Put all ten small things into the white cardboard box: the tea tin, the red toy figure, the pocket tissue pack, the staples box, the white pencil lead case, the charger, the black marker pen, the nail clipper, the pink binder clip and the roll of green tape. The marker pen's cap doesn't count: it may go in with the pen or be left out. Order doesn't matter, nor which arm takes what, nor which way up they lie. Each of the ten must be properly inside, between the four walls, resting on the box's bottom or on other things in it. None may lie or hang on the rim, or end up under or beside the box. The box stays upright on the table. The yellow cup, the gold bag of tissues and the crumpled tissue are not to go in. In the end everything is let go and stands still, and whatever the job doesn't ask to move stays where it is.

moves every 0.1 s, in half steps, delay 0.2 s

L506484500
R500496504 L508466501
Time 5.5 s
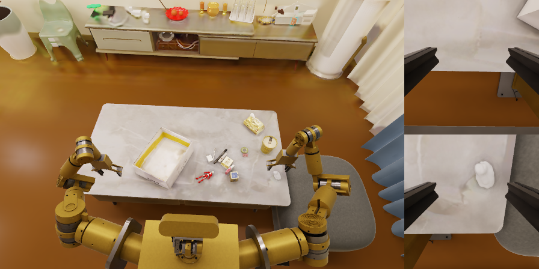C558 R610815377500600500600500491091e642762337 L370812372500600499600500494092e333765348

R500496504 L537446508504508498500e508446536
R500496502 L559434510506514498500e517430547
R500496504 L571428514508518497500
R500496504 L587428514510520495500
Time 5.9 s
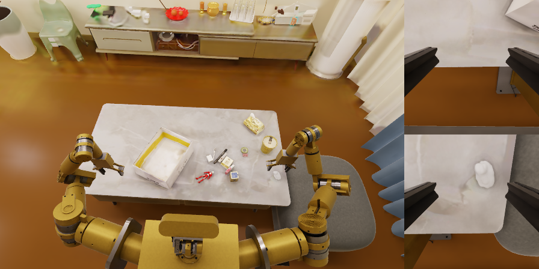C558 R610815377500600500600500491091e642762337 L376805371501600499599499490092e336759353

L599428512510520495500e559422552
L601430512508522497500e555410547
L593430514508520497500
L597430512508520495500
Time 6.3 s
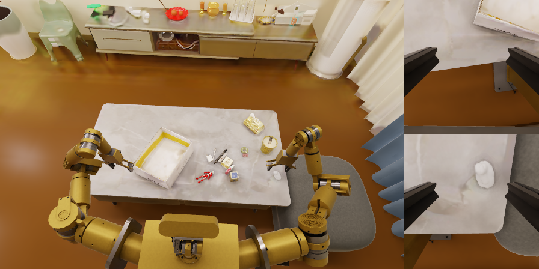C558 R610815377500600500600500491091e642762337 L394791372504600503597497476092e347745364

L599434510508520495500
L599434508508520497500e561414516
L582444505508516497500e543418507
L555454511508510499500
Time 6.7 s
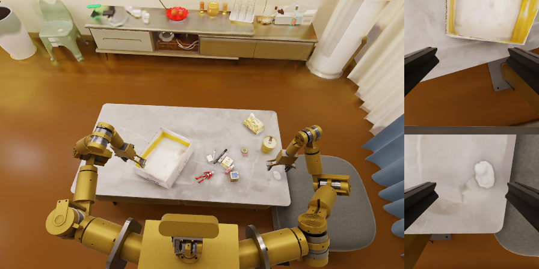C558 R610815377500600500600500491091e642762337 L414777373507600506592496462092e362731370

L530476506504506500500
L508494501
hold
hold
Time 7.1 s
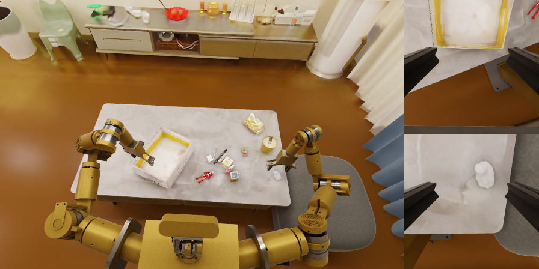C558 R610815377500600500600500491091e642762337 L425770374508599508589496455092e369721371

hold
L514504503498502498500e506504502
L556524502496508496500e528514502
L608552503494516494500e560528502
L649580505492522493500e584542501
L677608507495526492500e604556491
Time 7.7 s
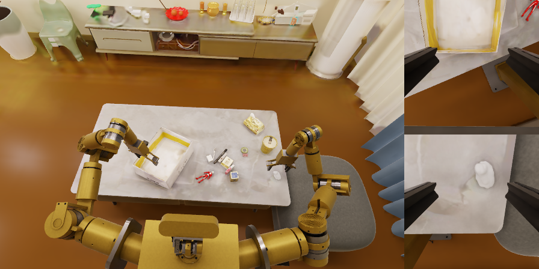C558 R610815377500600500600500491091e642762337 L433774375511599506587493451092e373723371

L687630508502530494500e615566481
L687642504508536494500e618570468
L670638499516538495500e612570459
L656628492520538497500e603564451
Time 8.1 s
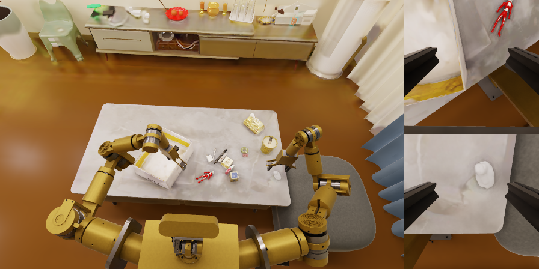C558 R610815377500600500600500491091e642762337 L471796379519598503574488434092e394734369

L625608488520536499500e585554450
L593578484516530499500e563542458
L557544488512518499500e536524472
L523518488504506500500e515510489
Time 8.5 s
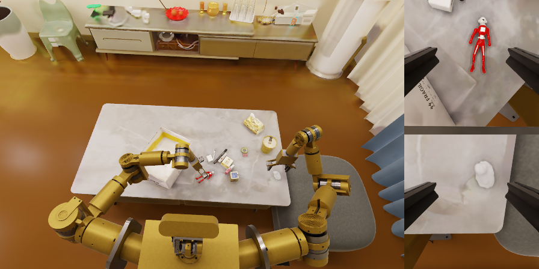C558 R610815377500600500600500491091e642762337 L502820380525596512553497415092e413745360

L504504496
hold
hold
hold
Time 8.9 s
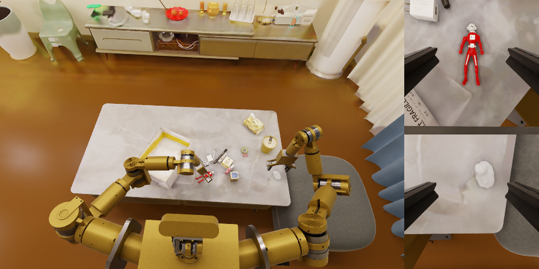C558 R610815377500600500600500491091e642762337 L507824378526596514549500413092e417748357

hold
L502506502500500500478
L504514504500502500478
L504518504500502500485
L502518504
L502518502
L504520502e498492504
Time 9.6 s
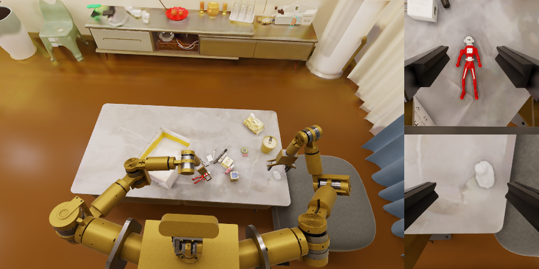C558 R610815377500600500600500491091e642762337 L507826379526596514548500412068e417749357

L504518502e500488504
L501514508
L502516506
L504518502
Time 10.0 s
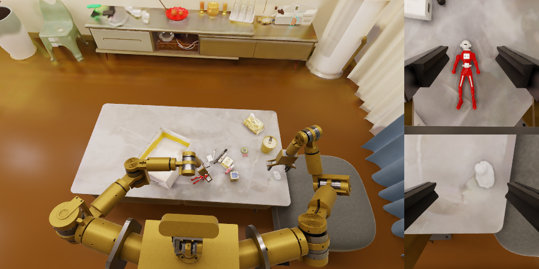C558 R610815377500600500600500491091e642762337 L508830379526596514548499412068e418749357

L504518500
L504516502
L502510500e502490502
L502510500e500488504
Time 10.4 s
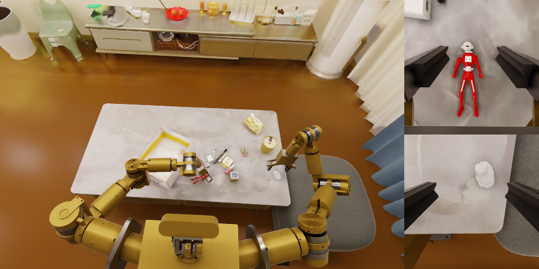C558 R610815377500600500600500491091e642762337 L509834380526596514548499412068e418750356

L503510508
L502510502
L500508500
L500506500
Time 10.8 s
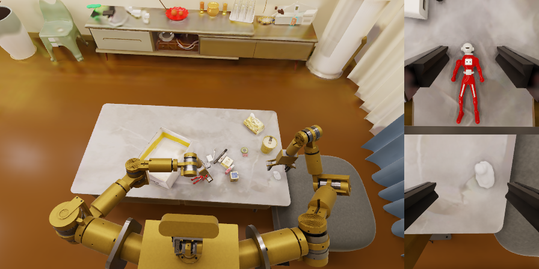C558 R610815377500600500600500491091e642762337 L510836381526596514548500412068e419749356

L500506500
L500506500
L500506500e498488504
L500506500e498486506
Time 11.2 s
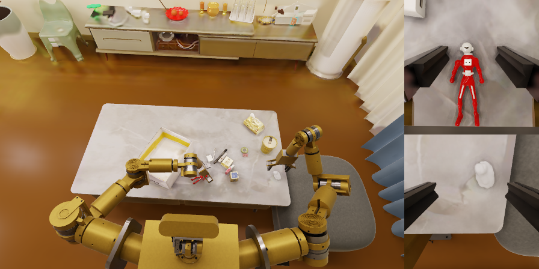C558 R610815377500600500600500491091e642762337 L510837381526596514548499412068e419749356

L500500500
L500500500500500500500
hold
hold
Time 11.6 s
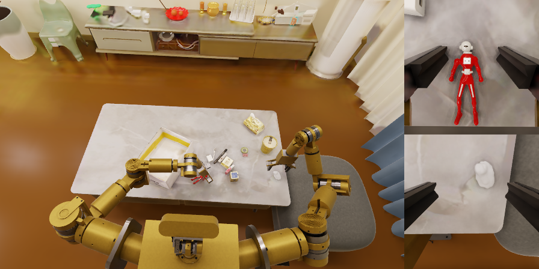C558 R610815377500600500600500491091e642762337 L509837380526596514549499413071e418749356

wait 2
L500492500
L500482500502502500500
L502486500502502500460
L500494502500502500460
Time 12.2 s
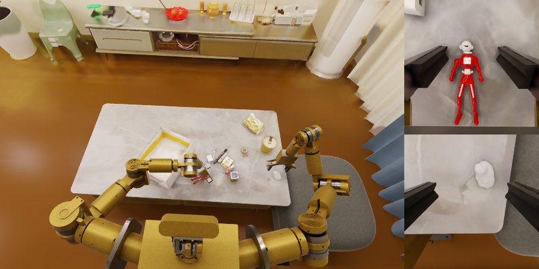C558 R610815377500600500600500491091e642762337 L509837380526596514549499413071e419749356

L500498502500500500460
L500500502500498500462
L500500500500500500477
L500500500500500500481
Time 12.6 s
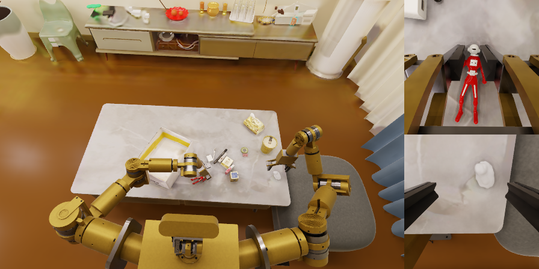C558 R610815377500600500600500491091e642762337 L510835380526596514548500412021e419748356

L500498500500500500481
L500500500500500500481
L500484500
L500468500
L496440506
L491420509
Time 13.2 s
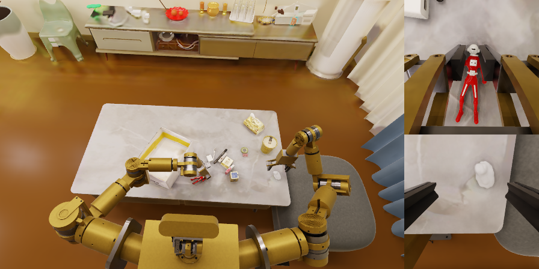C558 R610815377500600500600500491091e642762337 L509834380525596514548500412020e418747357

L477408519e474438530
L462406528e460436533
L443410546
L439418544
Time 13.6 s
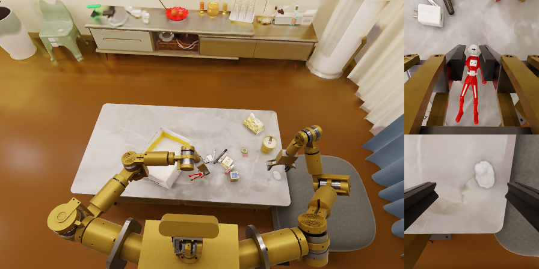C558 R610815377500600500600500491091e642762337 L506818381525596513548499412020e415738361

L433426546
L429428549
L427434549
L425436549
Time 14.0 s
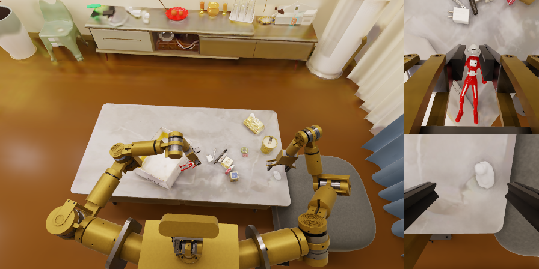C558 R610815377500600500600500491091e642762337 L492802390525596513548500412019e404729366

L425438549
L423436551
L439450542
L450460533
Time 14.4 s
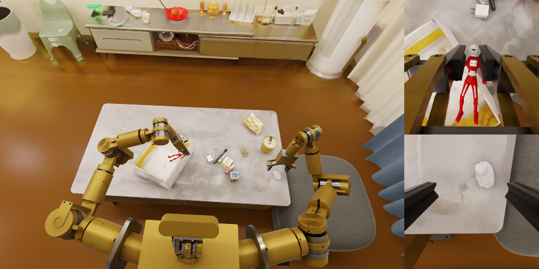C558 R610815377500600500600500491091e642762337 L478791398525596513547500412019e394724370

L475480518
L492492506
hold
hold
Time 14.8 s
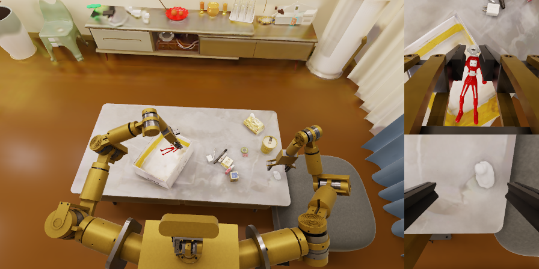C558 R610815377500600500600500491091e642762337 L468783404526596514548500412019e386720371

L497524516500494498490e494516502
L484586557498480496490e482554503
L456662593496468498490e470594502
L426706599496462500490e462614494
L411702578498468504490e459606489
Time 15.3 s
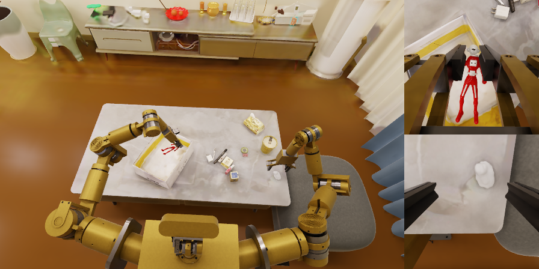C558 R610815377500600500600500491091e642762337 L467794413527595517556499417019e384727371

L424648541498480506490e469574488
L462564508498492504490e488530493
L492516501
hold
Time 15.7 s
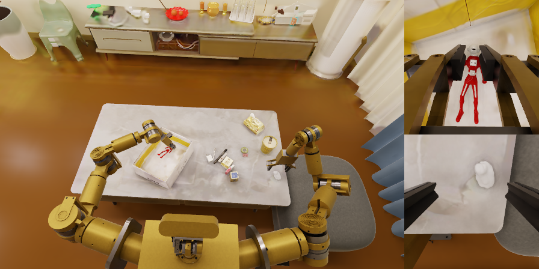C558 R610815377500600500600500491091e642762337 L452827427521596521571500430020e378744369

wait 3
L500504500
L500508500
L498512498
L500512498
L500512500
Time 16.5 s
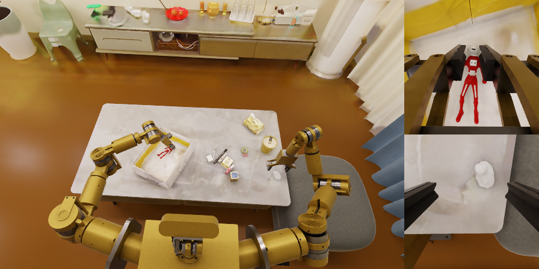C558 R610815377500600500600500491091e642762337 L452829427521596521571500430020e377745369

L500512500
L498512498
L498512498
L500508500
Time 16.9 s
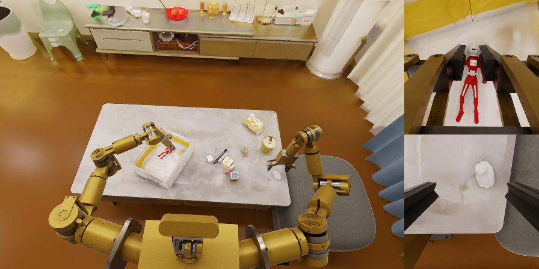C558 R610815377500600500600500491091e642762337 L452831427521596521571499430020e377746369

L500506500
L498504500500500500514
L498502500500500500511
L498500500500500500509
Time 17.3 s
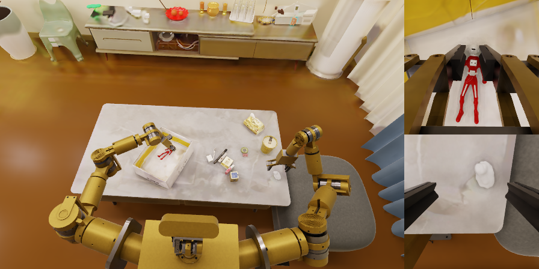C558 R610815377500600500600500491091e642762337 L452833427521596521571499430020e377747369

hold
hold
hold
L500484500
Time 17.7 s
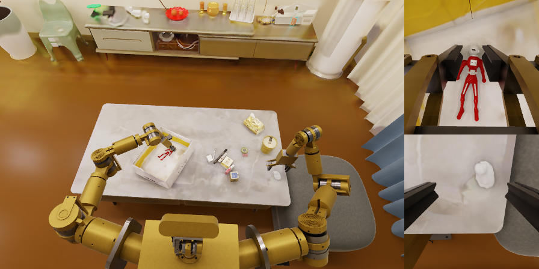C558 R610815377500600500600500491091e642762337 L452833427521596521571499430029e377747369

L502466500
L508436499500500500540
L512412497500500500540
L533398488504506496527
L549398481508514494508
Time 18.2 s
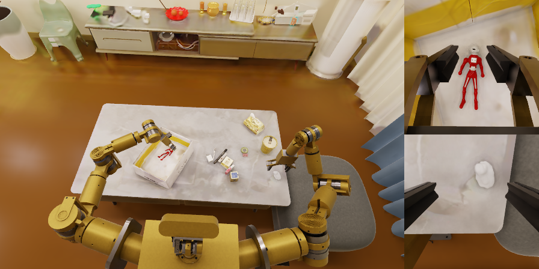C558 R610815377500600500600500491091e642762337 L452827427520596520572500430041e378744369

L562408470507518492500
L572414463507518492500
L578426459507518492500
L583430455507518492500
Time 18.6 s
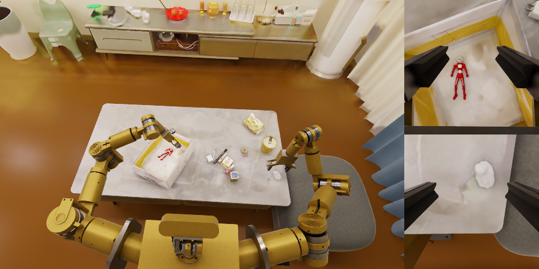C558 R610815377500600500600500491091e642762337 L461807422526594521566499425068e379735371

L568446462506514494500
L552458471504512496500
L527476484502506498500
L510492495
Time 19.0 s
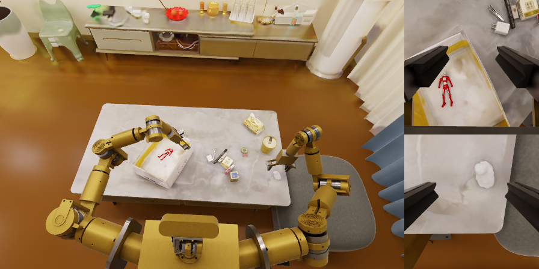C558 R610815377500600500600500491091e642762337 L477792413534592522555500417068e386729371

hold
hold
L520510497500504498500e508508499
L567538484504516496500e532528494
L626574460509528491500e561554484
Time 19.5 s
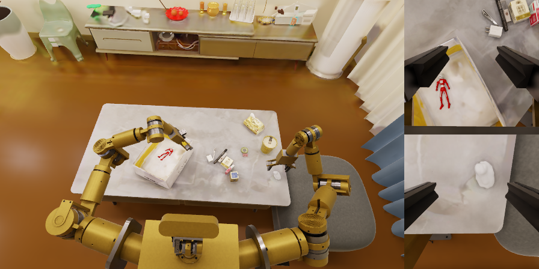C558 R610815377500600500600500491091e642762337 L480790411535591522553500415068e387728371

L670600427511538487500e580574473
L689608392511546485500e592584458
L694598367513546481500e593586446
L675582353511542481500e583578443
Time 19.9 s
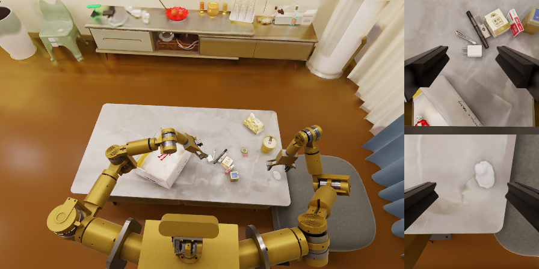C558 R610815377500600500600500491091e642762337 L504802405546587521537503407068e398737368

L640558363507536484500e565560446
L584534406503524490500e540538463
L530514460502508496500e515516485
L505504490
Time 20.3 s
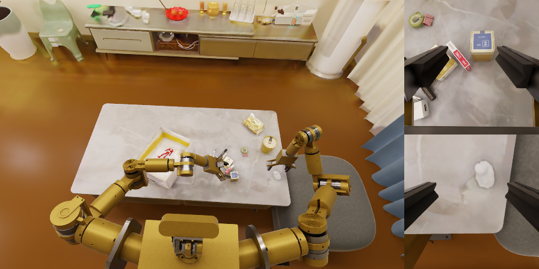C558 R610815377500600500600500491091e642762337 L542818377563577510505509401068e415753357

hold
hold
hold
L508510499
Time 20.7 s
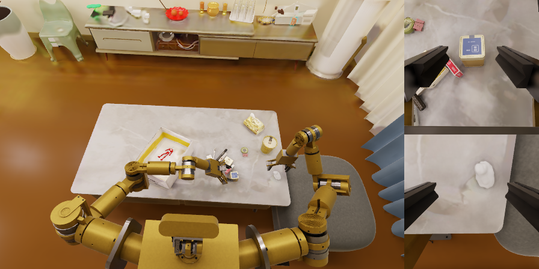C558 R610815377500600500600500491091e642762337 L544819374564576510504510401068e417755355

L514518501
L516520499
L516520497
L516522497e520490493
L518522499e520486493
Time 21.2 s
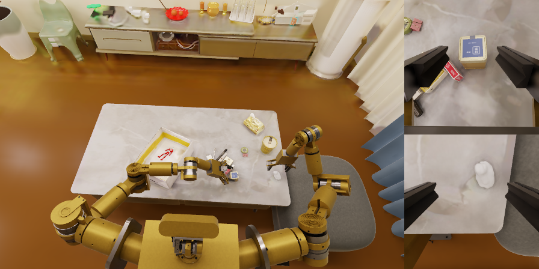C558 R610815377500600500600500491091e642762337 L547823375564576510504510401068e419755353

L512516505
L510512501
L510510499
L508508499
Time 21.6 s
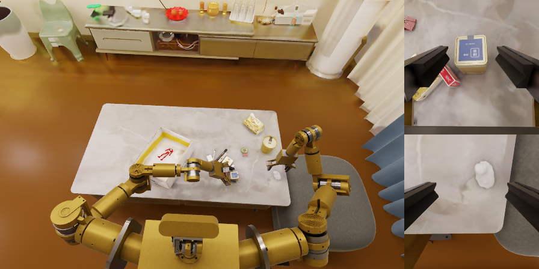C558 R610815377500600500600500491091e642762337 L550826374564576510504510401068e422754352

L506506498
L504504498e508484501
L502502500500500500460e504484504
L499500508502500502460
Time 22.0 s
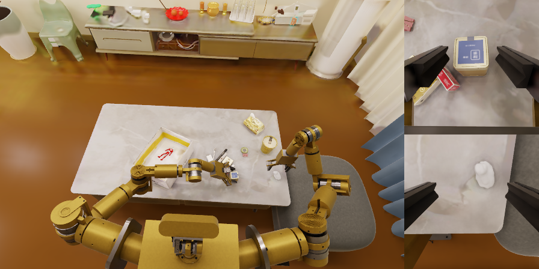C558 R610815377500600500600500491091e642762337 L551828375564576510504510401068e424754350

L500500502500500500460
L502498500500500500460
L500500500500500500460
L500498500500502500460
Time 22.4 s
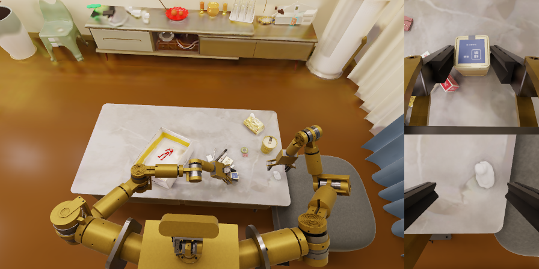C558 R610815377500600500600500491091e642762337 L552829375564576510504510401048e424753351

L500482500
L500466500
L494438502
L490418505
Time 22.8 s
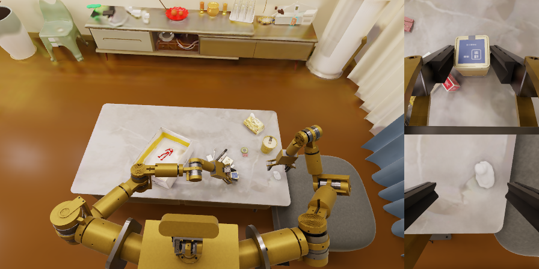C558 R610815377500600500600500491091e642762337 L552827374564576510504510401048e424751351

L477404512502498498490
L461396515
L445402522e447436545
L437410524e441440542
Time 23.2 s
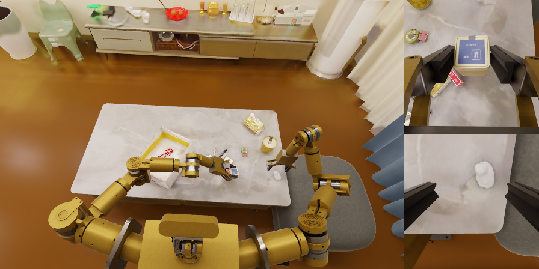C558 R610815377500600500600500491091e642762337 L549813374564576510505509400048e421744356

L424416531
L424418527500498500490
L422424527
L420426527
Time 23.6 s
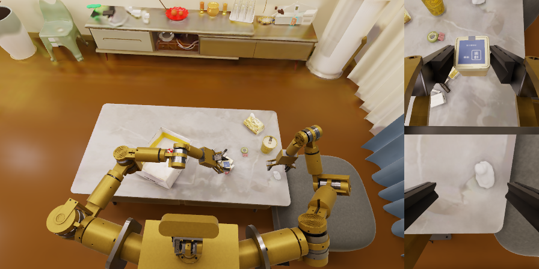C558 R610815377500600500600500491091e642762337 L534792378564576510505509401048e407733365

L416430527
L416432527502498498490
L414432528
L414436528500498500490
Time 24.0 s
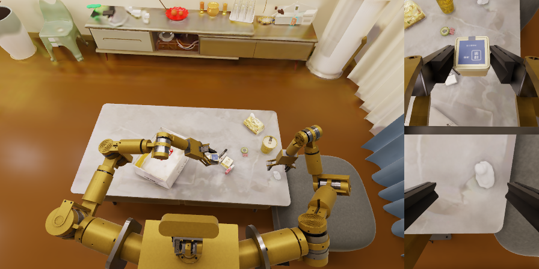C558 R610815377500600500600500491091e642762337 L517778382564576510505509401048e392726370

L413436526
L414434528
L412434528502498498490
L411434526
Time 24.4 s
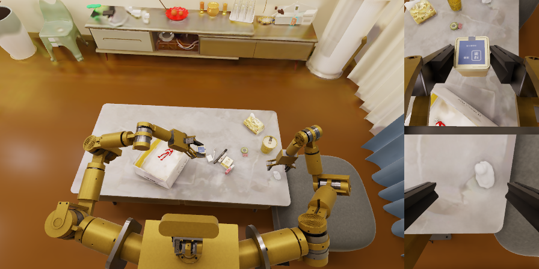C558 R610815377500600500600500491091e642762337 L498765387563577511506509401048e377721371

L409436526
L411436526500496500490
L427446523
L447456517
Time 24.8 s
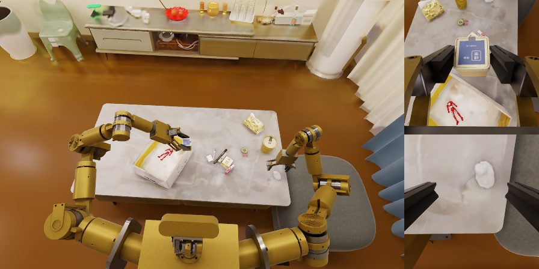C558 R610815377500600500600500491091e642762337 L479753392563577512507509401048e364716370

L472478508
L494492502
hold
hold
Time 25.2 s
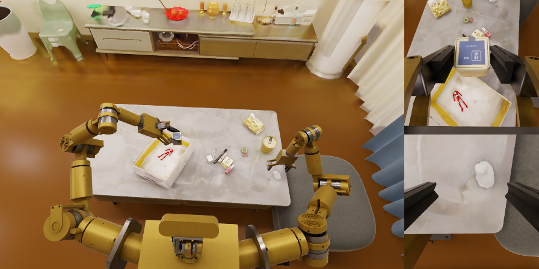C558 R610815377500600500600500491091e642762337 L470746395563577513509510401048e358714369

L498514506e492514501
L494556524500500496490e478544499
L485614543498496494490e458582495
L465668548496494498490e443606486
L448704537496496500490e432618470
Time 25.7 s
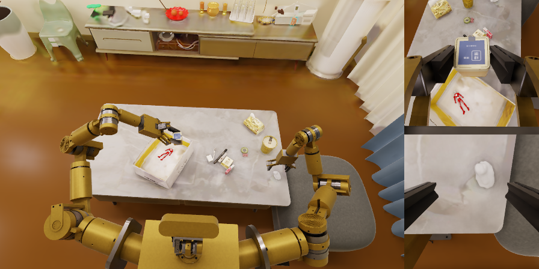C558 R610815377500600500600500491091e642762337 L470753398565575513509510401048e355720368

L435720514496498502490e425616455
L423718489494498506490e424600443
L424692469496500506490e430578440
L435652460498502506490e442556446
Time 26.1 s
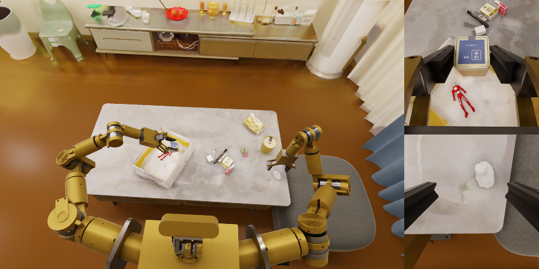C558 R610815377500600500600500491091e642762337 L460792406566574515511510401047e341741362

L456596467e464532464
L479542481e485512485
L494510494
hold
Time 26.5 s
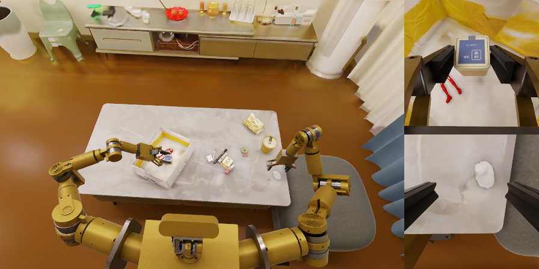C558 R610815377500600500600500491091e642762337 L450818400563576514510510401047e332752353

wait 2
L500510500
L500520500
L500526498
L500526498
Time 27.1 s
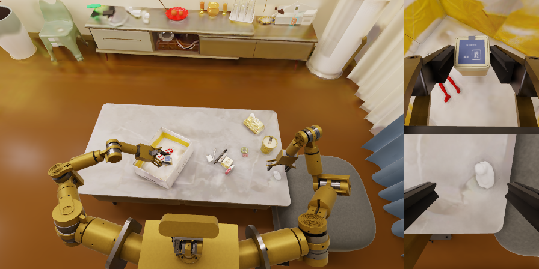C558 R610815377500600500600500491091e642762337 L450819399564576514509510401047e331753352

L500522498
L500518498
L500514500
L498512500
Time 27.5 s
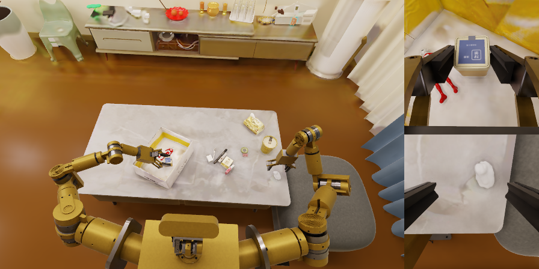C558 R610815377500600500600500491091e642762337 L450824399563576514510510401047e331754351

L500508500
L500508498
L500504498500500500514
L500502500498500500512
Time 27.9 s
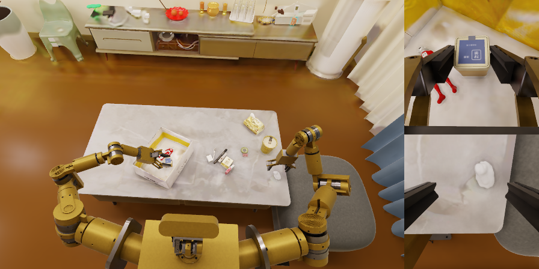C558 R610815377500600500600500491091e642762337 L449826399563576514510510401047e331755351

L500500500500500500511
hold
hold
hold
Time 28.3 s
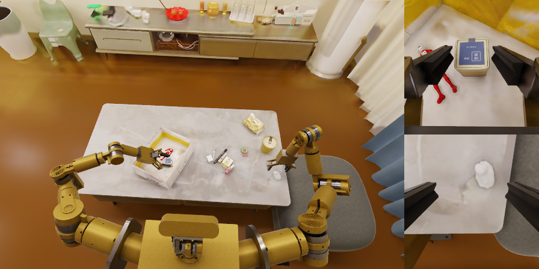C558 R610815377500600500600500491091e642762337 L449827400563576514510510401058e331755351

hold
L500484500
L500468500
L506440502
L510420501
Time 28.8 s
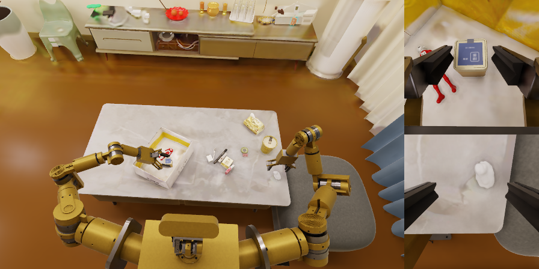C558 R610815377500600500600500491091e642762337 L449825399563576514510510401058e331754352

L526406500500496500477
L540402497500490500477
L562408492500490498486
L571416485500490500500
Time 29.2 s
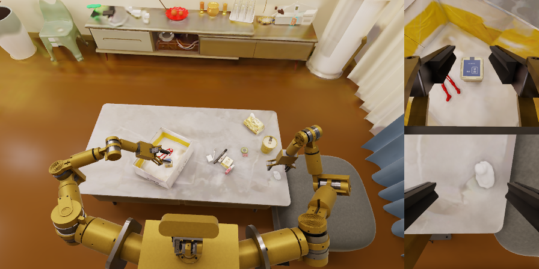C558 R610815377500600500600500491091e642762337 L452810399562577514513508401042e334749356

L581426483500488500500
L587430480500488500500e591474542
L575446481500492502500e582478535
L563458482500496500500
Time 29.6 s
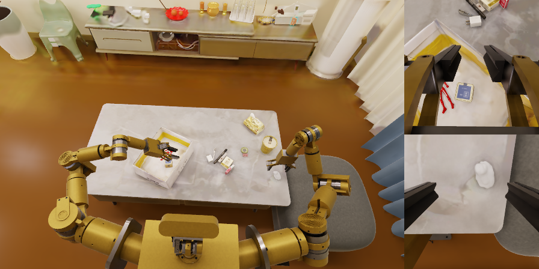C558 R610815377500600500600500491091e642762337 L466794396560578520524506403034e346742364

L534476492
L512490497
hold
hold
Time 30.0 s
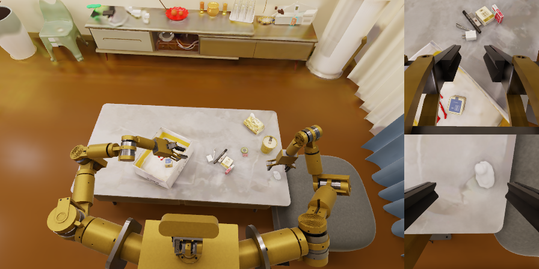C558 R610815377500600500600500491091e642762337 L476787393559578521527506404034e358738368

hold
L510506501498498500500e508504501
L534522506494492500500e536508506
L567544506490486503500e573514509
L596568500486484505500e609520507
L620584488486480505500e634524499
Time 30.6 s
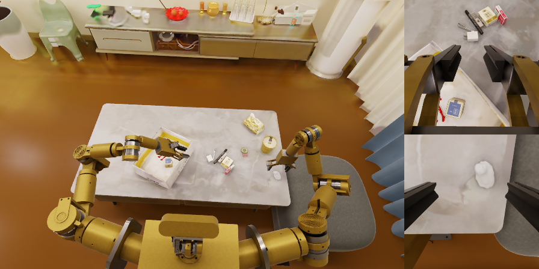C558 R610815377500600500600500491091e642762337 L480790395557579522533503405034e364739369

L631592476488476507500e653526484
L640590461493478508500e666526467
L641584449496480506500e665524447
L634570439500480504500e654522434
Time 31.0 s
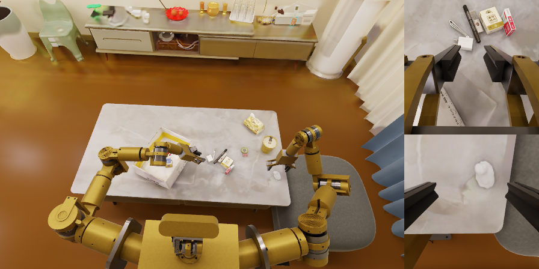C558 R610815377500600500600500491091e642762337 L504807395549583525550497413034e391744367

L616550438504482502500e634516427
L602530435506488500500e608510427
L575516447506492498500e576508441
L544506465e544504463
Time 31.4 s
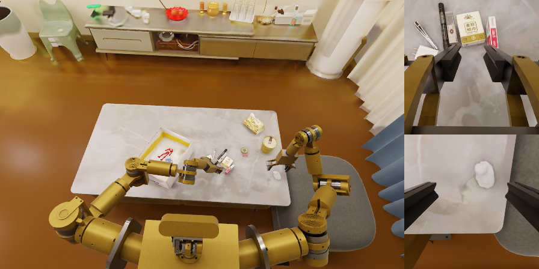C558 R610815377500600500600500491091e642762337 L527819388543584533563498422034e418747357

L519502481e519500485
L506500494
hold
hold
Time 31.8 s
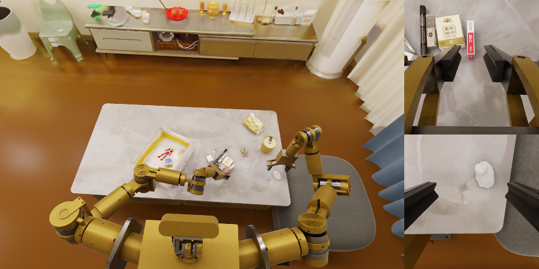C558 R610815377500600500600500491091e642762337 L537821380543583536566500424034e429748348

hold
L504508504
L508518507
L508522507
L508520507
L510520507e512488493
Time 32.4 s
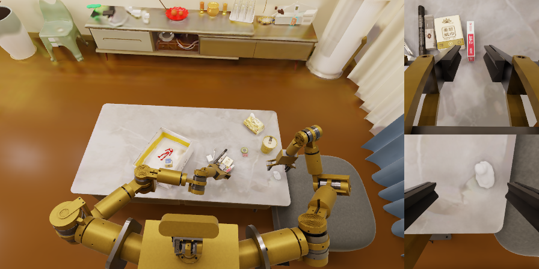C558 R610815377500600500600500491091e642762337 L538823382543583537565500424034e430749347

L510520507e512486493
L507512512
L504512506
L504510504
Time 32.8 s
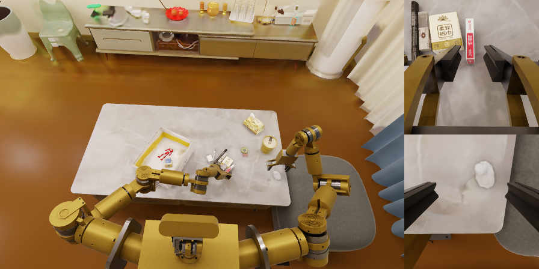C558 R610815377500600500600500491091e642762337 L540827383543583536565499424034e432748346

L504510504
L504508502e508486497
L502506502e506484502
L501498508502500500465
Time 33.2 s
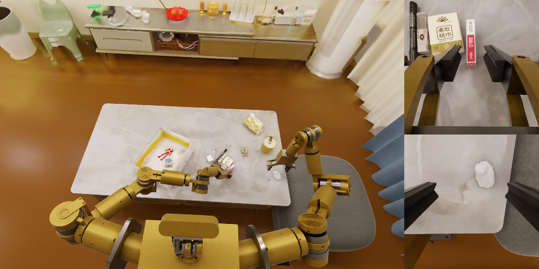C558 R610815377500600500600500491091e642762337 L541830384543583536566499425034e433748345

L500500502500498500465
L500500500500498500478
L500500500500500500488
L500500498500500500488
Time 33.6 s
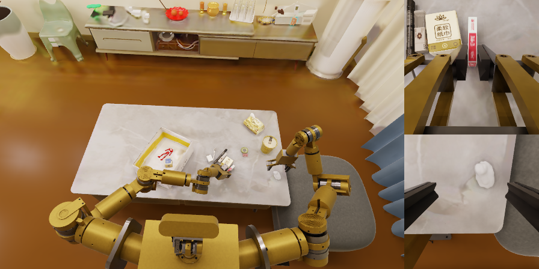C558 R610815377500600500600500491091e642762337 L542830384543583537566499425013e433747345

L500500500500500500488
L498482502
L496464502
L482440507502502500490
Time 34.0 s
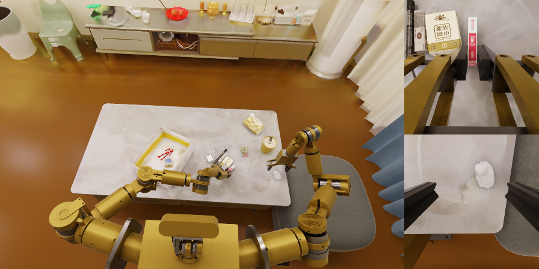C558 R610815377500600500600500491091e642762337 L542830384542583537566499425013e433746345

L465424512502504500490
L443420524500504500490
L428418529500504498490e422446565
L420422531502506498490e414448564
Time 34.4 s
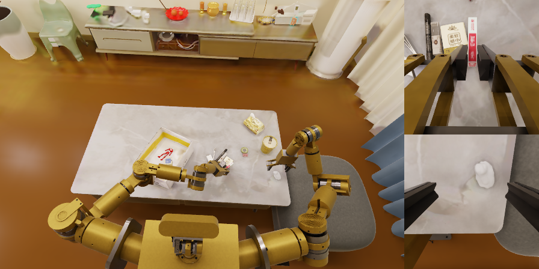C558 R610815377500600500600500491091e642762337 L536817385543583536564500423013e427740352

L412426540
L412430536500502500490
L410430534500504500490
L408430536500504498490
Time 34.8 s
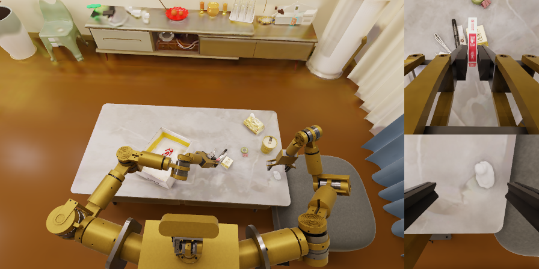C558 R610815377500600500600500491091e642762337 L519802390544583534561500421012e410731364

L408432534500504498490
L408434536502502500490
L406434536502502500490
L408436534500504498490
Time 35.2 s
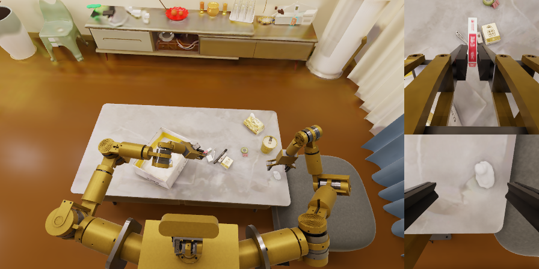C558 R610815377500600500600500491091e642762337 L500789396546583532558500418012e391725370

L408436534500504498490
L406434534
L408434534500502498490
L426448527
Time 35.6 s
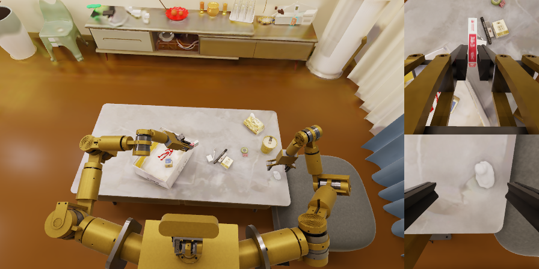C558 R610815377500600500600500491091e642762337 L484778400547583530554500416012e376721371

L441460522500500498490
L469478512
L490492507
hold
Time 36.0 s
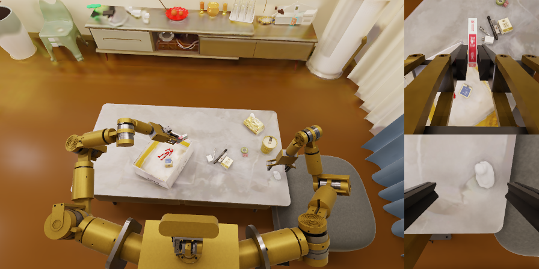C558 R610815377500600500600500491091e642762337 L467766406548583529552500415012e362717370

hold
L496520506e494514500
L491570521e482548499
L480632529e464588494
L465676520e449610483
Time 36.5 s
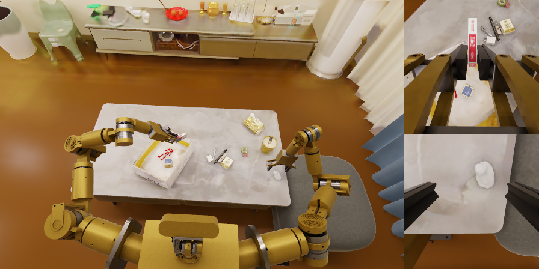C558 R610815377500600500600500491091e642762337 L467769408549582530552500415012e360720369

L456688497e442612474
L457666479496502502490e448594467
L468612476496504502490e464558476
L483550485e485524489
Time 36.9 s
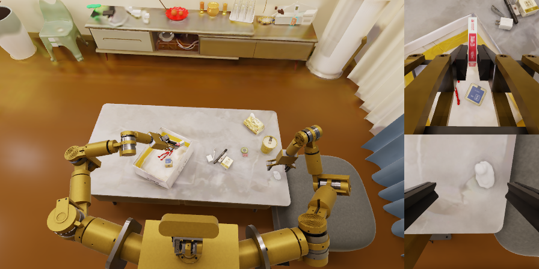C558 R610815377500600500600500491091e642762337 L461801411549582530552500415012e352738367

L496512494
hold
hold
hold
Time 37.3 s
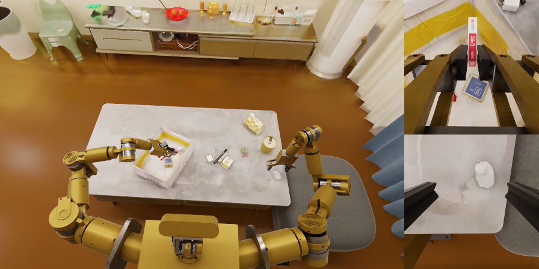C558 R610815377500600500600500491091e642762337 L458811409549583528551499414013e348745364

L500512500
L500524500
L500528498
L498528498
L498528498
L498528498
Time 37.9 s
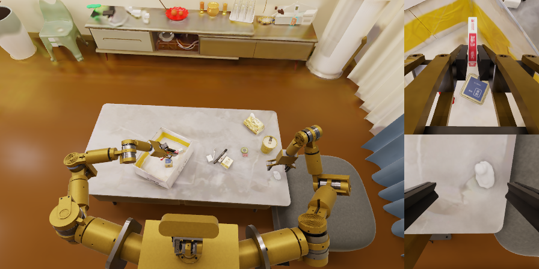C558 R610815377500600500600500491091e642762337 L459815408549582528551499414013e348747363

L498528498
L498528500
L500528500
L500528498
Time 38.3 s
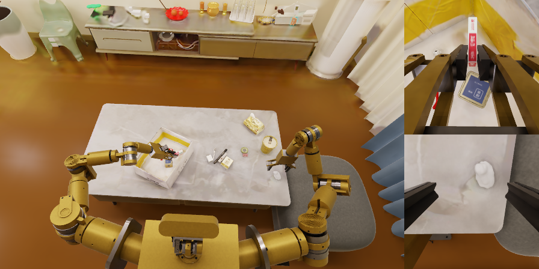C558 R610815377500600500600500491091e642762337 L459820408549582528551499414013e347750362

L500524498
L498520498
L498514500
L500512500e504516496
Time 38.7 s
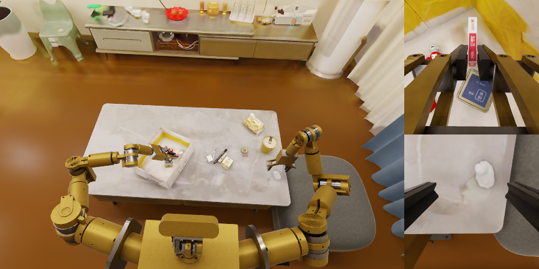C558 R610815377500600500600500491091e642762337 L458825408549583528551499414013e347753361

L500510500e504516496
L502510496
L500504498500500500514
L500500500500500500512
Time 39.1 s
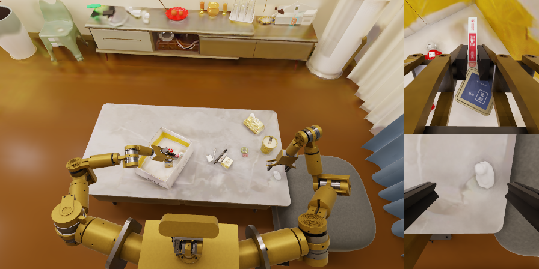C558 R610815377500600500600500491091e642762337 L458828408549583528551499414013e347755360

L500500500500500500510
hold
hold
hold
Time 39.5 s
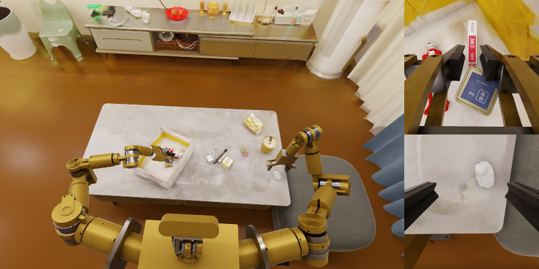C558 R610815377500600500600500491091e642762337 L458828408549583528551499414023e347755360

L494484500
L490466501
L464446500500496502500
L440434500498492502500
L420428503498486502540
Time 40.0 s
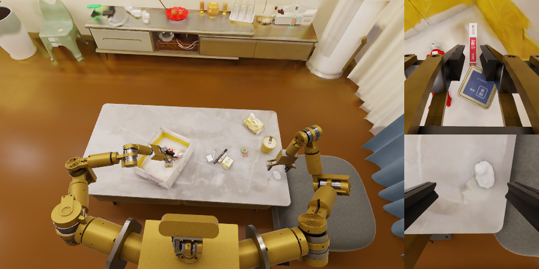C558 R610815377500600500600500491091e642762337 L456824408548583528551499414023e346753360

L410428504498482502540
L406428502496484502540
L402428504496484504536
L402428506498482504524e456476477
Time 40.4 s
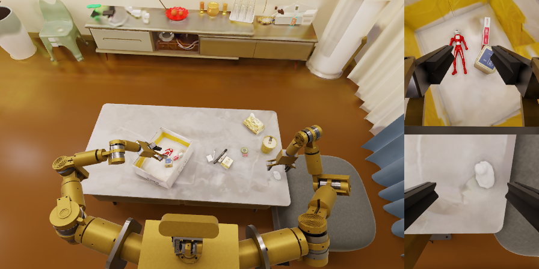C558 R610815377500600500600500491091e642762337 L439810407543585530560498420061e336746358

L404430502498482502511e458480475
L406434498496482502500
L402432502496482502500
L402430502496482502500
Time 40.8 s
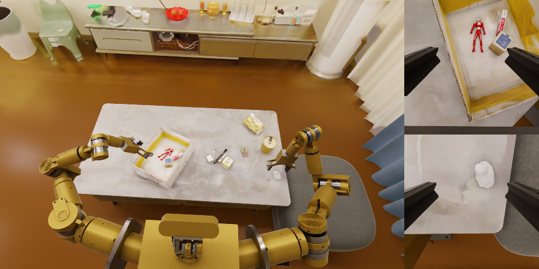C558 R610815377500600500600500491091e642762337 L418796406536588531569497428090e326739353

L400430502496482504500
L422442505498486502500
L442454506500488500500
L470476502500492500500
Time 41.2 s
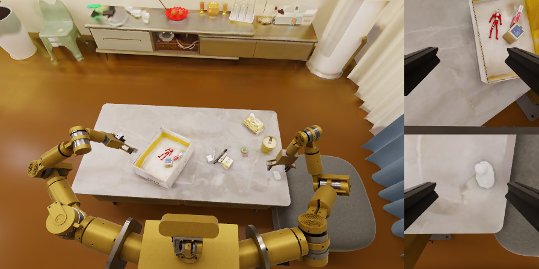C558 R610815377500600500600500491091e642762337 L398784405530590532577497437090e320733348

L494492502
hold
hold
R490504505500496502500e496502502
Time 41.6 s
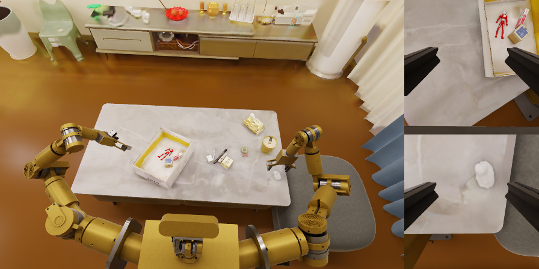C558 R610815377500600500600500491091e642762337 L392779406528590533580497440090e318731347

R463512518502484504500e482508507
R426524535506468508500e465514514
R393530545509454511500e449518517
R367532549513446511500e435520522
R345532552515440511500e425518523
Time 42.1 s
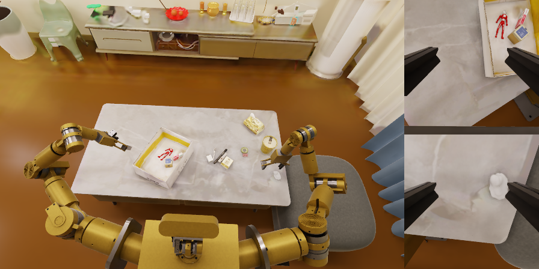C558 R600818383495600504600504508091e637764339 L392779406528590533580497440090e318731347

R335526547517436509500e421514523
R336520539520436507500e421512519
R345514528520442507500e427510515
R365508519518450505500e437506512
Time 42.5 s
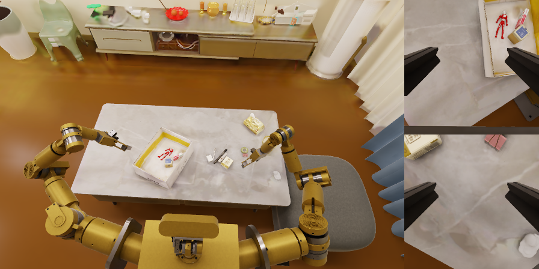C558 R569824394485598512585507553091e623767343 L392779406528590533580497440090e318731347

R397504513514460503500e450500509
R436500506508476501500e468500506
R474500500502492500500e486500503
R494500500
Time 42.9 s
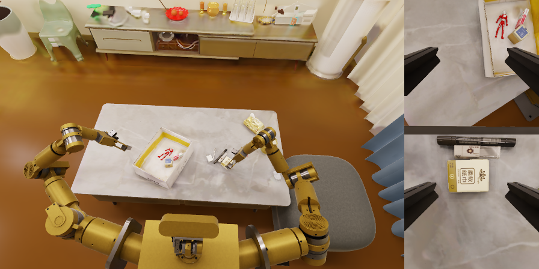C558 R544826398477596517562501578091e611769345 L392779406528590533580497440090e318731347

hold
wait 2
R498506502
R496514502
R496518502
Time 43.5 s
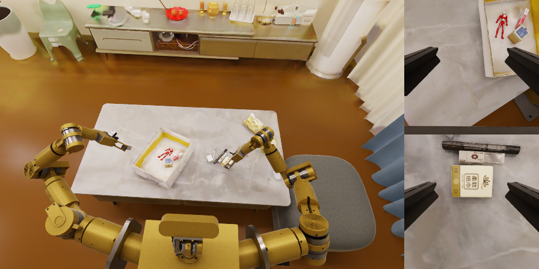C558 R542826399477596517561500579091e610768346 L392779406528590533580497440090e318731347

R498518502
R498518502
R496518502
R496520502
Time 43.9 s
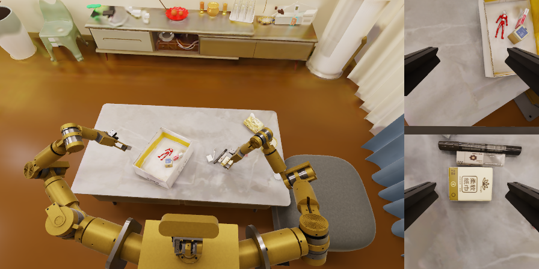C558 R542829400477596518561500579091e609769345 L392779406528590533580497440090e318731347

R496518500
R496518500
R496518502
R498512500
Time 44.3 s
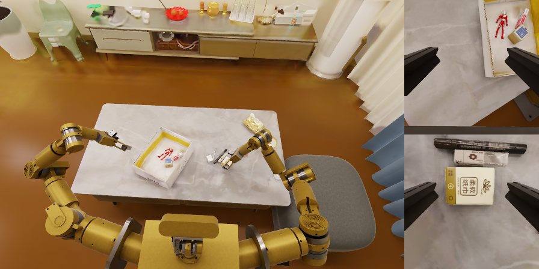C558 R541833400477596518561500579091e609771344 L392779406528590533580497440090e318731347

R498510500
R496512500
R496512500
R498510500
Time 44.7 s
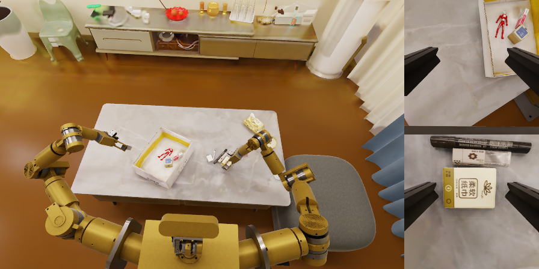C558 R540835401477596518561500579091e608772344 L392779406528590533580497440090e318731347

R498510500
R498512500
R498508500
R498506498
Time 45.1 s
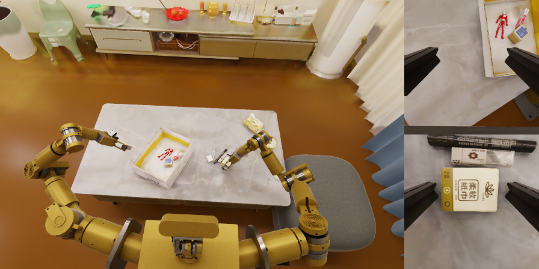C558 R540838401477596518561500579091e608773343 L392779406528590533580497440090e318731347

R500506500
R500506500
R500506500
R500508498
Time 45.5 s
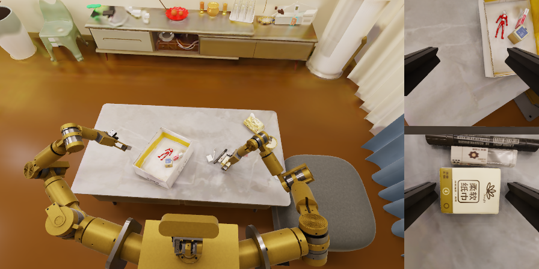C558 R539839401477596518561500579091e608773343 L392779406528590533580497440090e318731347

R500508498
R500504498
R500502500
R500506500
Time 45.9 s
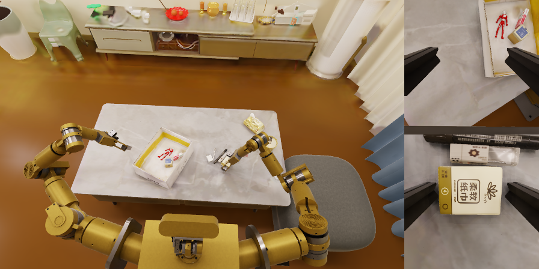C558 R539840401477596518561500579091e608774342 L392779406528590533580497440090e318731347

R500506500
R500500500
hold
hold
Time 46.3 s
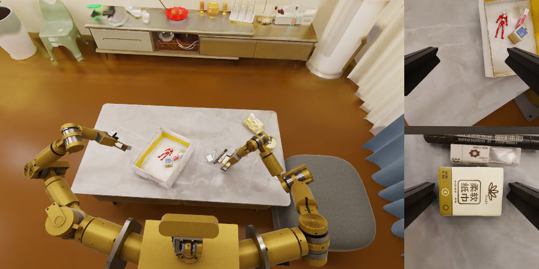C558 R539840401477596517561501579093e608774342 L392779406528590533580497440090e318731347

hold
R500486500
R500470500
R500478502502502502460
R500492502502502502460
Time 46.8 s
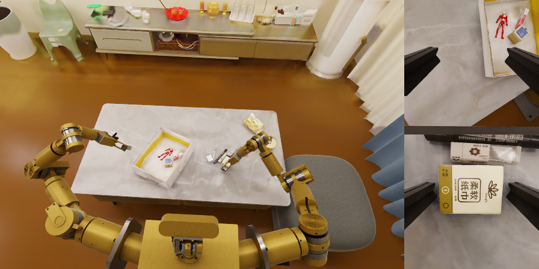C558 R540839401477596517561500579092e608773343 L392779406528590533580497440090e318731347

R500500500500500500460
R500502500500500500460
R500500500500500500460
R502502498498500500460
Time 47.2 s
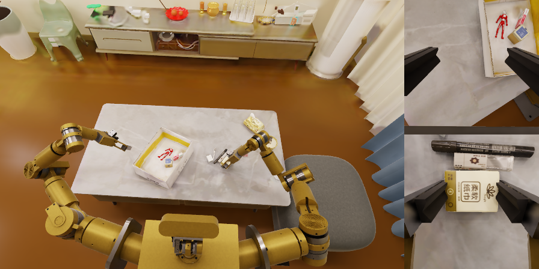C558 R538836402476595518561500579063e608772343 L392779406528590533580497440090e318731347

R500502500498500500460
R496486500
R492470499
R472452500504498502490
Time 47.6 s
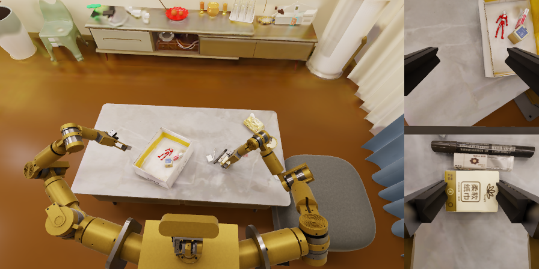C558 R539836401476595518561501579062e607772344 L392779406528590533580497440090e318731347

R450436501506496506490
R430430500507494510490
R418428501507494510490
R414428497507494510490
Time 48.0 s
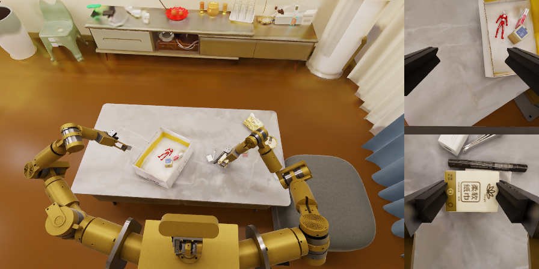C558 R532826401474595519560500580062e603768346 L392779406528590533580497440090e318731347

R414430497507494510490
R414432497507494510490
R412432498507494510490
R412434498507494510490
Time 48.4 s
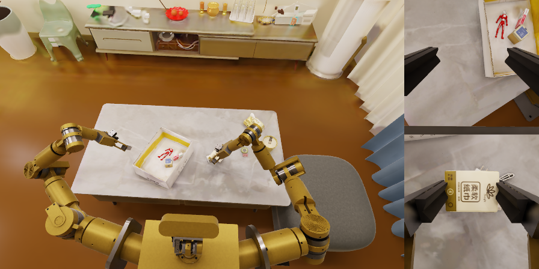C558 R515812401467592522557501582062e593763349 L392779406528590533580497440090e318731347

R412434496507494510490
R412434496507494510490
R412432496507494510490
R428444495505496508490
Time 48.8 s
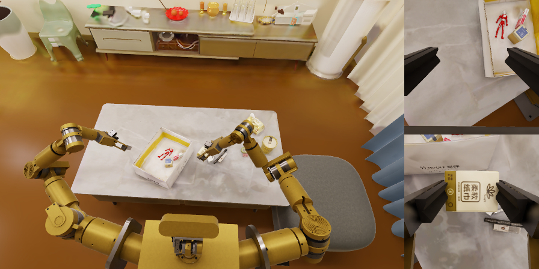C558 R497798401460588525554500584062e582756350 L392779406528590533580497440090e318731347

R444458496502496506490
R470478496
R490492499
hold
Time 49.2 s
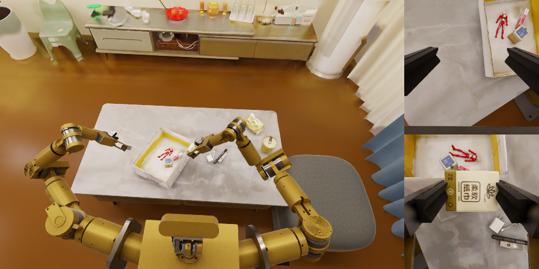C558 R484789400455585526551501586062e573750350 L392779406528590533580497440090e318731347

hold
hold
R494502500e500504498
R472508502500498504490e492506495
R444516502501494508490e481508491
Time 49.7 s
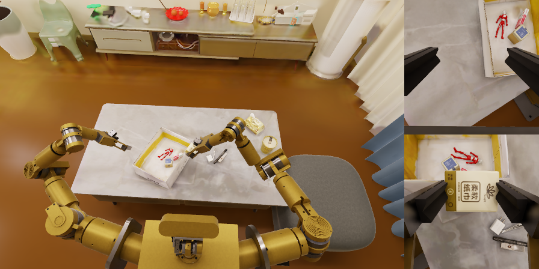C558 R483788400455585526551501586062e572750350 L392779406528590533580497440090e318731347

R422526501503492510490e473508486
R402536500503492512490e463510480
R394544497503492512490e456510477
R389548495503492512490e454508475
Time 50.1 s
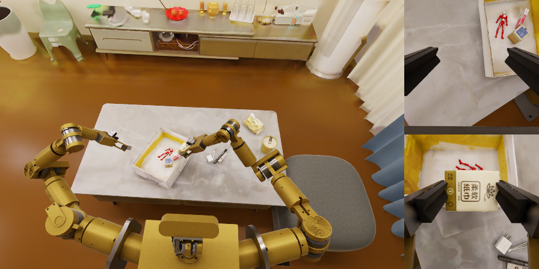C558 R470791402448581527548502588062e568751348 L392779406528590533580497440090e318731347

R389554491505492512490e452506471
R397558487507492510490e452508469
R407558484508494507490e454506467
R419556481508496505490e458504469
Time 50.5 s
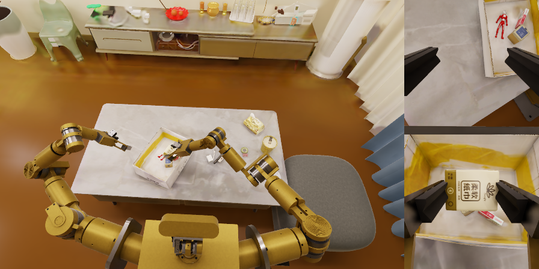C558 R447801403439575527542502591062e559752343 L392779406528590533580497440090e318731347

R433552480508496503490e462504472
R447540483506496504490e470502476
R463530484504496504490e479502481
R479518489e489502489
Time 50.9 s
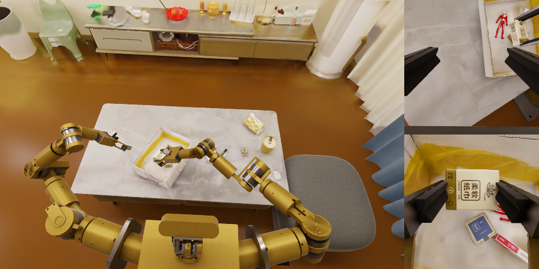C558 R431812401435570530540497592062e551753337 L392779406528590533580497440090e318731347

R494510494e496500496
R498502496
hold
hold
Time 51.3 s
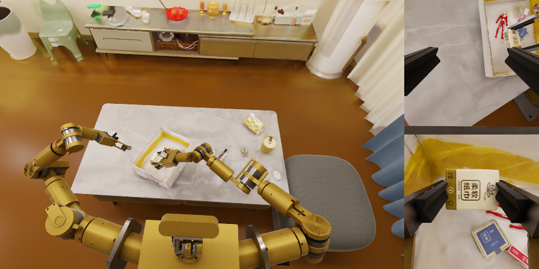C558 R427815399434569530538496592062e548753335 L392779406528590533580497440090e318731347

hold
R500510500
R500522500
R500528500
R500526498
R500526498
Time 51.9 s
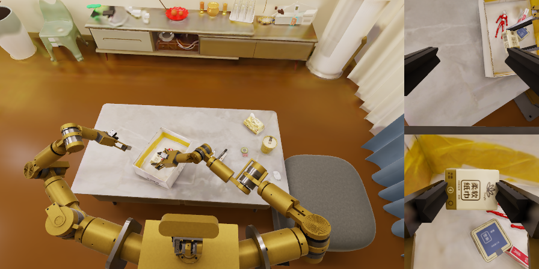C558 R427818399434569531538495592062e548754334 L392779406528590533580497440090e318731347

R500526498
R500522498
R500518498
R500512498
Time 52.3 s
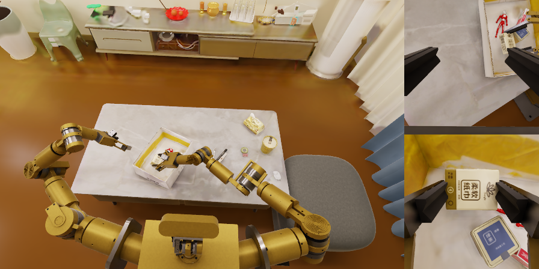C558 R427823399434569531538495592062e547755333 L392779406528590533580497440090e318731347

R500510498
R500508498
R500508498
R500504500502500500523
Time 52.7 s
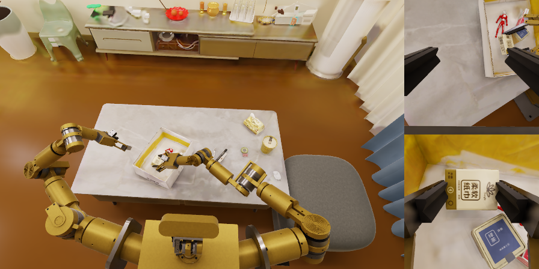C558 R427825399434569531538496592062e547756333 L392779406528590533580497440090e318731347

R500500498502500500523
R500500498500500500520
R500502500500500500506e498490502
hold
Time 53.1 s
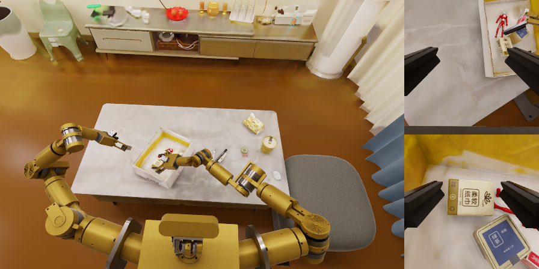C558 R427826398434568531538495592080e547756332 L392779406528590533580497440090e318731347

hold
hold
R504486502
R508470501
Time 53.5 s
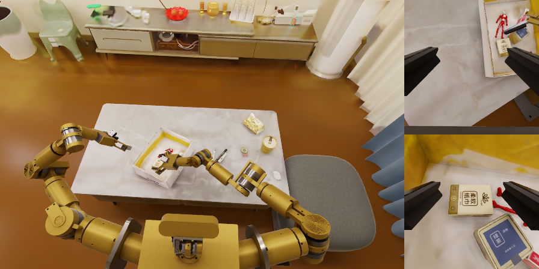C558 R427826398434568531538495592083e548756333 L392779406528590533580497440090e318731347

R529454508498508498500
R549446513496514498500
R566440522496524496460
R578440521494532494460
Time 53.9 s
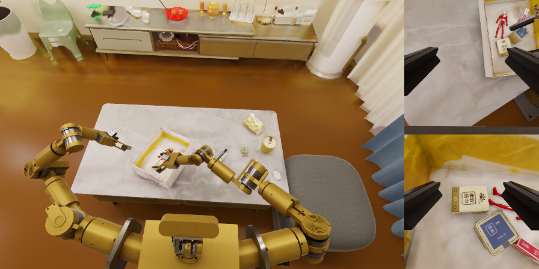C558 R431819398436570532543498590083e552756336 L392779406528590533580497440090e318731347

R579438521494532494462
R577438519492532497481
R581444519492534497500
R579440519492534495500
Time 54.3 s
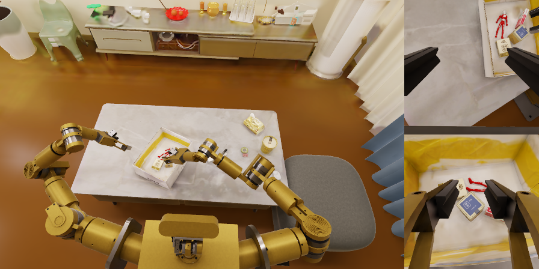C558 R447807402447575541563502577036e559754342 L392779406528590533580497440090e318731347

R579444515490532495500
R577440517492532497500
R579442519492534497500e509442519
R577444517490534495500e505436518
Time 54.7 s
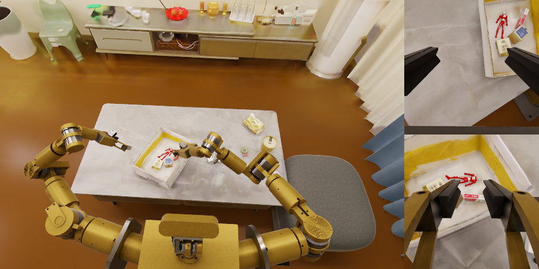C558 R465796406462580547582505557034e561747346 L392779406528590533580497440090e318731347

R565450518494526494500
R545460511496520498500
R524482504498510498500
R504494502
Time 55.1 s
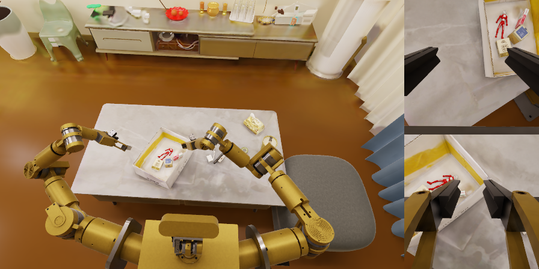C558 R481785410476584549593505537034e562737348 L392779406528590533580497440090e318731347

hold
R500504498
R500504496
R500502496
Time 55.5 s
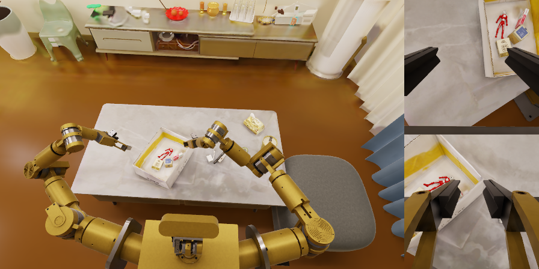C558 R483784410478584549594505534034e562735349 L392779406528590533580497440090e318731347

R500502500
R500502500
hold
R514520505496506500500e504506502
R551568519490524499500e516518505
R598624530482544495500e529532508
R634656532479556491500e537542508
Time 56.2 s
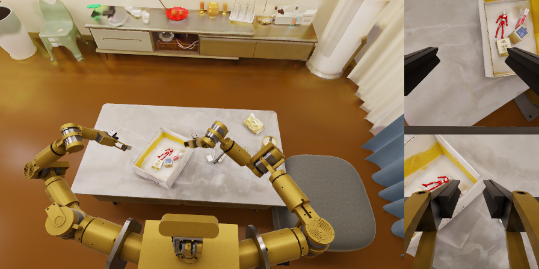C558 R485787411480585549595506529034e563736349 L392779406528590533580497440090e318731347

R652662524481558489500e541546507
R635636513487548491500e538540506
R591586506494532492500e526526502
R540536501496512496500e510510501
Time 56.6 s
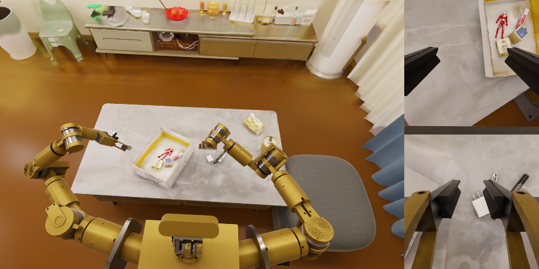C558 R512817417502591541599503489034e569743350 L392779406528590533580497440090e318731347

R508508497
hold
hold
hold
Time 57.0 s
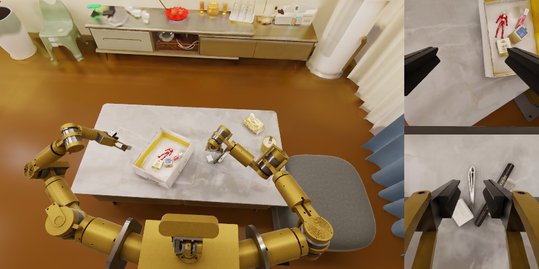C558 R521825417508592538598500480034e572746350 L392779406528590533580497440090e318731347

R502510504
R503520508
R503524508
R502522506
R502522506
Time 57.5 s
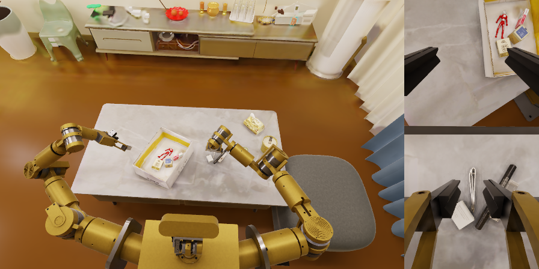C558 R521827419508592538598500480034e572747350 L392779406528590533580497440090e318731347

R502522506
R502518504
R502514504
R500512504
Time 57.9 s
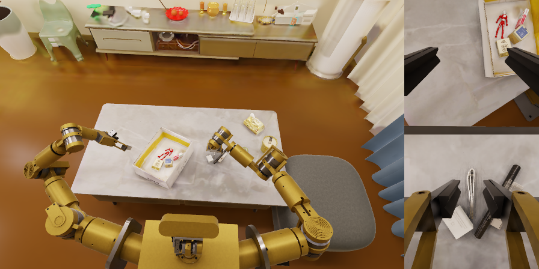C558 R522831420508592538598500479034e572748350 L392779406528590533580497440090e318731347

R500510502
R500508502
R500506502
R500504500500500500466
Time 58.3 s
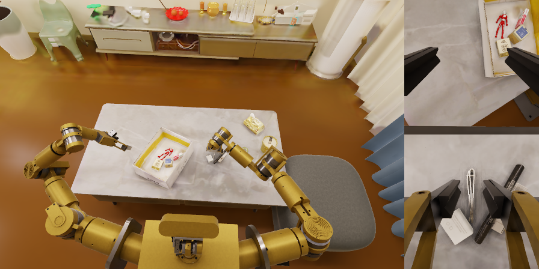C558 R522834421508592538598500479034e571749349 L392779406528590533580497440090e318731347

R500502498500500500466
R500500500500500500478
R500500500500500500491
R500500500500500500491
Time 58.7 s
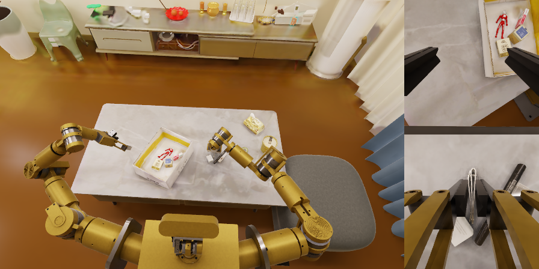C558 R522834421508592538598500479011e571749349 L392779406528590533580497440090e318731347

R500500500500500500491
R500484500
R498466500
R480440497504488502491
R466424494508476503491
R449420493510472503491
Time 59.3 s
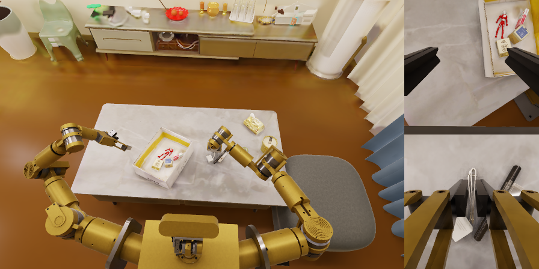C558 R521830420507592538598500481011e571747350 L392779406528590533580497440090e318731347

R435422488510472503491
R423426481508470503491
R415428479508468505491
R413434480510470505491
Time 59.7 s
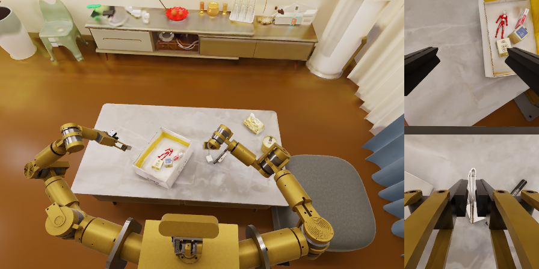C558 R509814418497590544600503502011e573743352 L392779406528590533580497440090e318731347

R414436477510472503491
R412436476508470503491
R408436476508468505491
R410438476508470505491
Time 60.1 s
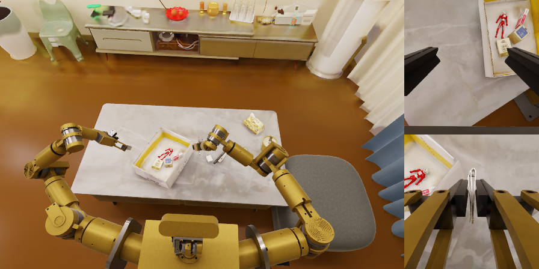C558 R491801413484587547597504525011e569738351 L392779406528590533580497440090e318731347

R408438474510470505491
R426450479508476503491
R445462483504482502491
R469480490502490502491
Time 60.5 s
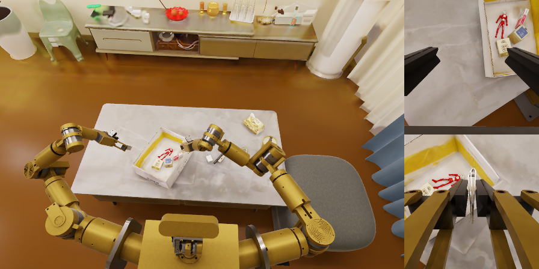C558 R472788408470583548588505546011e563733349 L392779406528590533580497440090e318731347

R490494497
hold
hold
hold
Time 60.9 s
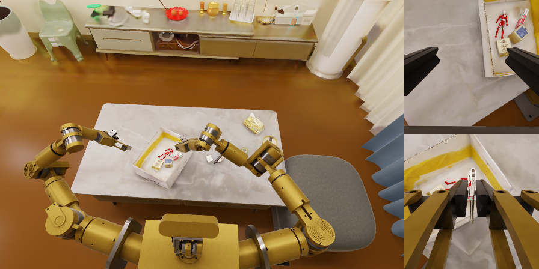C558 R466784406466581547585505552011e560731348 L392779406528590533580497440090e318731347

R490508497500496500491e496504498
R463526490500486500491e490512493
R433550482502474502491e481524487
R408570472504466504491e477536481
R400582466504462504491e470540476
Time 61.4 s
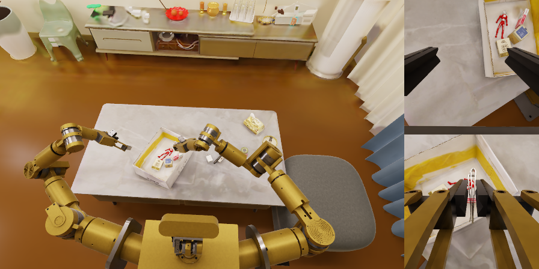C558 R461787406462581545581505559011e559733347 L392779406528590533580497440090e318731347

R400580464506462506491e468540474
R411576464508468505491e472540474
R426566471510474505491e476536475
R444552475510480505491e483528479
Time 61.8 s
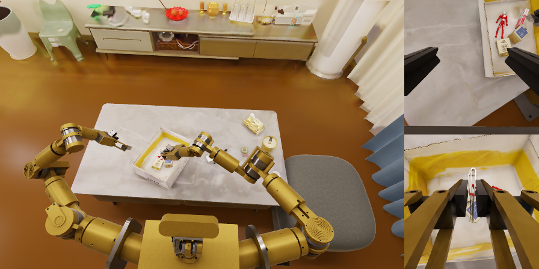C558 R440802401447576537561503579011e553740343 L392779406528590533580497440090e318731347

R469534482504488504491e491518489
R490514493e496506494
hold
hold
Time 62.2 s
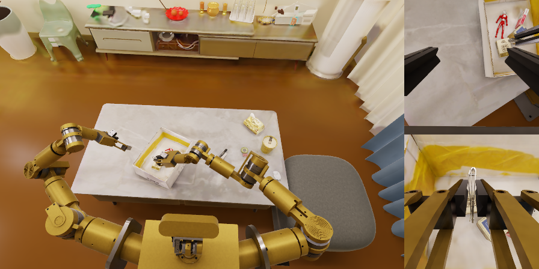C558 R430811397440573534550500587011e550745339 L392779406528590533580497440090e318731347

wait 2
R500510500
R500520500
R502524498
R502524498
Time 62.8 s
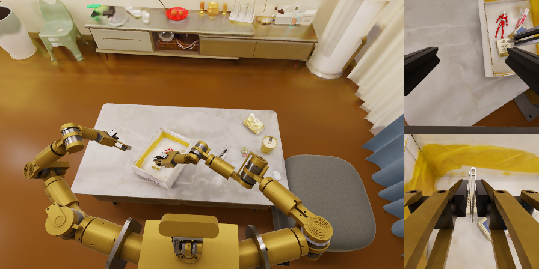C558 R430812397440573534549500587011e550746339 L392779406528590533580497440090e318731347

R500524500
R500526500
R500524498
R500524496
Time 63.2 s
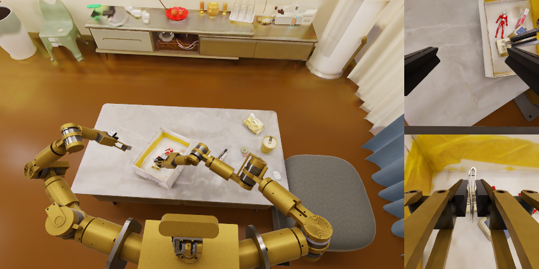C558 R430817397440572534549500587011e550748338 L392779406528590533580497440090e318731347

R500520498
R500516498
R500512500
R500510500
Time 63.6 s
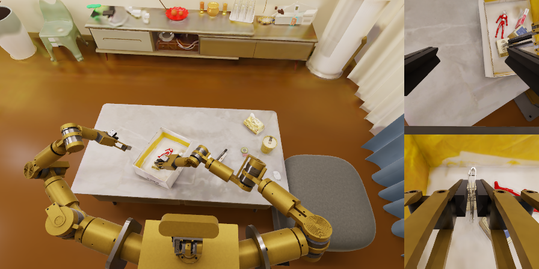C558 R430822396440573534549500587011e549750337 L392779406528590533580497440090e318731347

R500508500
R500506500
R502504500500500500514
R500500500500500500512
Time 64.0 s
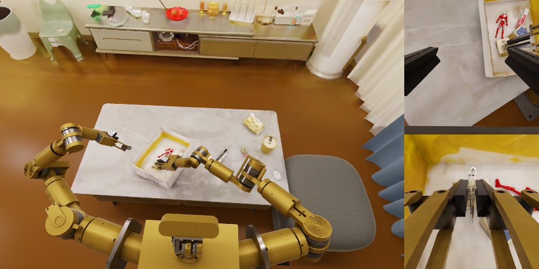C558 R430824396440573534549500587011e549750336 L392779406528590533580497440090e318731347

R500500500500500500510
hold
hold
hold
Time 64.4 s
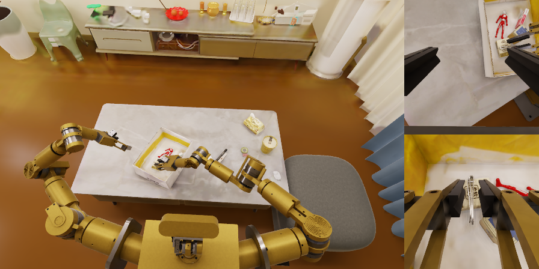C558 R430824396440573534549501587020e549750336 L392779406528590533580497440090e318731347

hold
R504484500
R508470501
R533452508500506498500
R553440511496510494500
R569432518495512492535
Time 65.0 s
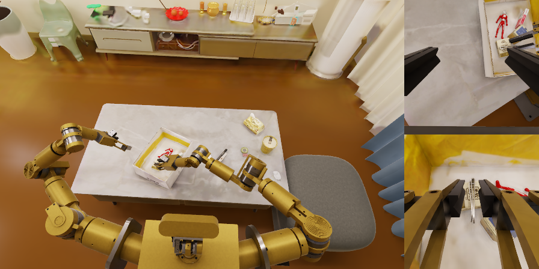C558 R430821395440573533549501587020e550750337 L392779406528590533580497440090e318731347

R584432523494520492535e540470534
R587436520491520491524
R587438518491520491507
R587438520491520491500
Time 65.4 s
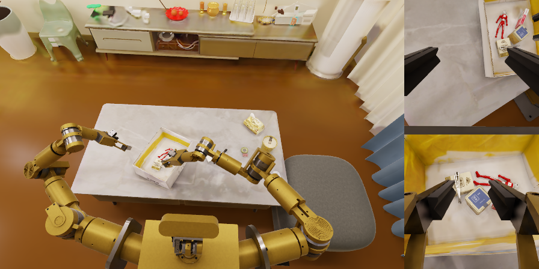C558 R447808397449579535560503580051e559744345 L392779406528590533580497440090e318731347

R587436520491520491500
R585436521491520491500
R585436521491520491500
R569448516494516494500
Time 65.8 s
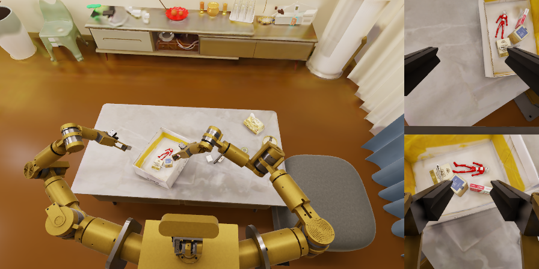C558 R466796400461585536572504569054e565735350 L392779406528590533580497440090e318731347

R555460513496512494500
R531478508498508496500
R506490506
hold
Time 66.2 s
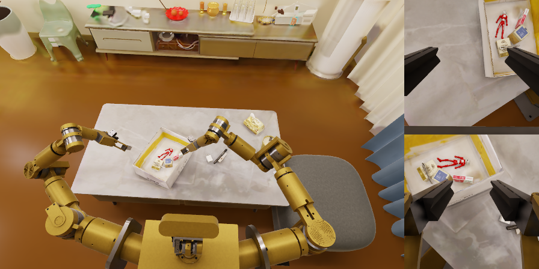C558 R479786403470589535579503561054e568727352 L392779406528590533580497440090e318731347

hold
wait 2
R564582522492516495500e535536512
R693742538475544482500e597602520
R658694524479534483500e577580513
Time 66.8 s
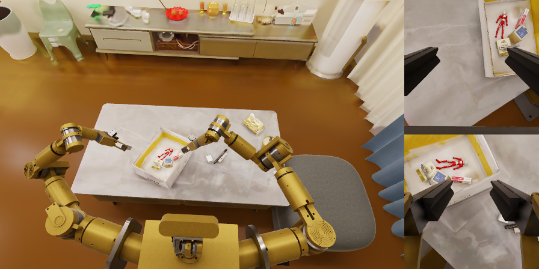C558 R481788404471589535581503559054e570728352 L392779406528590533580497440090e318731347

R638658499483526483500e562564502
R574584495494514492500e536536500
R534534498498504496500
hold
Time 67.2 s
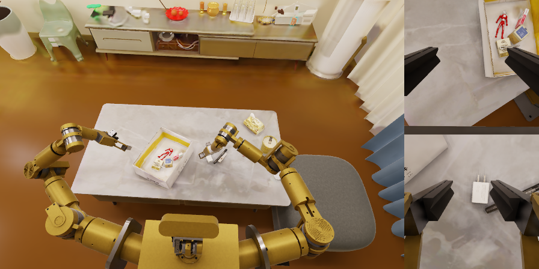C558 R511824408488595528592500538054e582741354 L392779406528590533580497440090e318731347

hold
hold
R496512502500502500500
R492522505500504500500
R490526503498504500500
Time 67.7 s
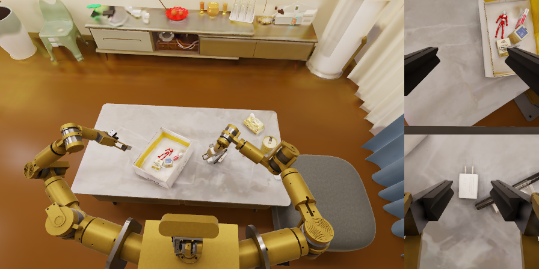C558 R514827408490595528593499537054e585743354 L392779406528590533580497440090e318731347

R490526503498506500500
R492522503
R496518500
R498512500
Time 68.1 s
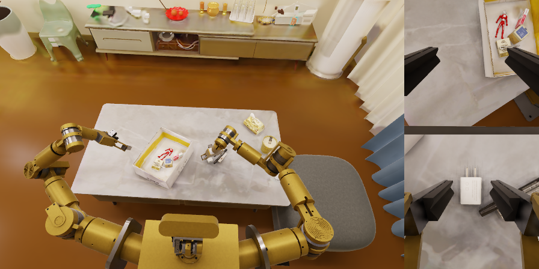C558 R512831409490596528594500533054e582745353 L392779406528590533580497440090e318731347

R498510502
R500508502
R500508500
R500506500500500500460
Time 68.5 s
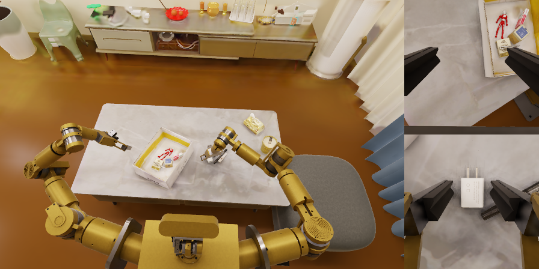C558 R511834409490596528594500533054e581746353 L392779406528590533580497440090e318731347

R500502500500500500460
R500500500500500500460
R500500500500500500469
R500500500500500500469
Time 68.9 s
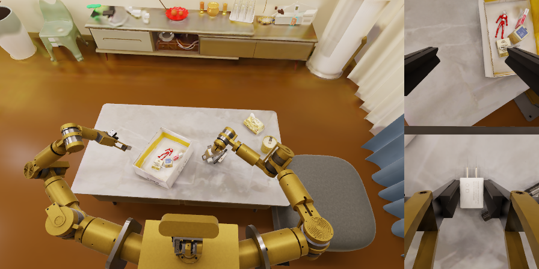C558 R511835409490596528594500533032e581746353 L392779406528590533580497440090e318731347

R500500500500500500469
R500484500
R500468500
R492442503504492504490
R488422505508486505490
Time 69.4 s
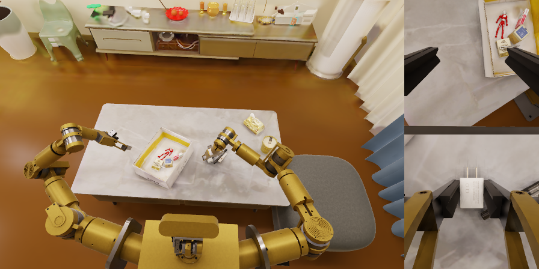C558 R512833409491596527594500533032e581745353 L392779406528590533580497440090e318731347

R477410510510486507490
R460408509513486509490
R442414506513484509490
R430422506511482509490
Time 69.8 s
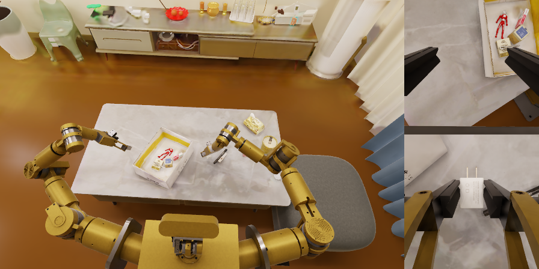C558 R507817409483594531591502542032e583740355 L392779406528590533580497440090e318731347

R422430505511482509490
R418432503511484509490
R416438501511484509490
R412440502511482509490
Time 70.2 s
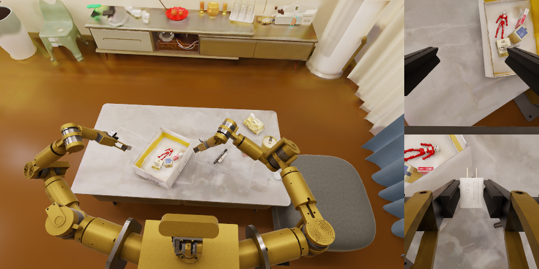C558 R492802411473589536584504553032e580734355 L392779406528590533580497440090e318731347

R430452500508486505490
R444462500506490506490
R470480500502494504490
R492494499
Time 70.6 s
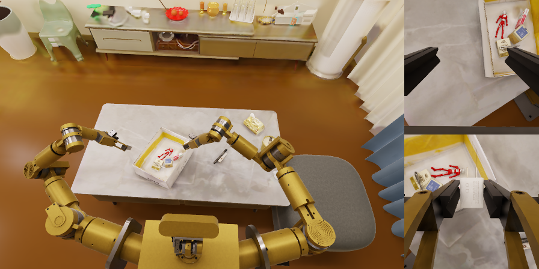C558 R477791411464585538578505563032e572729353 L392779406528590533580497440090e318731347

hold
hold
hold
R490504501500498500490e496502498
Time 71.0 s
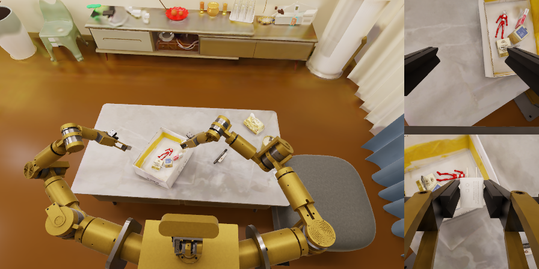C558 R474789412462584538577505564032e570729352 L392779406528590533580497440090e318731347

R468518498502492504490e490512495
R439534494503484508490e484524493
R423548493503478510490e475534488
R409558492505476512490e469540484
R407564494509476513490e467544480
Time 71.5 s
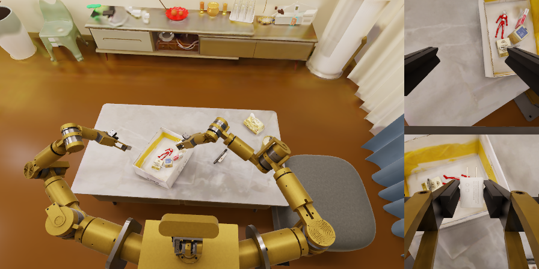C558 R465793412456582537570506571032e568731351 L392779406528590533580497440090e318731347

R412564496511478513490e469546478
R426568499513482511490e468544474
R440564500513488509490e472540476
R454552501512490507490e477534477
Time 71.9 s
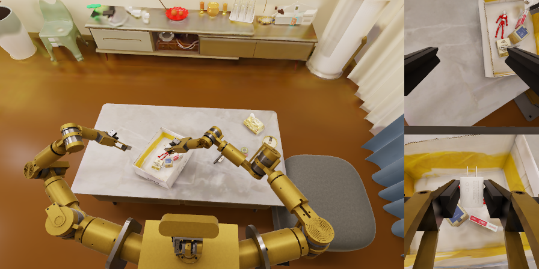C558 R446804413442573535556505583032e561740347 L392779406528590533580497440090e318731347

R468544498510494505490e481526481
R484528499506498502490e489514489
R496512498e494506494
R498502498
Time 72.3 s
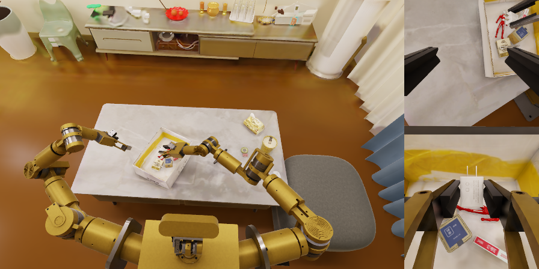C558 R437814413436567537550500587032e557746343 L392779406528590533580497440090e318731347

hold
hold
hold
hold
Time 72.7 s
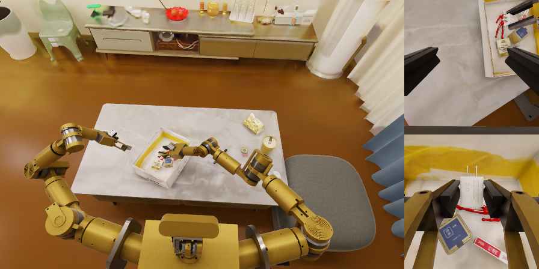C558 R437815413436567537550500587032e556747342 L392779406528590533580497440090e318731347

R500510498
R500518498
R500522498
R500522500
R500522500
R500522498
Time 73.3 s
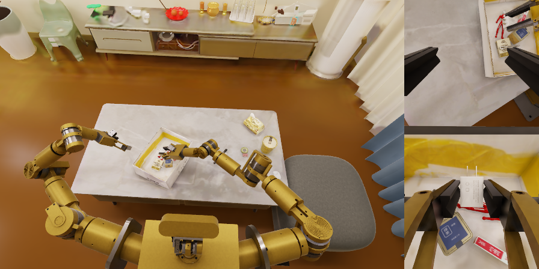C558 R437818413436567537550499587032e555748342 L392779406528590533580497440090e318731347

R500520498
R500516498
R500510498
R500510498
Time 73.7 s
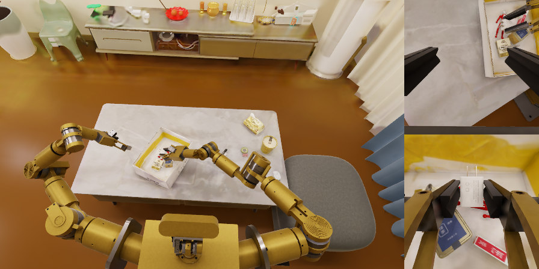C558 R437822413436567537550499587032e554749340 L392779406528590533580497440090e318731347

R500508500
R500506498
R500502500498500500514
R500500500498500500512
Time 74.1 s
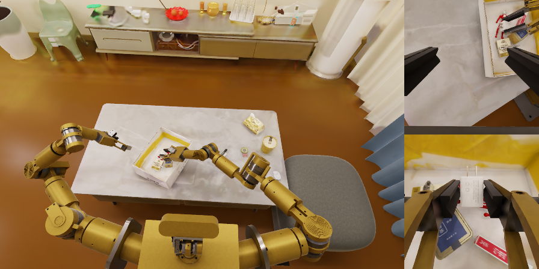C558 R437824413436567537550499587032e554750340 L392779406528590533580497440090e318731347

R498500500500500500510e502508498
hold
hold
hold
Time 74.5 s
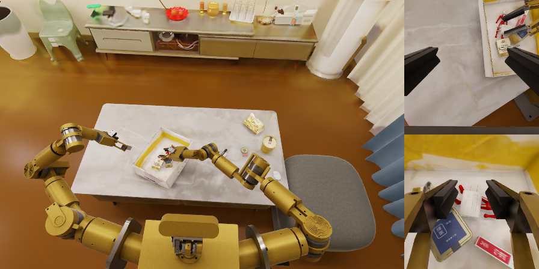C558 R437824413436567537550499587041e553750339 L392779406528590533580497440090e318731347

hold
R504488502
R506476502
R520462505500504500500
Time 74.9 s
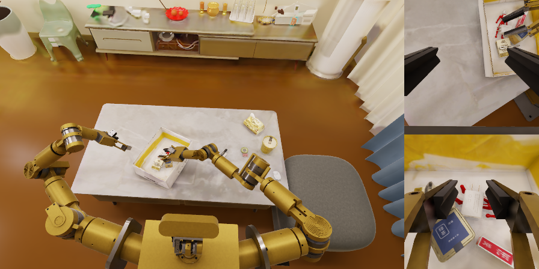C558 R436824412435567536550501587041e554751340 L392779406528590533580497440090e318731347

R535452508500508500500
R551448511500518500500
R561448514496528500500
R565448516496530498487
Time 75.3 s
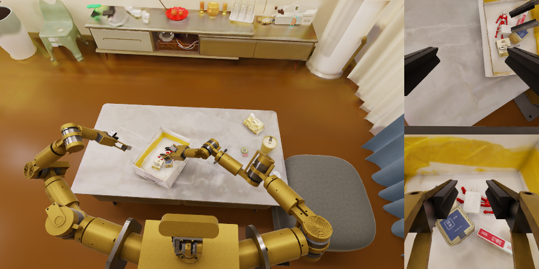C558 R441816412437568538555503584041e561750344 L392779406528590533580497440090e318731347

R565446516496532498487
R563446512498532500491
R565450514496532500500
R563448512496530500500
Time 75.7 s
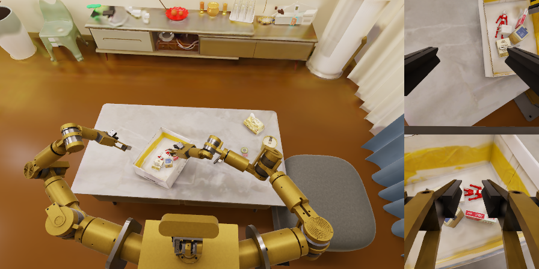C558 R455807413449571549574507567029e569745349 L392779406528590533580497440090e318731347

R563448512496532500500
R563448512496532500500
R563450512494532500500e500456506
R563446512494532500500
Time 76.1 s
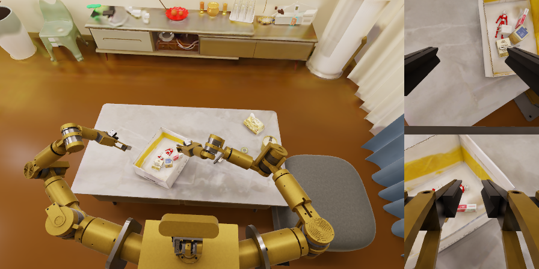C558 R470798415463574556588509547028e571739352 L392779406528590533580497440090e318731347

R565446514496532500500
R551456511496526500500
R537464508498520500500
R518478507500512502500
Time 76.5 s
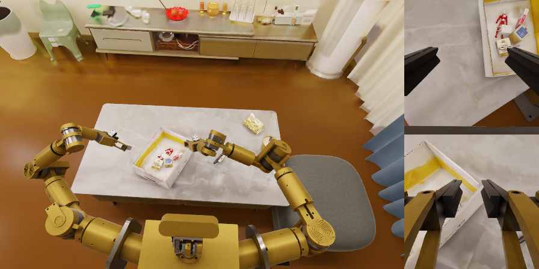C558 R484790417477577560596510524028e571731353 L392779406528590533580497440090e318731347

R500490504
R498496504
R498496502
R500496502
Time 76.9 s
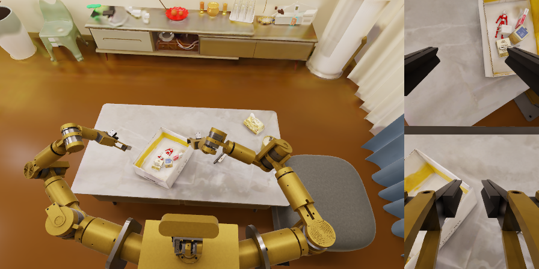C558 R488787417481577560598510517028e571728353 L392779406528590533580497440090e318731347

R500494504
R500496502
hold
hold
hold
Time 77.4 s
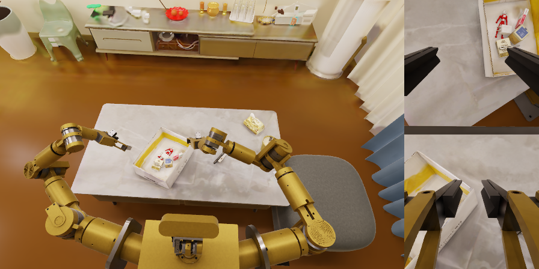C558 R487786418481577561598511517028e571729353 L392779406528590533580497440090e318731347

R512512505498506500500e500502500
R545546515490524501500e500510500
R588586524482544501500e500520500
R622616524480560501500e504528500
R645628517480570499500e502530498
R655624504482572497500e502532498
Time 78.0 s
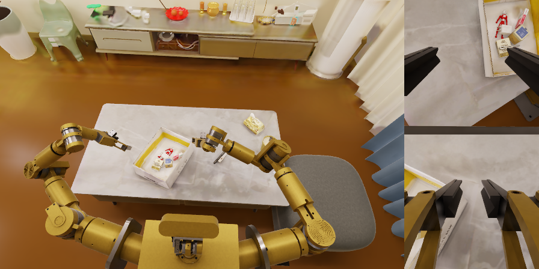C558 R500798421494582557599513492028e571731352 L392779406528590533580497440090e318731347

R648608493488566495500e502530496
R620582488492552493500e502524496
R575550489496532494500e498514496
R528520494498512498500e502506500
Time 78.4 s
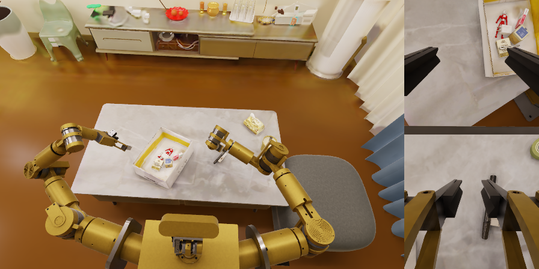C558 R531821422522587544582508443028e572737352 L392779406528590533580497440090e318731347

R504504498
hold
hold
hold
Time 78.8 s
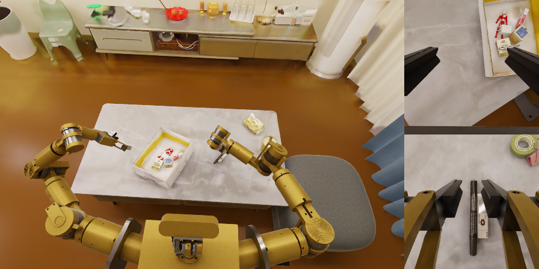C558 R538826421528587540576506435028e571738352 L392779406528590533580497440090e318731347

hold
R502506500
R504510500
R506512498
R506512498
R506514504
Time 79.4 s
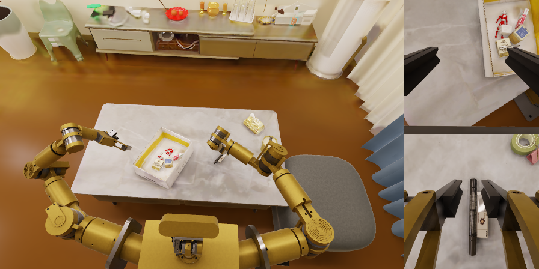C558 R538827421527588540576506435028e572739352 L392779406528590533580497440090e318731347

R506518508
R506516506
R504512504
R504510504
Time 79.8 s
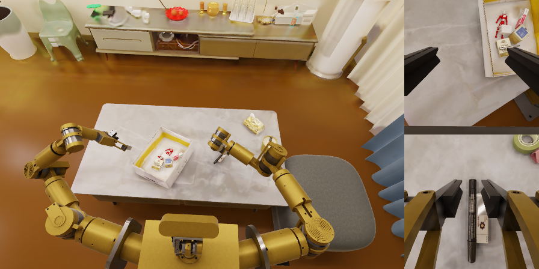C558 R539830422527588540576506435028e572741352 L392779406528590533580497440090e318731347

R504510504
R502510504
R502508502
R502506502
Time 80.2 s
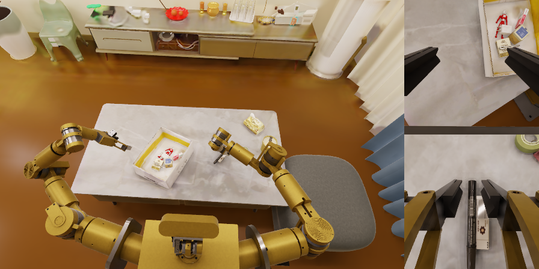C558 R540832423527588540576506435028e572742351 L392779406528590533580497440090e318731347

R502504502
R502502500500502500472
R500502500500502500472
R498500500500500500483
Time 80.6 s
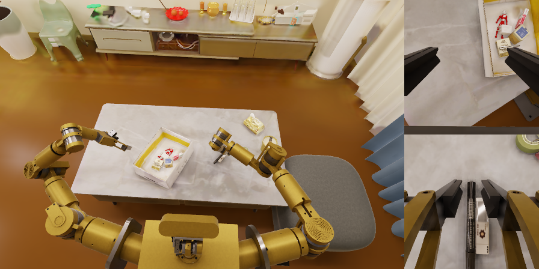C558 R541834423528588540576506435023e572742351 L392779406528590533580497440090e318731347

R500500500500500500489
R500500500500500500489
R500500500500500500489
R494484498
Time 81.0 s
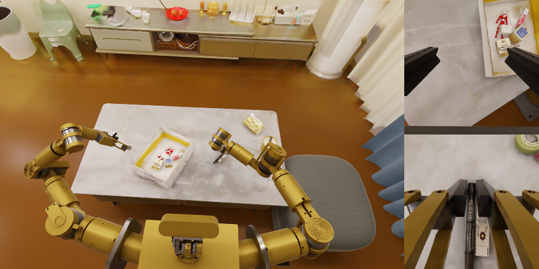C558 R541834424528587540575505435012e572742351 L392779406528590533580497440090e318731347

R488468497
R459450493504484502490
R437438488506472506490
R425434485506466506490
R417430485508464505490
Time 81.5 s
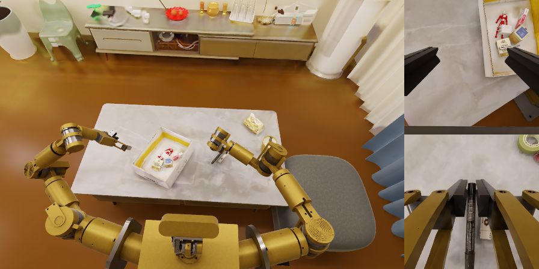C558 R534827421523587542580507441012e573740352 L392779406528590533580497440090e318731347

R409430482508462507490
R407432482508462507490
R411434482508464505490
R409434480508464505490
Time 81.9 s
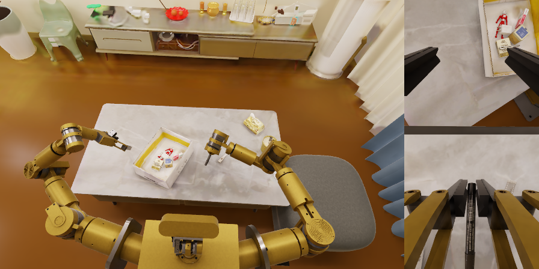C558 R516813417507586551593514465012e575735353 L392779406528590533580497440090e318731347

R407436480508464505490
R406436478506464506490
R406436478506464508490
R406436478508464507490
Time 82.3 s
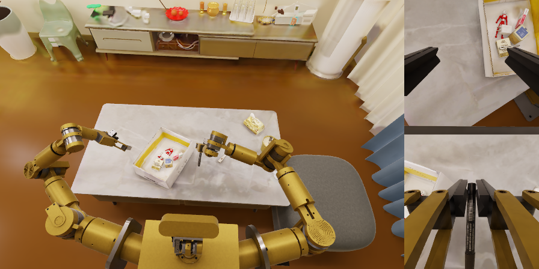C558 R497800413489583555598518492012e574731354 L392779406528590533580497440090e318731347

R406436476508464507490
R408436476506464506490
R406436476506464506490
R406438478506466508490
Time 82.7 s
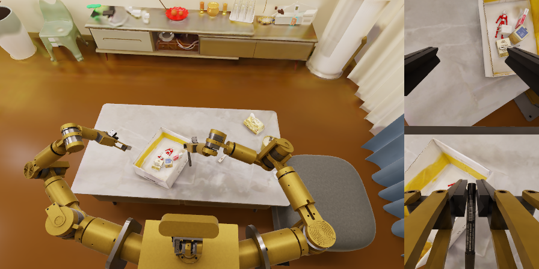C558 R477786408469579553595523521012e572726353 L392779406528590533580497440090e318731347

R404438476506464508490
R404436474506464508490
R406438476506466508490
R406440474506466506490
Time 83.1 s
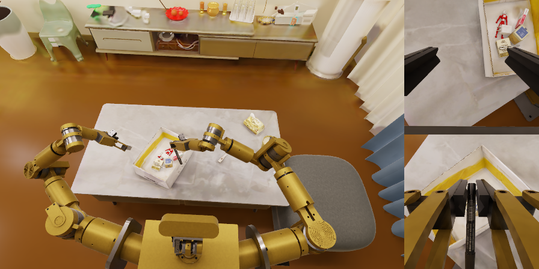C558 R456773403451575546584525548012e566723351 L392779406528590533580497440090e318731347

R424452479504472506490
R441462482502480506490
R469480490500490502490
R490492497
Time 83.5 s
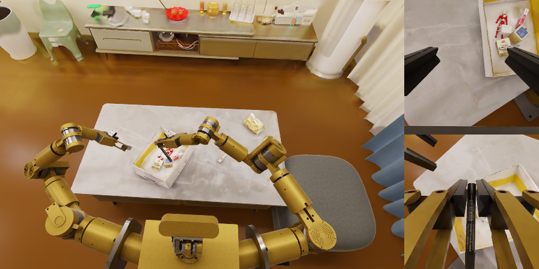C558 R439762399439570536569526568012e558719347 L392779406528590533580497440090e318731347

hold
hold
hold
hold
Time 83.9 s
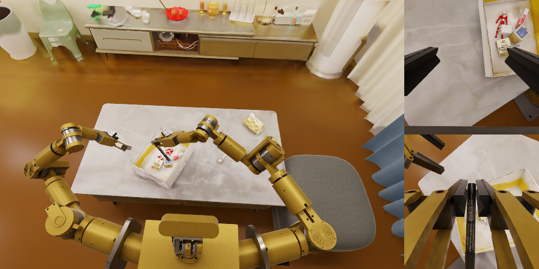C558 R436760398437570534567526569012e556718345 L392779406528590533580497440090e318731347

R494516498500498500490e500512502
R478556499500492502490e496534500
R464608498498486502490e490562497
R460650497498486502490e483584489
R459676489498486504490e483596483
R469686482498488502490e484596477
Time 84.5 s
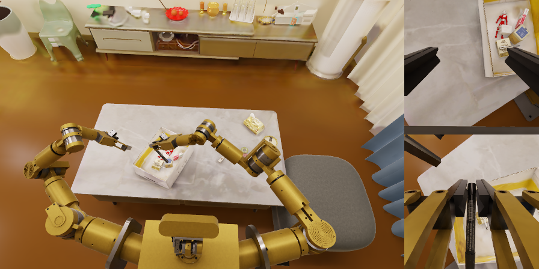C558 R431770399434569531562526574012e555723345 L392779406528590533580497440090e318731347

R485680479500492500490e484588471
R492646474e490570475
R501596482500498498490e493544482
R501540488e495518490
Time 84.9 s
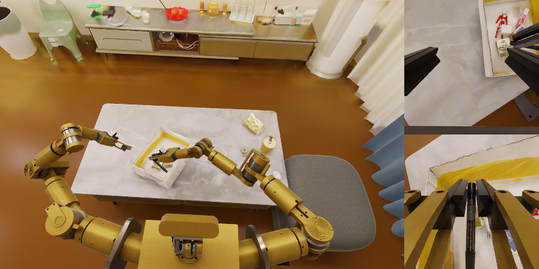C558 R424809396430566526554526580012e551743340 L392779406528590533580497440090e318731347

R500508494
R500502498
R500502500
hold
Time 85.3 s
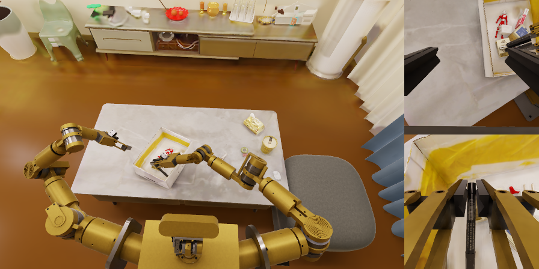C558 R424817394430567525553525581012e551748338 L392779406528590533580497440090e318731347

hold
R500504502
R500510500
R498510498
R500512498
R500512500
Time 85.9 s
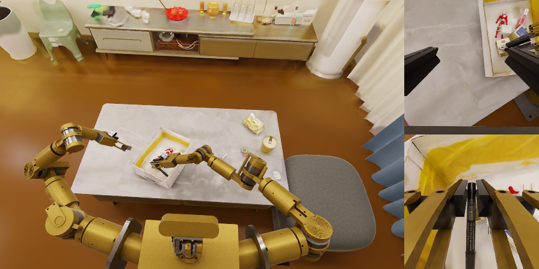C558 R424818395430567525553525581012e550748338 L392779406528590533580497440090e318731347

R500514500
R500512498
R500510498
R500506500
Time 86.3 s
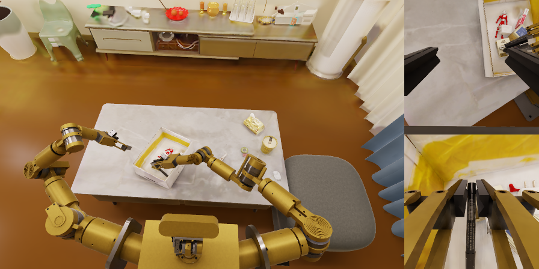C558 R425821395430567525553525581012e550749337 L392779406528590533580497440090e318731347

R500506500
R500504500500500500514
R500502498498500500512
R500500498500500500510
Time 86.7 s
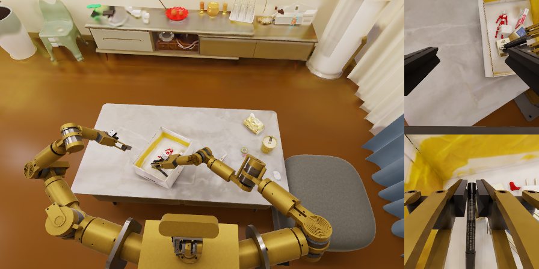C558 R425822395430567525553525581013e549750337 L392779406528590533580497440090e318731347

hold
hold
hold
hold
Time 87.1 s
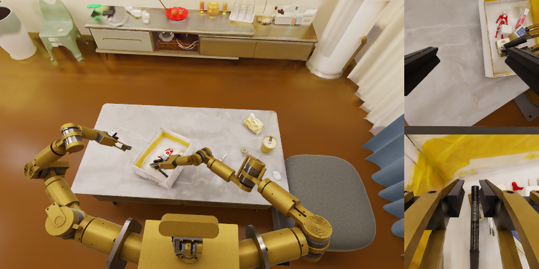C558 R424822394430567525553525581022e549750337 L392779406528590533580497440090e318731347

R502486502
R504472502
R524456506498506498500
R545444509496512498500
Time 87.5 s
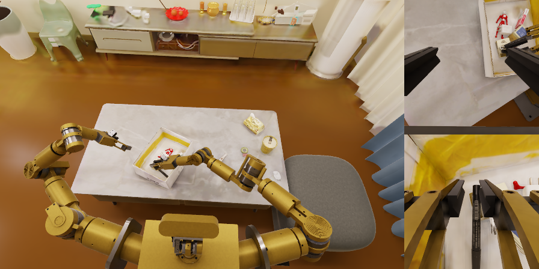C558 R424820393430567525553526581022e551749338 L392779406528590533580497440090e318731347

R563440518498522494521e559484540
R576444521494530492521e546472535
R575438519494530492514
R579442519493532490500
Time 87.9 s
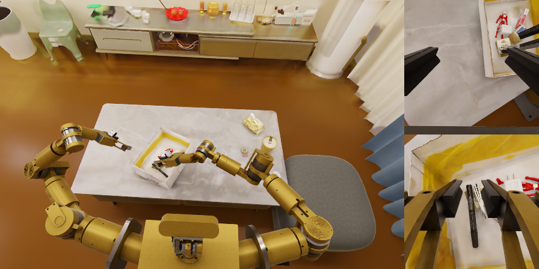C558 R434810394436571530565529571034e559746344 L392779406528590533580497440090e318731347

R575442515494532492500
R575442515494532492500
R577442517492532493500
R573442515492532495500
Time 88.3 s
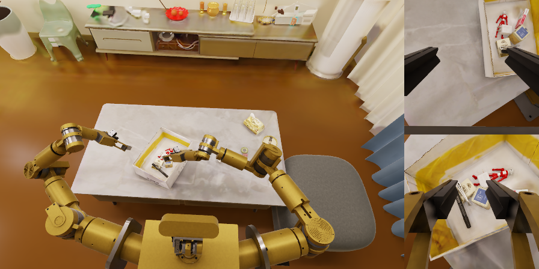C558 R451799397449577539582529550041e565736349 L392779406528590533580497440090e318731347

R561452514494526494500
R547464511496518494500
R522480505498510498500
R504492502
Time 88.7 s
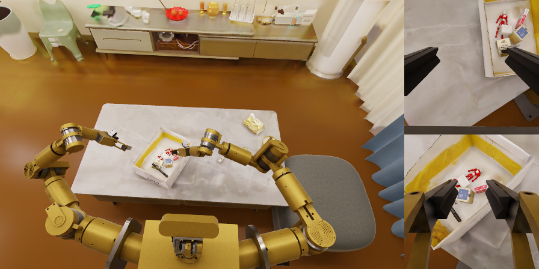C558 R466790400463582543592526530041e567727351 L392779406528590533580497440090e318731347

hold
hold
hold
hold
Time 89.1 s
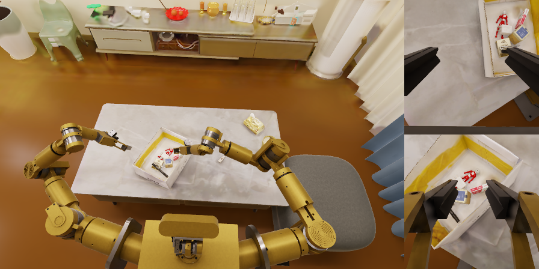C558 R468788400464582544593526527041e567725351 L392779406528590533580497440090e318731347

R515514509496508498500e500502500
R560548526488526495500e504508502
R615588541477548489500e510516503
R665618546471568484500e514520505
R693626534471580480500e514522505
R702616517475580478500e514524505
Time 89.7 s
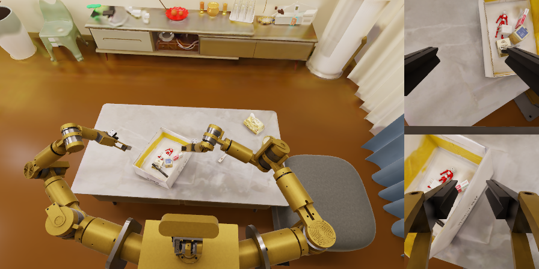C558 R485800406480589541597523498041e568727352 L392779406528590533580497440090e318731347

R682594498481572479500e516522505
R654572490485560483500e516520505
R590540490491534491500e510512503
R534514496496512496500e504504502
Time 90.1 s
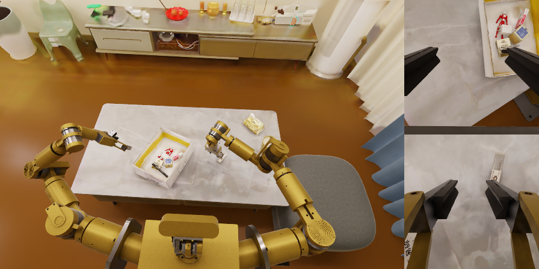C558 R524822409514595527582504443041e571731352 L392779406528590533580497440090e318731347

R508502499
hold
hold
hold
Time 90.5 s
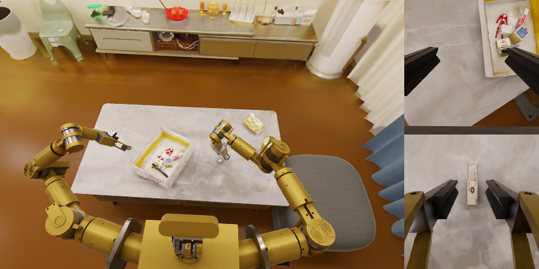C558 R533826408520596522575500434041e572733353 L392779406528590533580497440090e318731347

R502512502
R504522504
R506526504
R506528504
R506522504
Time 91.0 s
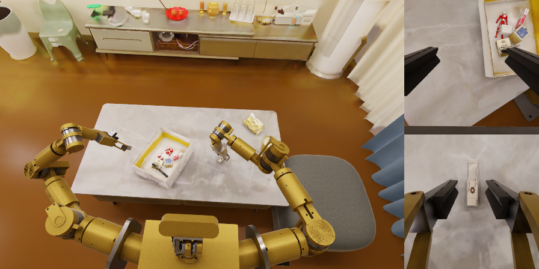C558 R533829408519596522575500434041e572734352 L392779406528590533580497440090e318731347

R504518502
R504514502
R504512502
R502508502
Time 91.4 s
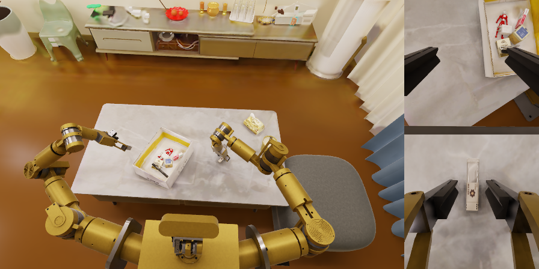C558 R534833409519596522575500434041e572736352 L392779406528590533580497440090e318731347

R502506502
R500504500500500500460
R500502500500500500460
R500500500500500500471
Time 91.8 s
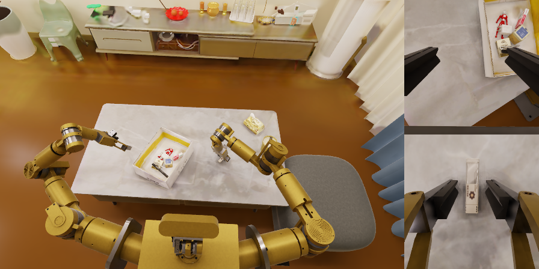C558 R535834410520596522575500434035e572737352 L392779406528590533580497440090e318731347

R500500500500500500483
R500500500500500500483
R500500500500500500483
R498486500
R496474500
R476456502506488500490
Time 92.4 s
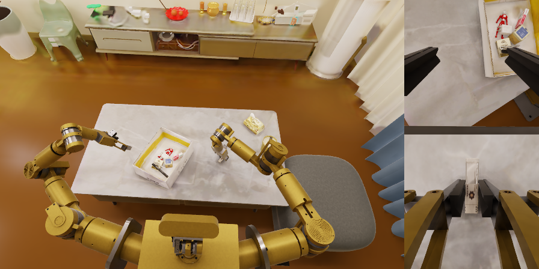C558 R535834410520596522575499434018e572737352 L392779406528590533580497440090e318731347

R458446499510478501490
R444440500510472503490
R438440500512468501490
R432440498512466501490
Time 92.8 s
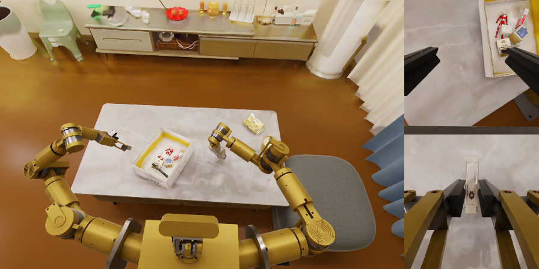C558 R529827409517595526580502441018e573734353 L392779406528590533580497440090e318731347

R432442496512468503490
R432442496512468503490
R432444496512466501490
R430446496512468501490
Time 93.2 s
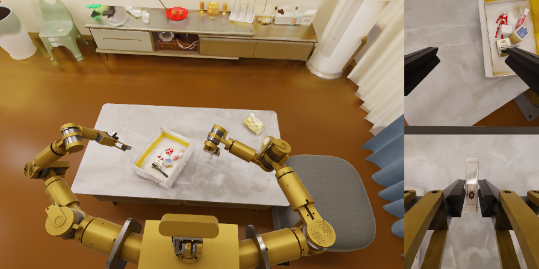C558 R515814409507592538593508464018e572729353 L392779406528590533580497440090e318731347

R430446496512468501490
R428446497512468503490
R428444495512468503490
R430446494512468501490
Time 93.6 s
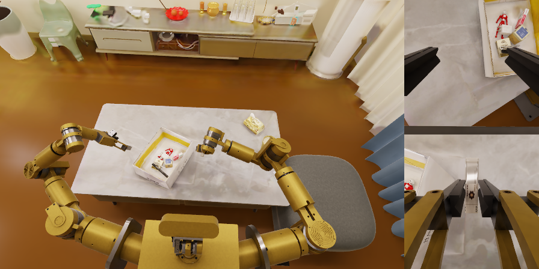C558 R500802408495588547599511489018e570724352 L392779406528590533580497440090e318731347

R426444495512466503490
R428444495510468503490
R432446496510470501490
R442456496510474501490
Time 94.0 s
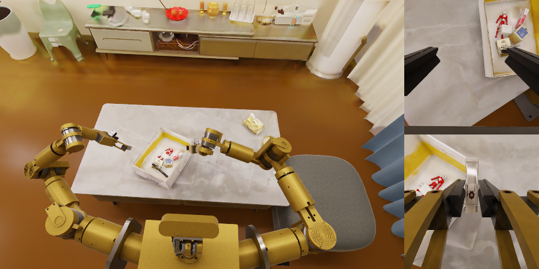C558 R484791407481584551598512515018e568720351 L392779406528590533580497440090e318731347

R456466495508480501490
R478482497504490502490
R494494498
hold
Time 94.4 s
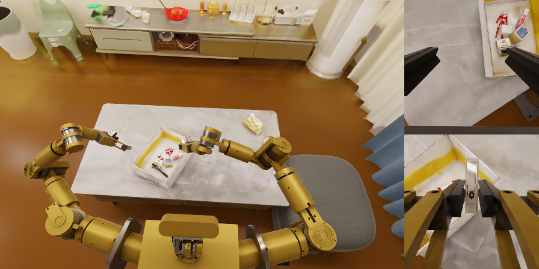C558 R473783406472580552594511533018e567718350 L392779406528590533580497440090e318731347

hold
hold
R496504500e496502498
R480514497498492500490e494510498
R461526492498482500490e490518499
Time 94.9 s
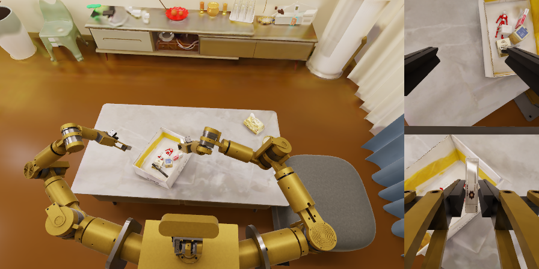C558 R472782406471580552593512534018e566718350 L392779406528590533580497440090e318731347

R447538489500476500490e488528497
R435548488502470500490e484536495
R427556485502466502490e482542493
R427558485502466504490e481546491
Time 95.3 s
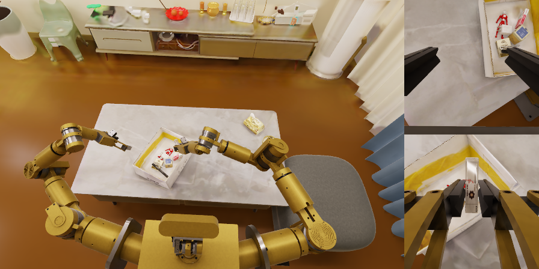C558 R463788406463580548587511548018e565722350 L392779406528590533580497440090e318731347

R427560487506468504490e481548489
R427558489510468505490e479548485
R431556488510468505490e481548485
R443554494512474505490e481546483
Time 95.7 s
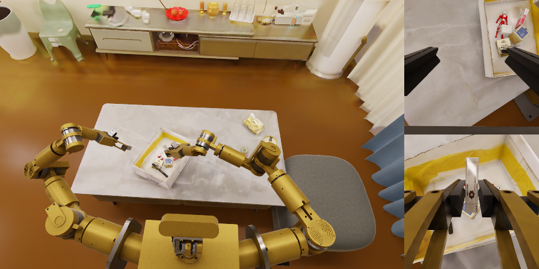C558 R449797404451577541573511567018e561730348 L392779406528590533580497440090e318731347

R452548495512480505490e485542483
R462542496512482503490e485536485
R470538498512486503490e487530487
R480528497508490501490e491522489
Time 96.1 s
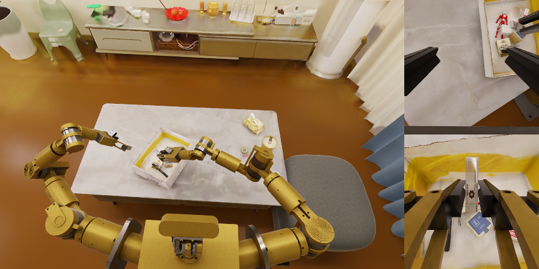C558 R435808403439570537555504583018e557739345 L392779406528590533580497440090e318731347

R492518497504494500490e494514492
R496506498e498506498
hold
hold
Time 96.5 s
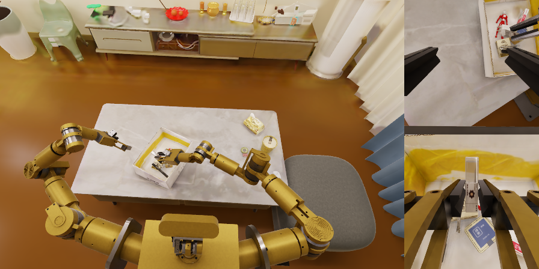C558 R431813403436567537550500587018e556744343 L392779406528590533580497440090e318731347

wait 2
R500508500
R500518500
R500524498
R500524498
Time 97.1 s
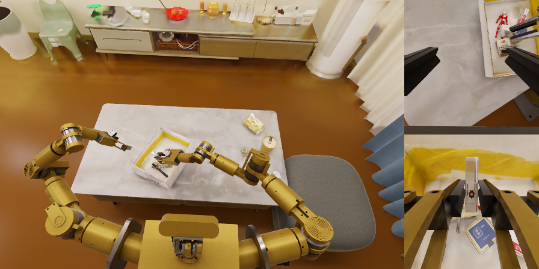C558 R431813403436567537550500587018e556744343 L392779406528590533580497440090e318731347

R500524498
R500524500
R500518498
R500514498
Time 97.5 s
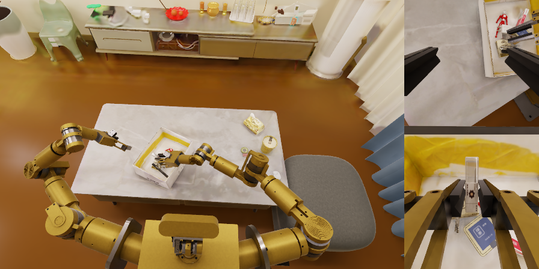C558 R431818403436567537550500587018e555747341 L392779406528590533580497440090e318731347

R500512500
R500510500
R500508498
R500506500e500514496
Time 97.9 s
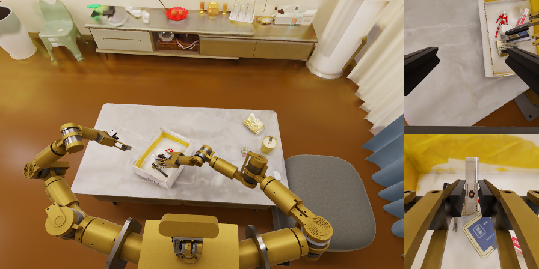C558 R431821403436567537550500587018e554748341 L392779406528590533580497441090e318731347

R500504500500500500514e500512496
R500502498498500500512
R502500500500500500510
hold
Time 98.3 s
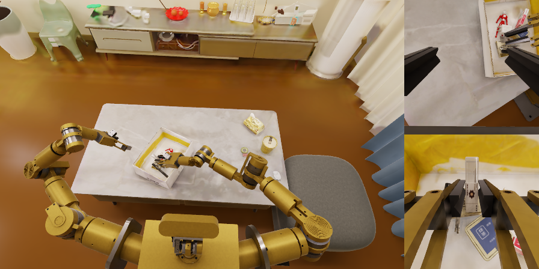C558 R430822402435567537549500587019e554750340 L392779406528590533580497441090e318731347

hold
hold
hold
R502484500
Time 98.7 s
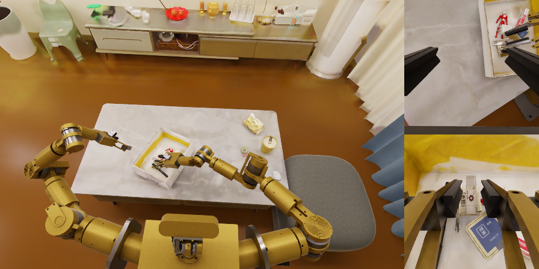C558 R431822402435567537549500587028e554750340 L392779406528590533580497441090e318731347

R504468502
R527444508500504498500
R547430509498506498500
R565420518498508496540
R580422523496514494540
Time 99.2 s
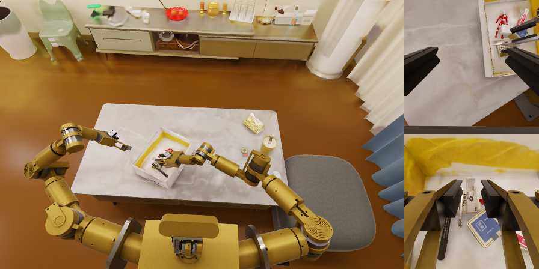C558 R434814401436568536551502586028e558746344 L392779406528590533580497441090e318731347

R584420523496514494528
R581420519496514494510
R567434520496512496500
R553446517498508496500
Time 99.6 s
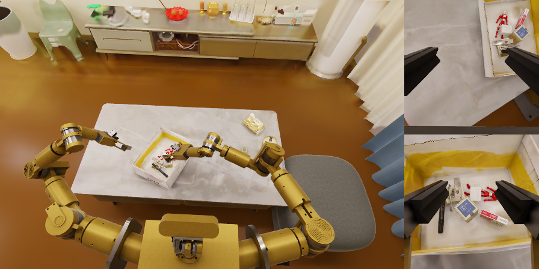C558 R450799404443572539559504580066e569737351 L392779406528590533580497441090e318731347

R529472512
R506490506e504504502
Re502510500
hold
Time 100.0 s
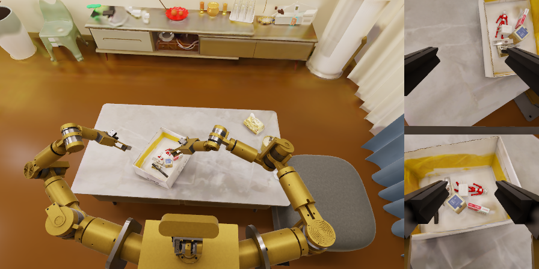C558 R459790407447574541564503577066e575730354 L392779406528590533580497441090e318731347

hold
hold
R525510512498504498500e514504503
R589538544492516495500e547508511
R671570579485530489500e587512518
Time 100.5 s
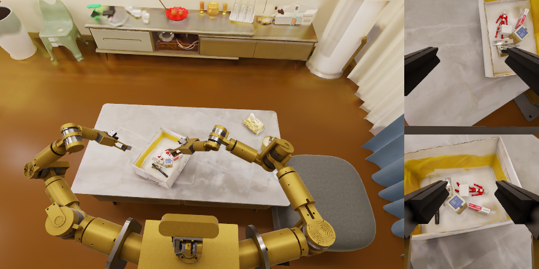C558 R460790407447575540564504577066e577731354 L392779406528590533580497441090e318731347

R751598598479542481500e623512518
R800606587475550480500e643512509
R690560550487532487500e592508502
R700560527485532487500e596506492
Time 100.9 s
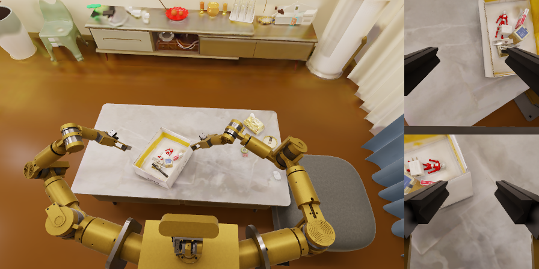C558 R499806422464584541580505559066e593733357 L392779406528590533580497441090e318731347

R765578507475544486500e625506482
R790578497475548484500e634504471
R729554481481538487500e604502469
R641530483489524491500e563500478
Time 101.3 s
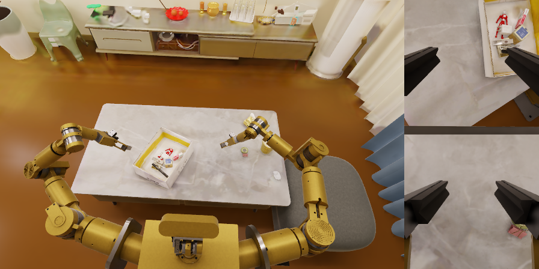C558 R548821426485593534594503534066e616734355 L392779406528590533580497441090e318731347

R558512492496510496500e525500490
R512502497
hold
hold
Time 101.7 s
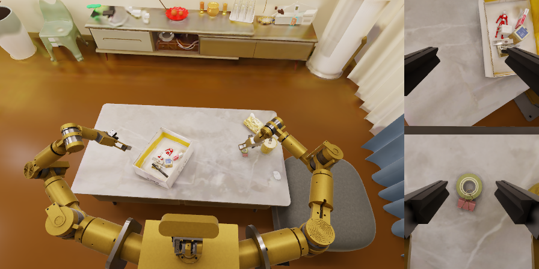C558 R573827423495596529598500519066e629734351 L392779406528590533580497441090e318731347

hold
R498512500
R496524500
R496528500
R496528500
R498522500
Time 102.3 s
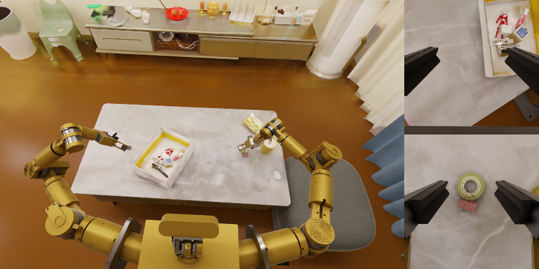C558 R572830423494596529598500519066e629736351 L392779406528590533580497441090e318731347

R498516500
R498512502
R500510502
R500508502
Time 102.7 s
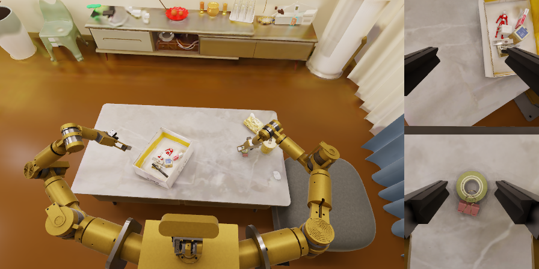C558 R572834423494596529598500519066e628738351 L392779406528590533580497441090e318731347

R500508502
R498504500500500500460
R500502498500500500460
R500500500500500500460
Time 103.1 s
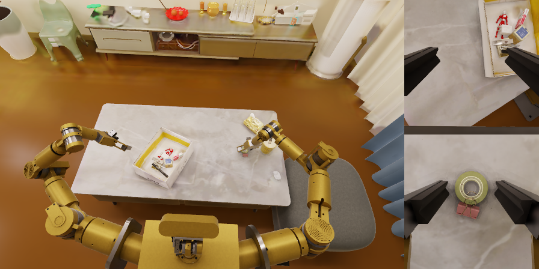C558 R572835424494596529598500519061e627739351 L392779406528590533580497441090e318731347

R500500500500500500460
R500500500500500500460
R500500500500500500460
R500498502
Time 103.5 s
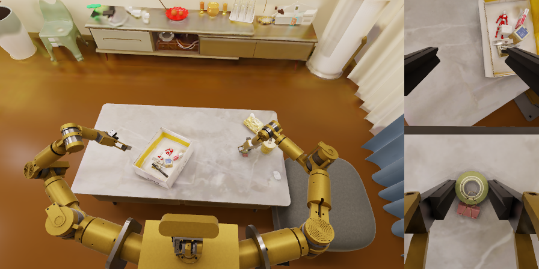C558 R572835424494596529598500519045e627739351 L392779406528590533580497441090e318731347

R500494506
R499494512
R497496518
R497494520
R497490520
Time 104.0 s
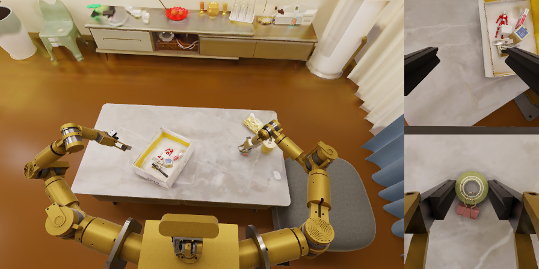C558 R572835425495596528598500519045e626738352 L392779406528590533580497441090e318731347

R495486520
R495484518
R493474508
R488464501
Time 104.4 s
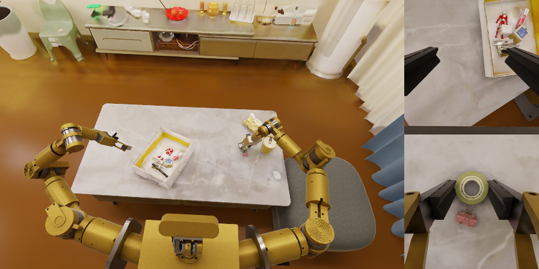C558 R572833429495596529598500519045e623737353 L392779406528590533580497441090e318731347

R464450496504494502490
R443438494506488504490
R425434491508486505490
R415434489510486507490
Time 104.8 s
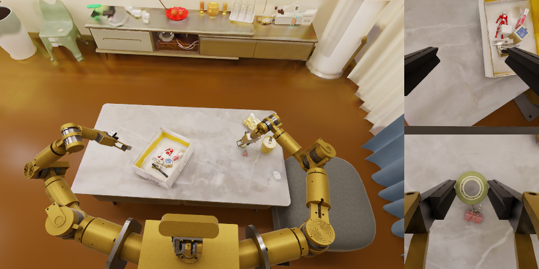C558 R569827430494595529598500520045e621735354 L392779406528590533580497441090e318731347

R411434486508484505490
R411436486508484505490
R405434486508484507490
R409438486508484505490
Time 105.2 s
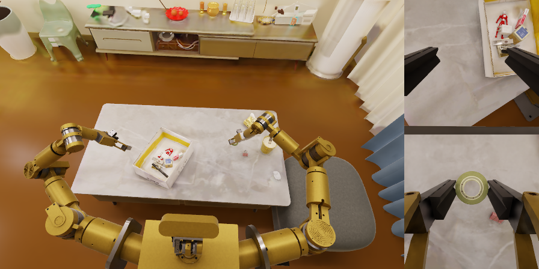C558 R550812427486593534595503532045e617729355 L392779406528590533580497441090e318731347

R407438484508484505490
R407440484508484505490
R405438484510484507490
R405438482508484507490
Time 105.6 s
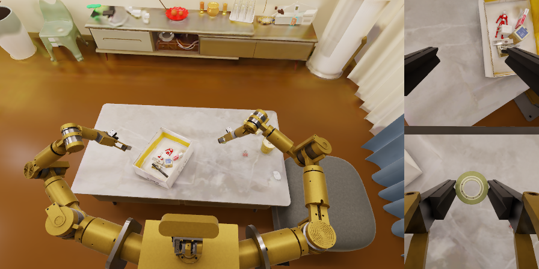C558 R530799424478590537590505543045e610725357 L392779406528590533580497441090e318731347

R407440482508484505490
R407440482508486505490
R423450485506488506490
R437460488506490504490
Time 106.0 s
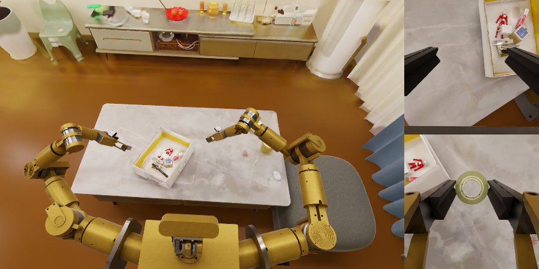C558 R511787420469586540585506553045e601720357 L392779406528590533580497441090e318731347

R470480494502494502490
R492494499
hold
hold
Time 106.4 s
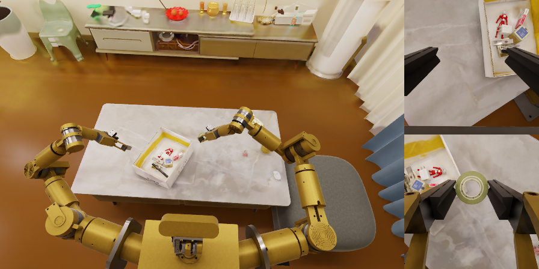C558 R500780418465584540581506558045e595718357 L392779406528590533580497441090e318731347

hold
R486506501502498500490e492504501
R446522501502490504490e472516500
R398542499503482508490e446534497
R361566493505476510490e423550493
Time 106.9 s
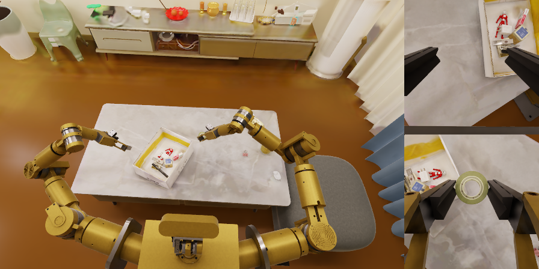C558 R498780419463583541580506560045e593719357 L392779406528590533580497441090e318731347

R339584482507474512490e407562484
R330592471509474513490e400568472
R329600457511472511490e395570461
R344596450513476509490e399564452
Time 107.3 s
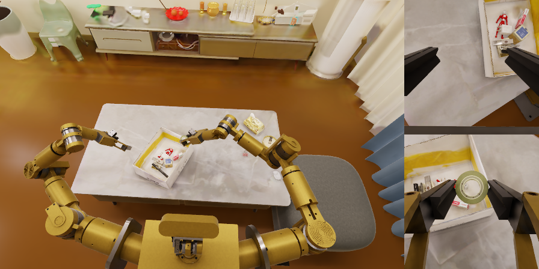C558 R468793419449577538567508573045e578728354 L392779406528590533580497441090e318731347

R366590444513480509490e410556448
R390576441512484507490e427546449
R425558451510488503490e445534457
R454538463506492502490e464520470
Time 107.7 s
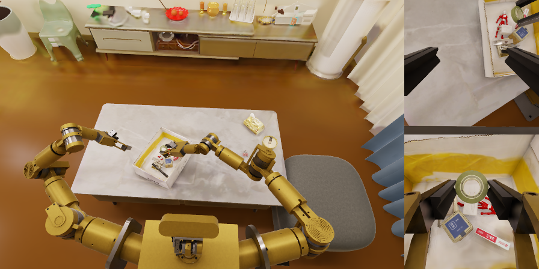C558 R438811411438569537554503584045e559740345 L392779406528590533580497441090e318731347

R481516483e485508487
R496504494
hold
hold
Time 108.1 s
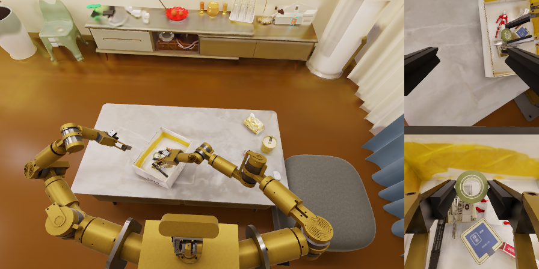C558 R430817405435566537549500587045e552744340 L392779406528590533580497441090e318731347

hold
R500506500
R500510500
R500512498
R500512498
R500512498
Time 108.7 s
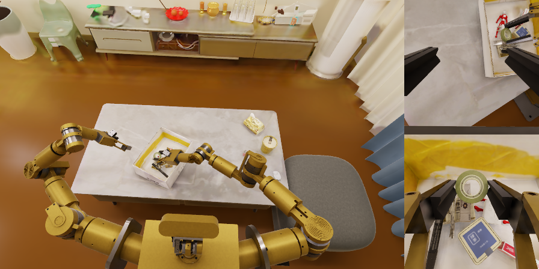C558 R430818405435567537550500587045e552745340 L392779406528590533580497441090e318731347

R500512500
R500510500
R500510498
R500508498
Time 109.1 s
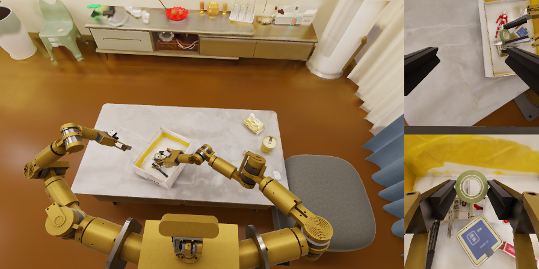C558 R430821406435567537550499587045e551746339 L392779406528590533580497441090e318731347

R500506498
R500504500500500500514
R500502500500500500513
R500500500500500500511
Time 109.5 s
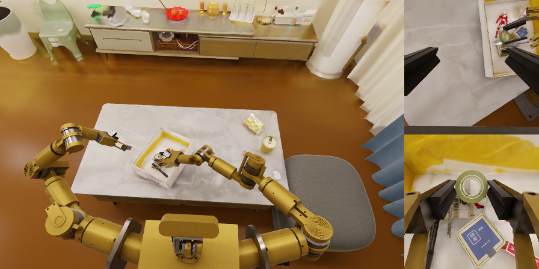C558 R430822405435567537550500587045e551747339 L392779406528590533580497441090e318731347

hold
hold
hold
hold
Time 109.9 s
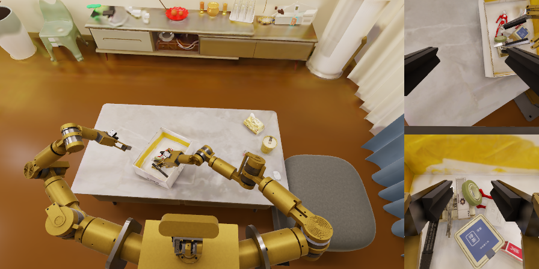C558 R430822405435567537550500587055e551747339 L392779406528590533580497441090e318731347

R504484500
R508466499
R530446502498504498500e542490531
R557438508496510496500e561484542
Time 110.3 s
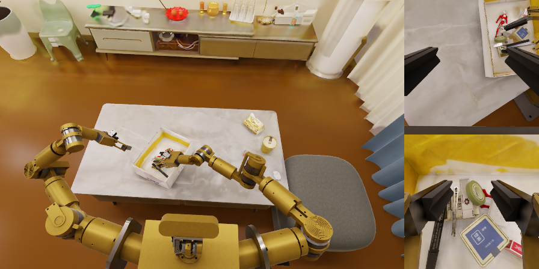C558 R430822404435567536550501587055e552747339 L392779406528590533580497441090e318731347

R575430515496514496500
R587430514494516494500
R595428520496518494500
R595434516494520494500
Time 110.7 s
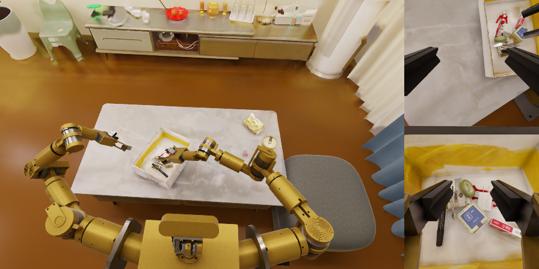C558 R442809404440571538557504582055e564741348 L392779406528590533580497441090e318731347

R595434512494518494500
R595432514494518494500
R577444515496516496500
R561458512498512496500
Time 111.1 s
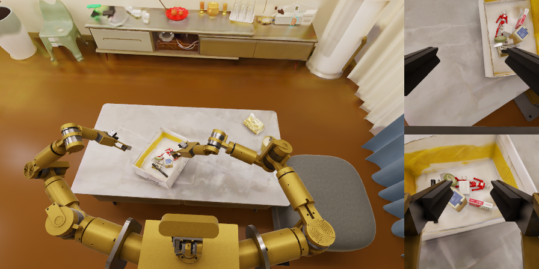C558 R462796406450576541568506573055e576731354 L392779406528590533580497441090e318731347

R531476508498506498500
R506490506
hold
hold
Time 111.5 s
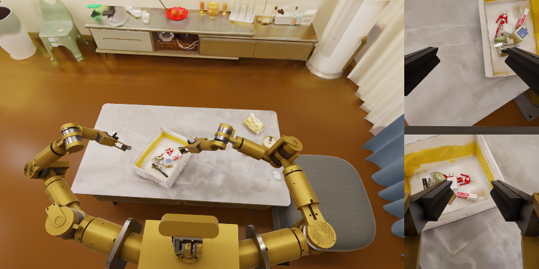C558 R473789407454578543574506567055e582725356 L392779406528590533580497441090e318731347

hold
R525512510498506498500e514502503
R594544536492520495500e551510509
R684580558481538489500e595518512
R758608562475552486500e631524506
R801620543473560484500e652524494
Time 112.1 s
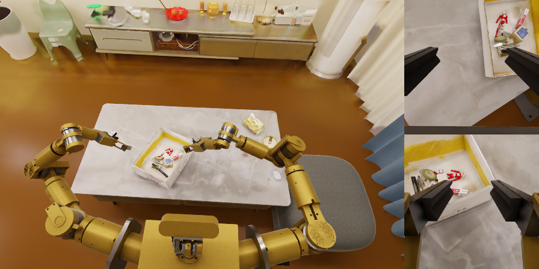C558 R486794412461581544580507559055e589726356 L392779406528590533580497441090e318731347

R815618510471562482500e653522480
R796600483473558482500e642518469
R734574467479546487500e612512467
R649544472488530493500e572506473
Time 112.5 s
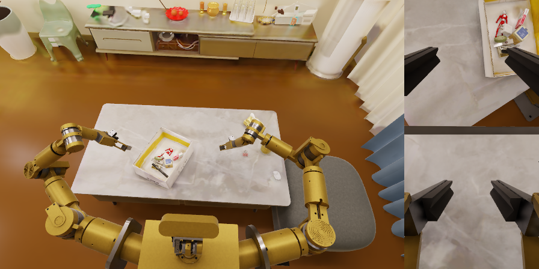C558 R539816418486591538597505524055e614730356 L392779406528590533580497441090e318731347

R561518486496512496500e527502488
R512504497
hold
hold
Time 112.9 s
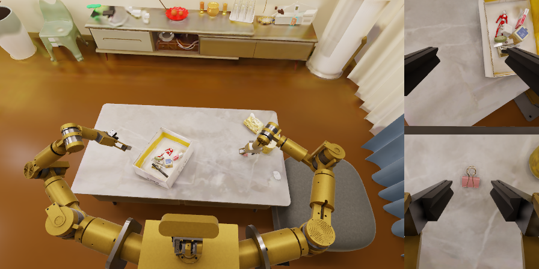C558 R573826412500596530600500500055e631732351 L392779406528590533580497441090e318731347

hold
R500512504500502500500
R500522506500504500500
R498526506500504500500
R498528506500504500500
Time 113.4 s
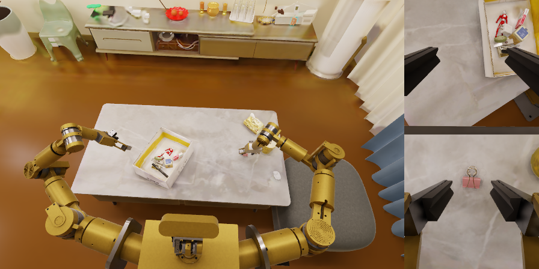C558 R573827413500595530600500500055e631732351 L392779406528590533580497441090e318731347

R500522504
R500516502
R500514504
R500512504
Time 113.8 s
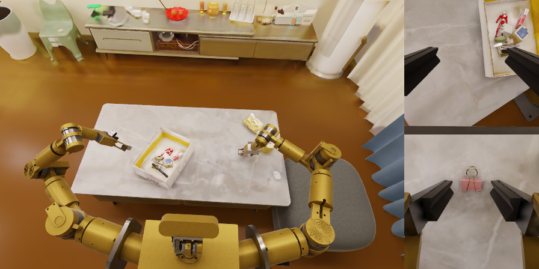C558 R572832414501595530600500497055e629735351 L392779406528590533580497441090e318731347

R500508502
R500506500
R498504500500500498460
R500502500500500498460
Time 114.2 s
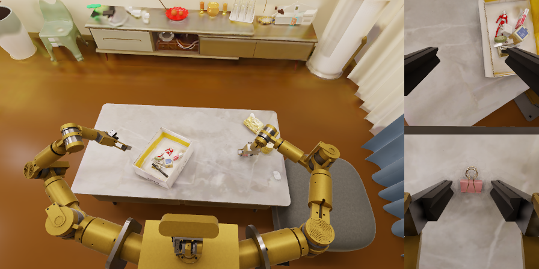C558 R573834415501595530600500497055e629736351 L392779406528590533580497441090e318731347

R498500500500500500460
R500500500500500500471
R500500500500500500471
R500500500500500500471
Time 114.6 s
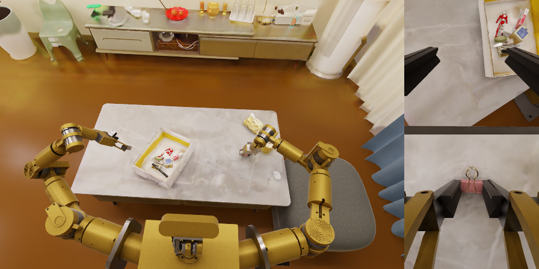C558 R572835415501595530600500497031e628736351 L392779406528590533580497441090e318731347

R496484500
R490470501
R466452500502492502490
R446442497506486504490
R428434497508484505490
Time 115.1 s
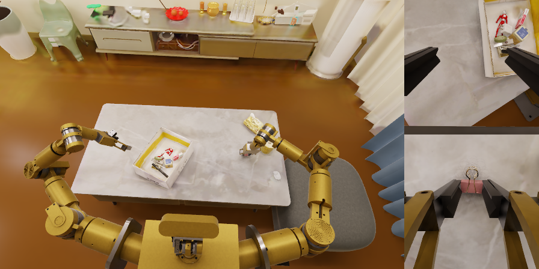C558 R572833415502596529600499497031e627735352 L392779406528590533580497441090e318731347

R420436495508482505490
R411436494508480505490
R411438494508480503490
R409440494508480503490
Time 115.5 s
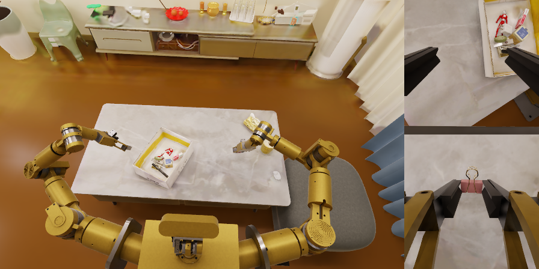C558 R556819414494594534600503510031e623730354 L392779406528590533580497441090e318731347

R407440492508480505490
R409442492508480505490
R409440494508480503490
R409442492508480503490
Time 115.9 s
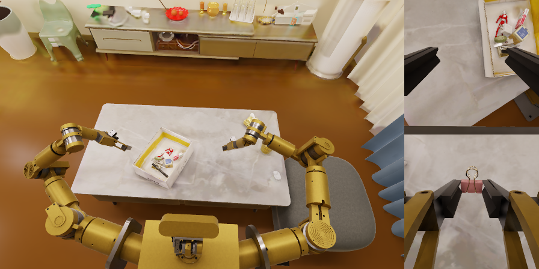C558 R537806412486591538597505524031e615725356 L392779406528590533580497441090e318731347

R407442490508480505490
R407440490506480506490
R409442492506482504490
R423452493506484504490
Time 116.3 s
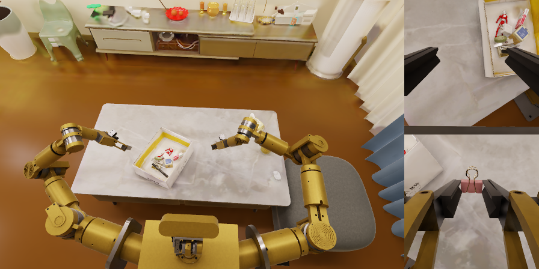C558 R521796411479589540593505537031e606721357 L392779406528590533580497441090e318731347

R441464492506488504490
R470480496502494502490
R490492497
hold
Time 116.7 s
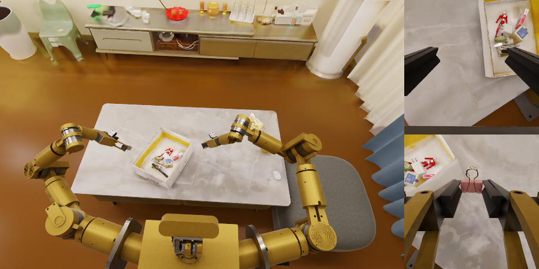C558 R505786409471587541588506548031e597717357 L392779406528590533580497441090e318731347

hold
hold
R488504505502498500490e494504500
R459510517504494504490e476512500
R422522529506490506490e454522499
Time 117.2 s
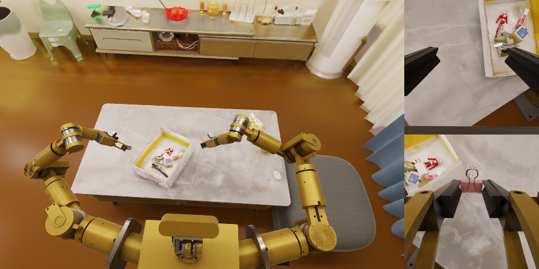C558 R504785409471586541587506549031e595717357 L392779406528590533580497441090e318731347

R392536537508484507490e430530494
R374550538512480505490e415540489
R368560538516480503490e403546480
R370566532520480503490e400548472
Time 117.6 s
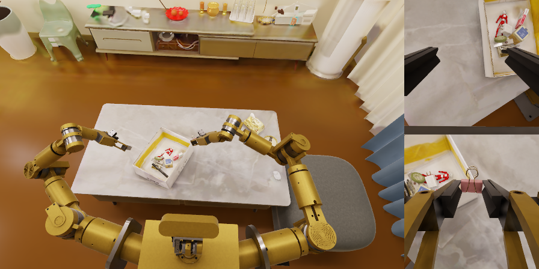C558 R489788416464582543583507556031e588720356 L392779406528590533580497441090e318731347

R377572520522480501490e404546464
R394572509522480497490e407542458
R412566502520482493490e417538455
R429558492518484493490e429530456
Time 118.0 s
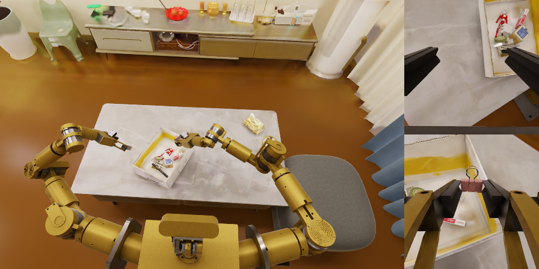C558 R461802426455573551572496569031e566731350 L392779406528590533580497441090e318731347

R449546487514488495490e452522467
R467526488508490497490e473512480
R487512491e489506491
hold
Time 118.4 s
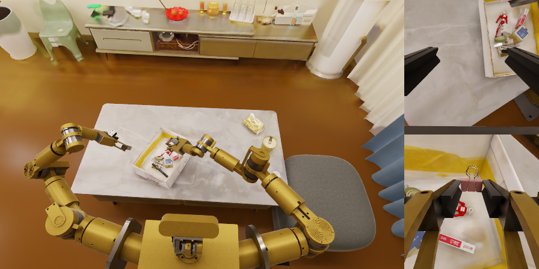C558 R448812426452568555563483576031e553736343 L392779406528590533580497441090e318731347

hold
hold
hold
R500512500
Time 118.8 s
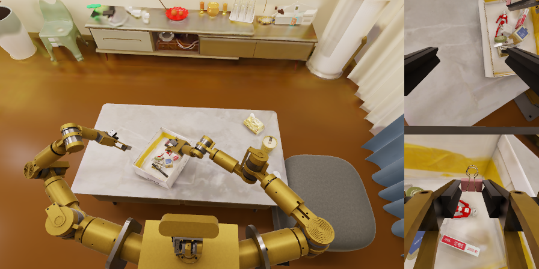C558 R446812425451568555562483576031e552737342 L392779406528590533580497441090e318731347

R500522500
R500528498
R500528498
R500528498
R498526498
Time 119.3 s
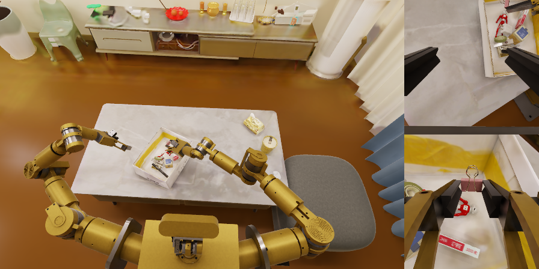C558 R447816426452568555562483576031e552739341 L392779406528590533580497441090e318731347

R498522496
R500518496
R500514498
R500512498
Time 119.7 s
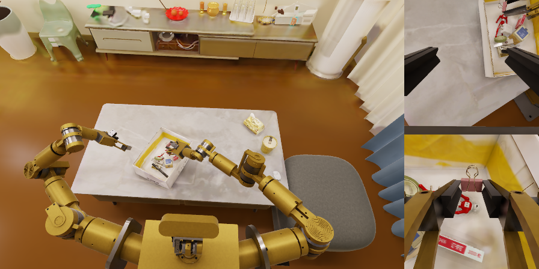C558 R447821426452568555562483576031e550741340 L392779406528590533580497441090e318731347

R500508498
R500506500
R498504500500500500514e498514496
R498502498500500500512e500514498
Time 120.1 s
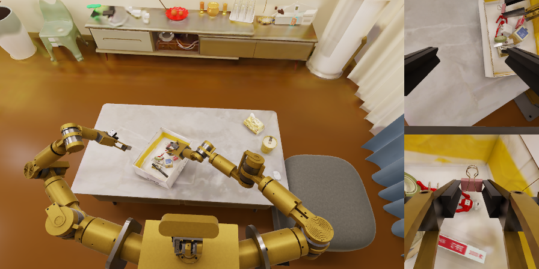C558 R447824426452568555562483576031e549742339 L392779406528590533580497441090e318731347

R498502494498502502510
hold
hold
hold
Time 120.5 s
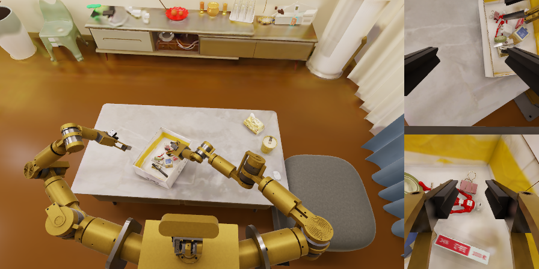C558 R446824425451568555563483576040e549744338 L392779406528590533580497441090e318731347

hold
R502486500
R502470498
R515454489
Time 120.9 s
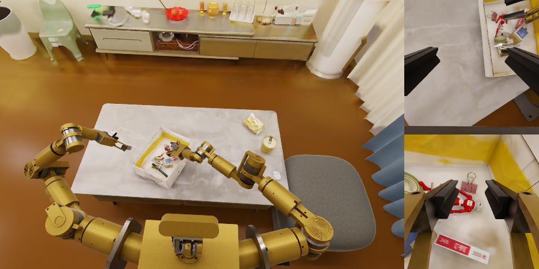C558 R446824425452568555563483576040e550743339 L392779406528590533580497441090e318731347

R527440478
R546440469504498498540
R556440460504498498540
R550452469502500498540e566494530
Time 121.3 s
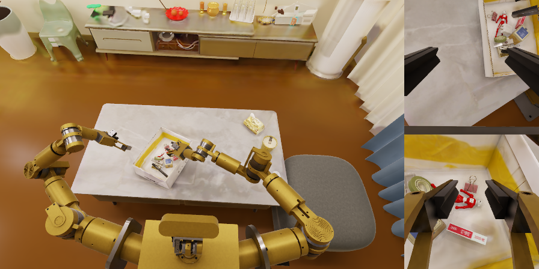C558 R450814420451569554563484576046e559742345 L392779406528590533580497441090e318731347

R536462474502500500521e547498519
R523484490500500502509
R506494500
hold
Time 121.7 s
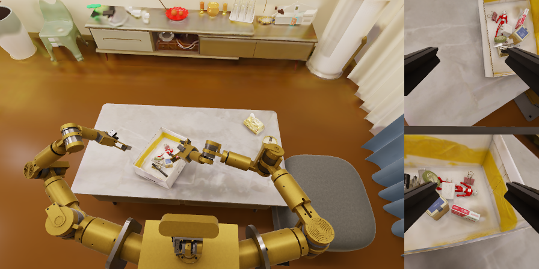C558 R458806413452568555563483576088e571740351 L392779406528590533580497441090e318731347

hold
hold
R513466487
R528430472
R532412472
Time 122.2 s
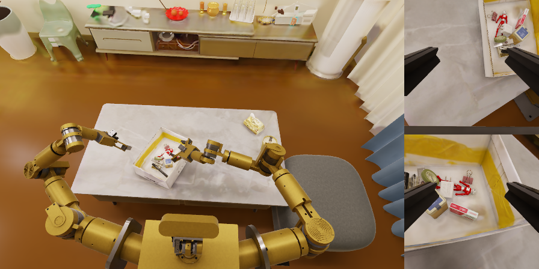C558 R460805412452568555562483576089e573738352 L392779406528590533580497441090e318731347

R534410474
R519446489
R506482502
hold
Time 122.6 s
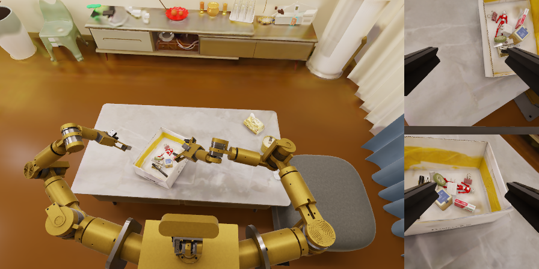C558 R465789406451568554562483577089e579730355 L392779406528590533580497441090e318731347

hold
hold
hold
hold
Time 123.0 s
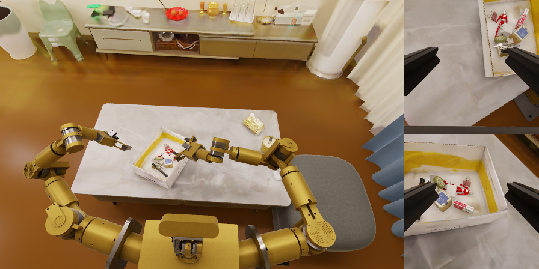C558 R466787406451568555562483576089e580729355 L392779406528590533580497441090e318731347

hold
hold
hold
hold
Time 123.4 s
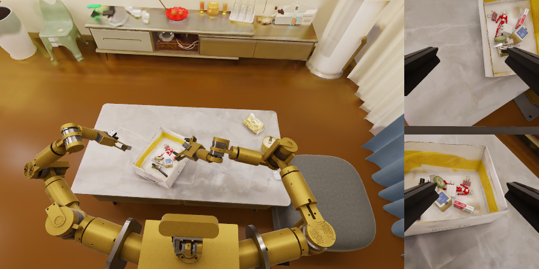C558 R466787406451568555562483576089e580729355 L392779406528590533580497441090e318731347

hold
hold
hold
hold
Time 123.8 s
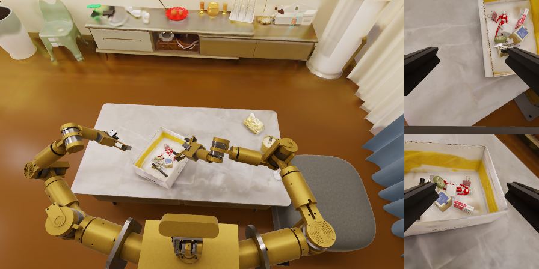C558 R466787406451568555562483576089e580729355 L392779406528590533580497441090e318731347

done
